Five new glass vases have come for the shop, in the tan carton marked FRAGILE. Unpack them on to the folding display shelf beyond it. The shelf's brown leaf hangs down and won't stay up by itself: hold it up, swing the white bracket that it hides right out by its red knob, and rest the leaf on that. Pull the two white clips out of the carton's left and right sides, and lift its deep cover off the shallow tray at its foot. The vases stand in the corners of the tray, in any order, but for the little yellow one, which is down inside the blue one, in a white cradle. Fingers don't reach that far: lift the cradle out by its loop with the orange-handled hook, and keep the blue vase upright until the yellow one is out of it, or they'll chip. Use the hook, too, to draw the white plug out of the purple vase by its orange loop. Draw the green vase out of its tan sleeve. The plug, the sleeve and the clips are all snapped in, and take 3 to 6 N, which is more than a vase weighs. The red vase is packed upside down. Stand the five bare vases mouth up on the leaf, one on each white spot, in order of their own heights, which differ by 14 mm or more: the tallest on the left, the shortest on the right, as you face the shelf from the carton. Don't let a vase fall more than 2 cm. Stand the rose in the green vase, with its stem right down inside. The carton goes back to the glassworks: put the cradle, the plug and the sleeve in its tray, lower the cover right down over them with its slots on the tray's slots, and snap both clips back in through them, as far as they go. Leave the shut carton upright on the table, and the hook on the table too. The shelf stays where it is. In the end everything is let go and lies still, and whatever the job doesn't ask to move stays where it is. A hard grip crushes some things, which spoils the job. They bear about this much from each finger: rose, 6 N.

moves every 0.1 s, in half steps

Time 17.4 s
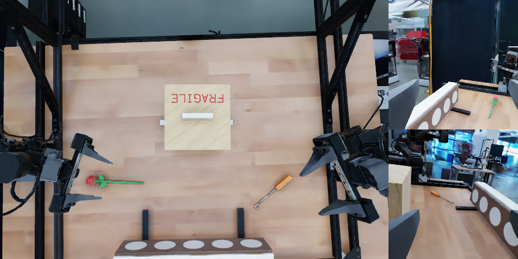C586 R447652229597502476477484404080 L558626226410487459458500591080

R514504482504508502460 L500524482502504494460
R529508467510518504460 L501550462502506488460
R533508461512522502460 L501560460502510486460
R531512461512522502478 L501560460504510488475
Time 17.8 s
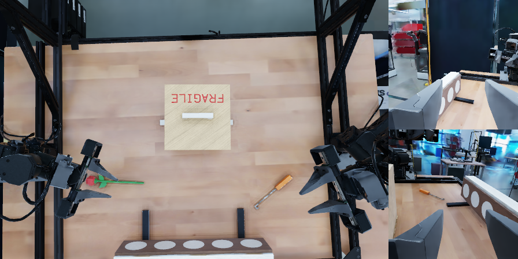C586 R452654223594506466467489406033 L558635219408494462461502592033

R531518461510524504489 L501562458504508488487
R531520465510522502500 L503560460502508488500
R529526467510524502500 L503560458502508486500
R527532468510524502500 L503558458502510486500
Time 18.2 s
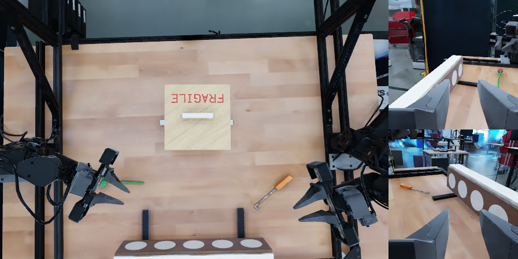C586 R458660216587513452453494412026 L558646210406503466466504594024

R525530468508524502500 L501558462502510488500
R523536470506524502500 L501558460504508488500
R522544472506524500500 L503560456504508486500
R518546474506524500500 L503556458502508486500
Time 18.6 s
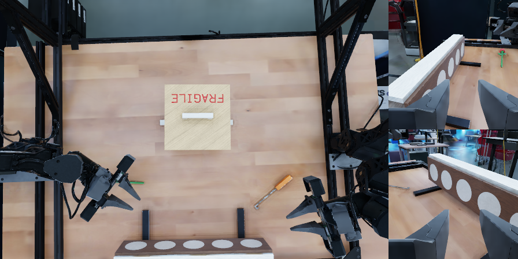C586 R462668210578516439439497421026 L558659201405513472472503596024

R518544474506524500500 L501556460500510488500
R518550476506524502500 L501558458502508488500
R518546476506524500500 L503554458502508488500
R518548476506524500500 L503556458502508488500
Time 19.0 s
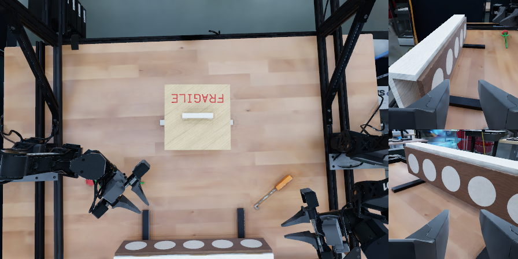C586 R466677206567519428427499432026 L559670193405522477478504597024

R516550476506524502500 L501556458502508488500
R516544480506522502500 L501552462502508488500
R510528486504514500500 L500534476502506492500
R502510494502506500500 L502528480502504494500
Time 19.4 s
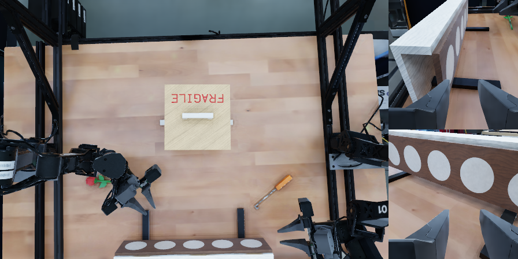C586 R468684202558522421419501441026 L559679186406529482482504598024

L502528480502502494500
L500526480500504494500
L500522486
L500518488502502496500
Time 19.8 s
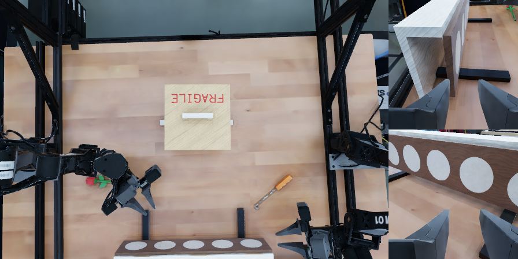C586 R468684202557522421419501441026 L559684183407532484484504599024

L500514492
L500512494
L500510494500502498500
L500510494
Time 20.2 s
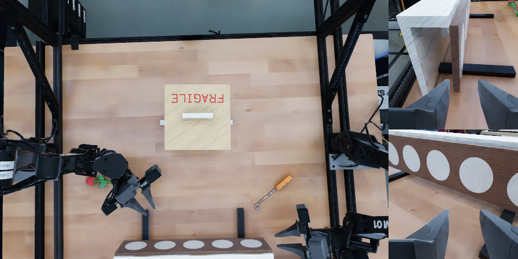C586 R468684202557522421419501442026 L560686181407534485485504599024

L500510494
L500510494502502498500
L500508494
L500506500
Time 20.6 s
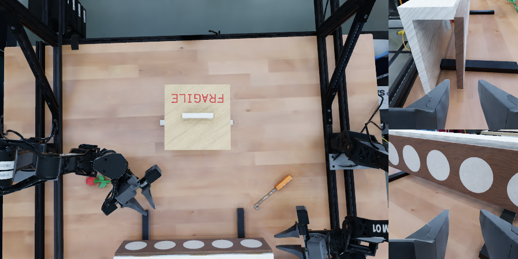C586 R468684202557522421419501442026 L560687180407535486486504599024

hold
hold
hold
L474510498
L446518491
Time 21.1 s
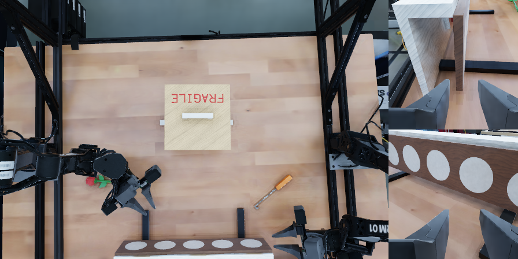C586 R468684202557522421419501442026 L556689180407535486486504599024

L444516495508496502500
L456510501514492504500
L478504510524486508500
L494498516530482511500
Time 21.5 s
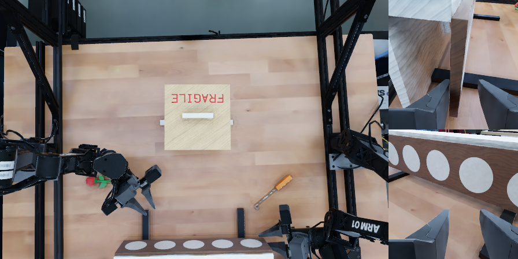C586 R468684202557522421419501442026 L549690180407533483480492598024

L502494518534480511500
L500494518534482511500
L500494518534484513494
L500492518536484513494
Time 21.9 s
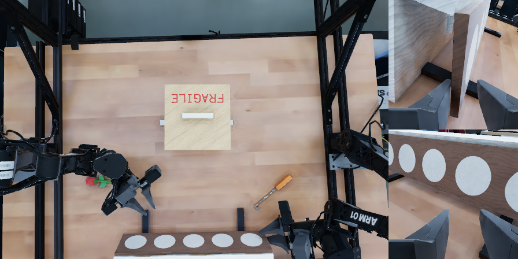C586 R468684202557522421419501442026 L549689184407530478469468590021

L500490516536484511500
L500490516534484511500
L500490516534484513500
L500486514534484513500
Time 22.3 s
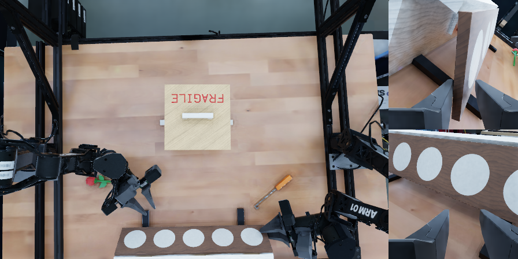C586 R468684202557522421419501442026 L549687187407528474463445575019

L500486512536484511500
L500488512536486511500
L500486512536486511500
L500484512536486511500
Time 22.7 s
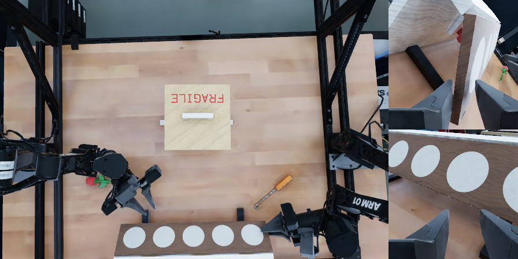C586 R468684202557522421419501442026 L549684189408527472461428558019

L500484510536484511500
L500484508534484513500
L500484506534486513500
L500484506536486513500
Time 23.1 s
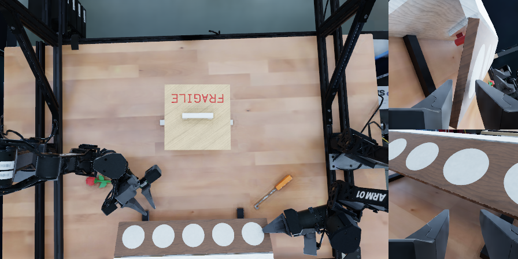C586 R468684202557522421419501442026 L549681190409527468463413531019

L500482506536486513500
L500482504534484513500
L500480502534486513500
L498480502534486513500
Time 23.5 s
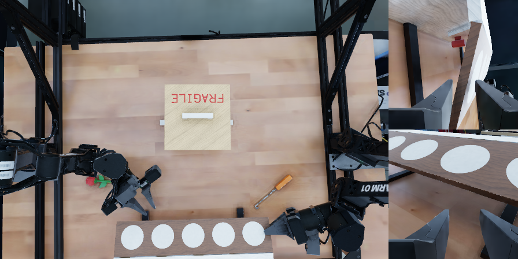C586 R468684202557522421419501442026 L549678191411528465468406508019

L498480500534486513500
L500480498534486513500
L500478496536486513500
L500478494536486513500
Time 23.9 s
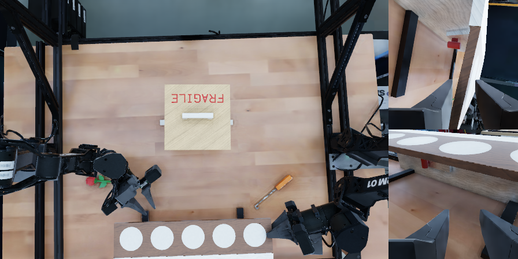C586 R468684202557522421419501442026 L549673191412529463477405479019

L498476494534484513500
L498478492534484513500
L498478490534486513500
L500478488534486513500
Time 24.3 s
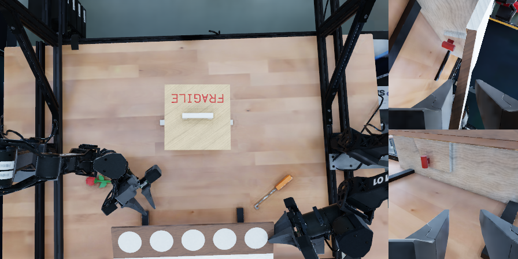C586 R468684202557522421419501442026 L549669189414531461489412455019

L500480488534486513500
L502482484534486515500
L500482484534486515500
L500482484534486515500
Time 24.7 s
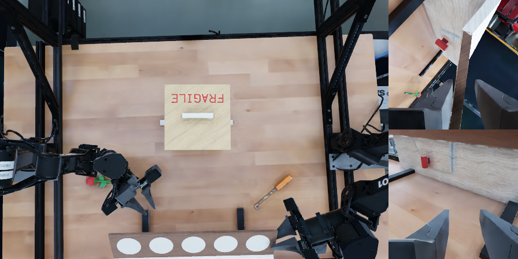C586 R468684202557522421419501442026 L549666186415533460502425434019

L500488490520492508500
L500494496506498504500
hold
hold
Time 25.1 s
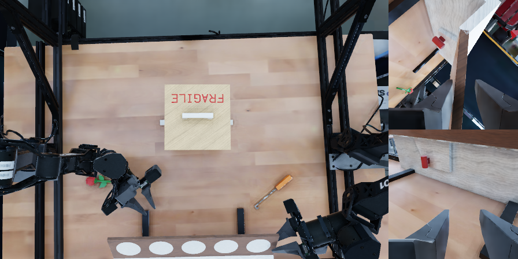C586 R468684202557522421419501442026 L549665186414532459506429430019

hold
hold
R526502484498504498500
R553502471496506498500
R565502463496508496500
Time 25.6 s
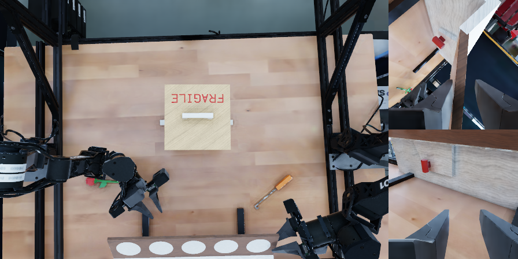C586 R475684199555520419417501444026 L549665186414532460506429430019

R563504465496508498500
R565504465496508498500
R563502465496506498500
R563502463496506498500
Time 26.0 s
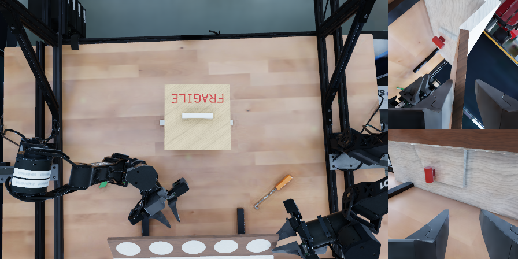C586 R486685193552517416415501448026 L549665186414532460506429430019

R563502463496508498500
R565502465496508498500
R563502465496508496500
R565502465496506496500
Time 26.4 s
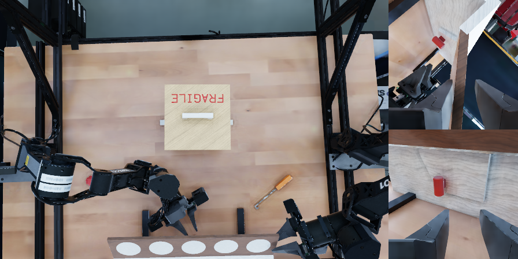C586 R500687185547514413412501452026 L549665186414532460506429430019

R563502465496508498500
R561502459496506498500
R557502455498506498500
R541502465
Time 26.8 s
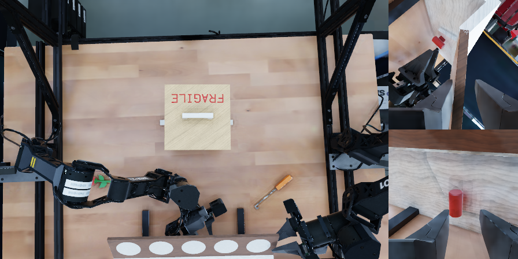C586 R511687177544511411410501456026 L549665186414532460506429430019

R531500469
R525504464
R514502474498500500495
R504502492498500500495
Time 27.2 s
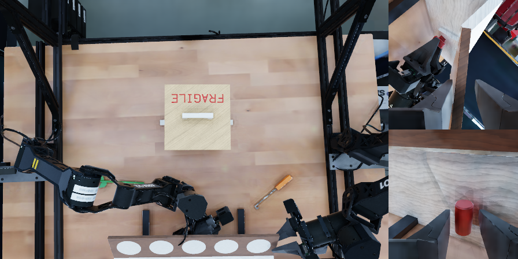C586 R515688172544511411410501456023 L549665186414532460506429430019

R502500500500500500495
R502500500500500500495
R502500500500500500495
R500500500500502500495
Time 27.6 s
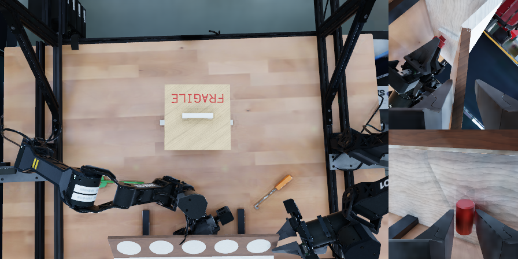C586 R515688172543511411410501456017 L549665186414532460506429430019

R500500502500500500495
R500500498500500500495
R500500500500500500495
R500500500500500500495
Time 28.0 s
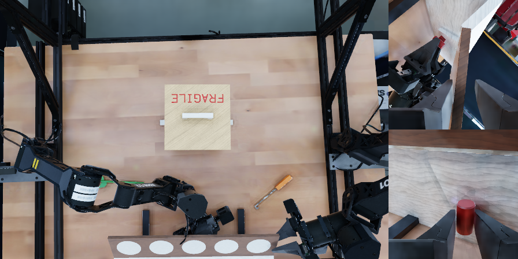C586 R515688172543511411410501456015 L549665186414532460506429430019

R500500500500500500495
R494502512500492500508
R490500524500484500500
R485502530500480500500
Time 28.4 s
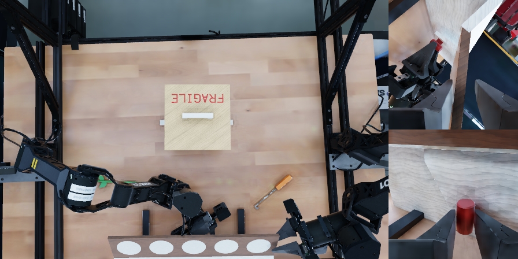C586 R514688175550511414413501450015 L549665186414532460506429430019

R482502526500480500500
R478502524498480500500
R478502524498480502500
R474502522498480502500
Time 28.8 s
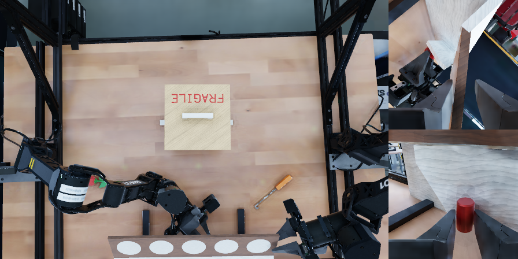C586 R510688180562511422421501438015 L549665186414532460506429430019

R472502517500482500500
R472500513500480500500
R468502509500482502500
R468502505498482500500
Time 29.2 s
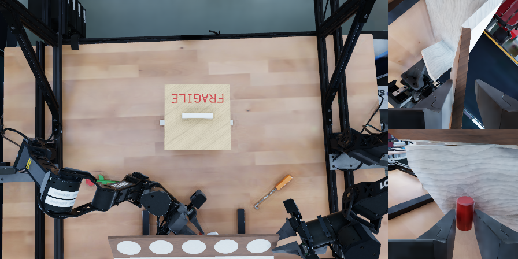C586 R505688183572511431431501428015 L549665186414532460506429430019

R468502503498482500500
R468500499498482500500
R472502498500486502500
R478500496500488502500
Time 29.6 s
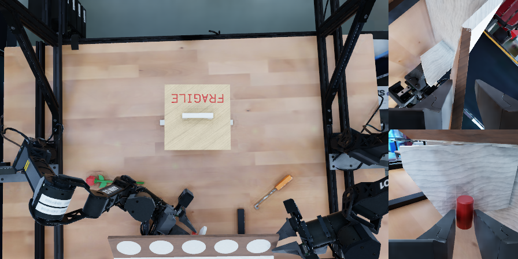C586 R500688184580511441441501420015 L549665186414532460506429430019

R486500496
R488500494500498500500
R486498492498498500500
R486500492
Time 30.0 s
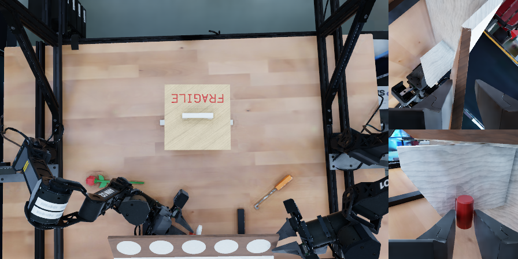C586 R498689184582511444444501417015 L549665186414532460506429430019

R486500492500498500500
R486500492500498500500
R486500492500496500500
R490498494
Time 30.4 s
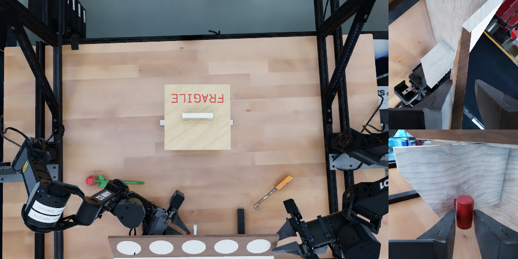C586 R496689183584512447447501415015 L549665186414532460506429430019

R494500494
R496498494
R498500496
R498498496
R498498496
R498498496
hold
R500498496
hold
R500498498500502500514
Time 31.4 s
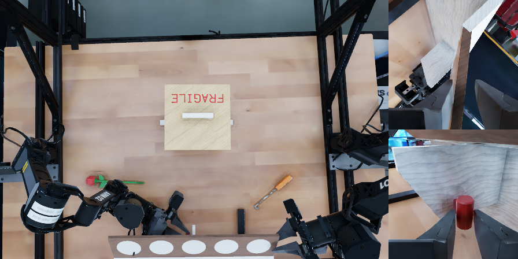C586 R495689183584512447446501416017 L549665186414532460506429430019

R500500498500500500510
R476498518504500504514
R455496541508496510508
R459498535506498510506
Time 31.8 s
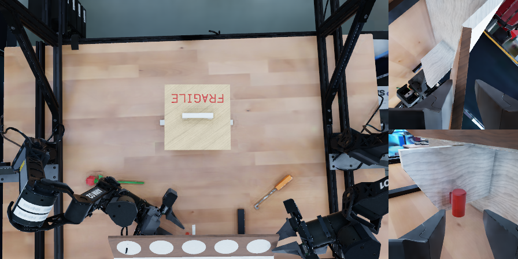C586 R489688186583516446445501416033 L549665186414532460506429430019

R473492544506494508500
R475486562506490508500
R471484571508488510500
R481490544504492506500
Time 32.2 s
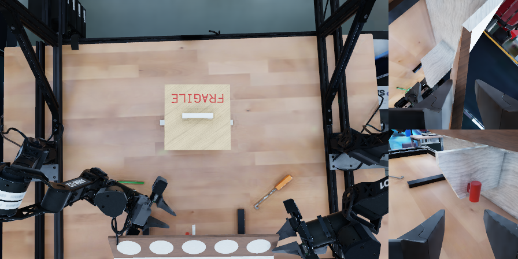C586 R484685196584523451450501414033 L549665186414532460506429430019

R489486544504492506500
R489472554506490506500
R487468570508486510500
R489478546504490506500
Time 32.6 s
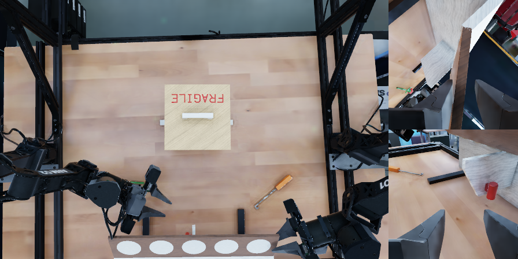C586 R481679206586528457455502411033 L549665186414532460506429430019

R499470538502490506500
R505454542504490508500
R509444552504488510500
R505464536502492506500
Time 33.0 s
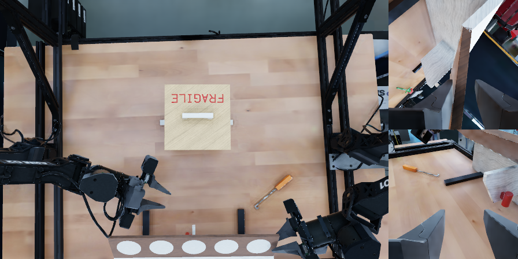C586 R482671214587533463461501408033 L549665186414532460506429430019

R505460532502490506500 L500504504492502496500
R507452538504490508500 L500508508482506492500
R511440548504488510500 L500510510476508490500
R507460532504492506500 L500506508484506494500
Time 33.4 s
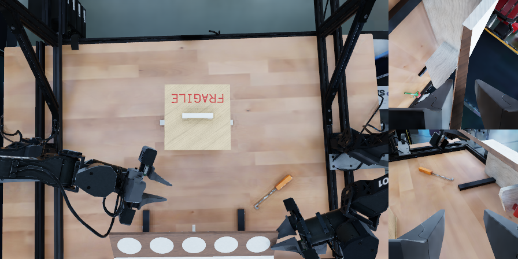C586 R484661220587538469466501406033 L549666187414532459500421438019

R507460532504492506500 L500508508484506494500
R509452540504490508500 L500512508482506492500
R511438548504486508500 L500512510478508490500
R505460532502490506500 L500508506484506494500
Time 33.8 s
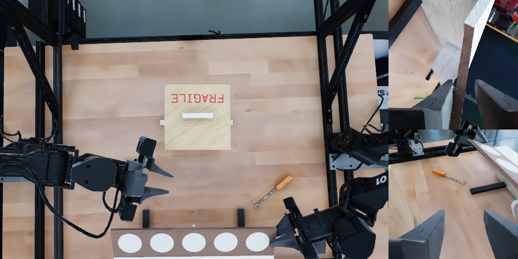C586 R486652227587543475472501404033 L549668188414532459493414449019

R507462534502490506500 L500510506484506494500
R509456542502490508500 L500512508482508494500
R511444552504488508500 L502514508478510492500
R507462536504492506500 L502510504484508494500
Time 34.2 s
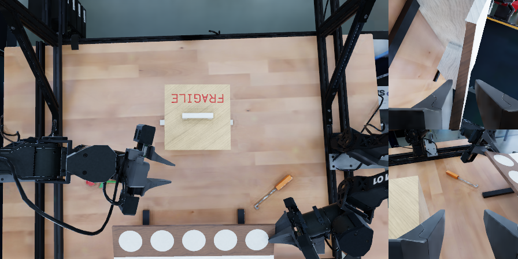C586 R487643235586547481478502403033 L549670190413530460486409461019

R511478544502490508500 L500510504486506496500
R515484560502486510500 L500508504484506496500
R519480576502484512500 L500510504482508494500
R511488548502490508500 L500506502488506496500
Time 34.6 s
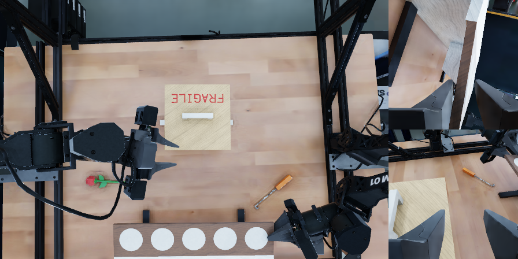C586 R490639244584552488485501401033 L549671190413529461482406470019

R511506546502492508500 L500506502490504496500
R515520558500490508500 L502508502488504496500
R519526574500486510500 L500508504486506496500
R513518550500490506500 L500506502490504498500
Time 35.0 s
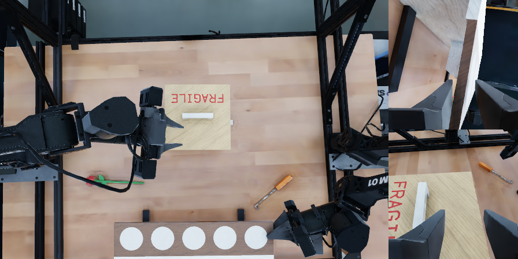C586 R493642255582557493491500400033 L549672191412528462479405478019

R511520546502492506500 L500506502492504496500
R513528558500490508500 L500508502490504496500
R517532570500488510500 L500508502486506496500
R511526546500492508500 L502506502490504498500
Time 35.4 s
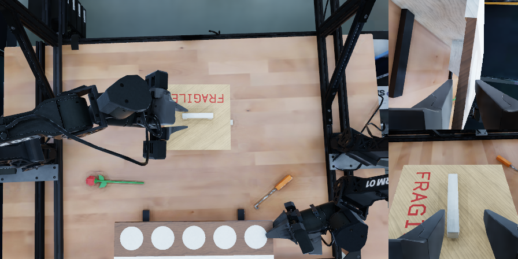C586 R495647266579561498498500400033 L549673191411527462476404486019

R504510520 L514502508492504496507
R500504506 L526500512490504496507
L539496529488506494513
R500500504 L547490543488508494509
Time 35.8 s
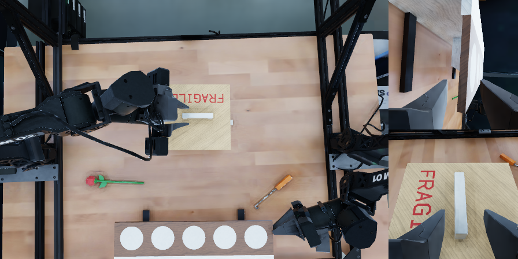C586 R496648268578562499498500400033 L555673195411527464473404495030

L521496556482516492505
L493502562474522488500
R500500504 L481504564468524485500
L481506564468522485500
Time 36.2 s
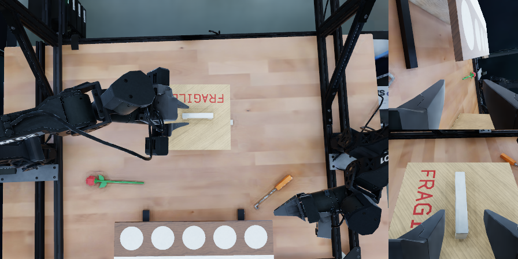C586 R496648268578562499498500400033 L554672207409529472466408516033

L481504562470522487500
L483506562470522485500
L483506560468524485500
L481506564468524485500
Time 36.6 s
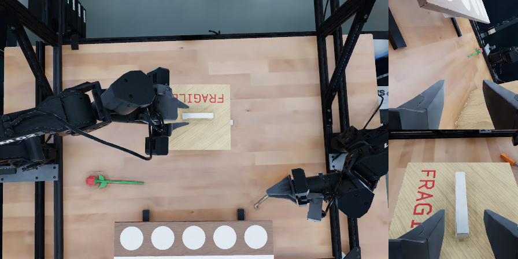C586 R496648268578562499499500400033 L550673219408533481462417541033

L483506560468522487500
L483508562470524485500
L483510560470524485500
L481512560468522485500
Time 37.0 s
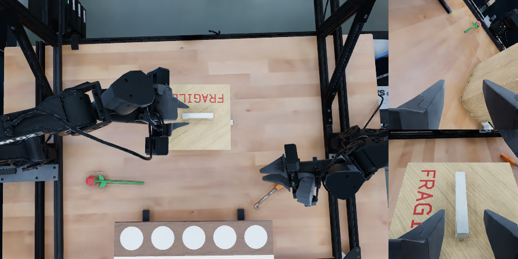C586 R496648268578562499499500400033 L546675232409539489464432564033

L481516558468522487500
L483518556468522487500
L483522556470524485500
L481522558468524485500
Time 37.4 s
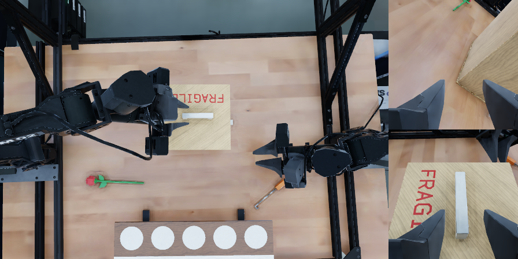C586 R496648268578562499499500400033 L543679244411546495470451582033

L483522556468522485500
L483522556468522487500
L483524554468522485500
L483524556468524485500
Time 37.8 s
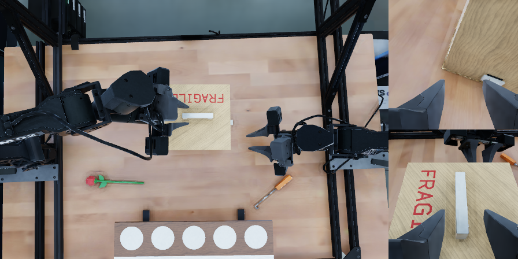C586 R496648268578562499499500400033 L539683255415553498481473595033

L483520552472522488500
L487518544476518490500
L489514534480514492500
L494508520488508496500
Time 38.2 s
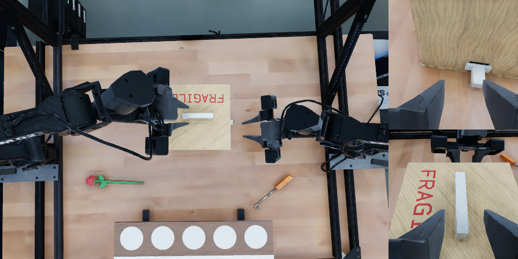C586 R496648268578562499499500400033 L537687263419559499491489599033

L496508516492506496500
L496508516492508496500
L494508516490508496500
L496508514490506496500
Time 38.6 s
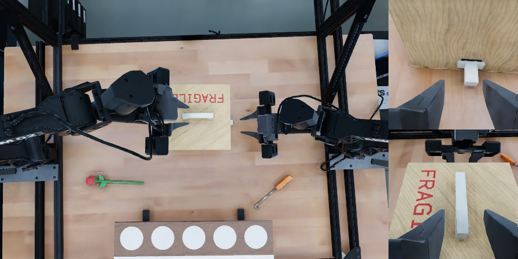C586 R496648268578562499499500400033 L536688266420561500496495600033

L498506512494504496500
L498504508494504496500
L498504508494504498500
L498504510494504498500
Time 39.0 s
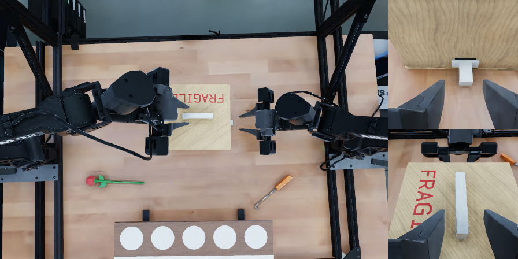C586 R496648268578562499499500400033 L535689268422562499499499600033

L498504508496504498500
L498504506
hold
hold
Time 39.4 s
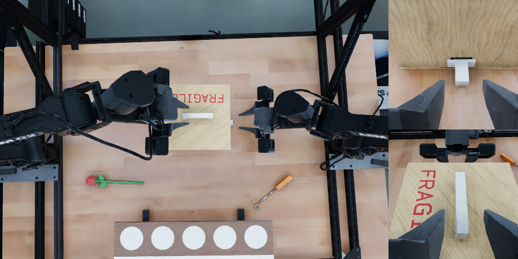C586 R496648268578562499499500400033 L535689269422563500500501600033

hold
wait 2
R512510500 L486512500
R522516500 L474522500
R522516502 L474522502
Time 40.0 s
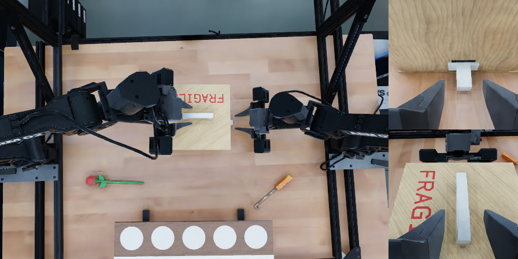C586 R498650268578563499498500400033 L532692269422563499500501600033

R518512498 L480518502
R516510498 L484518502
R514512500 L484514500
R512508500 L488510502
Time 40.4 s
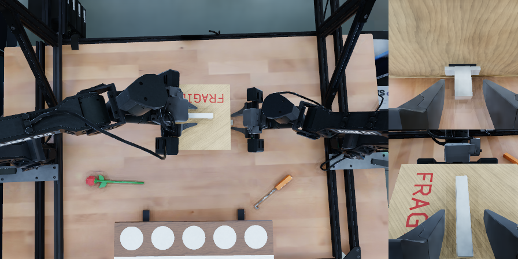C586 R501652268578563499498500400033 L528695269422563500500501600033

R510504502 L490508500
R508504500 L492508500
R508504500 L492508500500498502500
R508506500 L492506502
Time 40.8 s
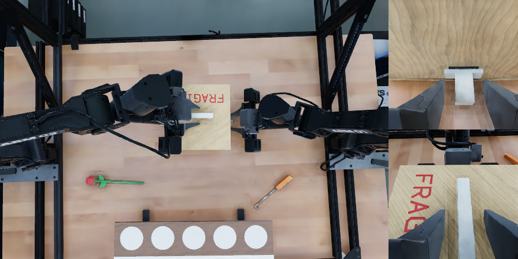C586 R503653268578563499498500400033 L527697269422562499500501600033

R508504502 L492506502
R506506500 L494506500
R504502500500498498466 L498502500500500500467
R502500500500500498466 L500500500500502500467
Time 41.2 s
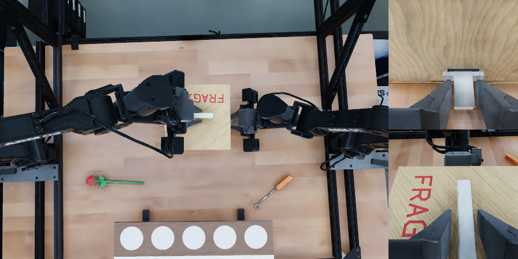C586 R504654268578562499499500400017 L526698269422562499499501600018

R500500500500500500479 L500502500500502498478
R500500500500500500489 L500500500500500500485
R500500500500500500489 L500500500500500500485
R500500500500500500489 L502502498500500498485
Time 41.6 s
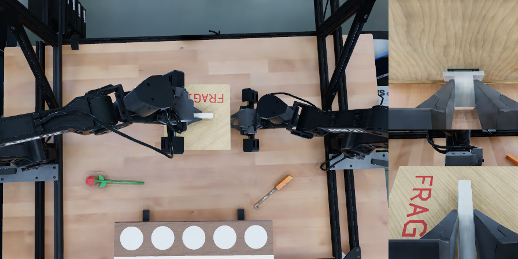C586 R504654268578562499499500400012 L526698269422562499500501600015

hold
hold
hold
hold
R500510500
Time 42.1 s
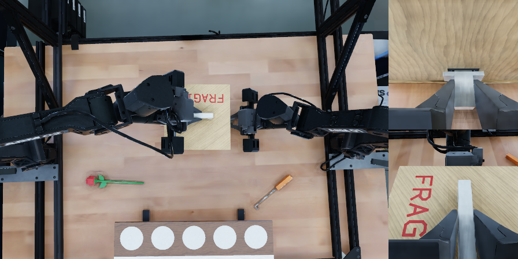C586 R504654268578562499499500400012 L526698269422563499500501600015

R500520500
R500518500 L504500500
R500512500 L508500500
R498512498 L508500500
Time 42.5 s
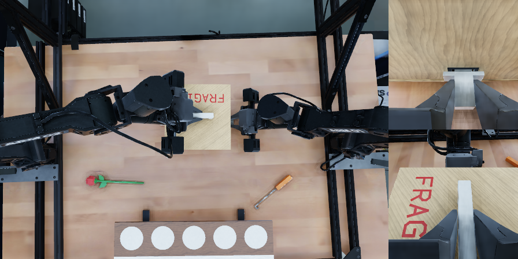C586 R504654269580560500499501400012 L527698269422563500500501600015

R498512498 L510502500
R498512500 L510502498
R498512498 L510500500
R498512500 L510500500
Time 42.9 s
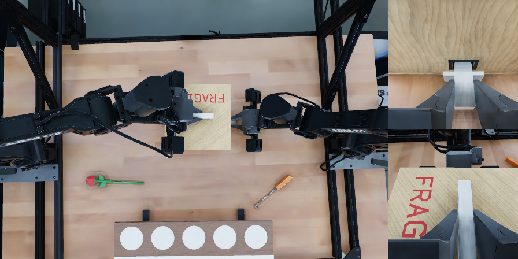C586 R504654269580560500499501400012 L529698269422563499500501600015

R498512498 L510500500
R498512498 L522500500
R498512498 L532500501
R498502498 L536504499
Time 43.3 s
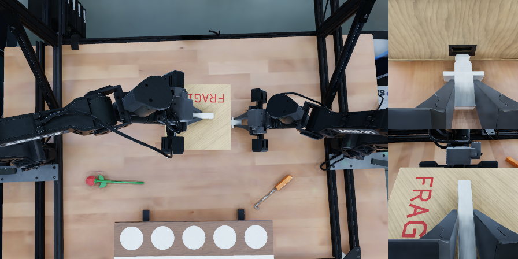C586 R504654269580560500499501400012 L534698269422563499500501600015

R496492500 L534506501
R498496500500500502523 L520512500
R500500500500500502523 L506516500
R500502498500500500519 L498510500500500502517
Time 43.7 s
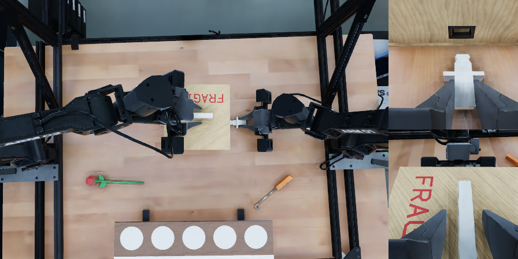C586 R504654268579562499499500400032 L537700269422562499500501600016

L502506500500500500517
L502502500500500500515
hold
hold
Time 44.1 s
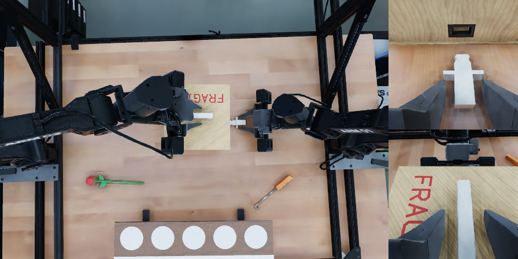C586 R504654268579562499499500400034 L537700269422562499500501600031

hold
hold
R474482502
R448468501
R446470501
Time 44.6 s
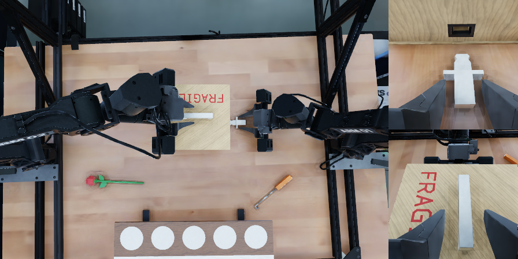C586 R498650269579562500500500400034 L537700269422562499500501600031

R442482499 L506474498
R434486499 L514448498
R426488501 L518436498
R452492501 L510458500
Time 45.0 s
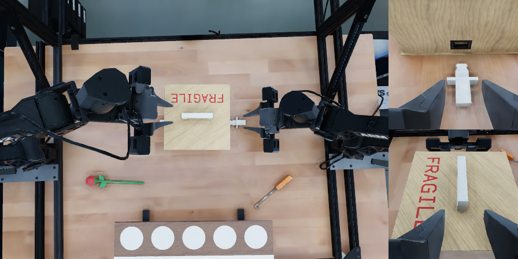C586 R485646269579562500500500400034 L539692269422562499500501600031

R460520499 L498456500
R456544499 L488440502
R446554501500500502500 L484428502
R462558501 L484432500
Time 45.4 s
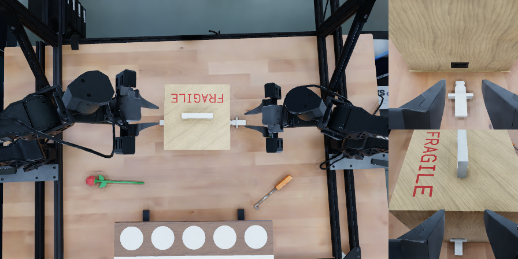C586 R476654269578562500500500400034 L537680269422562499500501600031

R480570500 L482434500
R488574498 L480434502
R492550500 L486456500
R492550500 L486456500
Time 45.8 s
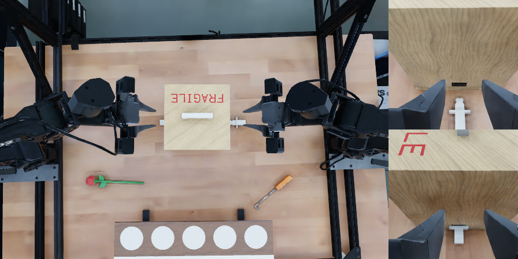C586 R474666268579562500499500400034 L534669269422562499500501600031

R490564502 L484446500
R488576502 L478434500
R492550500 L486456500
R492552500 L484456500
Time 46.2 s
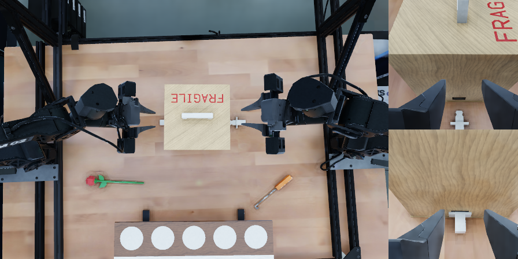C586 R472678268579562500499500400034 L531659269422562499500501600031

R490564500 L480448500
R488574500 L476436500
R492550500 L484460500
R496520500 L468468501
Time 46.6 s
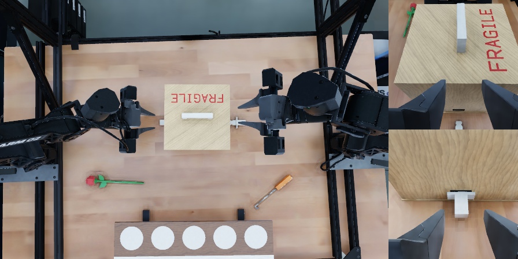C586 R470688268579562500499500400034 L526649269422562499499501600031

L450468501
L446466499
L468480499
L474500500
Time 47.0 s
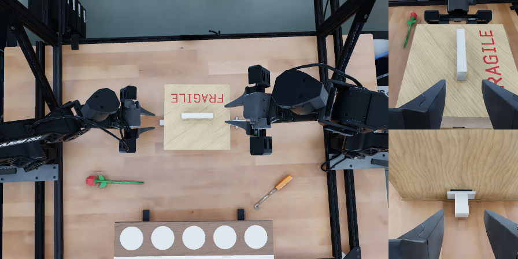C586 R470689268579562500499500400034 L518645269422562499499501600031

L470510499
L468510499
L474504500
L480506500
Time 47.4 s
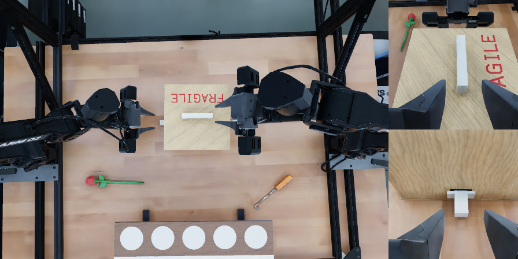C586 R470689268579562500499500400034 L512647269422563499500501600031

L484504500
L488502502
L490504500
L490504500
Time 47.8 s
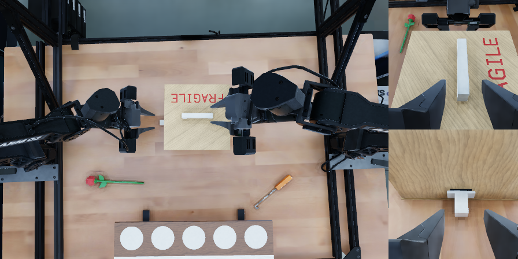C586 R470689268579562500499500400034 L510648269422563499499501600031

L490502500
L490502500
L492502500
L496500500
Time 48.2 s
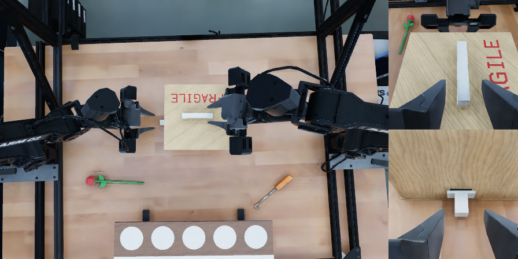C586 R470689268579562500499500400034 L508648269422563499499501600031

hold
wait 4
R514516500 L486508500
R526524500 L476516500
R524522500 L476516500
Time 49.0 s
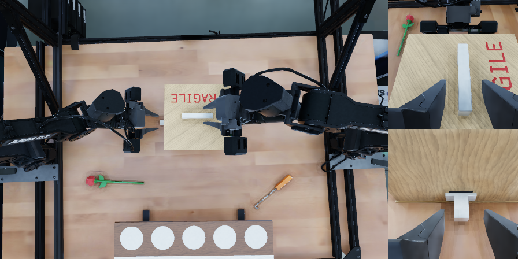C586 R473692268579562499499500400034 L505650269422563499499501600031

R520518502 L482510500
R518516500 L486512500
R516514500 L486510502
R512512502 L488508502
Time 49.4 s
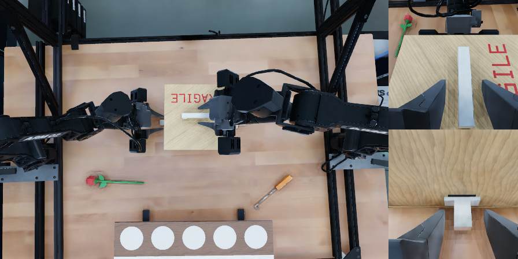C586 R476695268578562499499500400034 L503652269422563499499501600031

R510508502 L490506500
R508506500 L492504500
R508506500 L494504502
R508506500 L494504500
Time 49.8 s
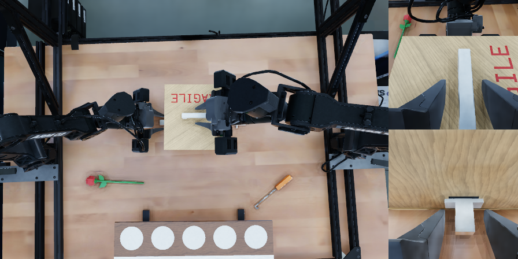C586 R477697268578562499499501400034 L501653269422563499499501600031

R508506502 L492504502
R506504502 L492504500
R504502500500502500466 L496502500500502500468
R502500500500502500466 L500500500500500500468
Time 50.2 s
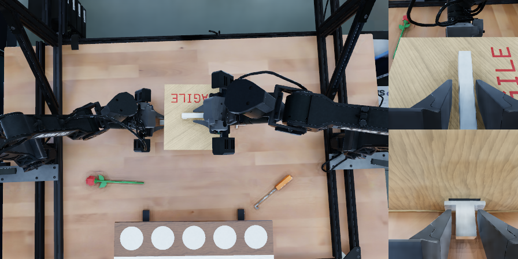C586 R478697269578562499499500400019 L500654269422563500500501600016

R502500500500500500478 L500502500500500500480
R500500500500500500485 L500500500500500500489
R500500500500500500485 L500500500500500500488
R500500500500500500485 L500500500500500500488
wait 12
R496500500
R492500502
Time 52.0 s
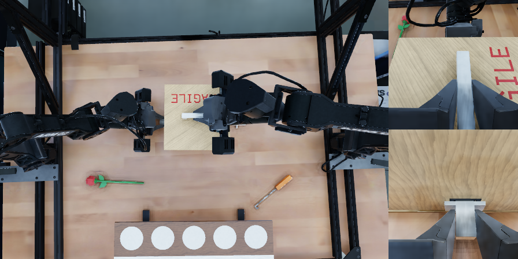C586 R478697269578562499499500400015 L500654269422563500500501600012

R490502500 L500510500
R490502500 L500518500
R490502500 L502518500
R490500500 L502514500
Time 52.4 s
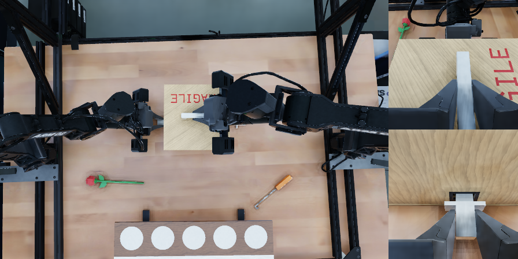C586 R476697268578562499498500400015 L500654269420561500500500600012

R490500502 L502512500
R490500500 L502514500
R478502502 L502514500
R466502501 L504514500
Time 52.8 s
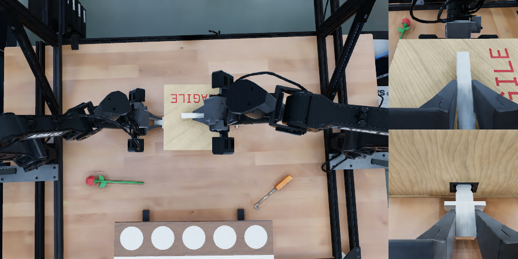C586 R473698269578562499499500400015 L500654269420561500500500600012

R464504501 L504514500
R466506501 L502512500
R480512502 L502512500
R494516502 L502512500
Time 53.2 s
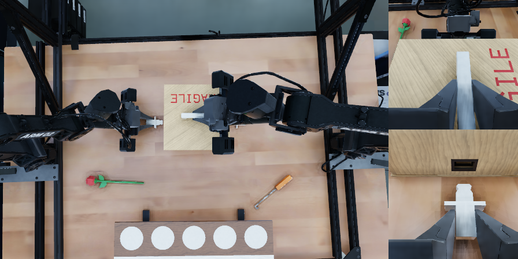C586 R467699269578562499499500400016 L500654269420561500500500600012

R500512500502500500517 L502514498
R500504500502500500517 L504512500
R500502500500500500515 L504514500
L502514500
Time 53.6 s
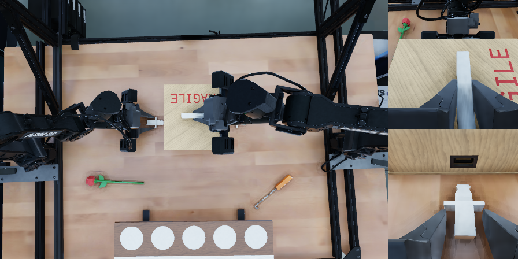C586 R467700269578562499499500400031 L500654269420561500500500600012

L502514498
L502512500
L502512500
R474460498500500498518 L502488498
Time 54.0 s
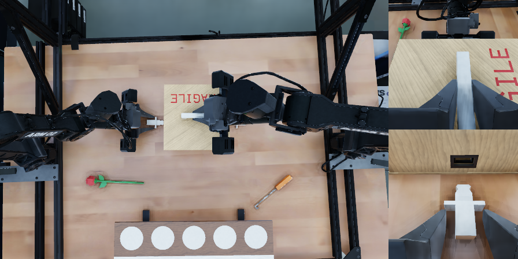C586 R467698269579561499499501400035 L500654269421561500500500600012

R452418499500500498518 L502462500
R450398495498500490511 L502436500
R462390493500498482500 L502414500
R472382494500498476500 L502400500
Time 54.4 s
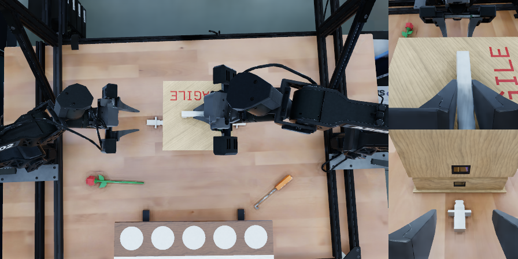C586 R460681268583556500499501400049 L500645269423563500500501600012

R472382496500498474500 L502390500
R474382496500498474500 L502384500
R474382494500498474500 L502382500
R484430496500498484500 L502408500
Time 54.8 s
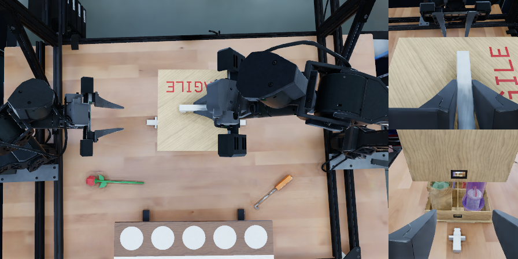C586 R454657267592539501501501400049 L500620269422563500500501600012

R496474498500500494500 L502440500
L500464500
L500470500
L500474500
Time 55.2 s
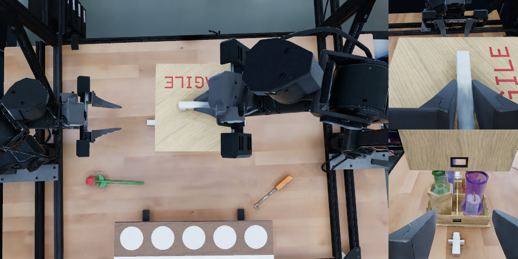C586 R454655267592538501501500400049 L500613269422563500500501600012

L500478500
L500482502
L500484500
L500486500
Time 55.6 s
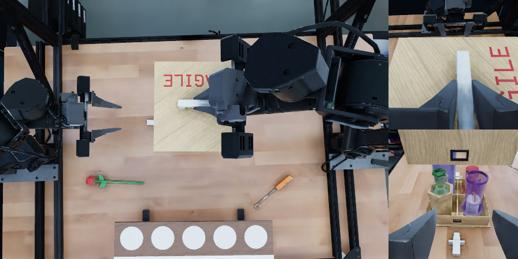C586 R454655267592538501501500400049 L500610269422563500500501600012

L502486500
L502486500
L500488498
L500492498
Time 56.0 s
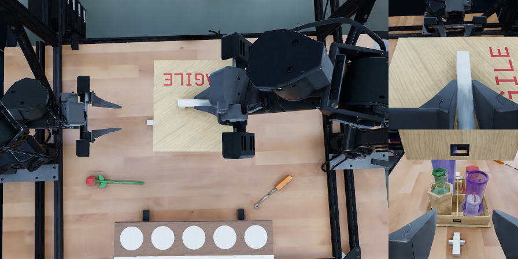C586 R454655267592538501501500400049 L500608269422563500500501600012

L500494500
hold
hold
L502496500
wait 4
L524492516498512498490
L547486533498526496490
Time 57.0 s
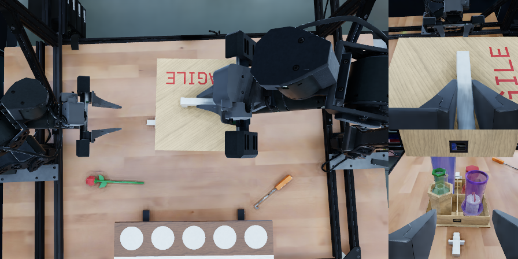C586 R454655267592538501501500400049 L503607271423564503505501600012

L549486535498526496490
L549492535498526496490
L557496537498528496490
L551496533498526498490
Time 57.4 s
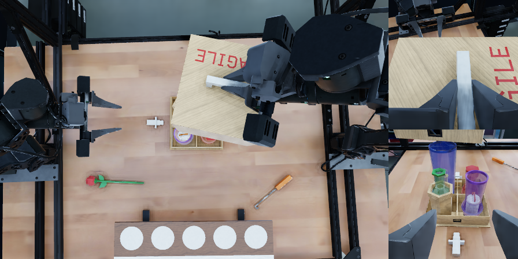C586 R454655267592538501501500400049 L514605278426565517524502597012

L551500533498526498490
L557504533498528496490
L551506533498526496490
L553508535500526498490
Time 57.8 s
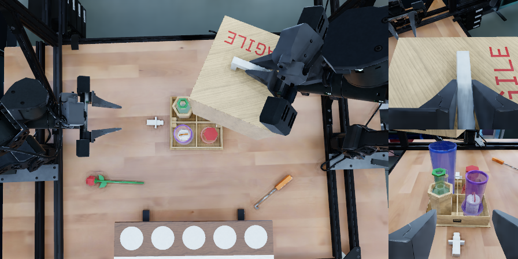C586 R454655267592538501501500400049 L524605284432567529541502591012

L559508535498528498490
L553506531498526498490
L553508531500526498490
L559512535500530498490
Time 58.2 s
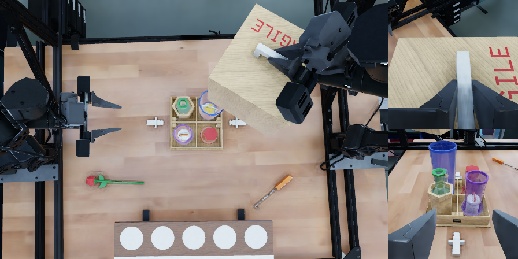C586 R454655267592538501501500400049 L533606290437568538554502584012

L551512531500526498490
L551518529500526498490
L555524531500530498490
L548522527500526498490
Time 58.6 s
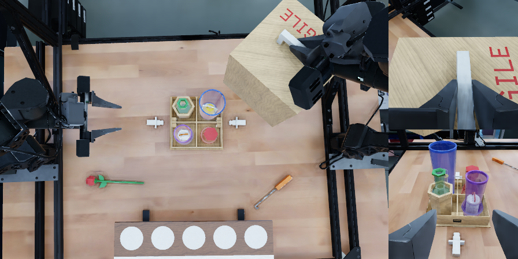C586 R454655267592538501501500400049 L546610297449569552572501570012

L544528527500526500490
L548538527502528500490
L542538525502526500490
L540542523502524500490
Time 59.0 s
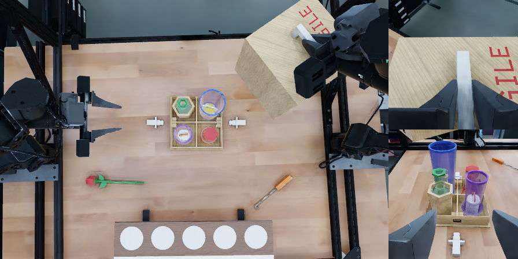C586 R454655267592538501501500400049 L554617302458568560583501556012

L542548525502528500490
L538548523504526500490
L538548523504526500490
L542550525504528500490
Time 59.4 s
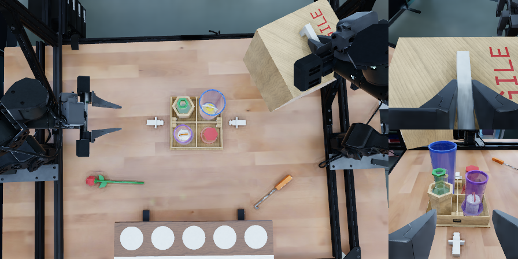C586 R454655267592538501501500400049 L562626306470566568591500541012

L540548523504526500490
L540548521504526500490
L542552523504528502490
L538548521502526500490
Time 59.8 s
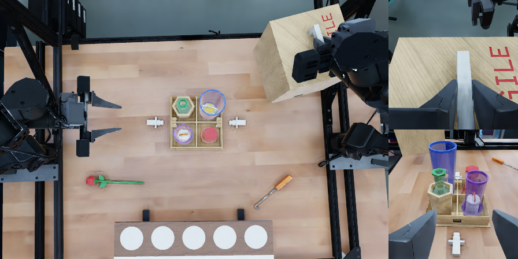C586 R454655267592538501501500400049 L569635310481565574597499525012

L538548523502526500490
L542552523504528500490
L540550521504526500490
L526554514502516500490
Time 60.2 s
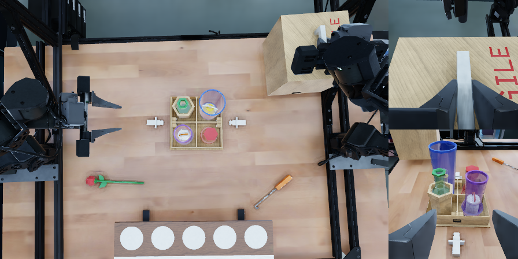C586 R454655267592538501501500400049 L577646314496563578600499506012

L516556508502510500490
L510548504502506500490
L504526502
L502514502
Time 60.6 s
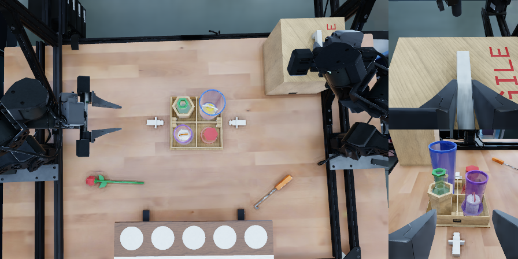C586 R454655267592538501501500400049 L579654315498562578600500503012

L502506502500502500523
L502504500498500498523
L500500500500500500519
hold
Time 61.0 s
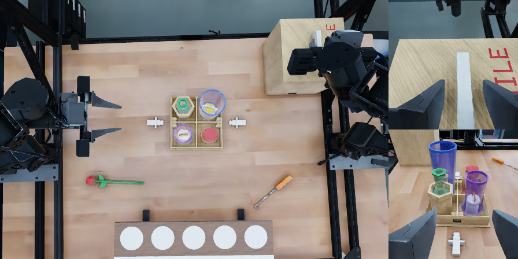C586 R454655267592538501501500400049 L579654315498562579600500503033

hold
hold
hold
L502480472
L503458444
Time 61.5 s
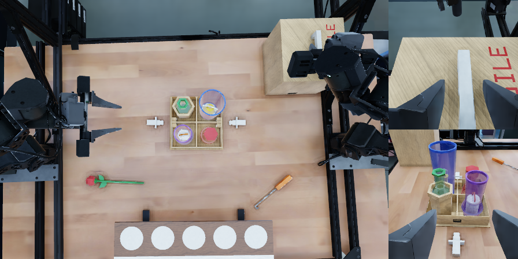C586 R454655267592538501501500400049 L579652312498562578600499503033

L503466460
L500486488
hold
hold
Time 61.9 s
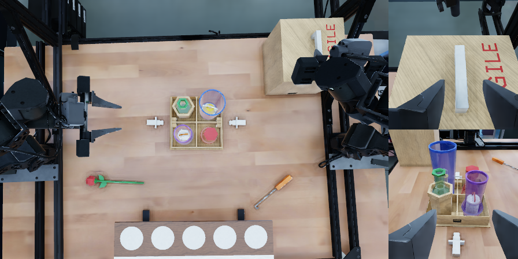C586 R454655267592538501501500400049 L579649309499562579600499502033

hold
R510498486514502496527 L484492474502494500518
R522494472528506492527 L475484448504490500518
R516496480522504496517 L481488462502494502512
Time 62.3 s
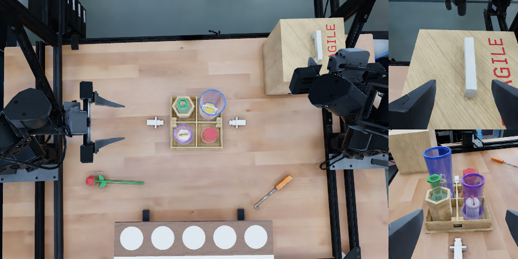C586 R457655264593536503499511401074 L576647303495561579600500506050

R516494480522504496500 L479492462502494502500
R520492472530504493500 L469488449504488500500
R527492466538506491500 L459490437506486502500
R527492466538506493500 L459494439506486502500
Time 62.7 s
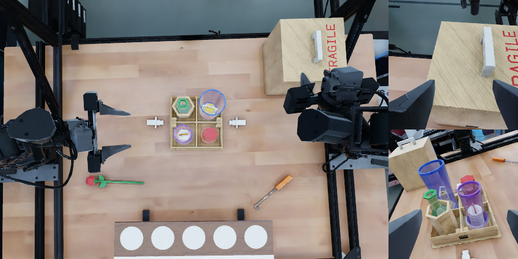C586 R460653260595531506496529404075 L571646294490559580599500513051

R516496478522504496500 L475496464504492500500
R516496480520504494500 L469504469502492502500
R522494474528506492500 L455514461504490500500
R516494478522504494500 L467510469502492502500
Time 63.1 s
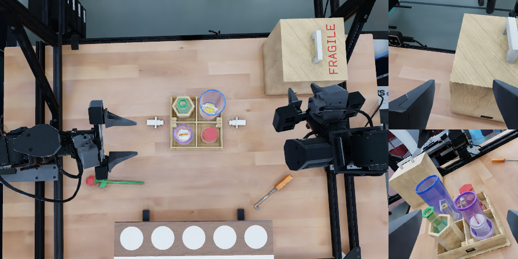C586 R465652254596526507494549413075 L563647285483557580598501520051

R516496480524502496500 L466512473502492502500
R522496472528504494500 L453518467504488500500
R516494480522504496500 L464514473504492500500
R516496482522504496500 L464516477502494502500
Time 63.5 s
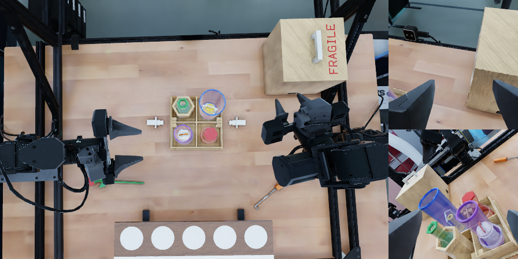C586 R469652250597522508492562422075 L556650280478555581597500526051

R522494472528506494500 L453524471504490502500
R516492478522504494500 L462518477502492502500
R516496480522502494500 L464520477502492500500
R522496472530504495500 L454526473504490500500
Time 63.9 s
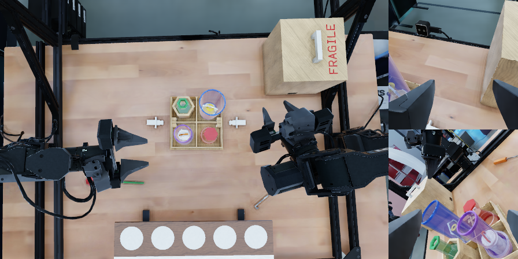C586 R473651245598518508492575434075 L548654275473554580595500532051

R516494478522504494500 L462518477502492502500
R516494480522504494500 L462518479502494502500
R520492472528506494500 L453526471504492500500
R516494478522504496500 L464520477502492500500
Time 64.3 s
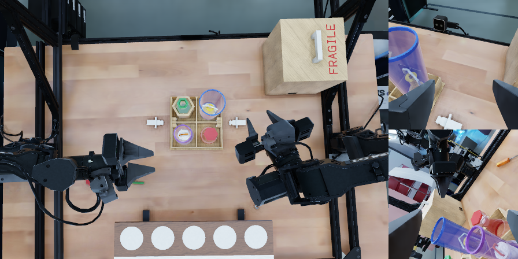C586 R476650241599513507492585448075 L540659270469552579593501536051

R516494480522504494500 L464518479502492502500
R522492472530504493500 L450526473504490502500
R516492478524504494500 L462520477502492502500
R516494480522504494500 L464520477502492500500
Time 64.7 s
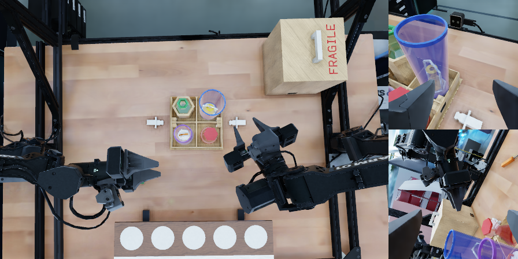C586 R480649236599508506494593464075 L532663265463550578590501543051

R522496472528506494500 L453524471504492502500
R516494476522504494500 L462520477502494502500
R514494482520502496500 L466516479502494500500
R516494482520502496500 L464518479502492500500
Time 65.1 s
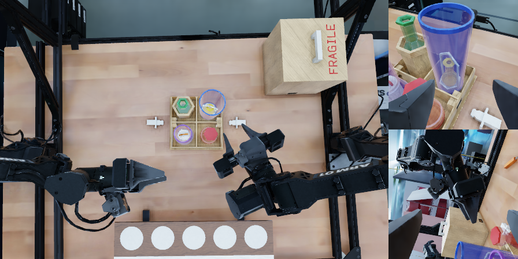C586 R483648232600505503496598480075 L525667261459549577588500547051

R516492478524504494500 L462520477502492502500
R510496486514502496500 L480512488
R508496488510502496500 L482508490502496500500
R508496490510502498500 L480508490
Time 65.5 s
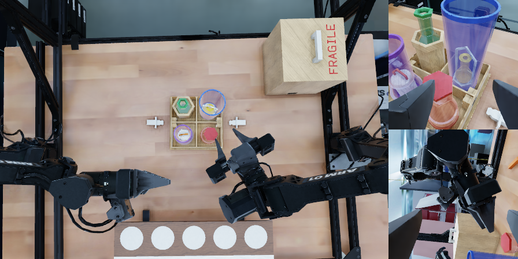C586 R486647229600502502498599490075 L520670258456548576587500550051

R508496488512502498500 L480510488502496500500
R508496490510502498500 L484508490
R506498492508502498500 L488508492
R504498494506502498500 L490504496500498500500
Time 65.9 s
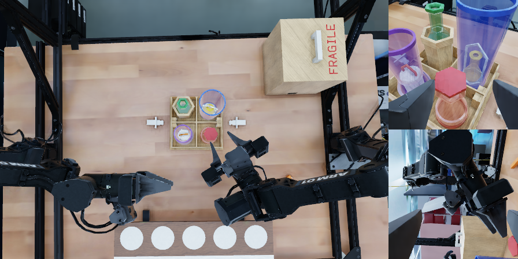C586 R487647227600501500499600497075 L517672256455547576586500552051

R504498496 L492504496
R504496494504500498500 L492506494
R504498494506500498500 L492506494502498500500
R504498494506502498500 L490504496
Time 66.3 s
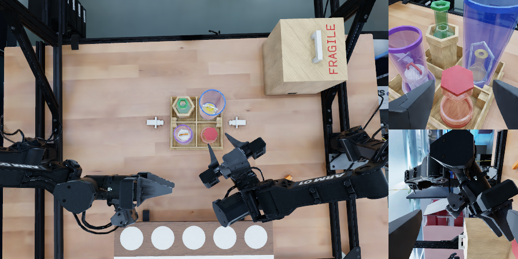C586 R488647226600501499499600500075 L515673255454547575585500553051

L494502498
hold
hold
hold
L494514508
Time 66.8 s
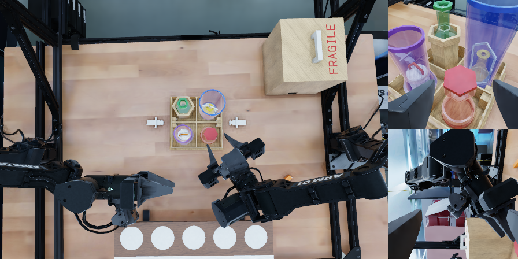C586 R488647226600500499500600501075 L515673255453547575585500553051

L488524518500502500500
L484532526
L484532526500504500500
L488522518
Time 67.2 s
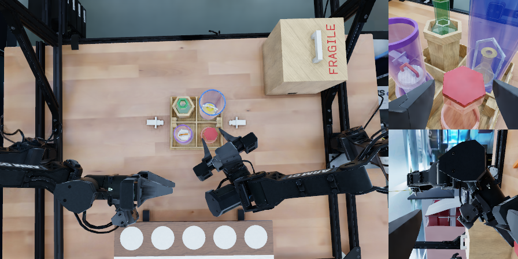C586 R488647226600500499500600501075 L512679259455546576586500551051

L494514510
L498506504500502500492
L500504502500502498492
L500502500500500498484
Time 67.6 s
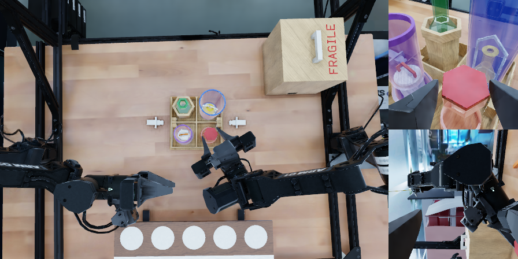C586 R488647226600500499500600501075 L511680260456547576586499551044

L500498500500500500484
L500500500500500500484
L500500502500500500484
L500500500500500500492
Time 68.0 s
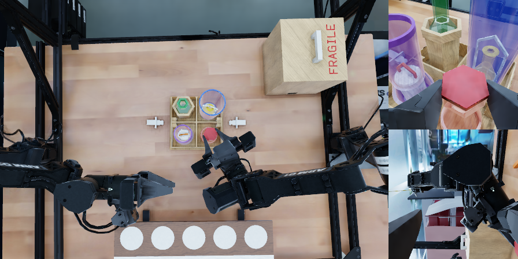C586 R488647226600500499500600501075 L511680260455547576586500551036

L500500500500500500492
L502464500500500500492
L502426500
L500402502
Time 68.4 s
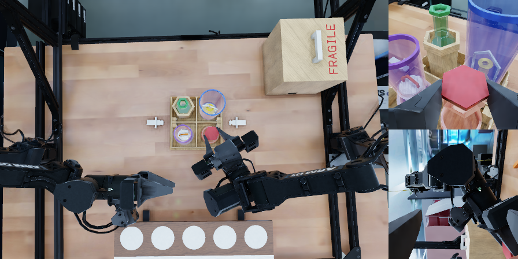C586 R488647226600500499500600501075 L511671260456547576586499551036

L500402500
L500442500
L500480500
hold
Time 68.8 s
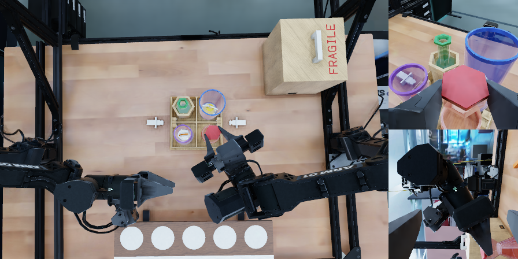C586 R488647226600500499500600501075 L511661260456547576586499551036

hold
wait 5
L502494490488494510490
L504492482476490520490
L506490478470486523490
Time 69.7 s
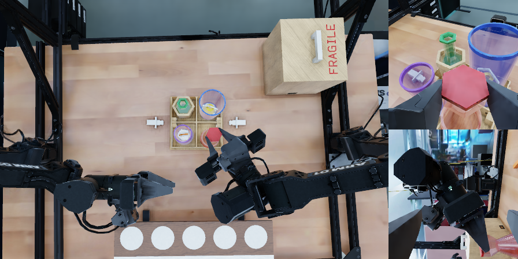C586 R488647226600500499500600501075 L512660258448550569584512554036

L506492478470486523490
L506490476470486523490
L506490476472486523490
L506490478472486523490
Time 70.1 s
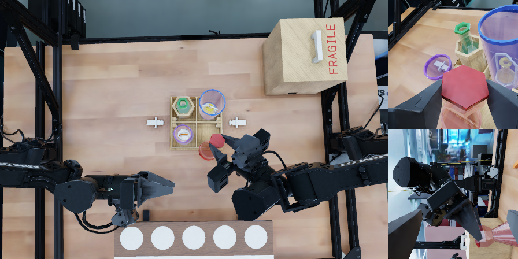C586 R488647226600500499500600501075 L513659254436553555576533556036

L504490478470486525490
L504490478470486523490
L506490478470486523490
L502490480470486523490
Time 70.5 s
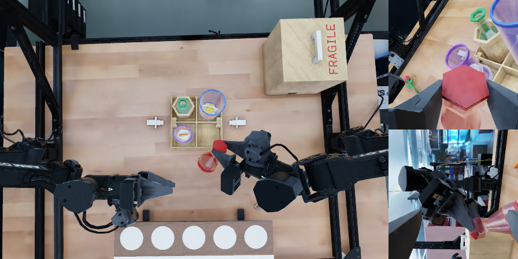C586 R488647226600500499500600501075 L514656249421551535561559553036

L498488482470486523490
L492486484472486525490
L488486486472486525490
L484488488470486523490
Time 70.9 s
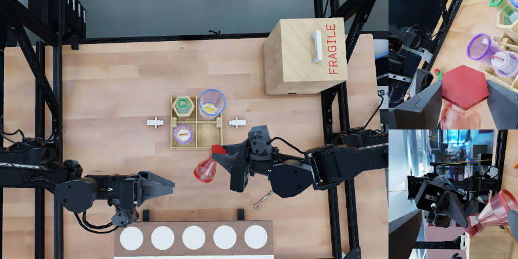C586 R488647226600500499500600501075 L512654246411542518545578543036

L480484490470486525490
L478486494470486525490
L478486496470486523490
L480486494472486523490
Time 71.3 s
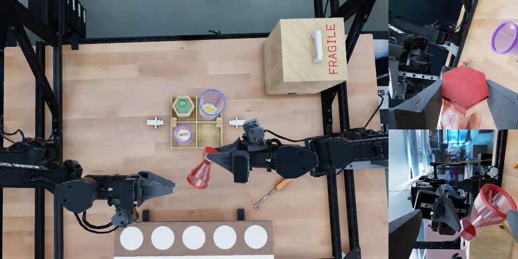C586 R488647226600500499500600501075 L508651245404528502528592528036

L478486492472486523490
L480488492474486524490
L484490494476488520490
L488490494482490516490
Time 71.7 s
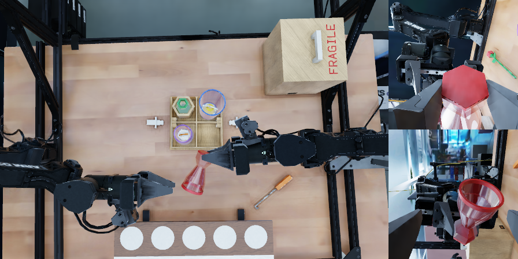C586 R488647226600500499500600501075 L505649244401514491513598514036

L492494498490496508490
L494496496492496506490
L492496498490494508490
L492492498488494510490
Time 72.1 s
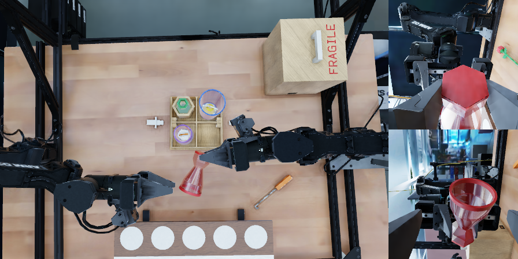C586 R488647226600500499500600501075 L503648244401507486506600506036

L492494496488494510490
L492494496488494510490
L496498498492496506490
hold
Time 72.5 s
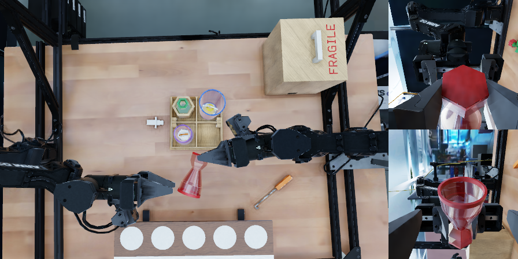C586 R488647226600500499500600501075 L502647243401501483501600499036

hold
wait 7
R518500498
R534498499
R534498499
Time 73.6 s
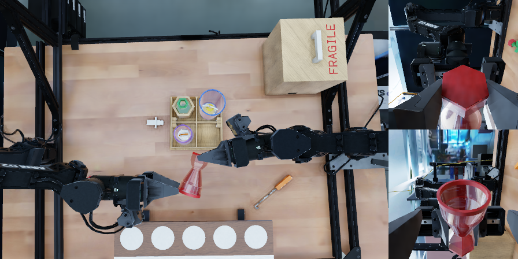C586 R492647226600500499500600501075 L502647243401501483501600499036

R528500498
R526500498
R522498498
R516498498
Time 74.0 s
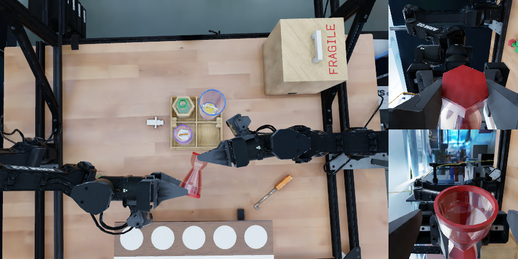C586 R497646226600500499500600501075 L502647243401501483501600499036

R512498498
R512502498
R510502500
R510500500
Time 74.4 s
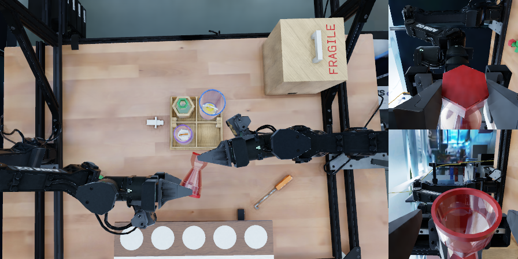C586 R499647225600500499500600501075 L502647243401501483501600499036

R510500498
R508500498
R504500498500500500494
R502500500500500500494
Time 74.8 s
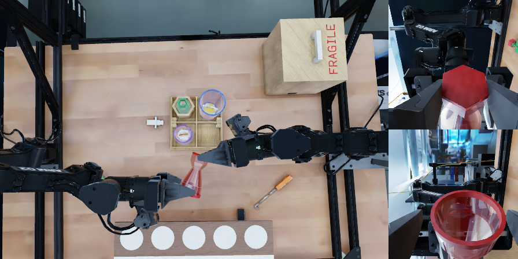C586 R500646225600500499500600501072 L502647243401501483501600499036

R500502502500500500488
R500500500500500500488
R500502500500500500488
R500502500500500500488
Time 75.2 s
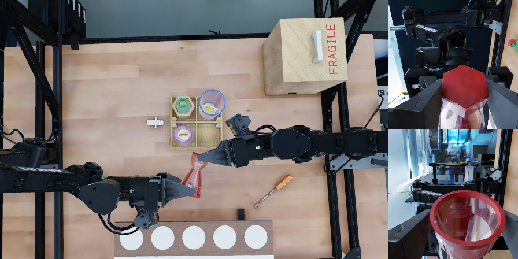C586 R500647225600500499500600501057 L502647243401501483501600499036

R500502500500500500488
R500498500500500500488
R500500500500500500494
R500500500500500500494
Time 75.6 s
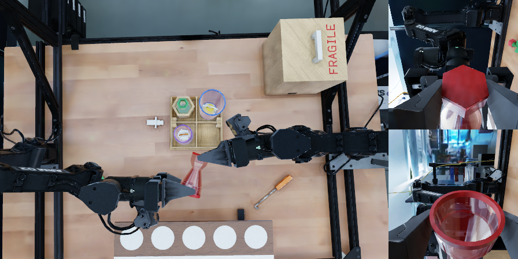C586 R500647225600500499500600501055 L502647243401501483501600499036

R500500500500500500494
R500500500500500500504
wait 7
L500500500500500500519
L498498502500500500519
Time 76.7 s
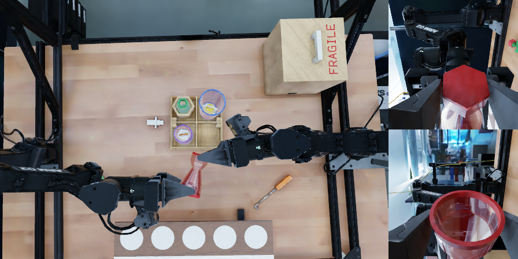C586 R500647225600500499500600501055 L502647243401501483501600499039

L528502504
L558502509500502498488
L556506507500502496486
R494498488484500506500 L548516499496506486491
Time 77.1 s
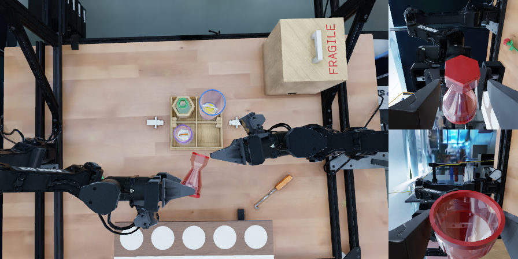C586 R500647225600500499500600501055 L510647244401502484502600499041

R486498474468500509500 L552528491490512474500
R483498466462500511500 L554538487487518466500
R483498468462500513500 L550536487487518466500
R485496468462500513500 L546532485489518466500
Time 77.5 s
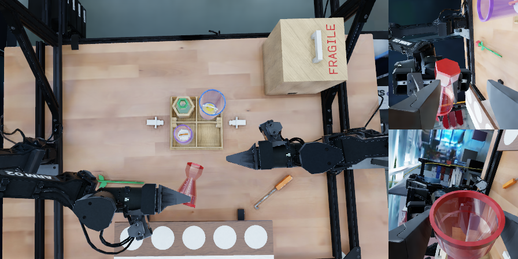C586 R497647218600509498491596475055 L521654242403523494524597490040

R485496468460500513500 L544534487489518466500
R483496468460500511500 L546532487489518466500
R483496468462500511500 L546532485489518468500
R483496466462500513500 L546534485489518466500
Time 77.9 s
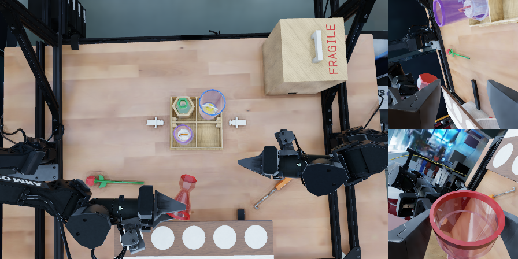C586 R493646212599517496484585450055 L530660238411545504544587479040

R483496466462502513500 L546532487487518466500
R483498468460502511500 L546530487487518468500
R481498468460500511500 L548532485489518468500
R481496466462500513500 L548534485489518466500
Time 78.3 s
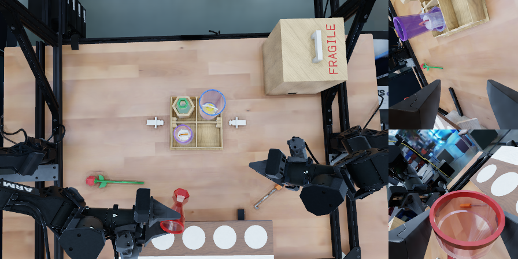C586 R490646205597523491477567429055 L540666235425565509559573465040

R483496464462500513500 L548534485489516466500
R483498466462500513500 L546532485489516466500
R483498468462500513500 L548532483489518466500
R483496468460500511500 L548532483487518466500
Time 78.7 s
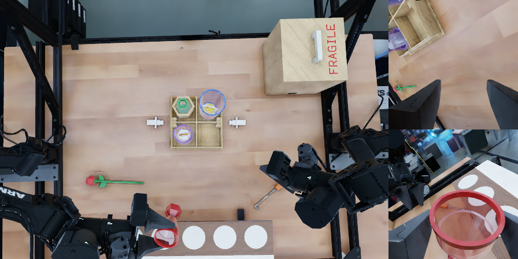C586 R486646198595528485473544414055 L549673232443582512569555452040

R483496466462502511500 L548532485489518468500
R481496466462502513500 L548530485489518466500
R483496466462502513500 L548530483489518466500
R483500468462500513500 L548532481487518466500
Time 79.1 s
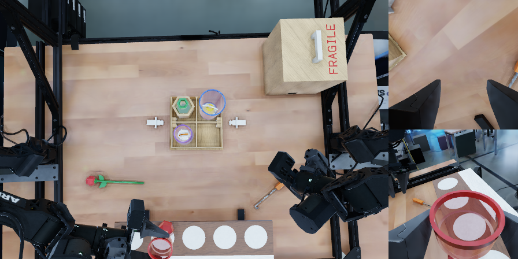C586 R483645192592531478471521407055 L558678230462592510572536441040

R481500464462500511500 L548532481487516466500
R488522478474500508500 L548530483489516466500
R494544488486500504500 L550530483489518466500
R500540498 L548530483489518466500
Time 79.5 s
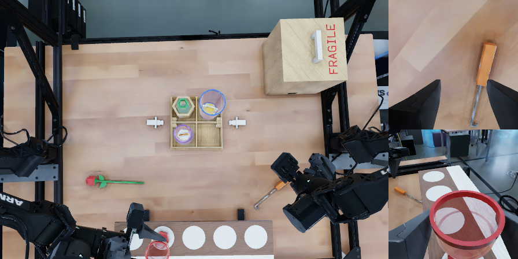C586 R481649188591531473471501404055 L567684226486599506571514431040

R498518498 L546528483489516470500
L530520491492510480500
R500502500500500500514 L514508496496504492500
R500502500500500500514
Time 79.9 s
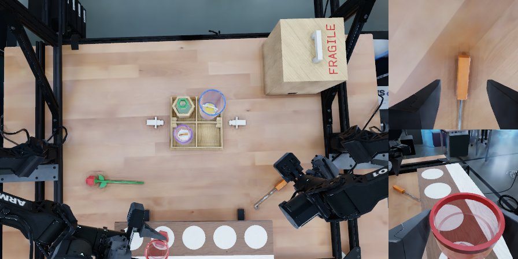C586 R481651187591531472471501404062 L574688224500600501566500425040

R500502500500500500511
hold
hold
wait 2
R492490504
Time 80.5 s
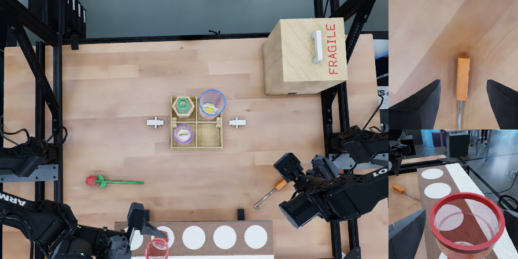C586 R481651187591531472471501404068 L574688224500600501566500425040

R486480506
R484478504
R492486502
R494488502
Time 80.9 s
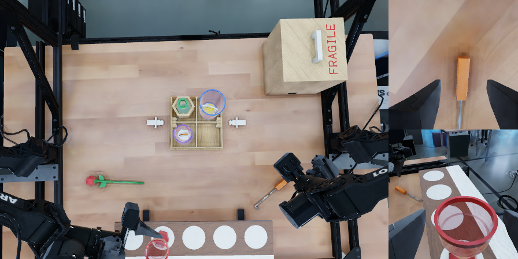C586 R478648188591531472471501404068 L574688224500600501566500425040

R492488502
R492486502
R494488502
R494490502
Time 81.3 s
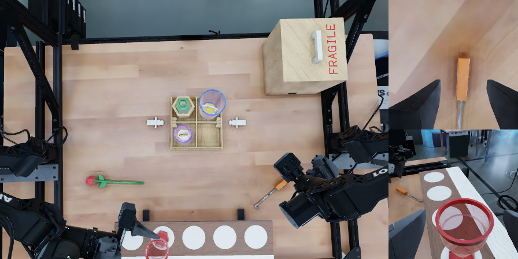C586 R477646188591531472471501404068 L574688224500600501566500425040

R494490502
R494490500
R496492500
R498494500
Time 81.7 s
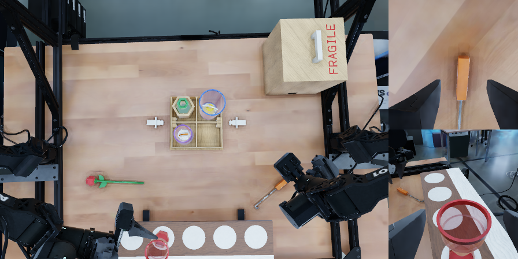C586 R476645189591531472471501404068 L574688224500600501566500425040

hold
hold
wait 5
L498522498500502500500
L498544496500504500500
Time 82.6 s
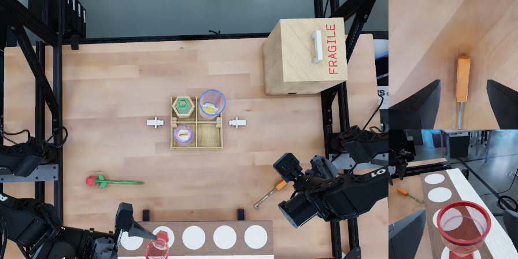C586 R476644189591531472471501404068 L574691224500600501566500424040

L500556496500506500500
L502556498
L500540498
L500522500
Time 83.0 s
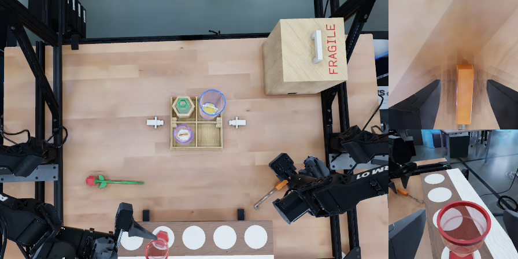C586 R476644189591531472471501404068 L573699223500600500563500423040

L500508500500502500460
L502502500500502500460
L500500500500500500472
L500502502502500498487
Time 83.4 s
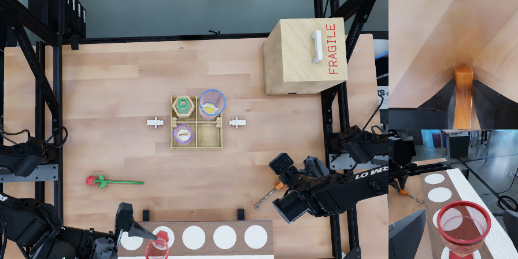C586 R476644189591531472471501404068 L574700223500600500563500422013

L500500500500500500487
L500500500500500500487
L502472502
L502440502
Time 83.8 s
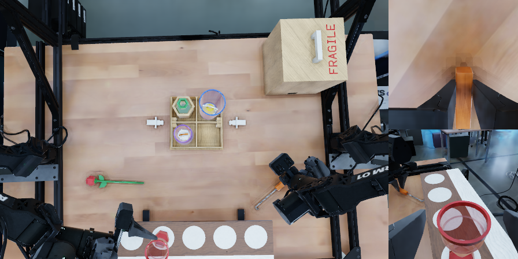C586 R476644189591531472471501404068 L573697223500600501563500422013

L500424502
L500424500
L500454500
L500484500
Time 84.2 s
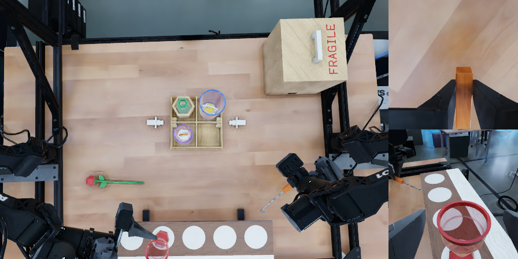C586 R476644189591531472471501404068 L574685224501600501563500423013

hold
hold
hold
R498500512500502502494 L480484516500494502490
R496496526500504502494 L461466533500486502490
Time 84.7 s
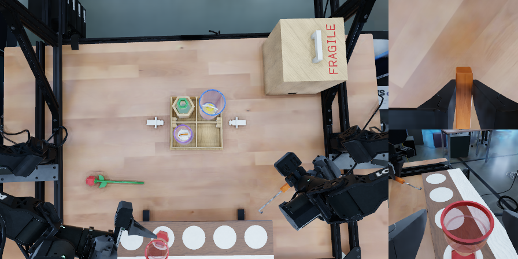C586 R476644190591531472471501404065 L571683225500600500565500424013

R493496532500504500488 L453458541500480502490
R496498520502502500488 L470472527500486502490
R496500520502502500490 L470472525500486502490
R494496524500504500495 L463466533500484502490
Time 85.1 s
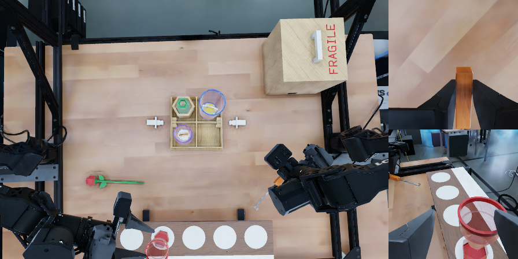C586 R475643196590532471469501405051 L564677232498600500573501431013

R493496532 L453458541500480504490
R494498520 L470474527500488502490
R496498520502504500500 L468472525500486506490
R496498526 L461466533500482506490
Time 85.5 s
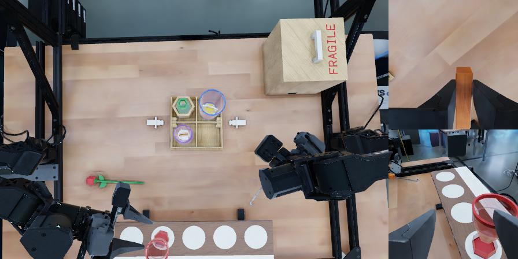C586 R474643201590532469467501406050 L556670238496600500580503440013

R495498532500504500500 L453456541502478508490
R496498518 L470472527502484504490
R496498520502504500500 L470474525502484504490
R494498526 L461466533502478508490
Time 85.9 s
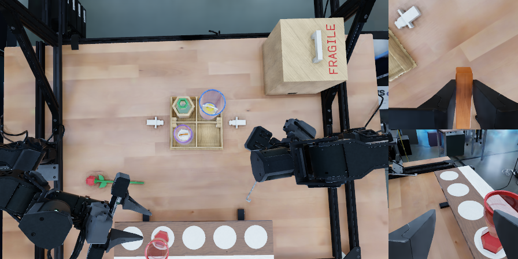C586 R473642206589532468465501406050 L549664245492600500586507450013

R495500534502504500500 L453456539502474512490
R497500536500506500500 L455458539504474512490
R499498540500506502500 L455458539506472514490
R497500530 L463466531504476512490
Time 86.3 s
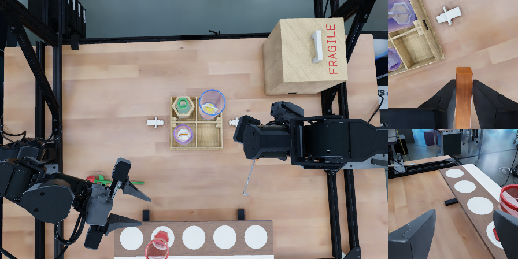C586 R472642213588533465462500407050 L540655253483598500593516468013

R499500534502504500500 L463466531508474514490
R499500544502506500500 L457462535510472518490
R503504550502508500500 L455458537514466520490
R505506550502506502500 L457458535514468522490
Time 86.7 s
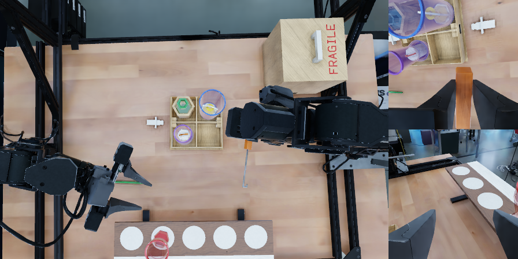C586 R473642222586533462460501409050 L532648260471596502595529488013

R509506550502506500500 L461464531516468520490
R509504548502506500500 L463464531518470522490
R511504548500506500500 L468466527522472522490
R511506546500508502500 L470468525522472522490
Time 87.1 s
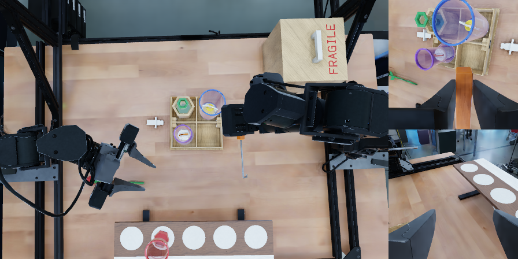C586 R475643233585534459456501410050 L525641265456589506589544512013

R513508548502508502500 L474472524522474520490
R513508548502506500500 L476474522524474520490
R513508548502504500500 L476474520526474522490
R515510548500506500500 L476474520526474522490
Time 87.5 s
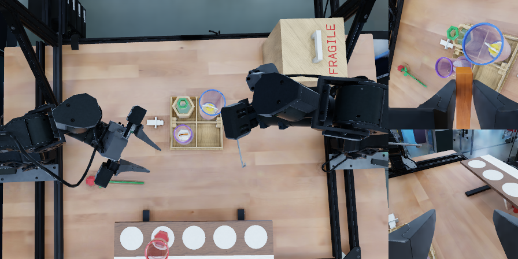C586 R477645242583535456453501412050 L520636270441580510577552536013

R515508548500506502500 L482478518528478520490
R515508548502506500500 L484480516528480520490
R515508548502506500500 L484480512530480521490
R515508548500506500500 L484482512532482521490
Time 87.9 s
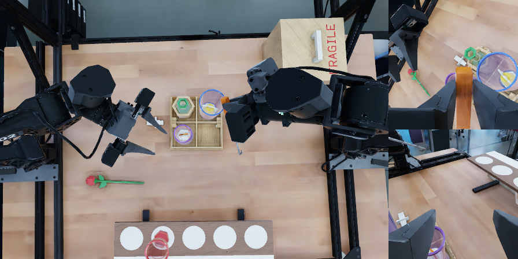C586 R480647252581535453449501414050 L516632273428568515563554556013

R513506548500506502500 L488482512532482521490
R513508550502506502500 L488482512532484521490
R515508548502506500500 L488482510532484521490
R515506548500506500500 L488484508532484519490
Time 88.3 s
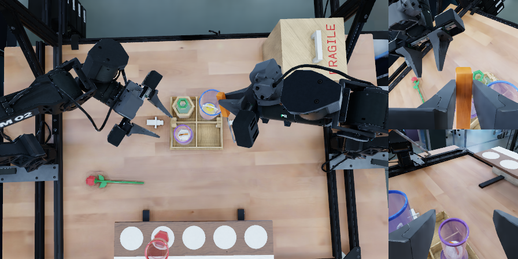C586 R483648262579536450446501416050 L513629275418553519548547574013

R515506548 L490484508534488519490
R515506548500506500500 L492484508534490521490
R515508548502506500500 L494488506534490521490
R513506548502506500500 L496488506536492521490
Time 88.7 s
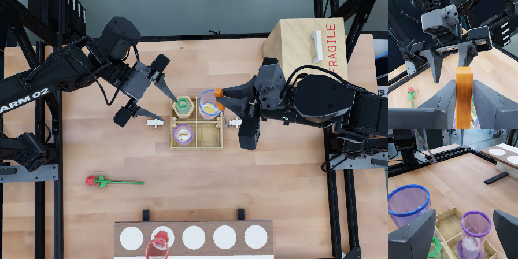C586 R486650272577536447443501418050 L512626276410536523536534587013

R515506548500506500500 L496488504536494521490
R515508548 L496488504536494521490
R515508548500506500500 L496488504536494521490
R515508548 L496490504536494521490
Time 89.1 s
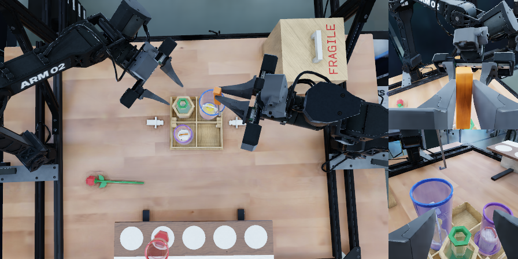C586 R488651281575536445441501419050 L511624277405519525529518594013

R515506548502506500500 L498494502534494521490
R513506542 L498500502530496517490
R509504530 L498502500522496510490
R508502522500502500500 L498514502510498504490
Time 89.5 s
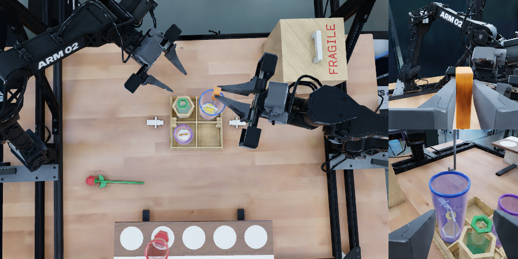C586 R491653290573537443438501421050 L510623278403502524524501597014

R506502516 L500522500
R506502516 L500524500
R506500514500502500500 L500518500
R504500508 L500514500
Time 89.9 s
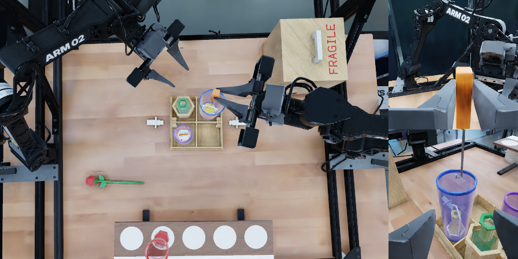C586 R492653292572537442437501422050 L510627277403502523523501597014

R502500508 L500514500
R504502506 L500512500
R504502506 L500510500
R502502506 L500512500
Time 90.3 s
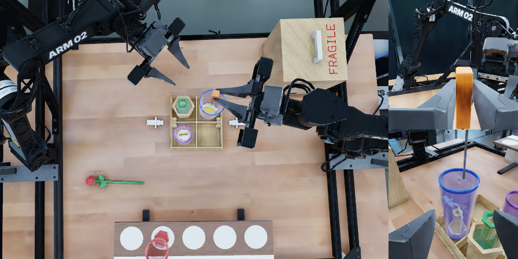C586 R492654294572537442437500422050 L510629277403502523523501597013

R502500506 L500508502502500502490
R502500504 L500506500
hold
hold
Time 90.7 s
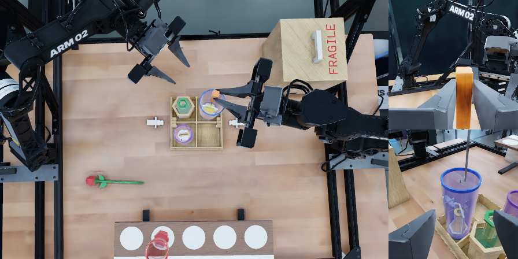C586 R492654294572537442437500422050 L510630278403501524524501597013

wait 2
L498524492
L498548484
L498560486
L498558492
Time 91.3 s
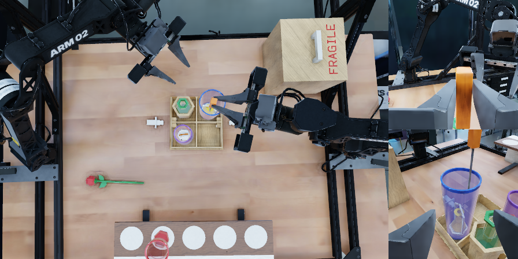C586 R492654294572537442437500422050 L510638275403501523523501597013

L498554498
L500554500
L500534500
L500516500
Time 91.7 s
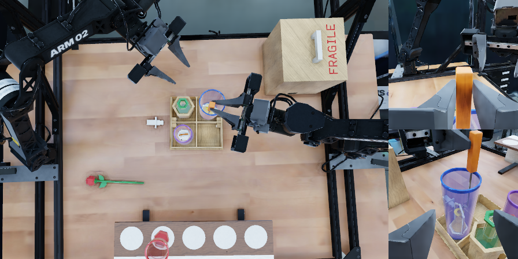C586 R492654294572537442437500422050 L510648275403501523523501597013

L502504506
L504502514
L504500516
L504498514
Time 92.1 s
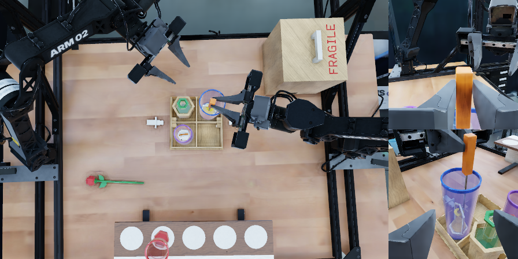C586 R492654294572537442437500422050 L510649277403501524524500597013

L504498512
L502498508
L502488504
L500478502
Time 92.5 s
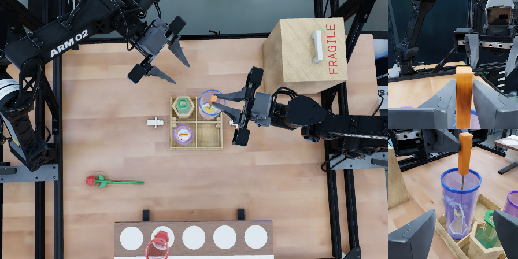C586 R492654294572537442437500422050 L511647279403501524524500597014

L500456500
L500442500
L500424500
L502412500
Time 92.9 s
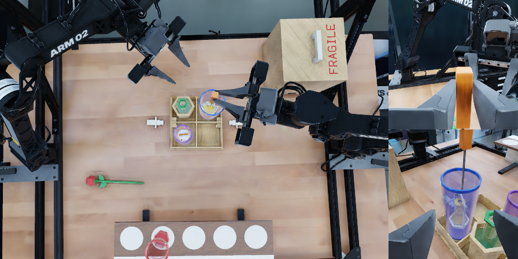C586 R492654294572537442437500422050 L511635279403501524524500597013

L502406500
L502406500
L500406500
L500408500
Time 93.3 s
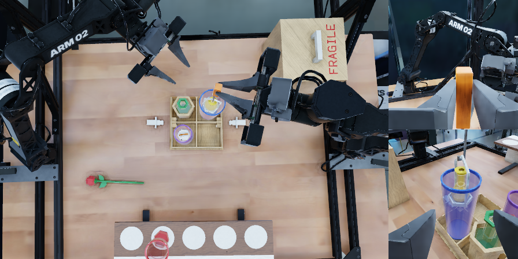C586 R492654294572537442437500422050 L510617279403501523523500597014

L502408500
L502408500
L502442498
L502478500
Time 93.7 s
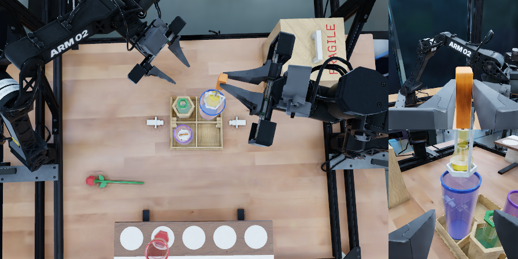C586 R492654294572537442437500422050 L511604279403501523523500597014

hold
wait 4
L498498494500494500490
L500494490500490500490
L500490482500482500490
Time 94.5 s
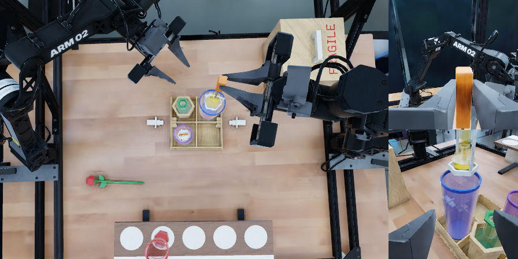C586 R492654294572537442437500422050 L510603277402501519519500598013

L498490478500476500490
L499484468500468500490
L499484462500462500490
L499486460500460500490
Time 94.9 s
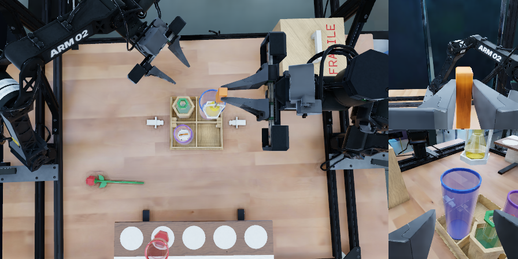C586 R492654294572537442437500422050 L510600272400501500500501600013

L499490462500462500490
L497496460500460500490
L499498460500460500490
L501504460500460500490
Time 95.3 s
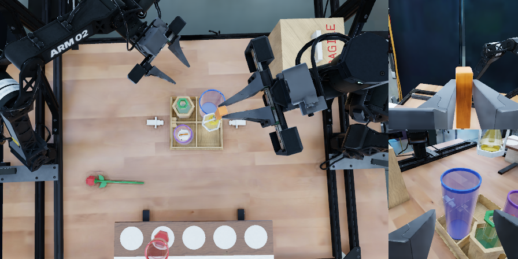C586 R492654294572537442437500422050 L510599263405501469469501595013

L501508462500460500490
R508492472498506498494 L499510466500464500490
R517482444498510496494 L501510468500468500490
R519482438498510496488 L498510474500476500490
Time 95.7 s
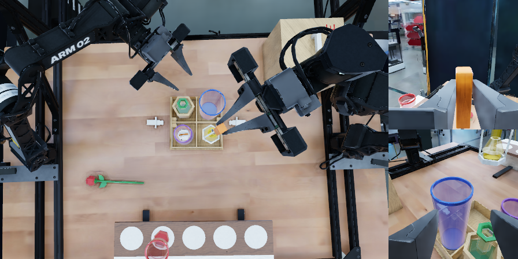C586 R494652289571536439434501425045 L510601257414501450450501586014

R517482440496508496488 L500506478500478500490
R519482438494508496488 L500508480500480500490
R517480442494508496488 L500506484500484500490
R517480442496508498491 L500506488500486500490
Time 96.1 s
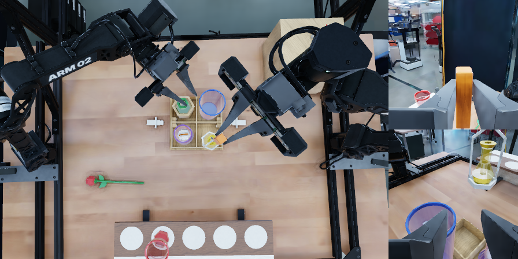C586 R498648276568532434430501429027 L510603253422500437437501578014

R517482442496508498495 L500504492500490500490
R517482442496508496500 L500504492500492500490
R511490468 L500500494
R506492476498502498500
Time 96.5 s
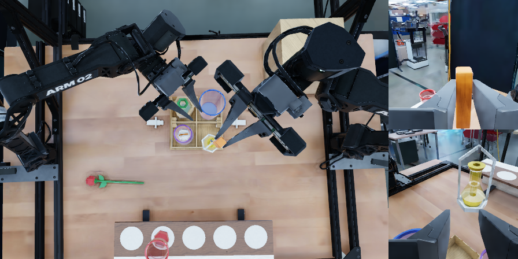C586 R501645267566529430427501432024 L509603252425500434434501575014

R506492474498504498500
R509492470
R506494478498504500500
R506494482
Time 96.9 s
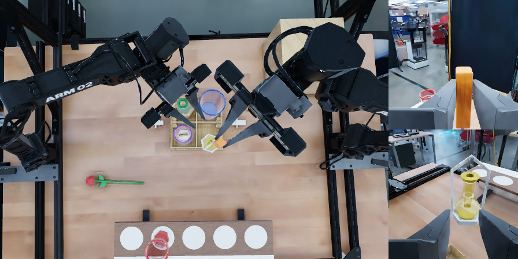C586 R503643262564528428425501433024 L509603252425500434434501575014

R504496486
R502496488
R502498490498502500500
R502496490
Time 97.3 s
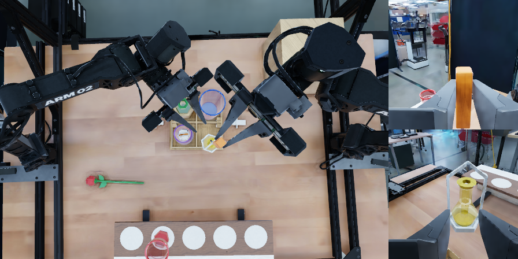C586 R503643260564527428425501434024 L509603252425500434434502575014

R504498490
R504498490
R502500494
hold
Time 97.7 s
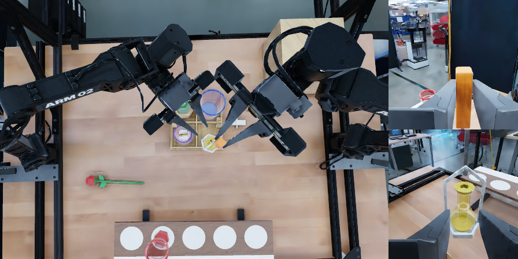C586 R504642258563527427424501435024 L509603252425500434434502575014

hold
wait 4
R514504480500502498500
R527508462
R531510459
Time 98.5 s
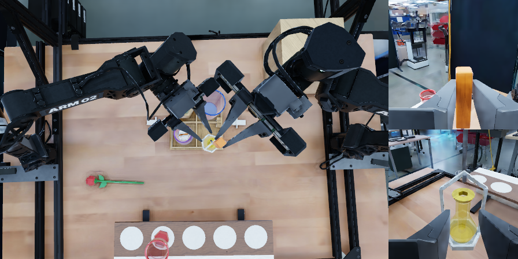C586 R507643254563526427424502435024 L509603252425500434434502575014

R529512467
R518508480
R510506488
R504502496500500502494
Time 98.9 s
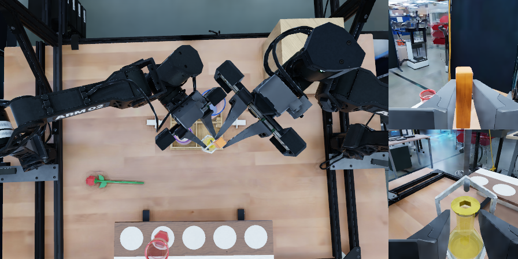C586 R511644250563526427424501435023 L509603252425500434434502575014

R502500498500500502494
R500500500500500500488
R500500500500500498489
R500502500500500500491
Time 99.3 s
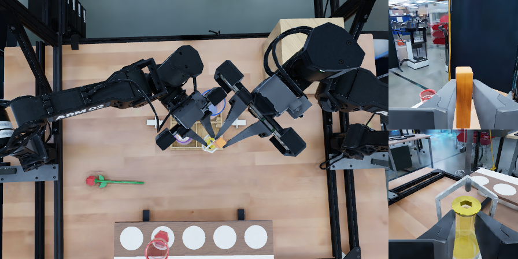C586 R511645250563526427424501435015 L509603252425500434434502575014

R500500500500500500492
R500498500500500500495
R500500500500500500495
R500492500500500500504
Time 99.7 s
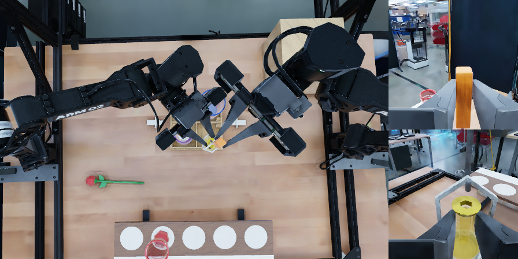C586 R511645250563526427424501435015 L509603252425500434434502575014

R500480500
R492484512
R482494522
R478500528
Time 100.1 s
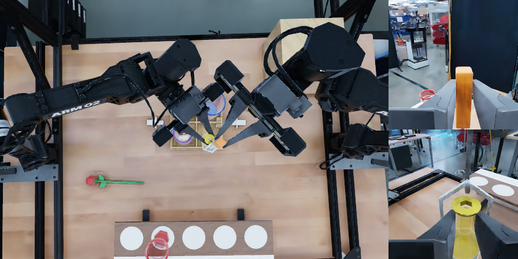C586 R509643252563527427424501435015 L509603252425500434434502575013

R478498524
R486498514
R490496514
R488494512
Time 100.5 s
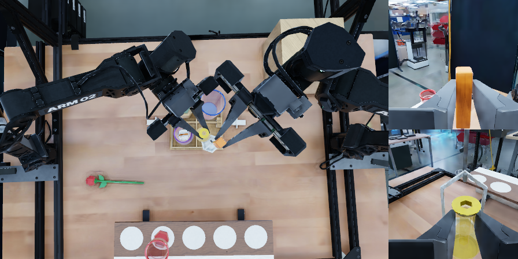C586 R506642255563526427424500435015 L509603252425500434434502575014

R488494514
R490494510
R492494508
R494494508
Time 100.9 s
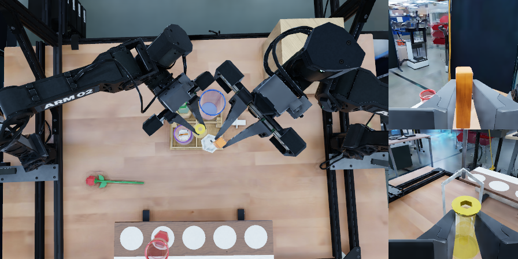C586 R504641258563526427424501435015 L509603252425500434434502575014

R494496508
R494496506
R494496506
R496496504
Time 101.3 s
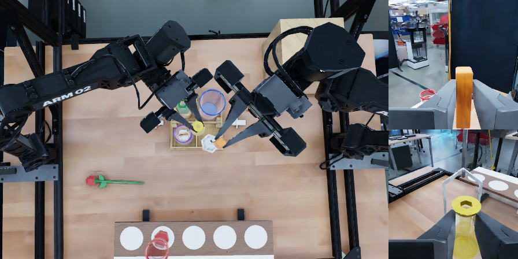C586 R503641259563526427424501435015 L509603252425500434434502575013

hold
hold
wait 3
R480506480 L500506502500502500490
R459510455 L500510504500504500490
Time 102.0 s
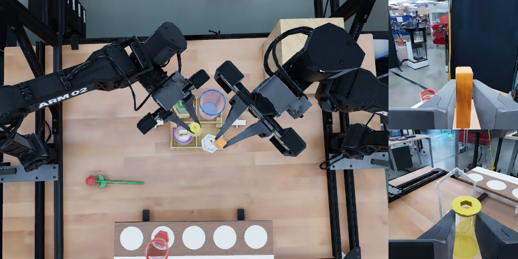C586 R500641257563526427424501435015 L510604252425500434434502575013

R449514447 L500510502500506500490
R449514447 L500512502500508500490
R451516449500498500500 L502514502500508500490
R451516449 L500518504500510500490
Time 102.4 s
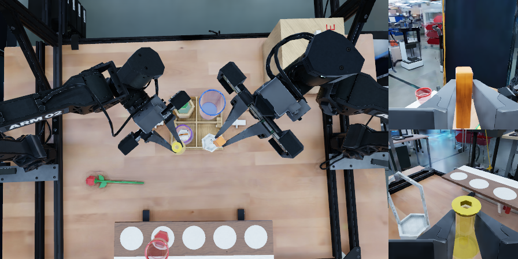C586 R491643248563526427424501435015 L510606252422500438438502578014

R451514449 L500520504500510500490
R449514447 L500522506500512500490
R451514447500498502500 L502522504500512500490
R453512445 L500526508500516500490
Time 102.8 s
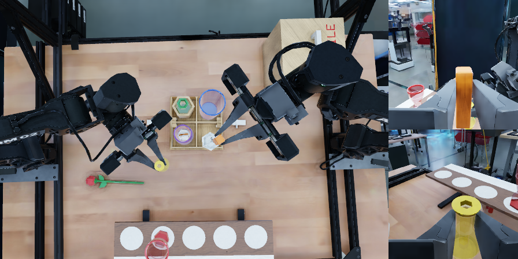C586 R480646236564526428425501434015 L510611253417501445445502583013

R455514441 L500530508500518500490
R459512441 L500530506500518500490
R463514439 L502530508500518500490
R467514437 L502530508500518500490
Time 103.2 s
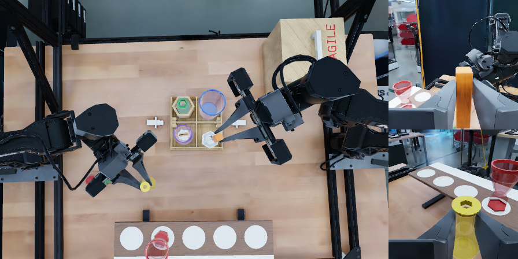C586 R472648224564527428425501434015 L510617255410501456456502590014

R467512437498498500500 L502532508500518500490
R471512435 L500532508500518500490
R473510432 L500532508500518500490
R477510432 L502532508500518500490
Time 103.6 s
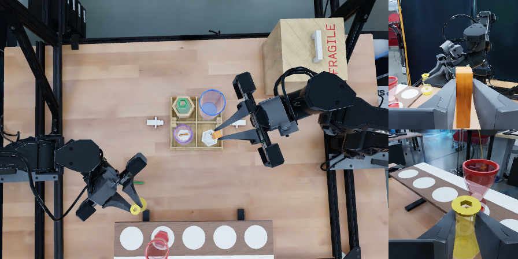C586 R466650210564527428425501434015 L510623256406501467467502594013

R477512432498498500500 L502532506500518500490
R477512432 L502532506500516500490
R477512432 L502534506500516500490
R477514434500498500500 L502534506500514500490
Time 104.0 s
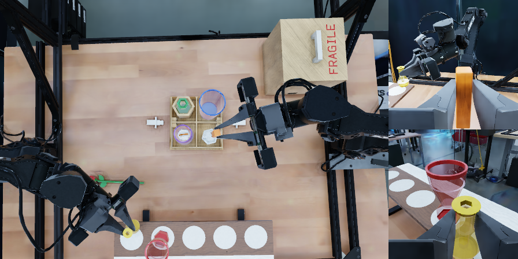C586 R462652198565526428426501433015 L511629257403501477477502597014

R479518434 L500536504500512500490
R481518444498498502500 L500532506502510500490
R489532466 L500536506500510500490
R496544484 L500542506500510500490
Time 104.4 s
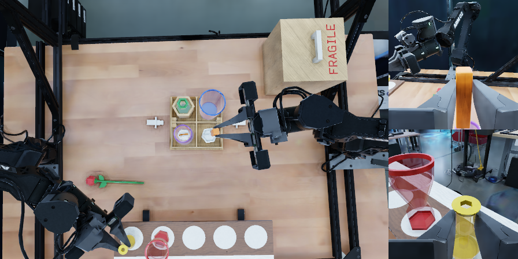C586 R458658187565526429426501433015 L511637258401501485485501599013

R500536496 L502542502500508500490
R498516498 L502538502500506500490
R500506500500498500514 L500530502
R500502500500498500514 L500524502
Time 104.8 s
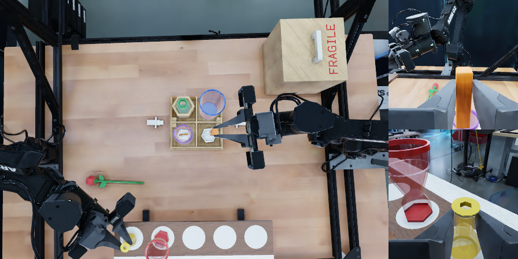C586 R458661186566526429426501432022 L511643259401501488488501599014

R500504500500500500510 L500518500
L500518500
R488480518502498502540 L500518500
R477456534502496502540 L500518500
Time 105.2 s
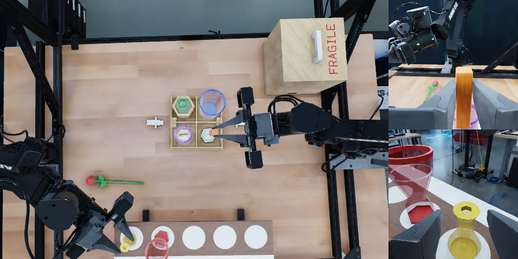C586 R457658189566526430427501431049 L511647259401501488488501599014

R482466526500496500528 L500512500
R499486538498484500509 L500512500
R511502560500470502500 L500514500
R509506548500476502500 L500510500
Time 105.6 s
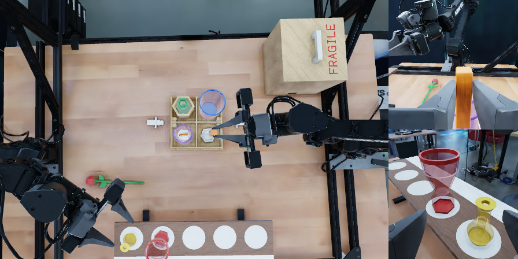C586 R457656198574527439437501423067 L511649258401501488488501599014

R509508546500476502500 L502506498
R513512558500470502500 L502506494
R519516574500462504500 L502508490
R519514576500460502500 L500502488
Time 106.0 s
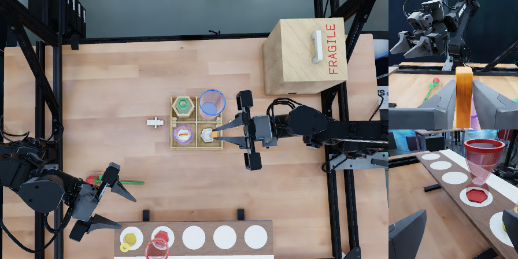C586 R459657208584528454451500413067 L511650257401501488488501599014

R517514574500460502500 L500502488
R519514572500460502500 L502502488
R523514570498462502500 L502486492
R527514568498462504500 L502468494
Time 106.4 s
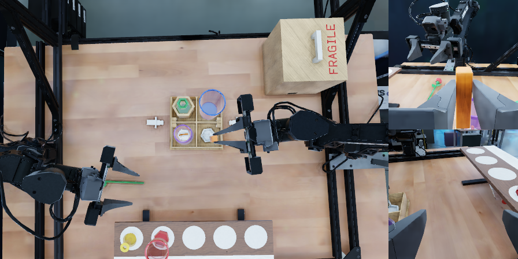C586 R463661224593530481480500402067 L511648255401501488488501599013

R533514567500462504500 L496456498
R539512565500460502500 L492450500
R545512561500460502500 L482450504
R549512557500462502500 L472452506
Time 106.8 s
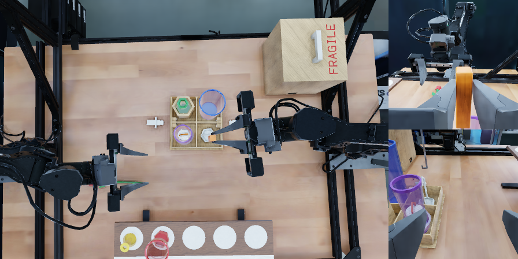C586 R471664236594532506507500400067 L509639255401501488488501599014

R551512555498462502500 L460458507
R551512555498462500500 L452462509500498500490
R529506535500476500500 L470480505
R525506528500480500500 L474482504
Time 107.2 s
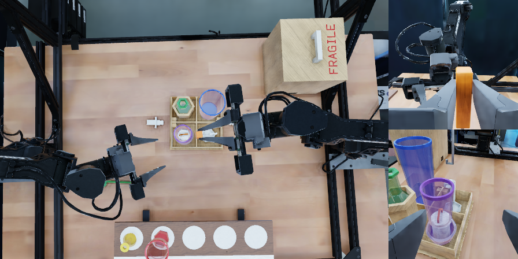C586 R479666245591533527528500404067 L501632257401501487487501599013

R529508533500478502500 L468482503
R531506535500476502500 L466476505502498502490
R520502520500486500500 L482488504
R516504516500488500500 L486490502
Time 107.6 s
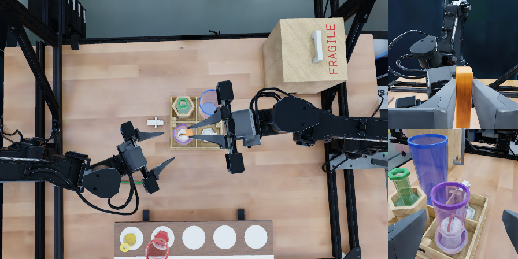C586 R483667250586534537539501408067 L496629257401500487487501599013

R516506516500488500500 L484492504
R516504516500488500500 L482490504
R512502516500490500500 L486492504
R510500512500492500500 L490492502
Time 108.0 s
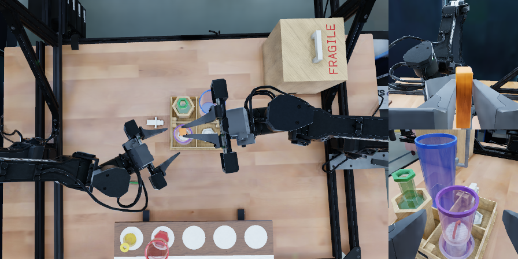C586 R486668254583534544547501412067 L493628258401501486486501599014

R508502510500494500500 L492494502
R508502508498494500500 L492498502500498498490
R508502508 L492496502
R508500508500494500500 L492496502
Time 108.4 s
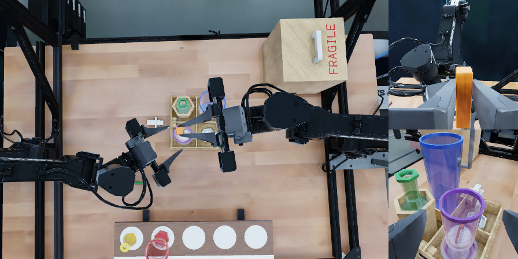C586 R488668255581535547550500413067 L492627258401501485485501599013

R506504508500494500500 L492494500
R506500504 L496496500
hold
hold
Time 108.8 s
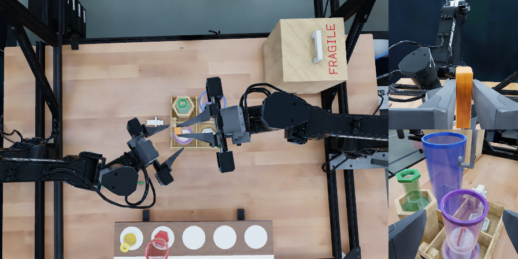C586 R488668256580535549552501414067 L491626258401501485485501599013

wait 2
R512510506
R522522512
R528528514
R526528514
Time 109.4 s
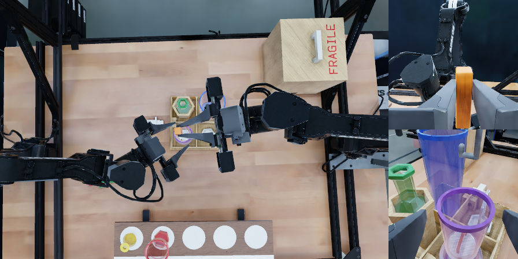C586 R492673259580535549552500415067 L491626258401501485485501599014

R520518510
R512514506
R506506502502500500460
R502502500502500500460
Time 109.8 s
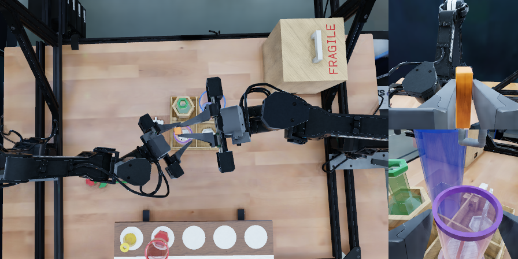C586 R495675260580534549552500415052 L491626258401501485485501599014

R500500502500500502460
R500500500500500500460
R498502500500500500460
R500500500500500500460
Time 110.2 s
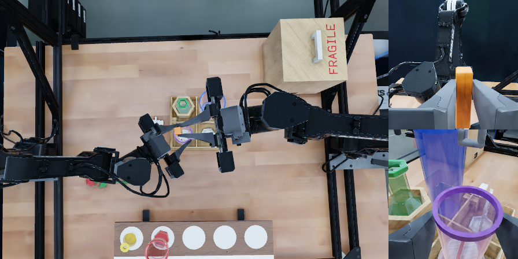C586 R495675260580534549552500415048 L491626258401501485485501599014

R498474502
R498450500
R500434500
R500434498
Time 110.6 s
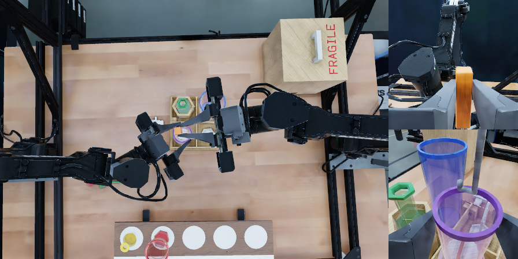C586 R494666260580535549552501415048 L491626258401501485485501599014

R500460498
R500484500
hold
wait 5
L502516490500494500490
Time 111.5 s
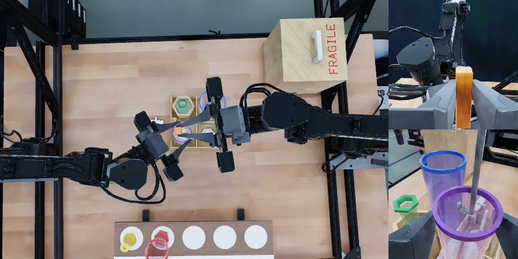C586 R494663260580535549552501415048 L491626258401501485485501599014

L504534478500486500490
L504548482500488500490
L502546492498494500490
L502542498
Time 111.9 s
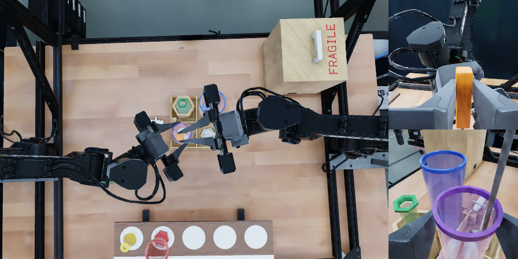C586 R494663260580535549552501415049 L492635255402501479479501598014

L502544498
L500530500
L500518502
L498506510
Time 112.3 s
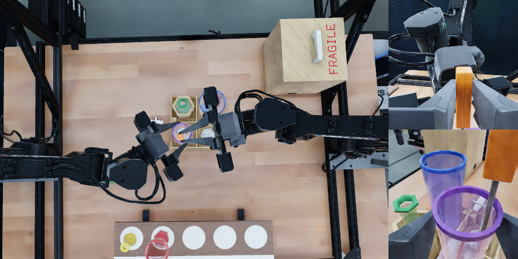C586 R494663260580535549552501415049 L492639255402501479479501598014

L498504518
L498502516
L498502506
L498490500
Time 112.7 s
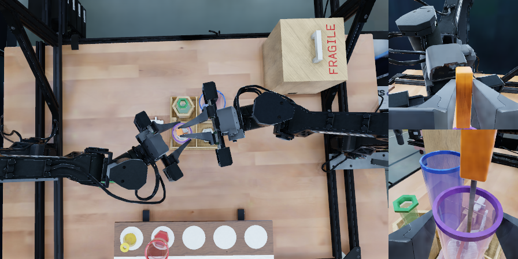C586 R494663260580535549552501415049 L491640258402501479479501598014

L500478502
L500474500
L500474500
L502460498
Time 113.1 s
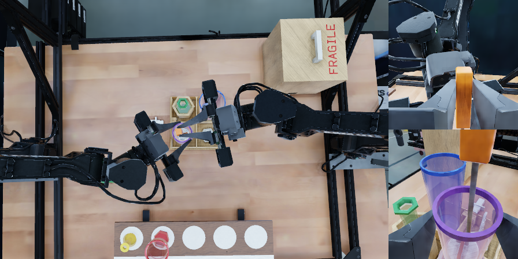C586 R495662260580534549552500415049 L491636258402502479479502598013

R498504500 L502444498
R498506500 L502422498
R498504500 L502410500
L502406500
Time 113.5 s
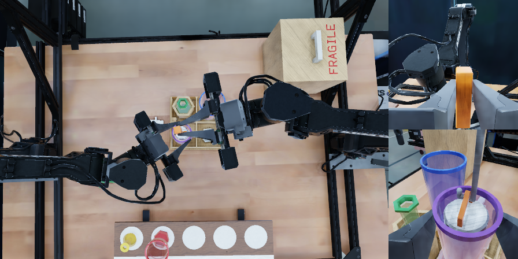C586 R494663260580535549552501415049 L491623258402501479479501598013

L502410500
L500412498
L502408498
L502446498
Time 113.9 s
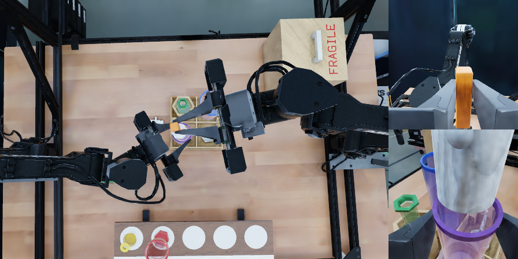C586 R494663260580535549552501415049 L491603258402501479479501598013

L502482498
L500504500
hold
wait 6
R512498472
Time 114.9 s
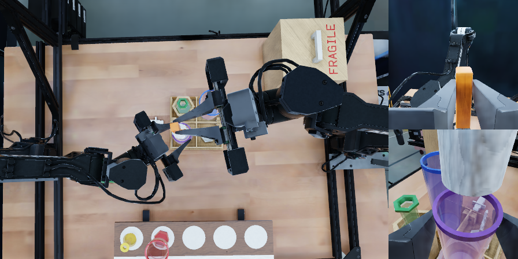C586 R495663259580535549552501415049 L491602258402501479479501598013

R523494444
R527492428
R515496458
R515486462500502500490
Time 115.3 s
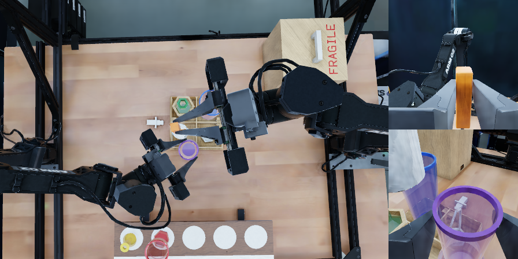C586 R499661249580534548551501414049 L491602258402501479479501598014

R519476452
R523468434498504500490
R515482462
R515480464 L500506500502504500490
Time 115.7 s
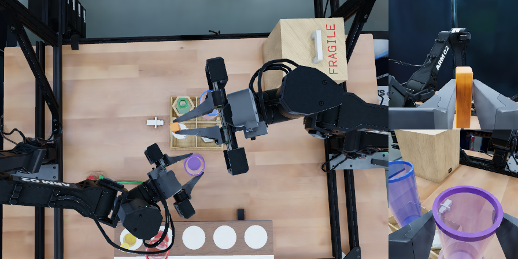C586 R502657239581535546549500413049 L491602258402501479479501598014

R519472454500502500490 L498512500500506500490
R523462438 L500512502500508500490
R513478462 L500508502500506500490
R513482462 L500514500500510500490
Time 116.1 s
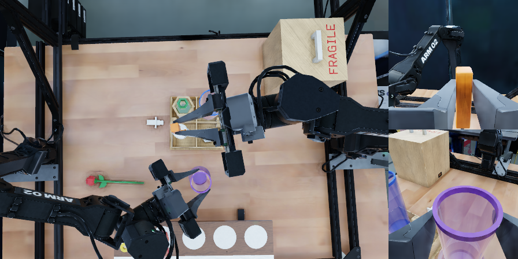C586 R506651230582534546549501413049 L491605258401501483483501599013

R519478450500502502490 L500520500500516502490
R525466438500504500490 L498528502500518500490
R515480462 L500518504500512500490
R515484462 L500520502500514500490
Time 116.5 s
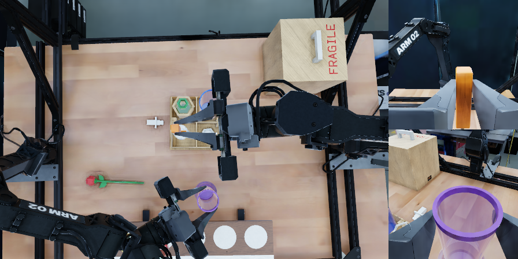C586 R510646220583534544546501411049 L491609258400502493493501600014

R521486448500502502490 L500530500500522502490
R525476432 L498542502500528500490
R515486460 L500526504500518500490
R515488460500502500490 L500526502500516500490
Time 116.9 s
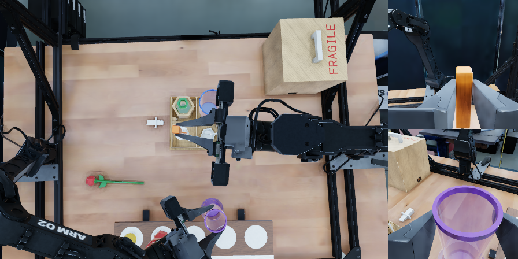C586 R514643210583535543545500411049 L491615258400501507507501600013

R523488448 L500532502500522500490
R527484430500504500490 L498544502500528500490
R515492458 L500526502500516500490
R515494460500502498490 L500526502500516500490
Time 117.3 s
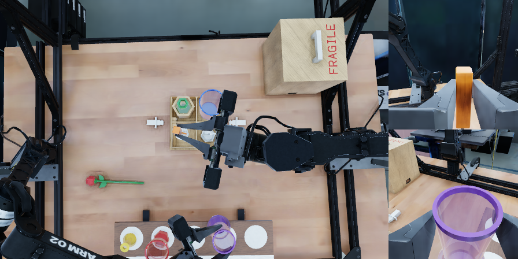C586 R518641199584535541544501410049 L491622258402501521521501598013

R523492446 L500534502500524500490
R525492438500502500490 L498542502500528500490
R515516460 L500550504500530500490
R508540480 L500562504500532500490
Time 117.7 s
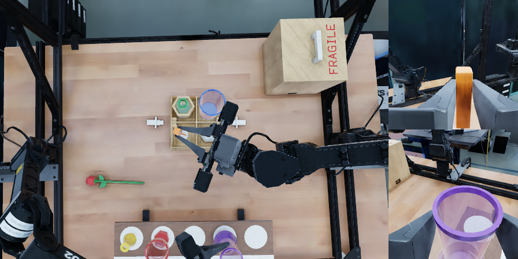C586 R522641190585535540542501409049 L490629258407501536536500593014

R504536494 L500570502500530500490
R502518498 L500570502500524500490
R500504500500500498514 L500564502500516500490
R500500500500502500514 L500554502500512500490
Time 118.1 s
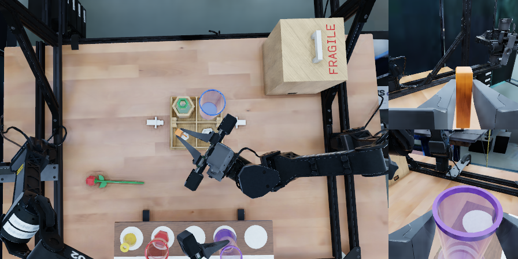C586 R523646189585534540542501409054 L491644258415501553553500585013

R500502502500500500513 L500540502
R500502504 L500530500
R492488498 L500524500
R482476492 L500524500
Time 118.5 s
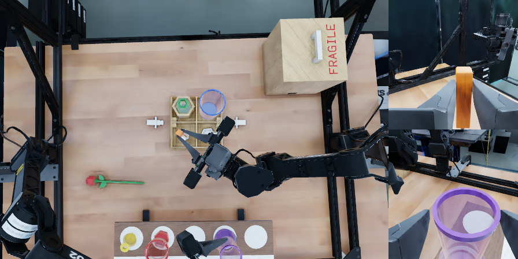C586 R522645189585534540542501409062 L491651259416501554554500584014

R476466490 L500524500
R474462490 L500524500
R486480496 L494512494
R496492498 L490504488
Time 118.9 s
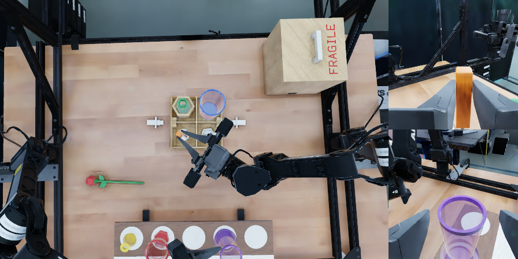C586 R518639187585534540542501409062 L490654258416501554554500584013

L488500484
L490500486
L494482492
L498466496
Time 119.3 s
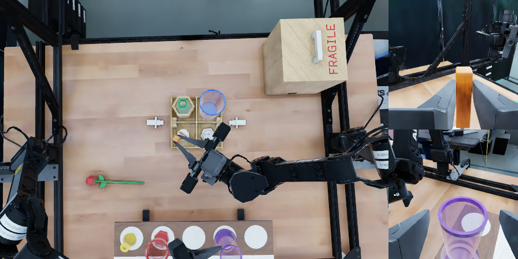C586 R518639187585534540543500409062 L488653255416501554554500584013

L500464500
L500478502
L500482500
L500484500
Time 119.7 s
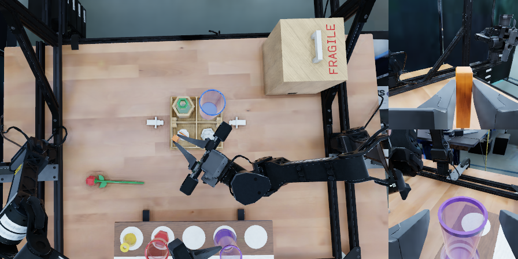C586 R518639187585534540543500409062 L488648255416501554554500584014

L500480500
L500484502
L500486502
L500488500
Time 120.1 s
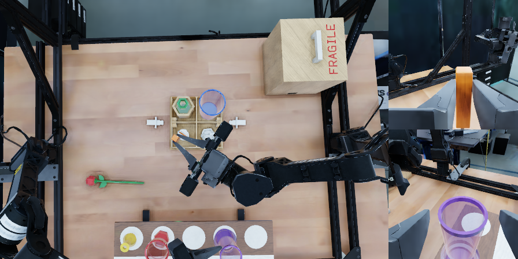C586 R518639187585534540543501409062 L488645255416501554554500584014

L500488502
L500488502
L500490500
L500494500
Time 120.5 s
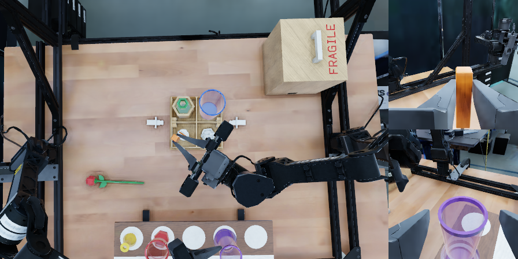C586 R518639187585534540543501409062 L488643255416501554554500584014

hold
hold
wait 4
R488482500500502500510 L514518488494496486490
R478462498500504500510 L526536478491492472490
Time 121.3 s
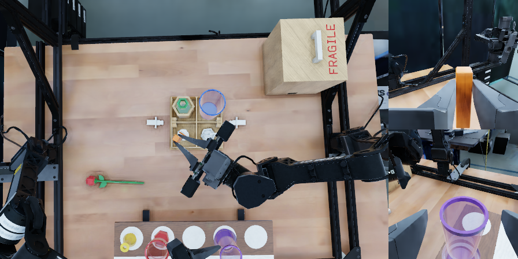C586 R517637187585534540542501409068 L490645254415507553553498585014

R474450496500506500506 L533546469489490464490
R474448496 L535544471489490464490
R472460508500506500500 L535542469489488466490
R470468521500508500500 L535542469489488466490
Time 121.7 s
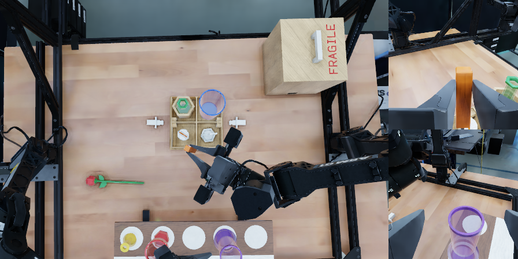C586 R511628187587534536538501408071 L497654248417532545545492589014

R471476529500508500500 L533544467489490464490
R470474527500506500500 L535542469489490464490
R473488534500506500500 L535542471489490464490
R477502540500506500500 L535542471489488464490
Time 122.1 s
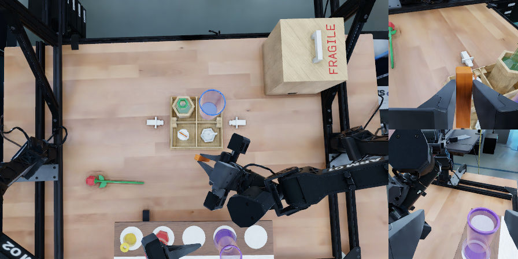C586 R506624193588535532534501406071 L503661243424553538538489592013

R481514546500506500500 L536542475489490464490
R481514546 L538544477489490466490
R483514546500504498500 L540542483489490464490
R483518548500506498500 L542546487489488464490
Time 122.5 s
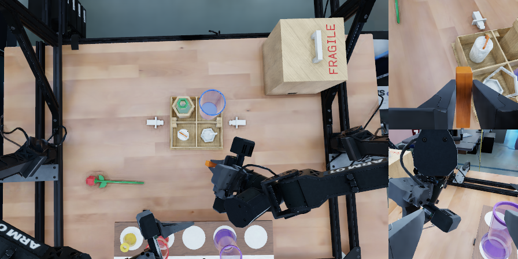C586 R502628203589535529531501405071 L512670238439575526527488596013

R483522546 L542542493489490464490
R485520546500504500500 L544544497489490464490
R485520548502504500500 L548544501489490464490
R485520546500506500500 L548542499489488464490
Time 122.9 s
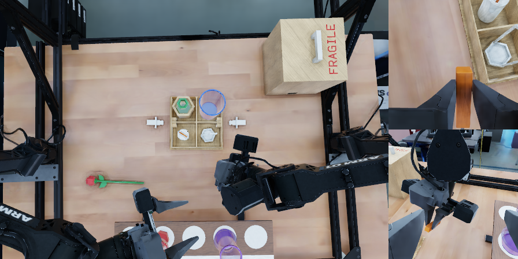C586 R499632213590535526528501404071 L521679238458590516518491598013

R485518548 L548542499489488464490
R485520546500504500500 L546542499489490464490
R485520546502506500500 L548544501489490464490
R485520546502506500500 L548542501489488462490
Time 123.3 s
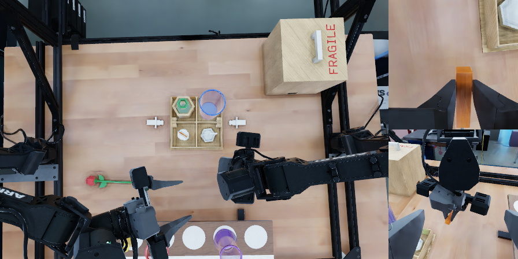C586 R495636222591535523525501403071 L531687238482598507509495599013

R485518546500504498500 L548544499489488464490
R485518546500504498500 L546546499489490466490
R485520546 L530556499492494478490
R485520546500506500500 L512560500496498490490
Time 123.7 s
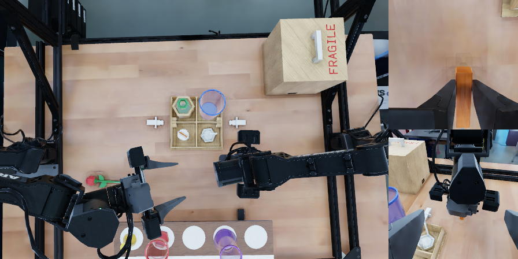C586 R492640232591535521522501403071 L538696238500600500503500600013

R485518548500506500500 L502540500
R485518548502506498500 L502518500
R485520546 L500506498500500500521
R485518546500504498500 L502504500500500498521
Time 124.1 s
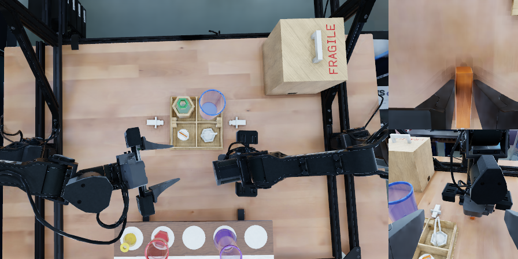C586 R489645241592534518519501402071 L538700238501600500503500600023

R485518546500504500500 L502502500500500498518
R485518546500506500500
R485516542 L500472504500500504540
R487516538502504500500 L500442510502500508540
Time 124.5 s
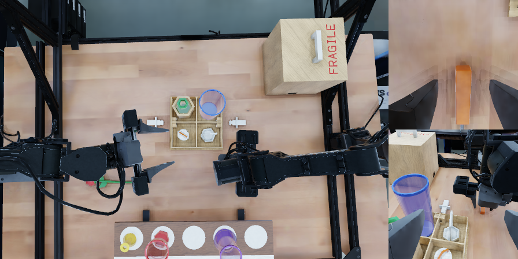C586 R486648250592535515516500401071 L538699238500600500503500600045

R491512530 L498438510502500508534
R489514536502504500500 L494450524504504518515
R487516540500506500500 L489454540503506532505
R485520546 L491456550505506538500
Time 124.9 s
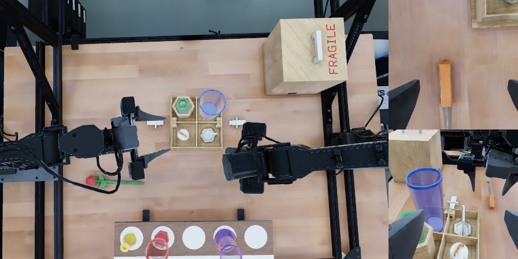C586 R484651257593535513514501401071 L537687243487599502506499600079

R487520544500506498500 L491458548505504538500
R489524544500506498500 L489458548505506538500
R491526544502506500500 L489458548505506538500
R495532540502506500500 L489456548505506538500
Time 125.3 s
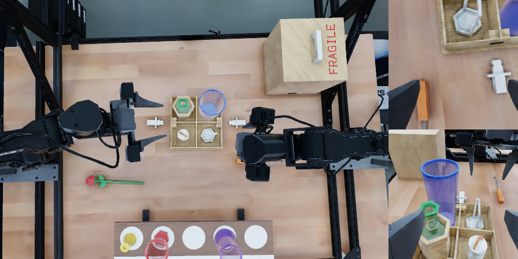C586 R481657267593535510510501401071 L535678254458591507511497599079

R497532540502506500500 L491458548505506538500
R503536536500506500500 L491458548505506538500
R507542532500506500500 L491458548505506536500
R512544526500506500500 L487458546505506538500
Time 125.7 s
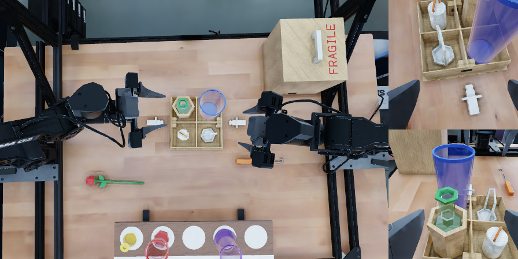C586 R482665274594535506506500400071 L532669264436576513516497599079

R512542526502506500500 L485460546505506538500
R516544520 L477464542505504538500
R520546514500504498500 L471468537505504538500
R524542508500504498500 L465474531505504536500
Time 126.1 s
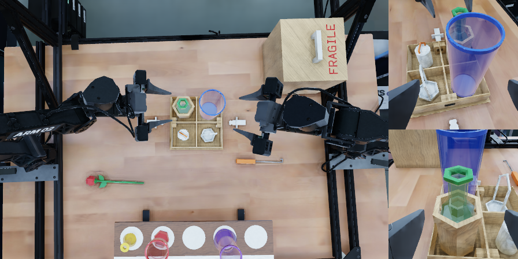C586 R485674277594535503503501400071 L527662272419556518520498598079

R520536508 L466482523503504530500
R516528508500504500500 L470488519504504524500
R508514504 L474496514502504518500
R504502500 L478498510502502514500
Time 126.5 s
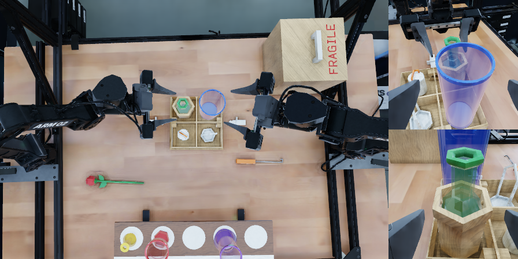C586 R487679278594535501501500400071 L521660276411542521523499597079

L482498506502502512500
L486498506502502510500
L488500504500500506500
L490500504500500504500
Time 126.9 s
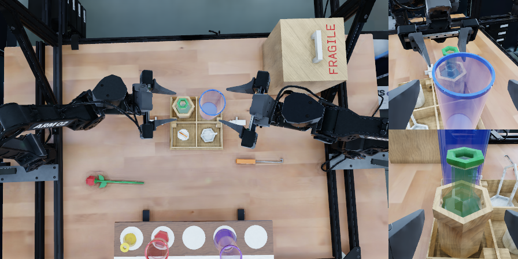C586 R487679278594535501501500400071 L518659277409536522524500597079

L490498504500500506500
L490498504500502506500
L490500502500502506500
L494502502
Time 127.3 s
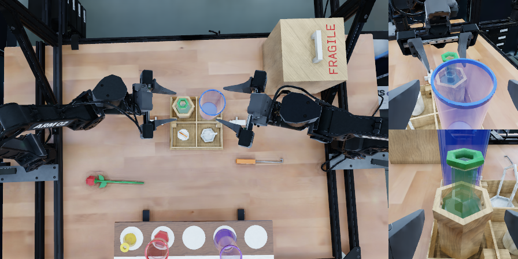C586 R487679278594535501501501400071 L516659278408532523524501597079

hold
hold
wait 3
L490512504
L478520508
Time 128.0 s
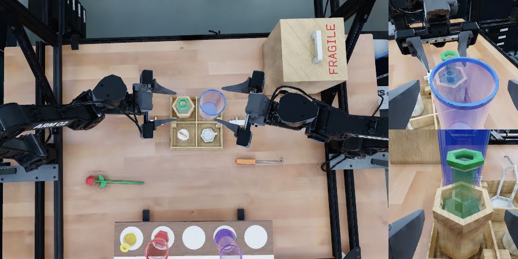C586 R487679278594535501501501400071 L516660278408532523525501597079

L470524507
L470524507
L478518506
L488512504
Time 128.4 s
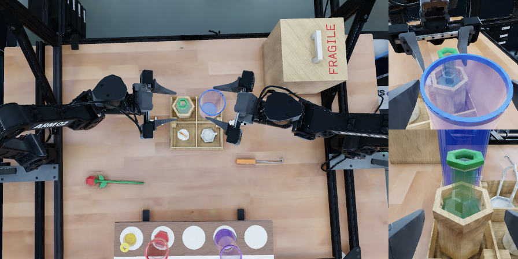C586 R487679278594535501501501400071 L510665279408532523525501597079

L494504502502500502494
L496498500502500502494
L500500500500500500488
L500502500500500500488
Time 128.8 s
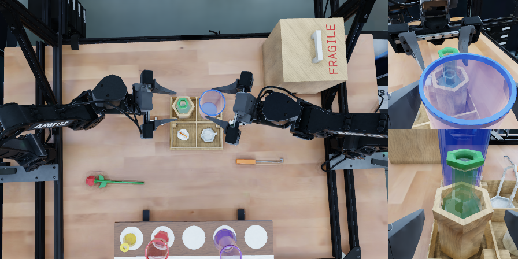C586 R487679278594535501501501400071 L510666279408532523525501597070

L500498500500500500488
L500500500500500500488
L500498500500500500494
L500500500500500500494
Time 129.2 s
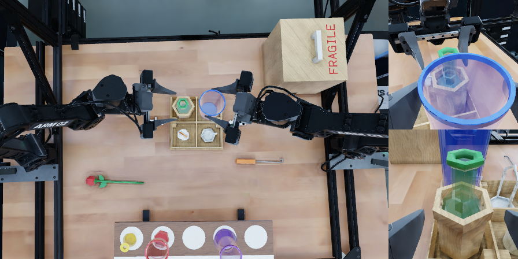C586 R487679278594535501501501400071 L510666279408532523525501597069

L500474500500498500494
L500448500500500500504
L500434500
L500432498
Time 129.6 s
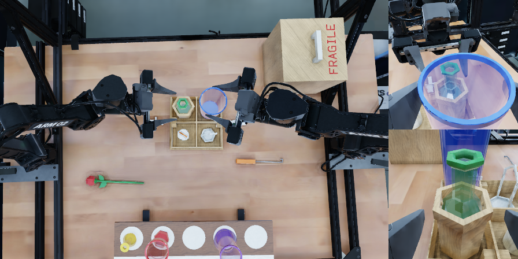C586 R487679278594535501501501400071 L510657279408533523524501597069

L500460500
L498482502
L500496502
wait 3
L528494489494500496500
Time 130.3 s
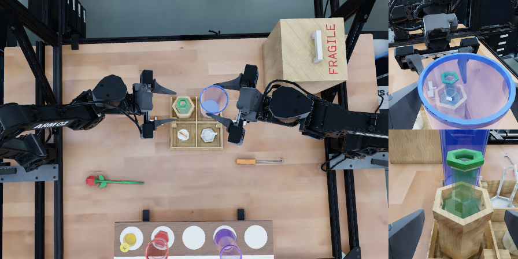C586 R487679278594535501501501400071 L510654279408533523524501597069

L556492481490502490500
L570492475486504486500
L544498483492504490500
L536492473494504492500
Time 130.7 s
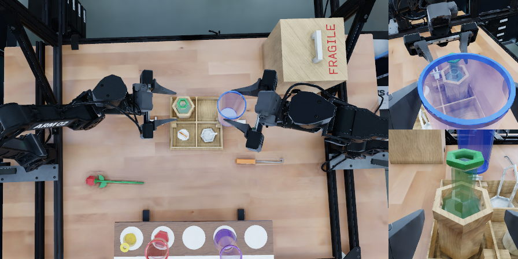C586 R487679278594535501501501400071 L521652275412541522527506596069

L543482459492504492500
L551478451492504490500
L531484471494504494500
L519482464498504496500
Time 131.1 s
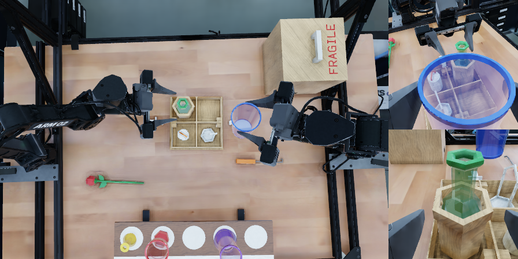C586 R487679278594535501501501400071 L528649268415547523529507595069

L517474448498504496500
L519468436498504494500
L513478460
L509480460500504496500
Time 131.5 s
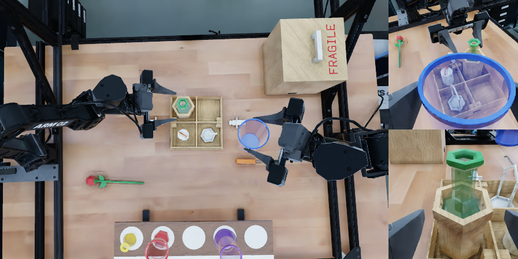C586 R487679278594535501501501400071 L532643256417550524531507595069

L507474446500504496500
L509466434500504496500
L505478458
L505480458502504498500
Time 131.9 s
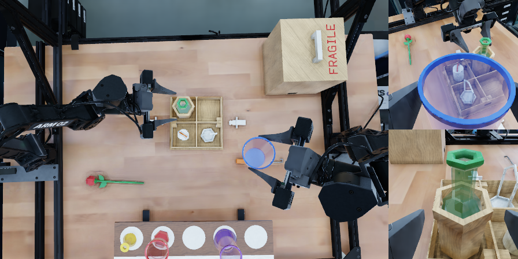C586 R487679278594535501501501400071 L533639247418551526534507594069

L507478448502504496500
L509468434502504498500
L505482458
L505484456
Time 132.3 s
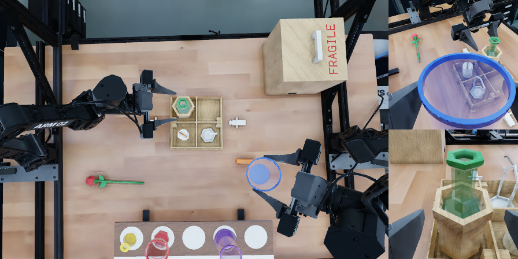C586 R487679278594535501501501400071 L534634236419552528535505593069

L507484442502502502500
L509480428502500504500
L505488456
L505492456504500504500
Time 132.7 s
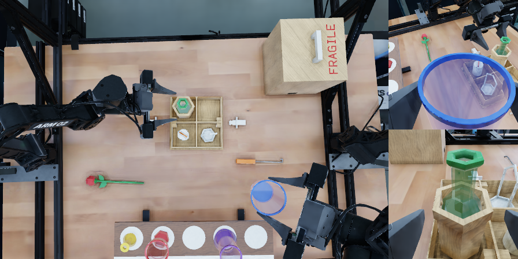C586 R487679278594535501501501400071 L536631224419551528535503594069

L507492442506500506500
L509490426506498510500
L505494454504498506500
L505496454504498508500
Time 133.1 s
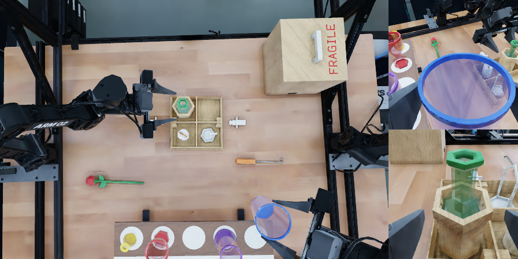C586 R487679278594535501501501400071 L537630213416546529534502594069

L505498440506496510500
L507498424506496514500
L505498452504498510500
L507500454506496510500
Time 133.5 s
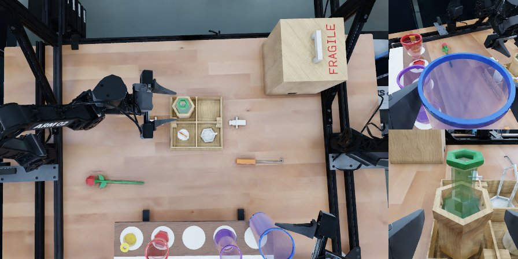C586 R487679278594535501501501400071 L538630201412538528531501595069

L507504440506496510500
L507504428506496512500
L505522454504498510500
L502542478502498506500
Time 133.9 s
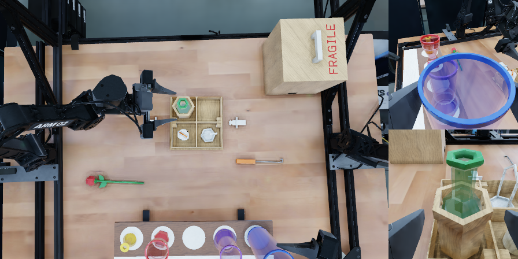C586 R487679278594535501501501400071 L540632191409532527528500596069

L500536494
L500518498
L500504500502500500514
L500502500500500500511
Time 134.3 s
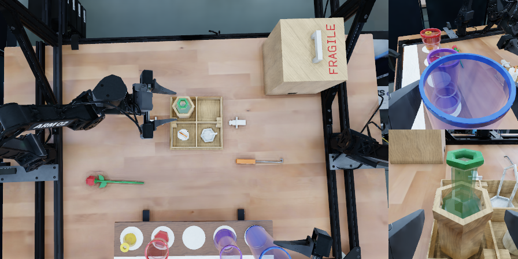C586 R487679278594535501501501400071 L539637190409531527528500596074

L498498500500502500508
L500500502
hold
hold
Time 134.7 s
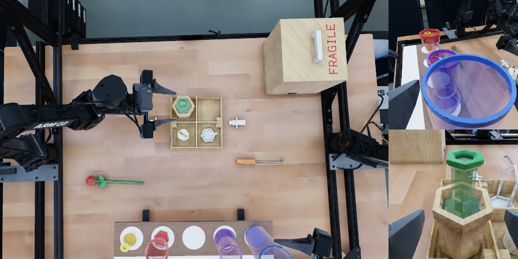C586 R487679278594535501501501400071 L539636190409531527529500596078

hold
L516472500
L534446503502498500500
L523444530500496500500
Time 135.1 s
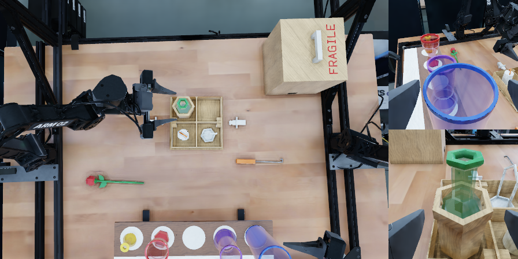C586 R487679278594535501501501400071 L543631190409531527528499596078

L505462556498496500500
L495472568500496498500
L493478568500494498494
L489480572500494498494
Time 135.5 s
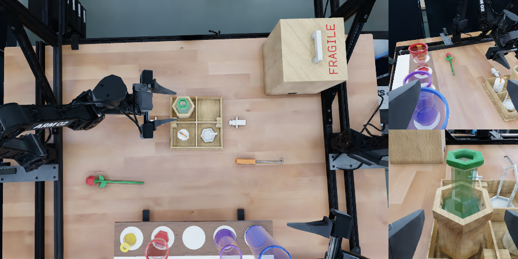C586 R487679278594535501501501400071 L542624204408532523524500597075

L487484572502494498488
L493490544500496498488
L487502542500496498488
L479510554498494498488
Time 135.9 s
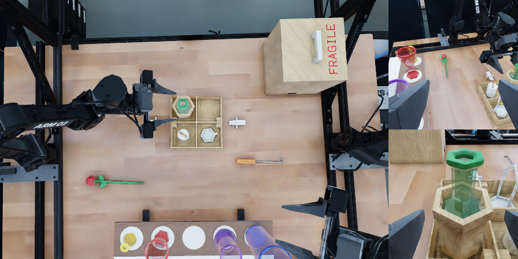C586 R487679278594535501501501400071 L539623215408533520521500598059

L471514569500494498488
L483510542500496498488
L479520536500496498491
L471528543500494500495
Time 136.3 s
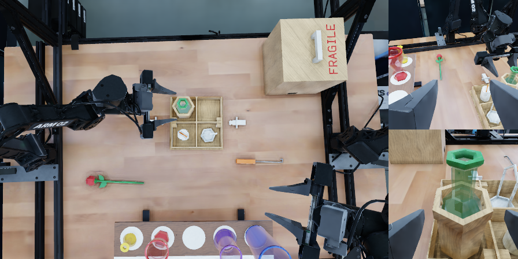C586 R487679278594535501501501400071 L535626225407534517518500598045

L463538553500494498500
L477524534
L477524534500496500500
L471532541500494500500
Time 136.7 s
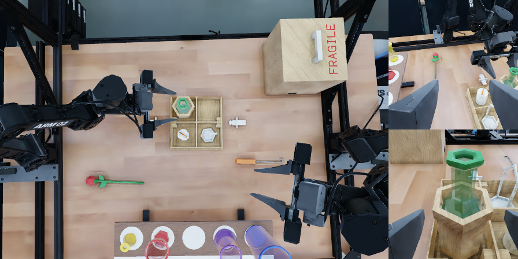C586 R487679278594535501501501400071 L530631232407534515516500599044

L463540553500494498500
L477524532
L477526532500496498500
L469532541500494498500
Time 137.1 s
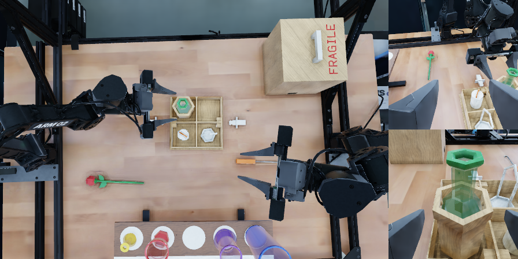C586 R487679278594535501501501400071 L523638241407535512512500599044

L463540551500494498500
L477526534
L477526534500496500500
L469532541500494500500
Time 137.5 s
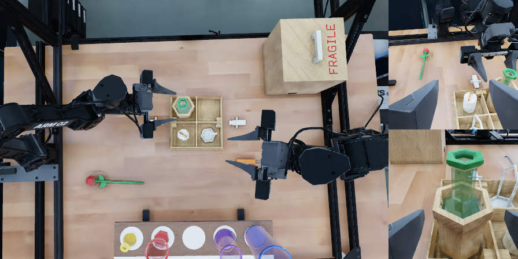C586 R487679278594535501501501400071 L517644249407535508509500600044

L463540551500494498500
L477526532
L477526532500496498500
L469534539500494498500
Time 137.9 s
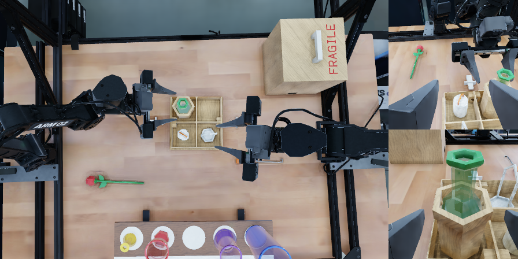C586 R487679278594535501501501400071 L512650258407536506506500600044

L463542551498492498500
L477526532
L477524532
L469532541500496498500
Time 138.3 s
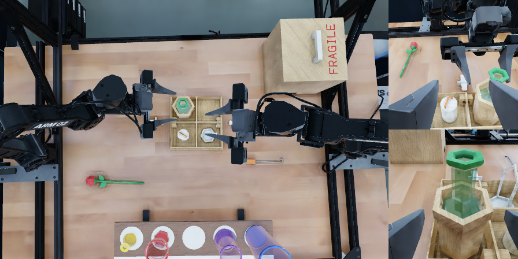C586 R487679278594535501501501400071 L506656265407537502503501600044

L465536551
L475524534500496500500
L482520526500496500500
L482518526
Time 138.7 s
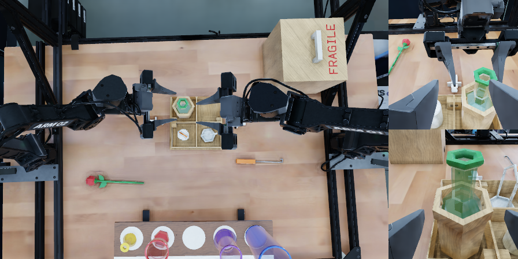C586 R487679278594535501501501400071 L501661273407537500500501600044

L482518526
L484512520500498498500
L488510516
L492508512
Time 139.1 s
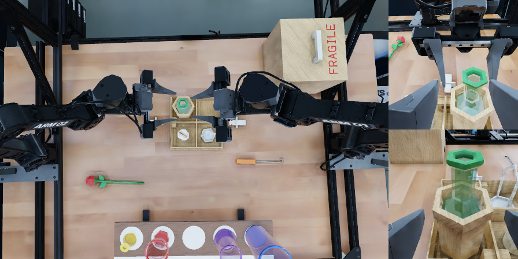C586 R487679278594535501501501400071 L498664276408538499499501600044

L494508512
L494506508500498500500
L494506508
L494506508
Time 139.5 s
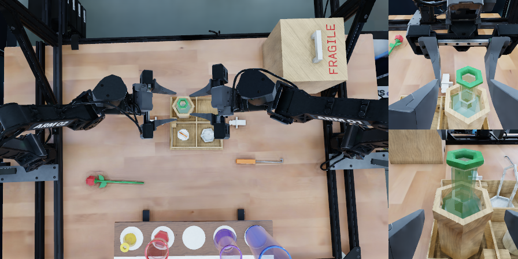C586 R487679278594535501501501400071 L497665278408538498498501600044

L494506508
L496506506
L498504504
hold
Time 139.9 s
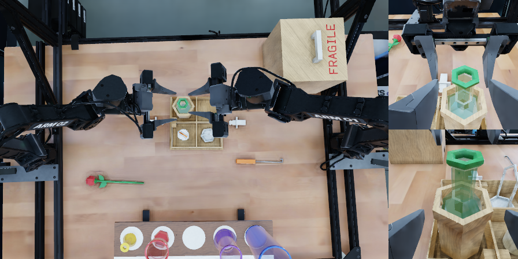C586 R487679278594535501501501400071 L496666279408538498498501600044

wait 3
R512512500 L488512502
R526522500500502500500 L476524502
R532528501500504500500 L470528501500502500500
R532528501 L472528502500504500500
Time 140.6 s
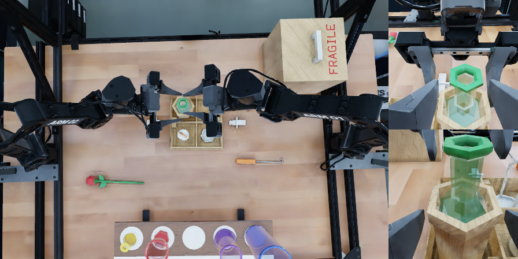C586 R492683279594535500499501400071 L492671279408538498498501600044

R522520500 L480520502
R514512500 L486512502
R504508500500500500460 L494502500500500502460
R502502502500500498460 L498500500500500502460
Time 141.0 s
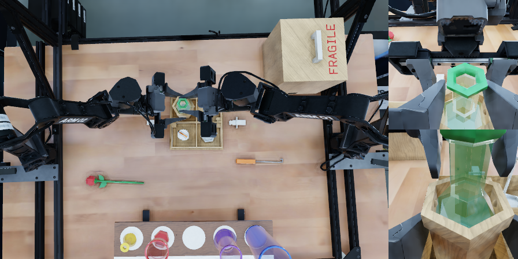C586 R494686279594534499499501400057 L490673279407538499499501600029

R500500500500500500460 L500500500500500500468
R500500500500500500460 L500502500500500498475
R500502500500500500460 L500500500500500500475
R500502500500500500460 L500500500500500500475
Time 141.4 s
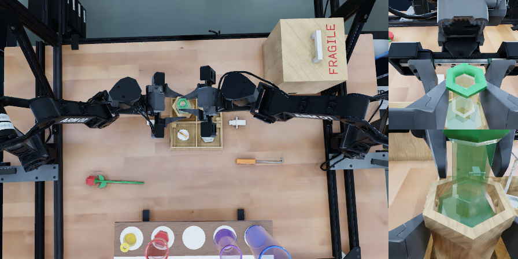C586 R494686279594534500499501400055 L490673279407538499499501600025

L502488500
L500472500
L500448500
L498434500
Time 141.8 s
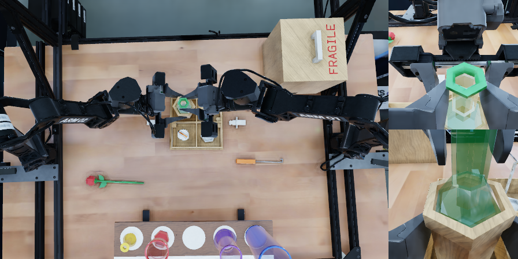C586 R494685279594534499499501400055 L490668279408540499500501600025

R498504500 L498440500
L500454500
L500460500
L500462500500500502480
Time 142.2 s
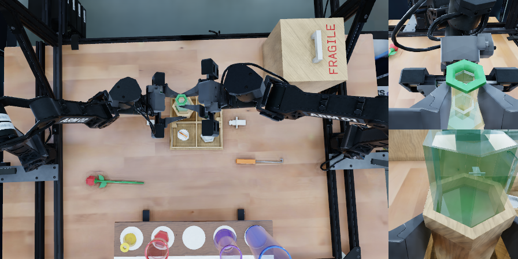C586 R494686279594534499499501400055 L490660280408539499500501600021

L498468500500500502480
L498472500500500502480
L500480500
L500482500
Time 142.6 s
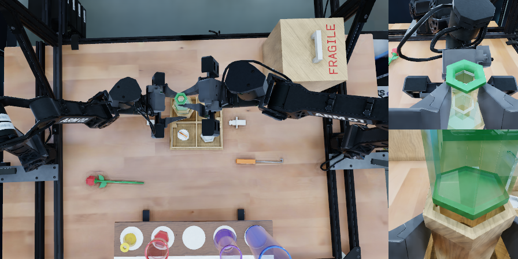C586 R494686279594534499499501400055 L490656280408539499500501600021

L500484500
L500484500
L500486500
L500484500
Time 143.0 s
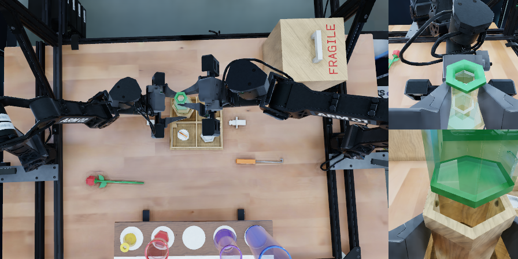C586 R494686279594534499499501400055 L490653280408539499500501600021

L500488500
L498492500
L500494500
L500494500
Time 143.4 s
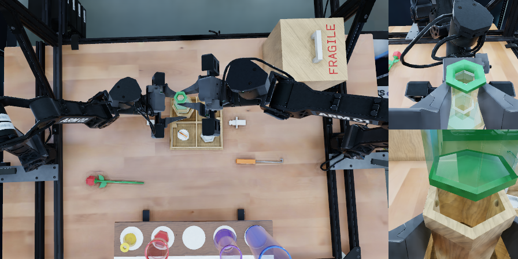C586 R494686279594534499499501400055 L490652280408539499500501600021

hold
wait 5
R500500500500500500518 L503496470500488500490
R500500500500500500518 L505496438500474500490
R498502500500500500516 L505498438500474500490
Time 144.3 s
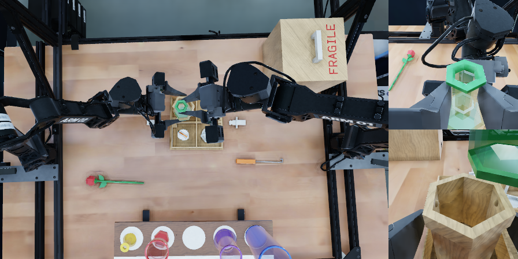C586 R494686279594534499499501400070 L491651272408538489489501599021

L505496440500474500490
L505494434500472500490
L505494440500474500490
R476482500 L505494438500474500490
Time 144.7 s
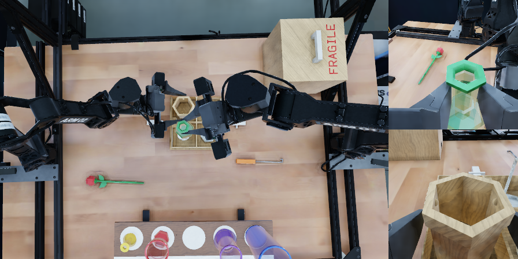C586 R493685279594534499499501400071 L492651260412538473472502596021

R454466499 L505494434500472500490
R456468501 L505496440502476500490
R458480489506508504500 L505494440500474500490
R454484477514518506500 L505494432500470500490
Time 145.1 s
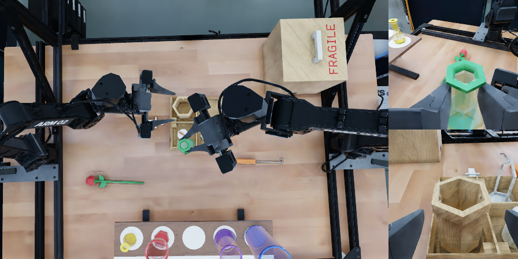C586 R485680277593535497495503400071 L493649248418538458455501589021

R462488477512518504500 L505496440500474500490
R470494475514518504500 L507496440500476500490
R471500467516522504500 L507494434500472500490
R477502472516520504500 L507496442500474500490
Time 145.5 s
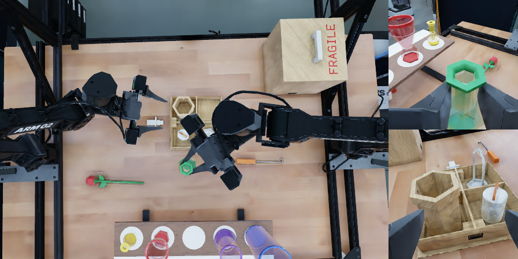C586 R478679272591539487481513403071 L494648235427538443439501579021

R477502472514520504460 L507496442500474500490
R473502470516524506460 L505494434500472500490
R477502472514522506465 L505496440500476500490
R477502472516520504485 L507496440502474500490
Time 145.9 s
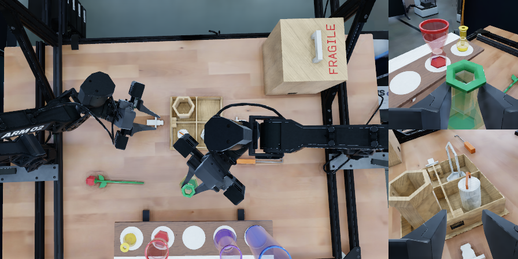C586 R473679266587545478466520408028 L495647223438538431426501567021

R475500470518522504495 L507494436502472500490
R478500474516520504500 L507492442500474500490
R478500474516522502500 L507494440498474500490
R475502472516524502500 L507496434500472500490
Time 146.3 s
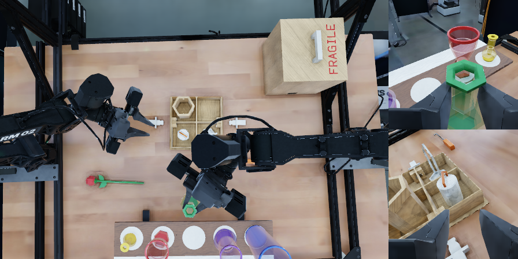C586 R469680261582549471454527415026 L496646213450538422417502555021

R478502476514520502500 L507494440500474500490
R480502476516520502500 L507494442500474500490
R479500472518524500500 L507496434500472500490
R480502476516522500500 L507494440500476500490
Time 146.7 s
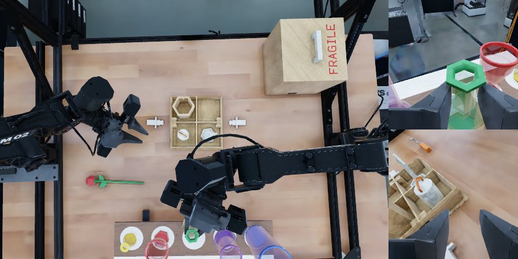C586 R464680255575555463439536430026 L498644198468538413407501536021

R480500476516520500500 L507498442500474500490
R478500474518524500500 L507500436500470500490
R480502478516520500500 L509502442500474502490
R480502478518522500500 L505522468500486500490
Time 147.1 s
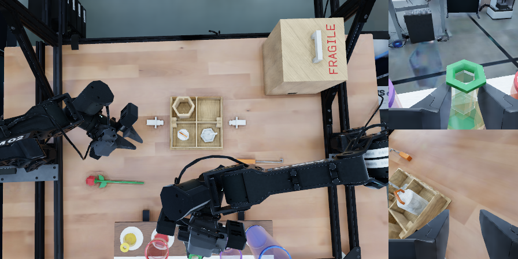C586 R460681250569559458429543444026 L499645188483537409402501519021

R475504472520526502500 L498542488
R471504465524532500500 L500536494
R473504468524532500500 L500518498
R473504470524534498500 L500506500500498500514
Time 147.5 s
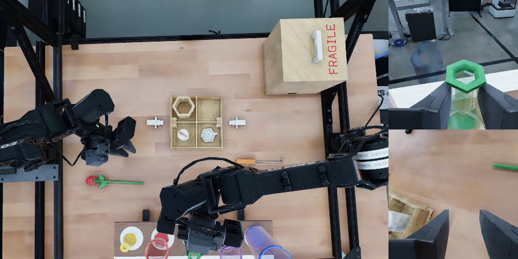C586 R454682244558567454419548467026 L499650187484538409402502518021

R475504472524534498500 L500502500500498500514
R475504472524532498500 L502502498500500500512
R477504472524532498500
R476504474524534498500 L502490508
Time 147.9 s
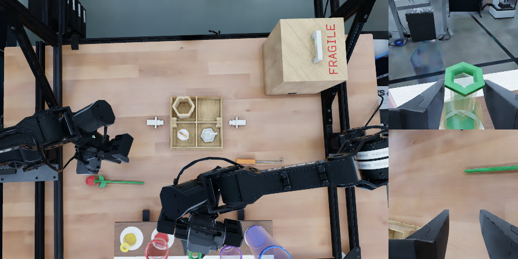C586 R448683238548574453415552495026 L499650187484538409402501518033

R476506474522534498500 L504476518
R478506476522532498500 L508468524
R480504478522532496500 L508468524500502500500
R480504480524532496500 L514474520498510500500
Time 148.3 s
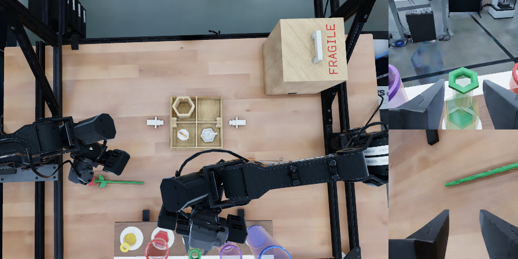C586 R444684233538580454417552523026 L501644191482537409402501519033

R480506480522534496500 L520478518498516502500
R482506480522534498500 L522484518496518502500
R482506482522532498500 L524482520496518502500
R484504482524534496500 L524486518498518500500
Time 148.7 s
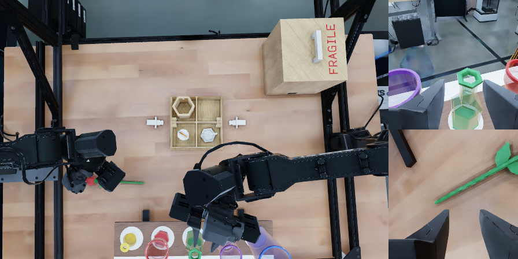C586 R440685230528587459427547549026 L505640195471535411405500531033

R484506484522534496500 L524488516498518500500
R486506484522534498500 L524490516496518502500
R486506486522534500500 L524490518496520502500
R488506488522534498500 L524492516496520500500
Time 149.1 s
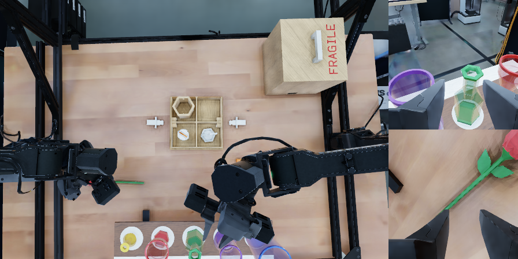C586 R437686227519592466442538572026 L509637199459533415410500543033

R490506488520534498500 L524496516498518500500
R490508488520534498500 L524500516498518500500
R488508490522534500500 L524500518496518500500
R490506492522534500500 L524502518496520502500
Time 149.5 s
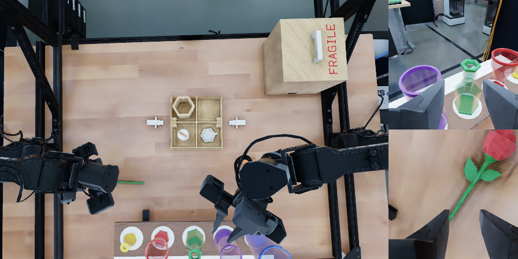C586 R435688225512596476461527588026 L514636202448531420416500554033

R494506492520534500500 L524506518496520502500
R494508494520534502500 L526508518498520502500
R496508496520534504500 L526506518496518500500
R496506498520532502500 L522508518496518500500
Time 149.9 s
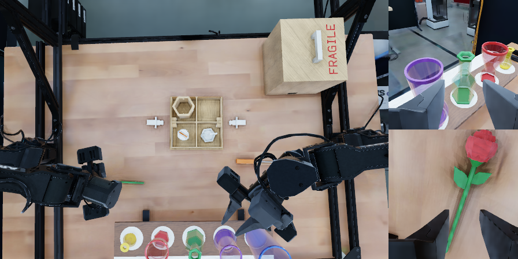C586 R434689224506599486480515597026 L518637206439529427423500564033

R498504498516528502500 L520510514498514500500
R500504498512522502500 L518508512498512500500
R500502498506512502500 L510504508498508500500
R500502498506510500500 L508506506498506500500
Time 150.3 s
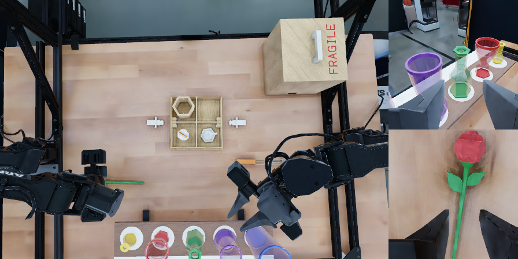C586 R433690223502600493496507600026 L521638208432528432429501570033

R500502500508510500500 L508504504500506500500
R500502500508512500500 L508506506500506500500
R500502500506512500500 L508504506498506500500
R500502498506512500500 L510506506498506500500
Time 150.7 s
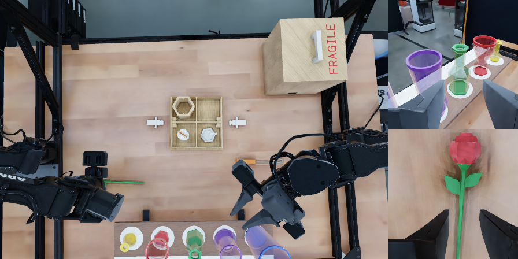C586 R433690223501600498504502600026 L523639210430527434432501573033

R500502498506510500500 L508504506498506500500
R500502500504506500500 L506504504
L504504500
L502502500
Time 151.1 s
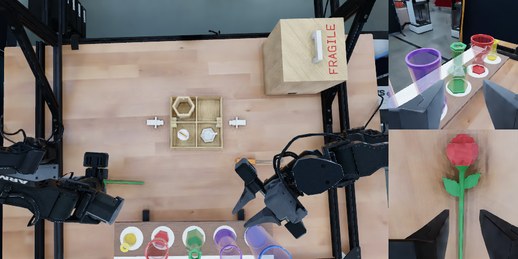C586 R433691223501600500507500600026 L524639210428527435433501574033

L502502500
hold
hold
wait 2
R504518500
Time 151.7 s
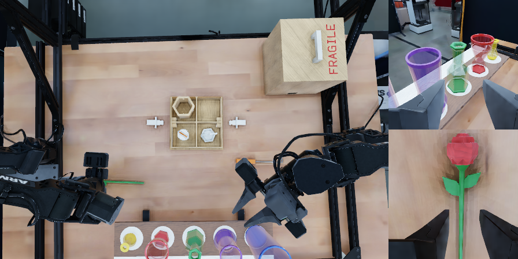C586 R433691223501600500507500600026 L524639210428527435433501574033

R504536500
R504546498
R504546498
R504534500
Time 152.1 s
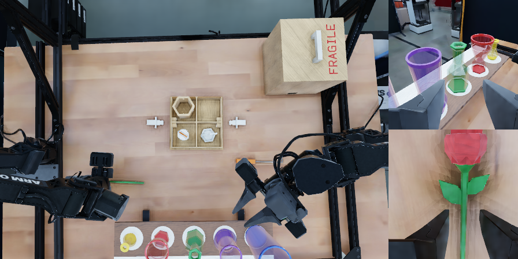C586 R434699223501600500507500600026 L524639210428527435433501574033

R504520500
R502508500500498500481
R500502500500498500481
R500500500500500500490
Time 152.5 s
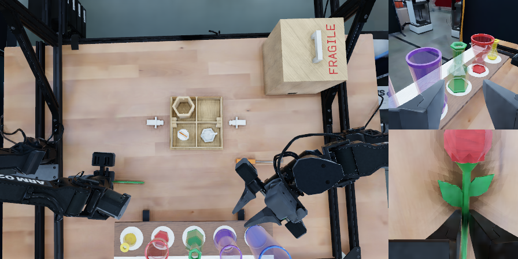C586 R434701223501600500507500600006 L524639210428527435433501574033

hold
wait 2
R498482500
R498462500
R498436502
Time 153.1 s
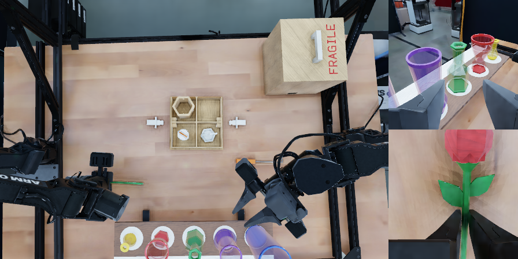C586 R434696223501600500507500600006 L524639210428527435433501574033

R500416500
R498446500
R498482500
hold
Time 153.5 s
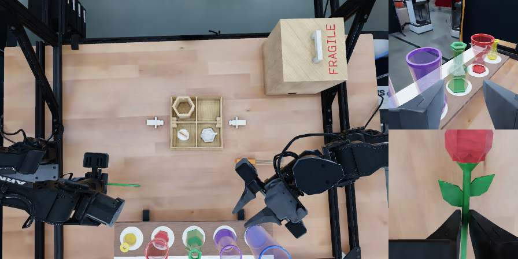C586 R434687223501600500507500600006 L524639210428527435433501574033

hold
hold
R510476494490486500500
R520454488478474500500
R526442484470470499500
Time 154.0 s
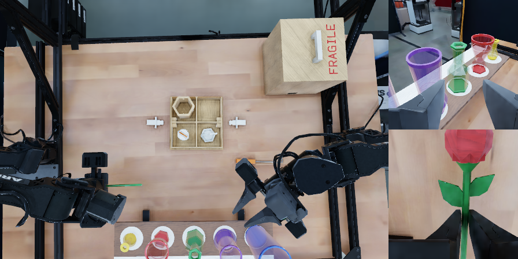C586 R436683222502600494498506600006 L524639210428527435433501574033

R524442482470470499500
R526442482472470500500
R526442484472470500500
R526442484472472502500
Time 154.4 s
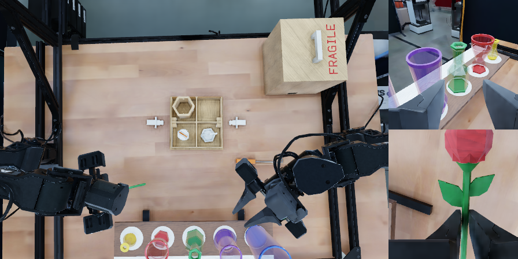C586 R442671218506596473475528593006 L524639210428527435433501574033

R526442484472470502500
R526442482470470503500
R528444483470472503500
R530442483470474505500
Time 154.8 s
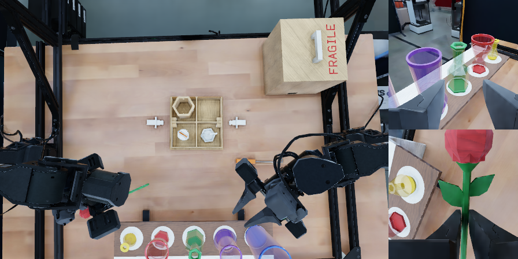C586 R448659215511589456457544579006 L524639210428527435433501574033

R528444483470474507500
R528444483468474509500
R530446481468474507500
R532446481468476509500
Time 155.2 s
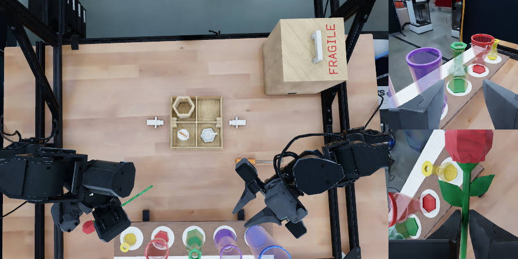C586 R454649211516579440441556558006 L524639210428527435433501574033

R534446481468476511500
R534446481468478511500
R534446481468478513500
R536448481468480515500
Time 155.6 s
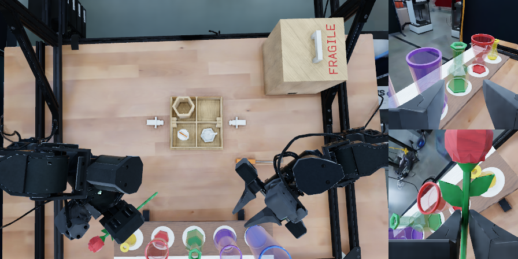C586 R460639207521567429430561537006 L524639210428527435433501574033

R538448481468480515500
R536450479468482515500
R538450477468482517500
R538452477468484519500
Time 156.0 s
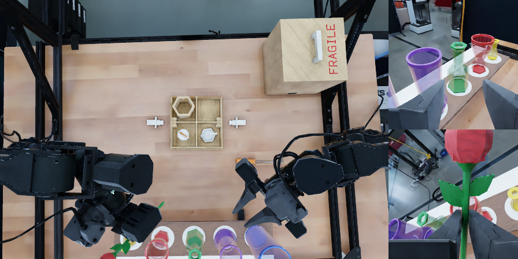C586 R469628202525551418418557510006 L524639210428527435433501574033

R540454477468484519500
R542458477468486521500
R544460477468486521500
R546464475468488523500
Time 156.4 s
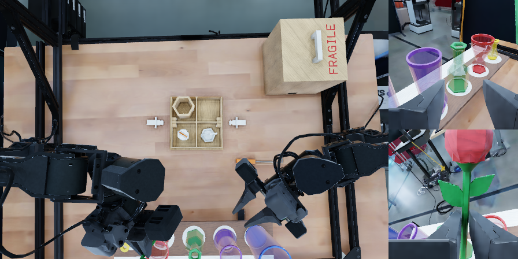C586 R478620197529535411411545489006 L524639210428527435433501574033

R546466475470488523500
R548472475470488525500
R550474473470488523500
R548482475472490523500
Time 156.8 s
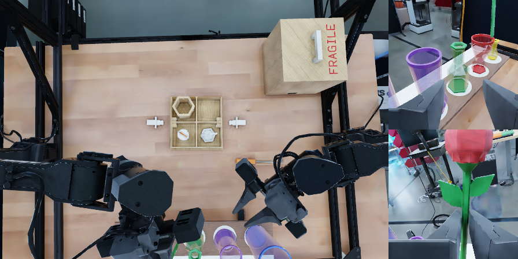C586 R488615192532521408407525473006 L524639210428527435433501574033

R542488479476494520500
R534494485482494518500
R518498490490496510500
R514498492492498508500
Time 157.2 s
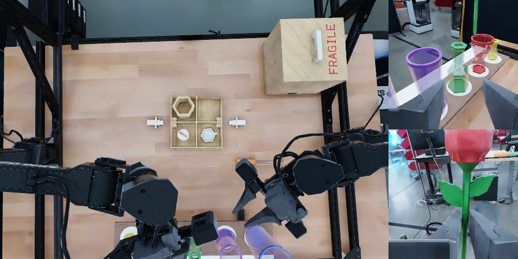C586 R494614189534513407406513467006 L524639210428527435433501574033

R516498490492498508500
R518498490490496508500
R514496492492496506500
R510500494494498506500
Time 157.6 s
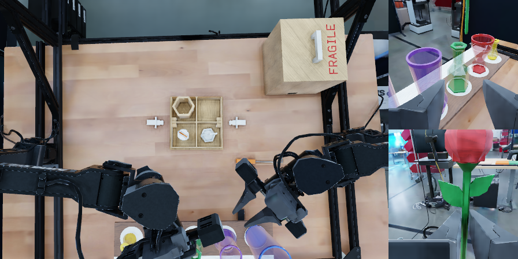C586 R497613187536510407407506465006 L524639210428527435433501574033

R510500494496500504500
R510500496496498504500
R510496496494498504500
R510498496494498504500
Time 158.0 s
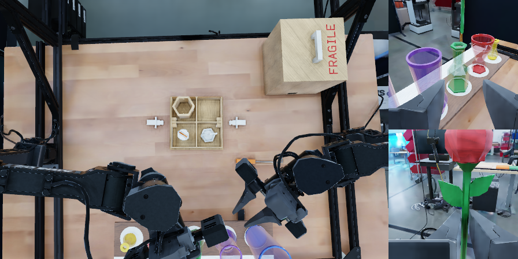C586 R499613187536508407407503464006 L524639210428527435433501574033

R506502496
hold
hold
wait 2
R500504500 L514500524500516498500
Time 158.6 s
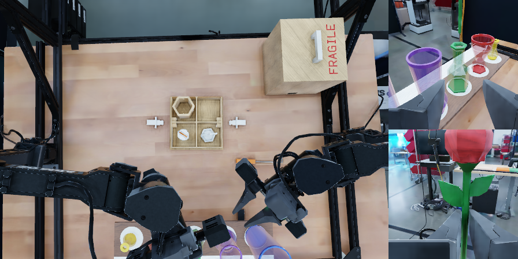C586 R499613186537507407407501463006 L525639211428527436434501575033

R500508500 L531500547498532494500
R502512500 L539504561496542490500
R502512500 L541504559496540490500
R502512500 L539504559496540492500
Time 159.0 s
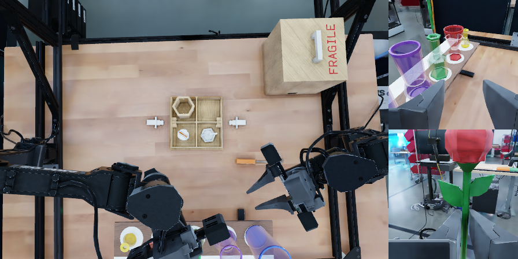C586 R500615186537507407407501463006 L532639222415530457456506590033

R500510500 L539504561496540492500
R500510500 L539504559496540492500
R500512498 L541502559496542492500
R502512500 L541504559496540490500
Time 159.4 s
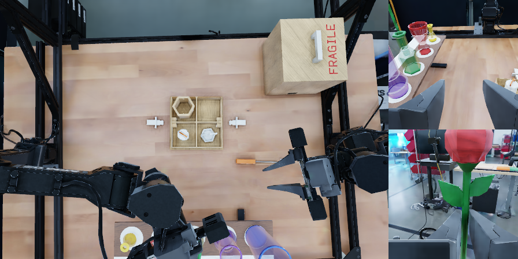C586 R500617186537507407407501463006 L540639234408534482484509598033

R500510500 L541504561496540490500
R500510500 L541502561496540492500
R500508500 L543502559496540492500
R500510500 L543500561496540492500
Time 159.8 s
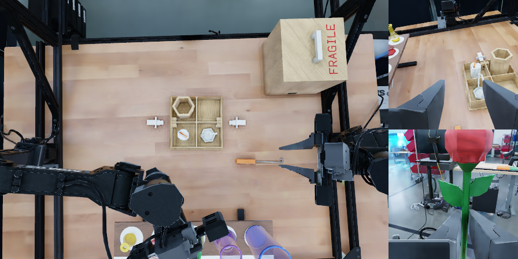C586 R500619186537507407407501463006 L547640244408539503508512599033

R500510500 L543500561496540492500
R500514498 L543502559498540492500
R500518500 L543502559498540492500
R500520500 L543500559496540492500
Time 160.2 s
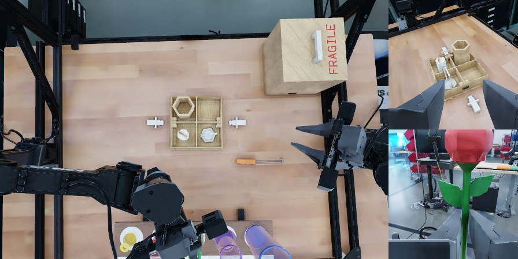C586 R500622186537507407407501463006 L557640258416545530539512591033

R500518500 L543500559496540492500
R502524500 L543500559496540492500
R502526500 L543500559496540492500
R500528500 L543500559496540492500
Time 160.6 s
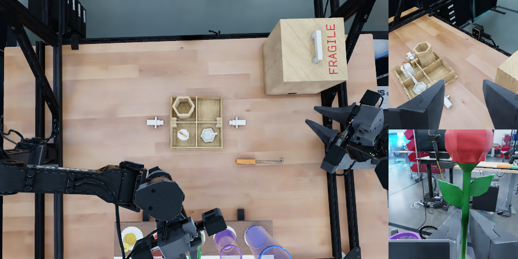C586 R500627186537507407407501463006 L566639270429549550563514576033

R502528500 L541502559498540492500
R500530498 L537506561498540492500
R500528500 L533510561496540492500
R500530500 L527512562496540492500
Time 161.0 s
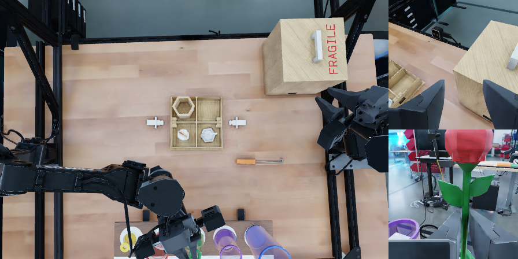C586 R500632186537507407407501463006 L573640282449554567583511555033

R502528500 L521514562496538492500
R502528500 L517518564496538492500
R500526500 L515520564496540492500
R500518500 L513520560496536492500
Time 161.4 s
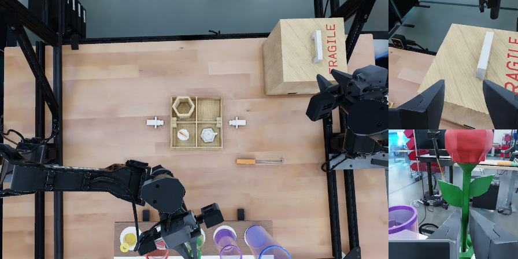C586 R500638186537507407407501463006 L577643294472558576595507530033

R500512500 L511516552496530492500
R500508500 L507512540496524496500
R500506500 L504508522498514498500
R500504500 L504506518500512498500
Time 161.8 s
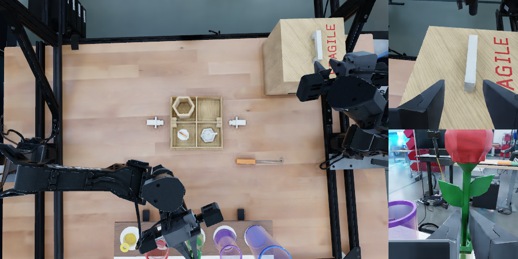C586 R500639186537507407407501463006 L578647301486561578599502516033

R500504498 L504506520500512496500
R500504498 L506506520498512498500
R500502500 L504504516498510498500
R498504500 L502504514500508498500
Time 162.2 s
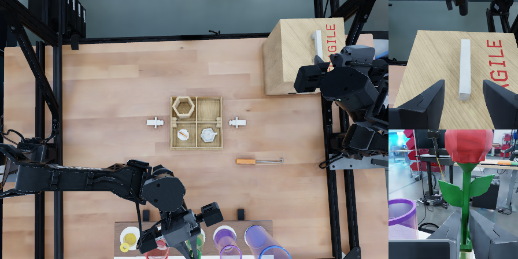C586 R500640186537507407407501463006 L578648305493562578600501509033

L502504510500506498500
L502502510500506500500
R500502500 L502504510498506500500
L502504510500506500500
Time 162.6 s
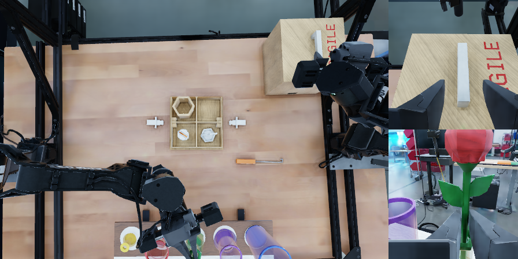C586 R500640186537507407407501463006 L579648307497562579600500504033

R500502500 L502502508
hold
hold
hold
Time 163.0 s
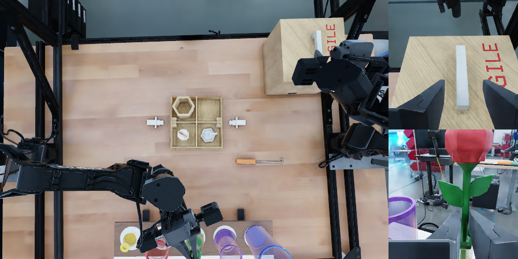C586 R500640186537507407407501463006 L579648308498561579600500503033

hold
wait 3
R500500500500500500540 L498512514
R500500500500500500540 L498522528
R500500500500500500528 L497528534
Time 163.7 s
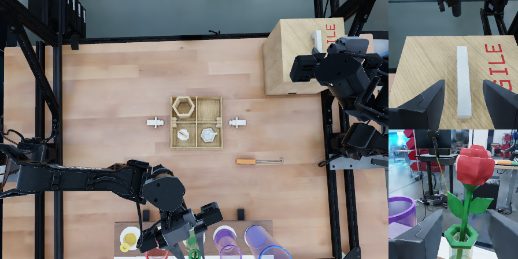C586 R500640186537507407407501463040 L579651311498562579600500503033

R500500500500500500509 L497526534
R490498528 L500518524
R479498556 L500510514
R485498544 L498504506
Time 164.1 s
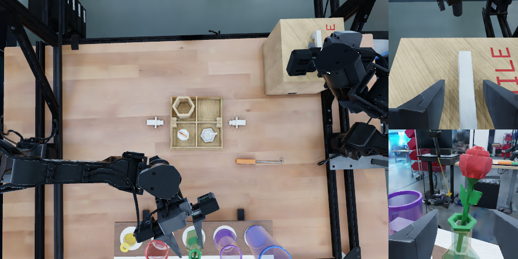C586 R498640192537507407407501463045 L578655315497562579600500503033

R481506540502496504500 L500502502498500498466
R475514550504490506500 L500500500498500500466
R479516554504488506500 L500500500500500500478
R477524548506484506489 L500500500500500500489
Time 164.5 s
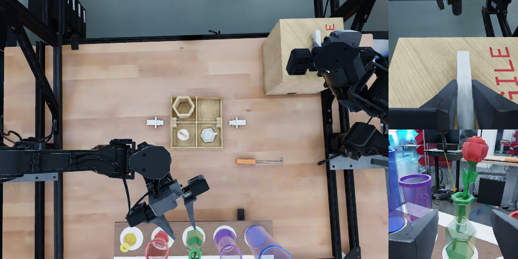C586 R493643201543510410410499457044 L578655316498562578600500503012

R473536550506478510489 L500500500500500500489
R475538548506478510492 L500498500500500500488
R477536546506478510500
R475538552508476510500
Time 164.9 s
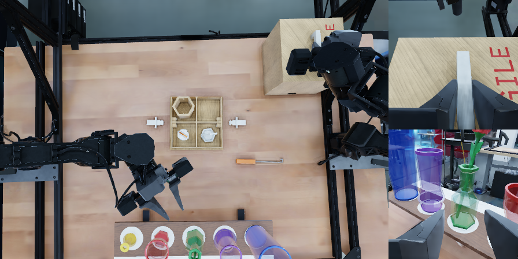C586 R489649210553516417416496445034 L578655316498562578600500503012

R477534548508478510500
R477536548506478510500
R475538552506476510500
R477538550506476510500
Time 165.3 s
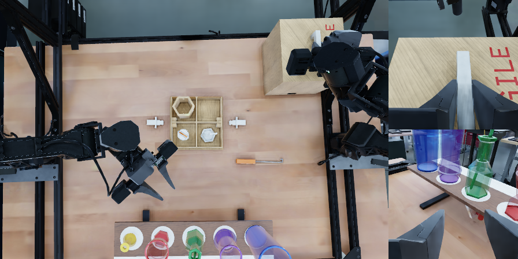C586 R483657221566526430429493430034 L578655316498562578600500503012

R475536550508478512500 L500474500
R473538552508476512500 L502448500
R475536550506478510500 L502442500
R477536550506476510500 L500442500
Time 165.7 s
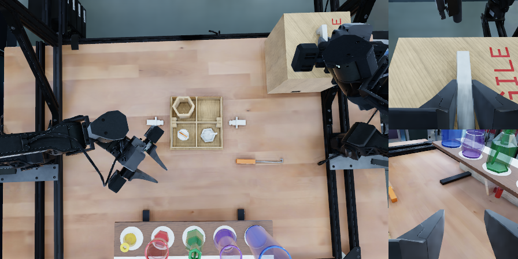C586 R479664230573534441440492421034 L578647316497562578600500503012

R473538552508476510500 L500438500
R475536550508478510500 L500442500
R477534552508478510500 L500470500
R475538552506476510500 L500492500
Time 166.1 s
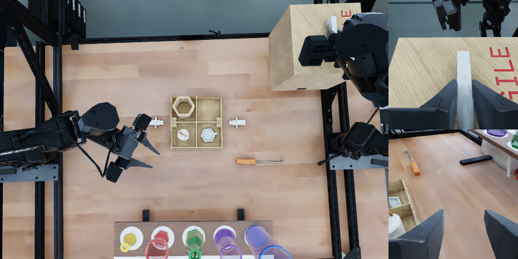C586 R473672241579543456455492411034 L578637315497563578600500503012

R475538550506476510500
R475536550506476510500
R473538554508476510500
R475536550508478510500
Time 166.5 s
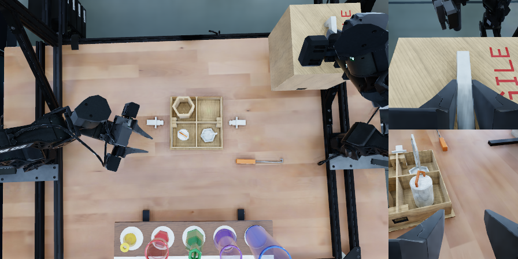C586 R468678250582549470469494405034 L578637315498563578600500503012

R475534550508478510500
R475534550506476510500
R475534548506478510500
R488520528504488506500
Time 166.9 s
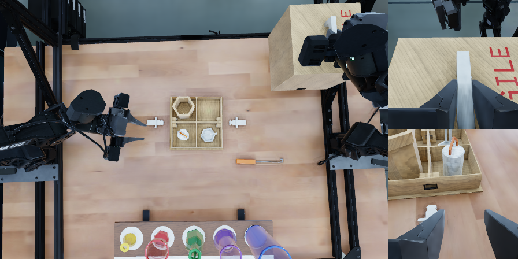C586 R463685260581557485485497401034 L578637315497563578600500503012

R490516522504490504500
R488516524504490504500
R486518526502488504500
R490514520502490504500
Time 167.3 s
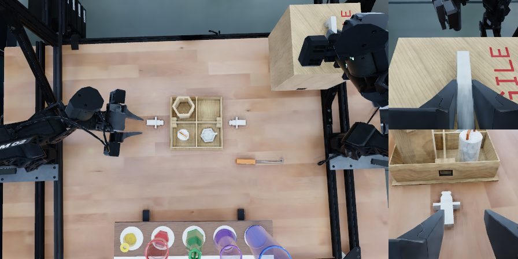C586 R461689265580559493492499400034 L578637315498563578600500503012

R492512514502494504500
R496508512502494502500
R496506510
R496506508500496502500
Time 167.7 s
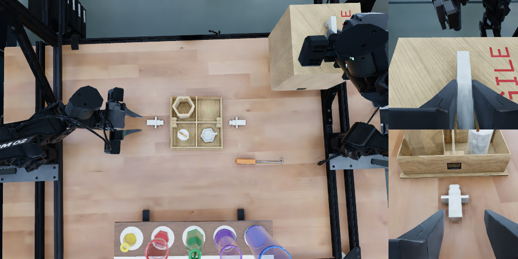C586 R459690267579561497496500400034 L578637315498563578600500503012

R496504508
R496504508502496502500
R496504508
R496506506
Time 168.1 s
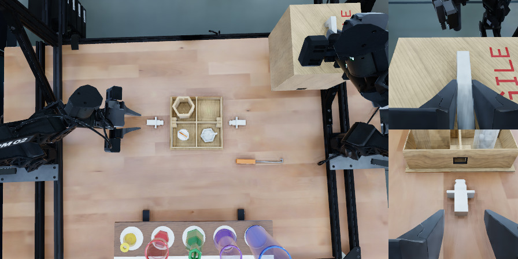C586 R459691269578562499498501400034 L578637315498563578600500503012

hold
hold
hold
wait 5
L476492486500486500490
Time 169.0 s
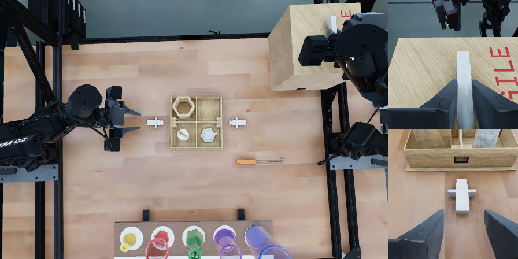C586 R458691269578562499498501400034 L578637316498563578600500503012

L449484471500472500490
L456486475500476500490
L456486475500476500490
L449482471500470500490
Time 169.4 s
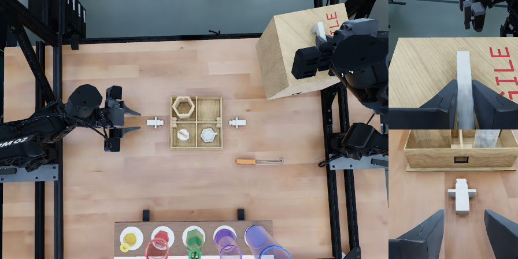C586 R458691269578562499498501400034 L568634310483562576597500522012

L456486475500474500490
L456488475500474500490
L445484469500470500490
L456484475500476500490
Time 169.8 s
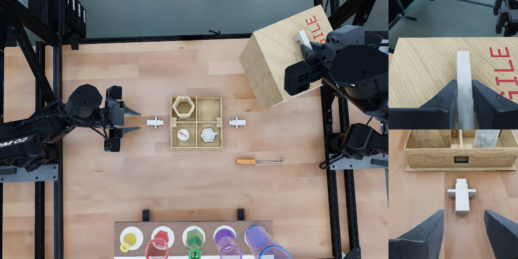C586 R458691269578562499498500400034 L560631305469562572592500539012

L456486475500476500490
L447484471500470500490
L456486475500476500490
L456488475500476500490
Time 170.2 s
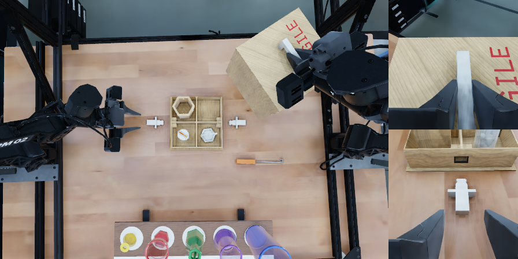C586 R458691269578562499498500400034 L550628299457562565583500556012

L447486469500470500490
L456486475500476500490
L456490473500476500490
L447488467500470500490
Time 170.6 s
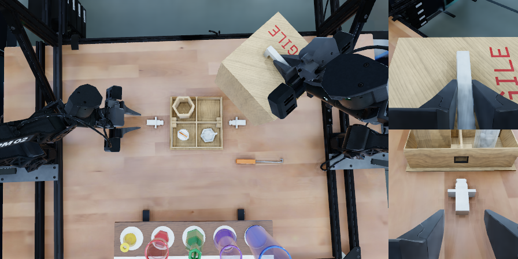C586 R458691269578562499498500400034 L543626295448562558574500567012

L456490473500476500490
L456494473500474500490
L445494469500470500490
L454496473500476500490
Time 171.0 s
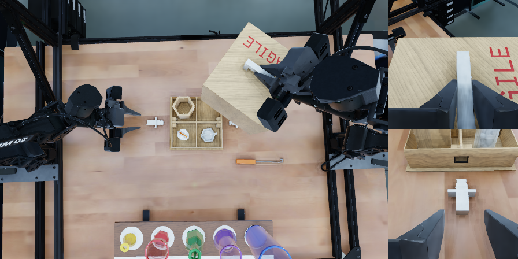C586 R458691269578562499498500400034 L531625288436562544557500582012

L456498473500476500490
L447496469500470500490
L454498473500474500490
L455500471500474500490
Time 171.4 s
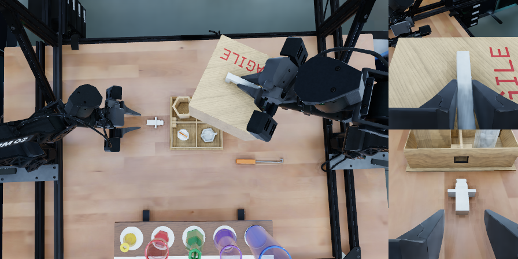C586 R458691269578562499498500400034 L523625283429563533542500591012

L447498467500470502490
L459496471500476502490
L457498471500476500490
L445498467500470500490
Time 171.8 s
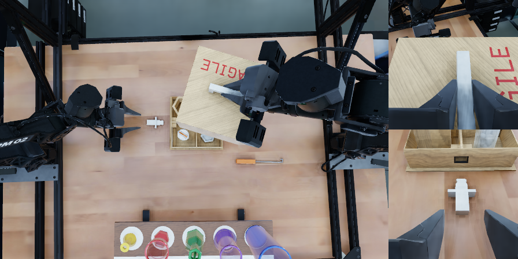C586 R458691269578562499498500400034 L513625277424562520525501597012

L455500471500474500490
L457498469500474500490
L447498465500470500490
L458498473500476500490
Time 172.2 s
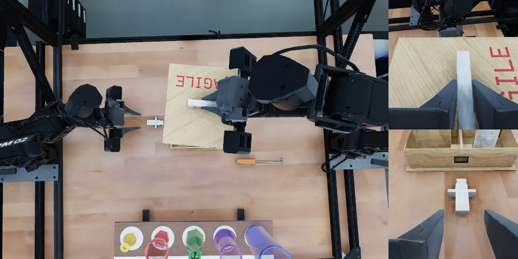C586 R458691269578562499498500400034 L503625271422562504505501600012

L476528484500486500490
L484550490500492500490
L488544492500492500490
L496536496
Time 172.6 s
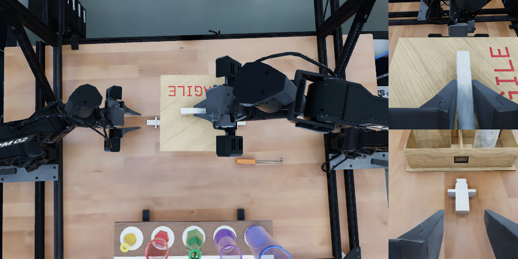C586 R458691269578562499498500400034 L500632269422562499500501600012

L498536498
L498538498
L500524500
L500520500
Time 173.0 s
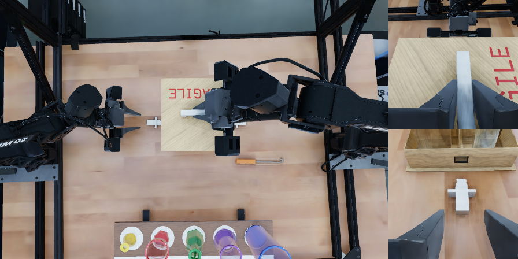C586 R458691269578562499498500400034 L500638269422562499500501600012

L500516500
L500518500
L500514498
L500510500
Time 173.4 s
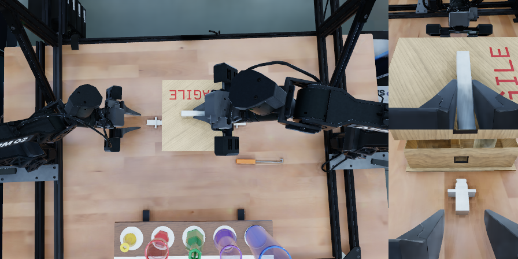C586 R458691269578562499498500400034 L500642269422562499500501600012

L500510500
L500508500
L500508500
L500508498
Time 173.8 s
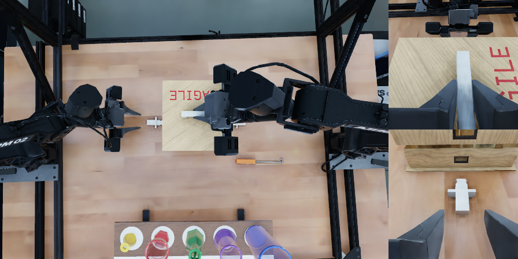C586 R458691269578562499498500400034 L500643269422562499500501600012

L500504500
hold
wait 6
L500502502
L500506504
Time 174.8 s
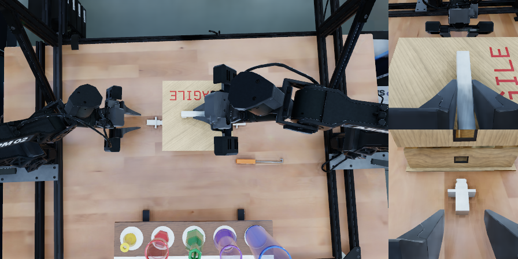C586 R458691269578562499498500400034 L500644269422562499500501600012

L500512502
L500516500
L500524498
L500524500
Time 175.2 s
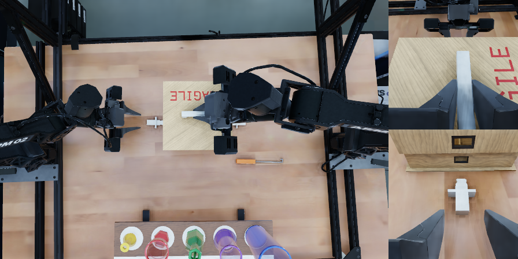C586 R458691269578562499498500400034 L500646269422562499500501600012

L500536500
L500544502
L500538500
L500524500
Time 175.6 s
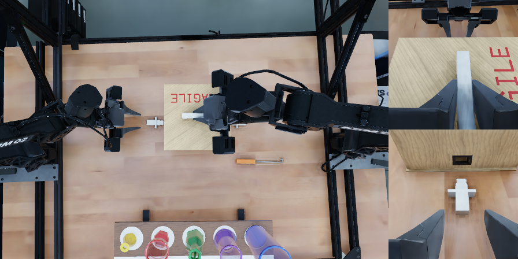C586 R458691269578562499498500400034 L500654269422562499499501600012

L500510500500502500523
L500506500500502500523
L502504502500502498519
L502504500
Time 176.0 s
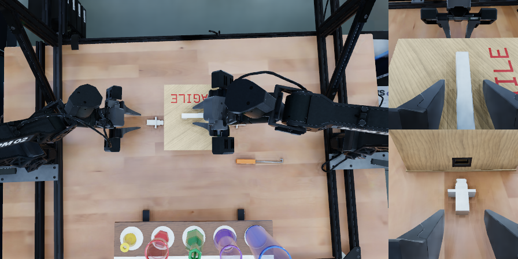C586 R458691269578562499498500400034 L500654269421562500500500600033

L502504500
hold
L502506500
L532482501
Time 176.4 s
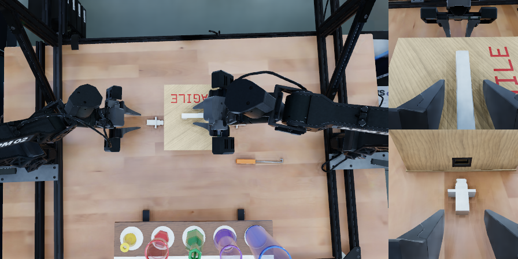C586 R458691269578562499498500400034 L500654269422562500500500600033

L562462501
L576466501
L576480499
L574488497
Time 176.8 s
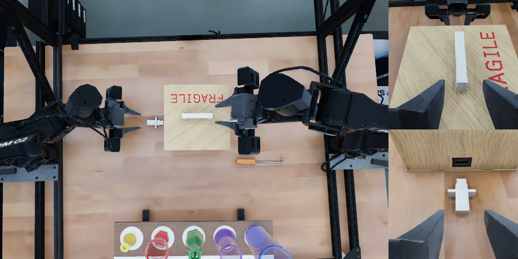C586 R458691269578562499498500400034 L515648269422562500501501600033

L572502499
L570516501
L570526499
L542514499
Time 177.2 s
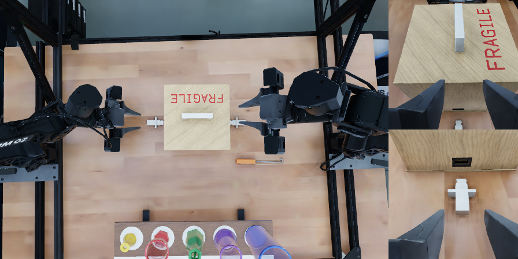C586 R458691269578562499498500400034 L528650269422562500501501600033

L532530499
L534550501
L542564501500498498500
L534564499
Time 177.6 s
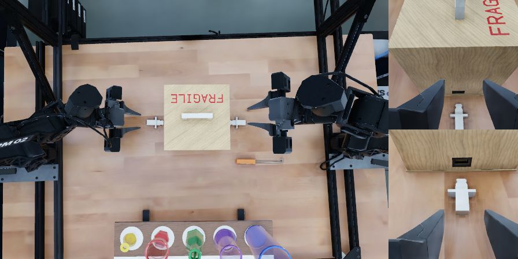C586 R458691269578562499498500400034 L535659269422562499500501600033

L526568498
L522572500
L514544500
L512544500
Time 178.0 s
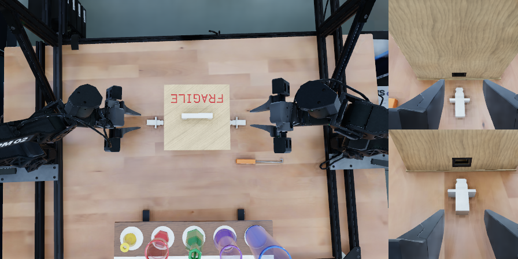C586 R458691269578562499498500400034 L539671269422562499500501600033

L516558500
L522568500
L514544498
L510536500
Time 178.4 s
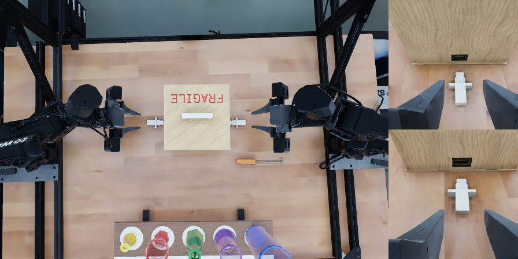C586 R458691269578562499498500400034 L542680269422562499500501600033

L510536500
L510534500
L508528500
L506522500
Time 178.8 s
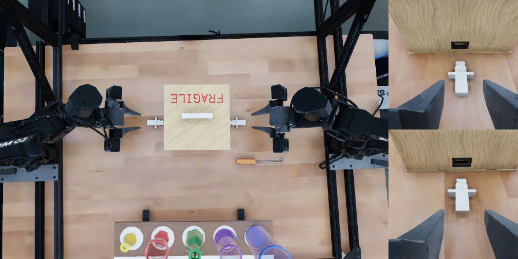C586 R458691269578562499498500400034 L544687269422562499500501600033

L506518500
L506514500
L504512500
L504512500
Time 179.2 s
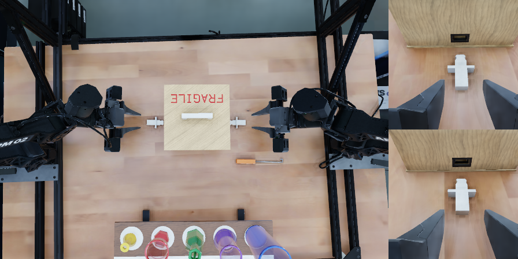C586 R458691269578562499498500400034 L545690269422562499500501600033

L502510500
L504512500
L504510500
L502506498
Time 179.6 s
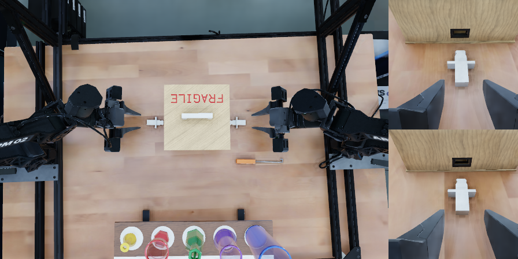C586 R458691269578562499498500400034 L545691269422562499500501600033

hold
hold
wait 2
R518514500 L484518500
R532528501 L470530499
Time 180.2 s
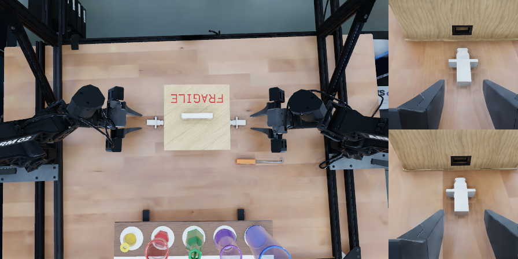C586 R459693269578562498497500400034 L545693269422563498499501600033

R526520500 L474520502
R522520500 L478516502
R522522500 L478520502
R524520500 L476520500
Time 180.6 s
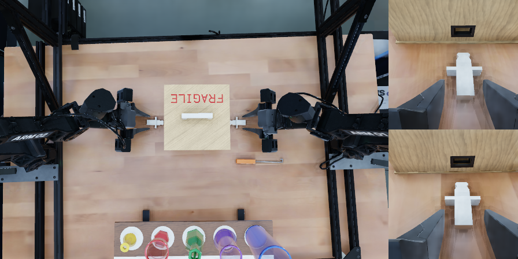C586 R465698269578562498497501400034 L539698269422562499499501600033

R516514500 L482516500
R514508500 L488510500
R512508502 L488506502
R506506500500500500466 L492504502500500502466
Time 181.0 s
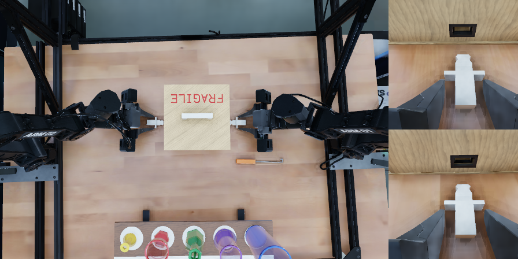C586 R467700269578562499497501400028 L537700269422562499499501600027

R504502500500500498466 L496500500500500502466
R502500500500500500478 L500500500498500500478
R500500500500500500485 L502502498498500500485
R500500500500500500485 L500500498500500500485
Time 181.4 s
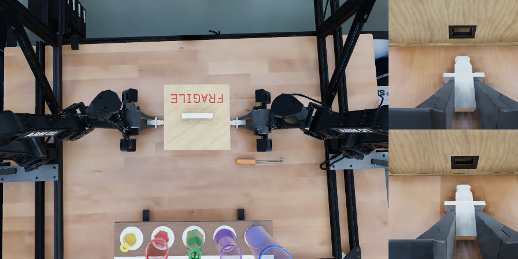C586 R468700269579562499498501400015 L536700269421562499499501600015

R498502498500500500485 L502500500500500500485
R498490498 L500488500
R498476496500496500490 L500476498
R500480498 L498482498
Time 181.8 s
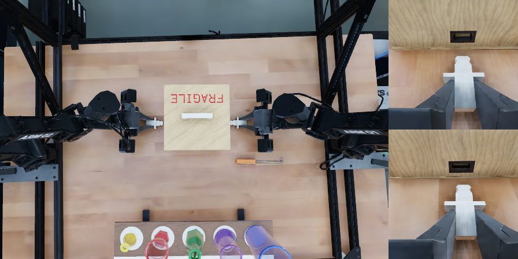C586 R467698268579562499498501400015 L537698269422562499499501600015

R500492500 L498492500
hold
hold
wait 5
R516500500 L484500500
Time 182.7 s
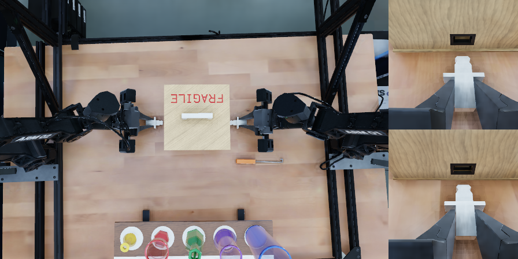C586 R468697268579562500499501400015 L536698269421562499499501600015

R532498501 L468500499
R536498499 L464498501
R532498501 L468500501
R526502500 L472502500
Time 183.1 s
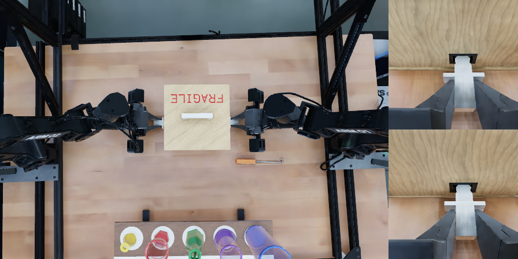C586 R474697268579562500499501400015 L529697269421562499499501600016

R528500500 L474502500
R518500498 L482500500
R512500500 L488500500
R508500500 L492500500
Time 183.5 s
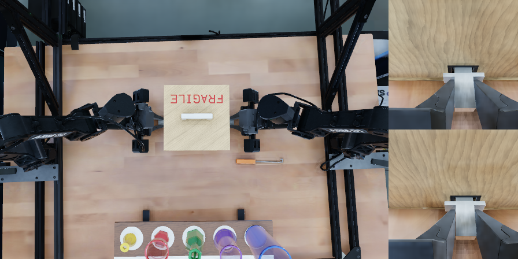C586 R477697268579562500499501400015 L526698269422562499499501600016

R510500502 L492500500
R510498500 L490500500
R510498500 L490500500
R506500500 L494500502
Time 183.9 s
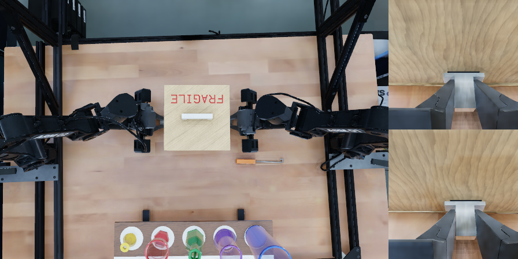C586 R478697268578562500499501400015 L525698269422562499499501600015

R506500500 L496498500
R506498500500502498519 L496498502500500502519
R504500500500502500519 L496498502500500500519
R504498500500500500516 L496498500500500500516
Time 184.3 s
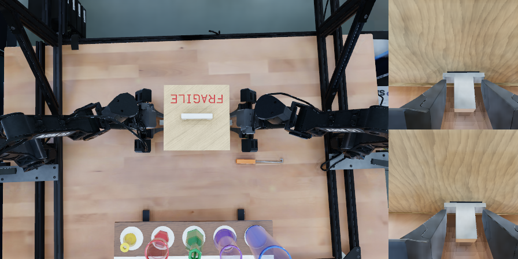C586 R479697268578562500499500400032 L525698269422563499499501600031

R504498500
hold
hold
hold
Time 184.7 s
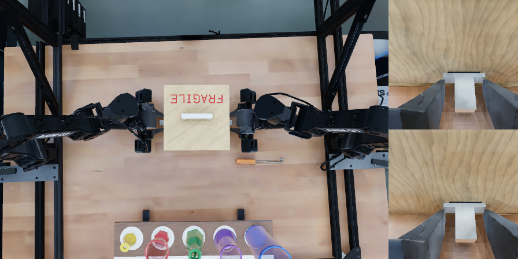C586 R479698268578562500499501400033 L525698269422563499499501600033

R482482502 L518482502
R462464501 L540468501
R450458499 L552460499
R448460499 L554462497
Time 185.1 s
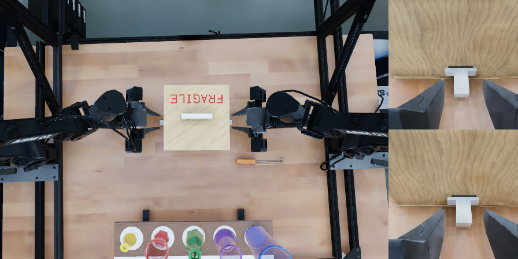C586 R473691269579562500499501400033 L530691269421561499500501600033

R468476499 L534480497
R488494500 L514498498
L504504498
L504504498
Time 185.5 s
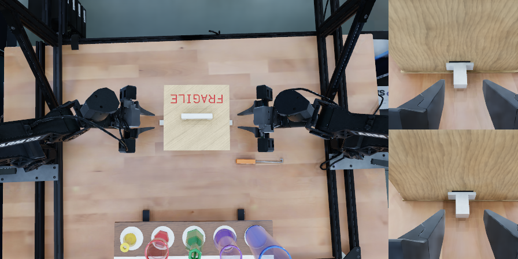C586 R470688268579562500499501400033 L534688269421561499500501600033

L504506496
L502504498
hold
hold
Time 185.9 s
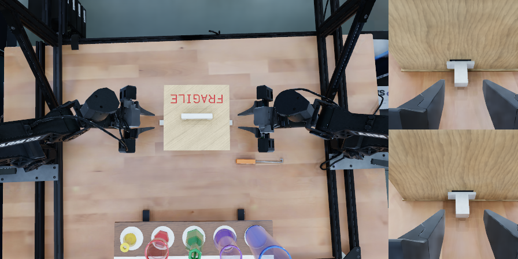C586 R470688268579562500499501400033 L534689269421562499500501600033

hold
hold
hold
hold
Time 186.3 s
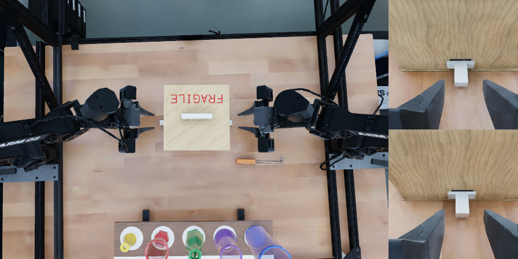C586 R470688268579562500499501400033 L534689269421562499500501600033

hold
hold
hold
hold
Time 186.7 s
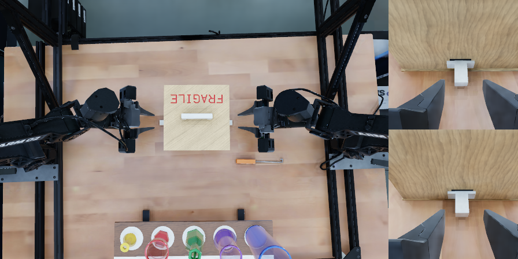C586 R469688268579562500499501400033 L534689269421562499500501600033

done
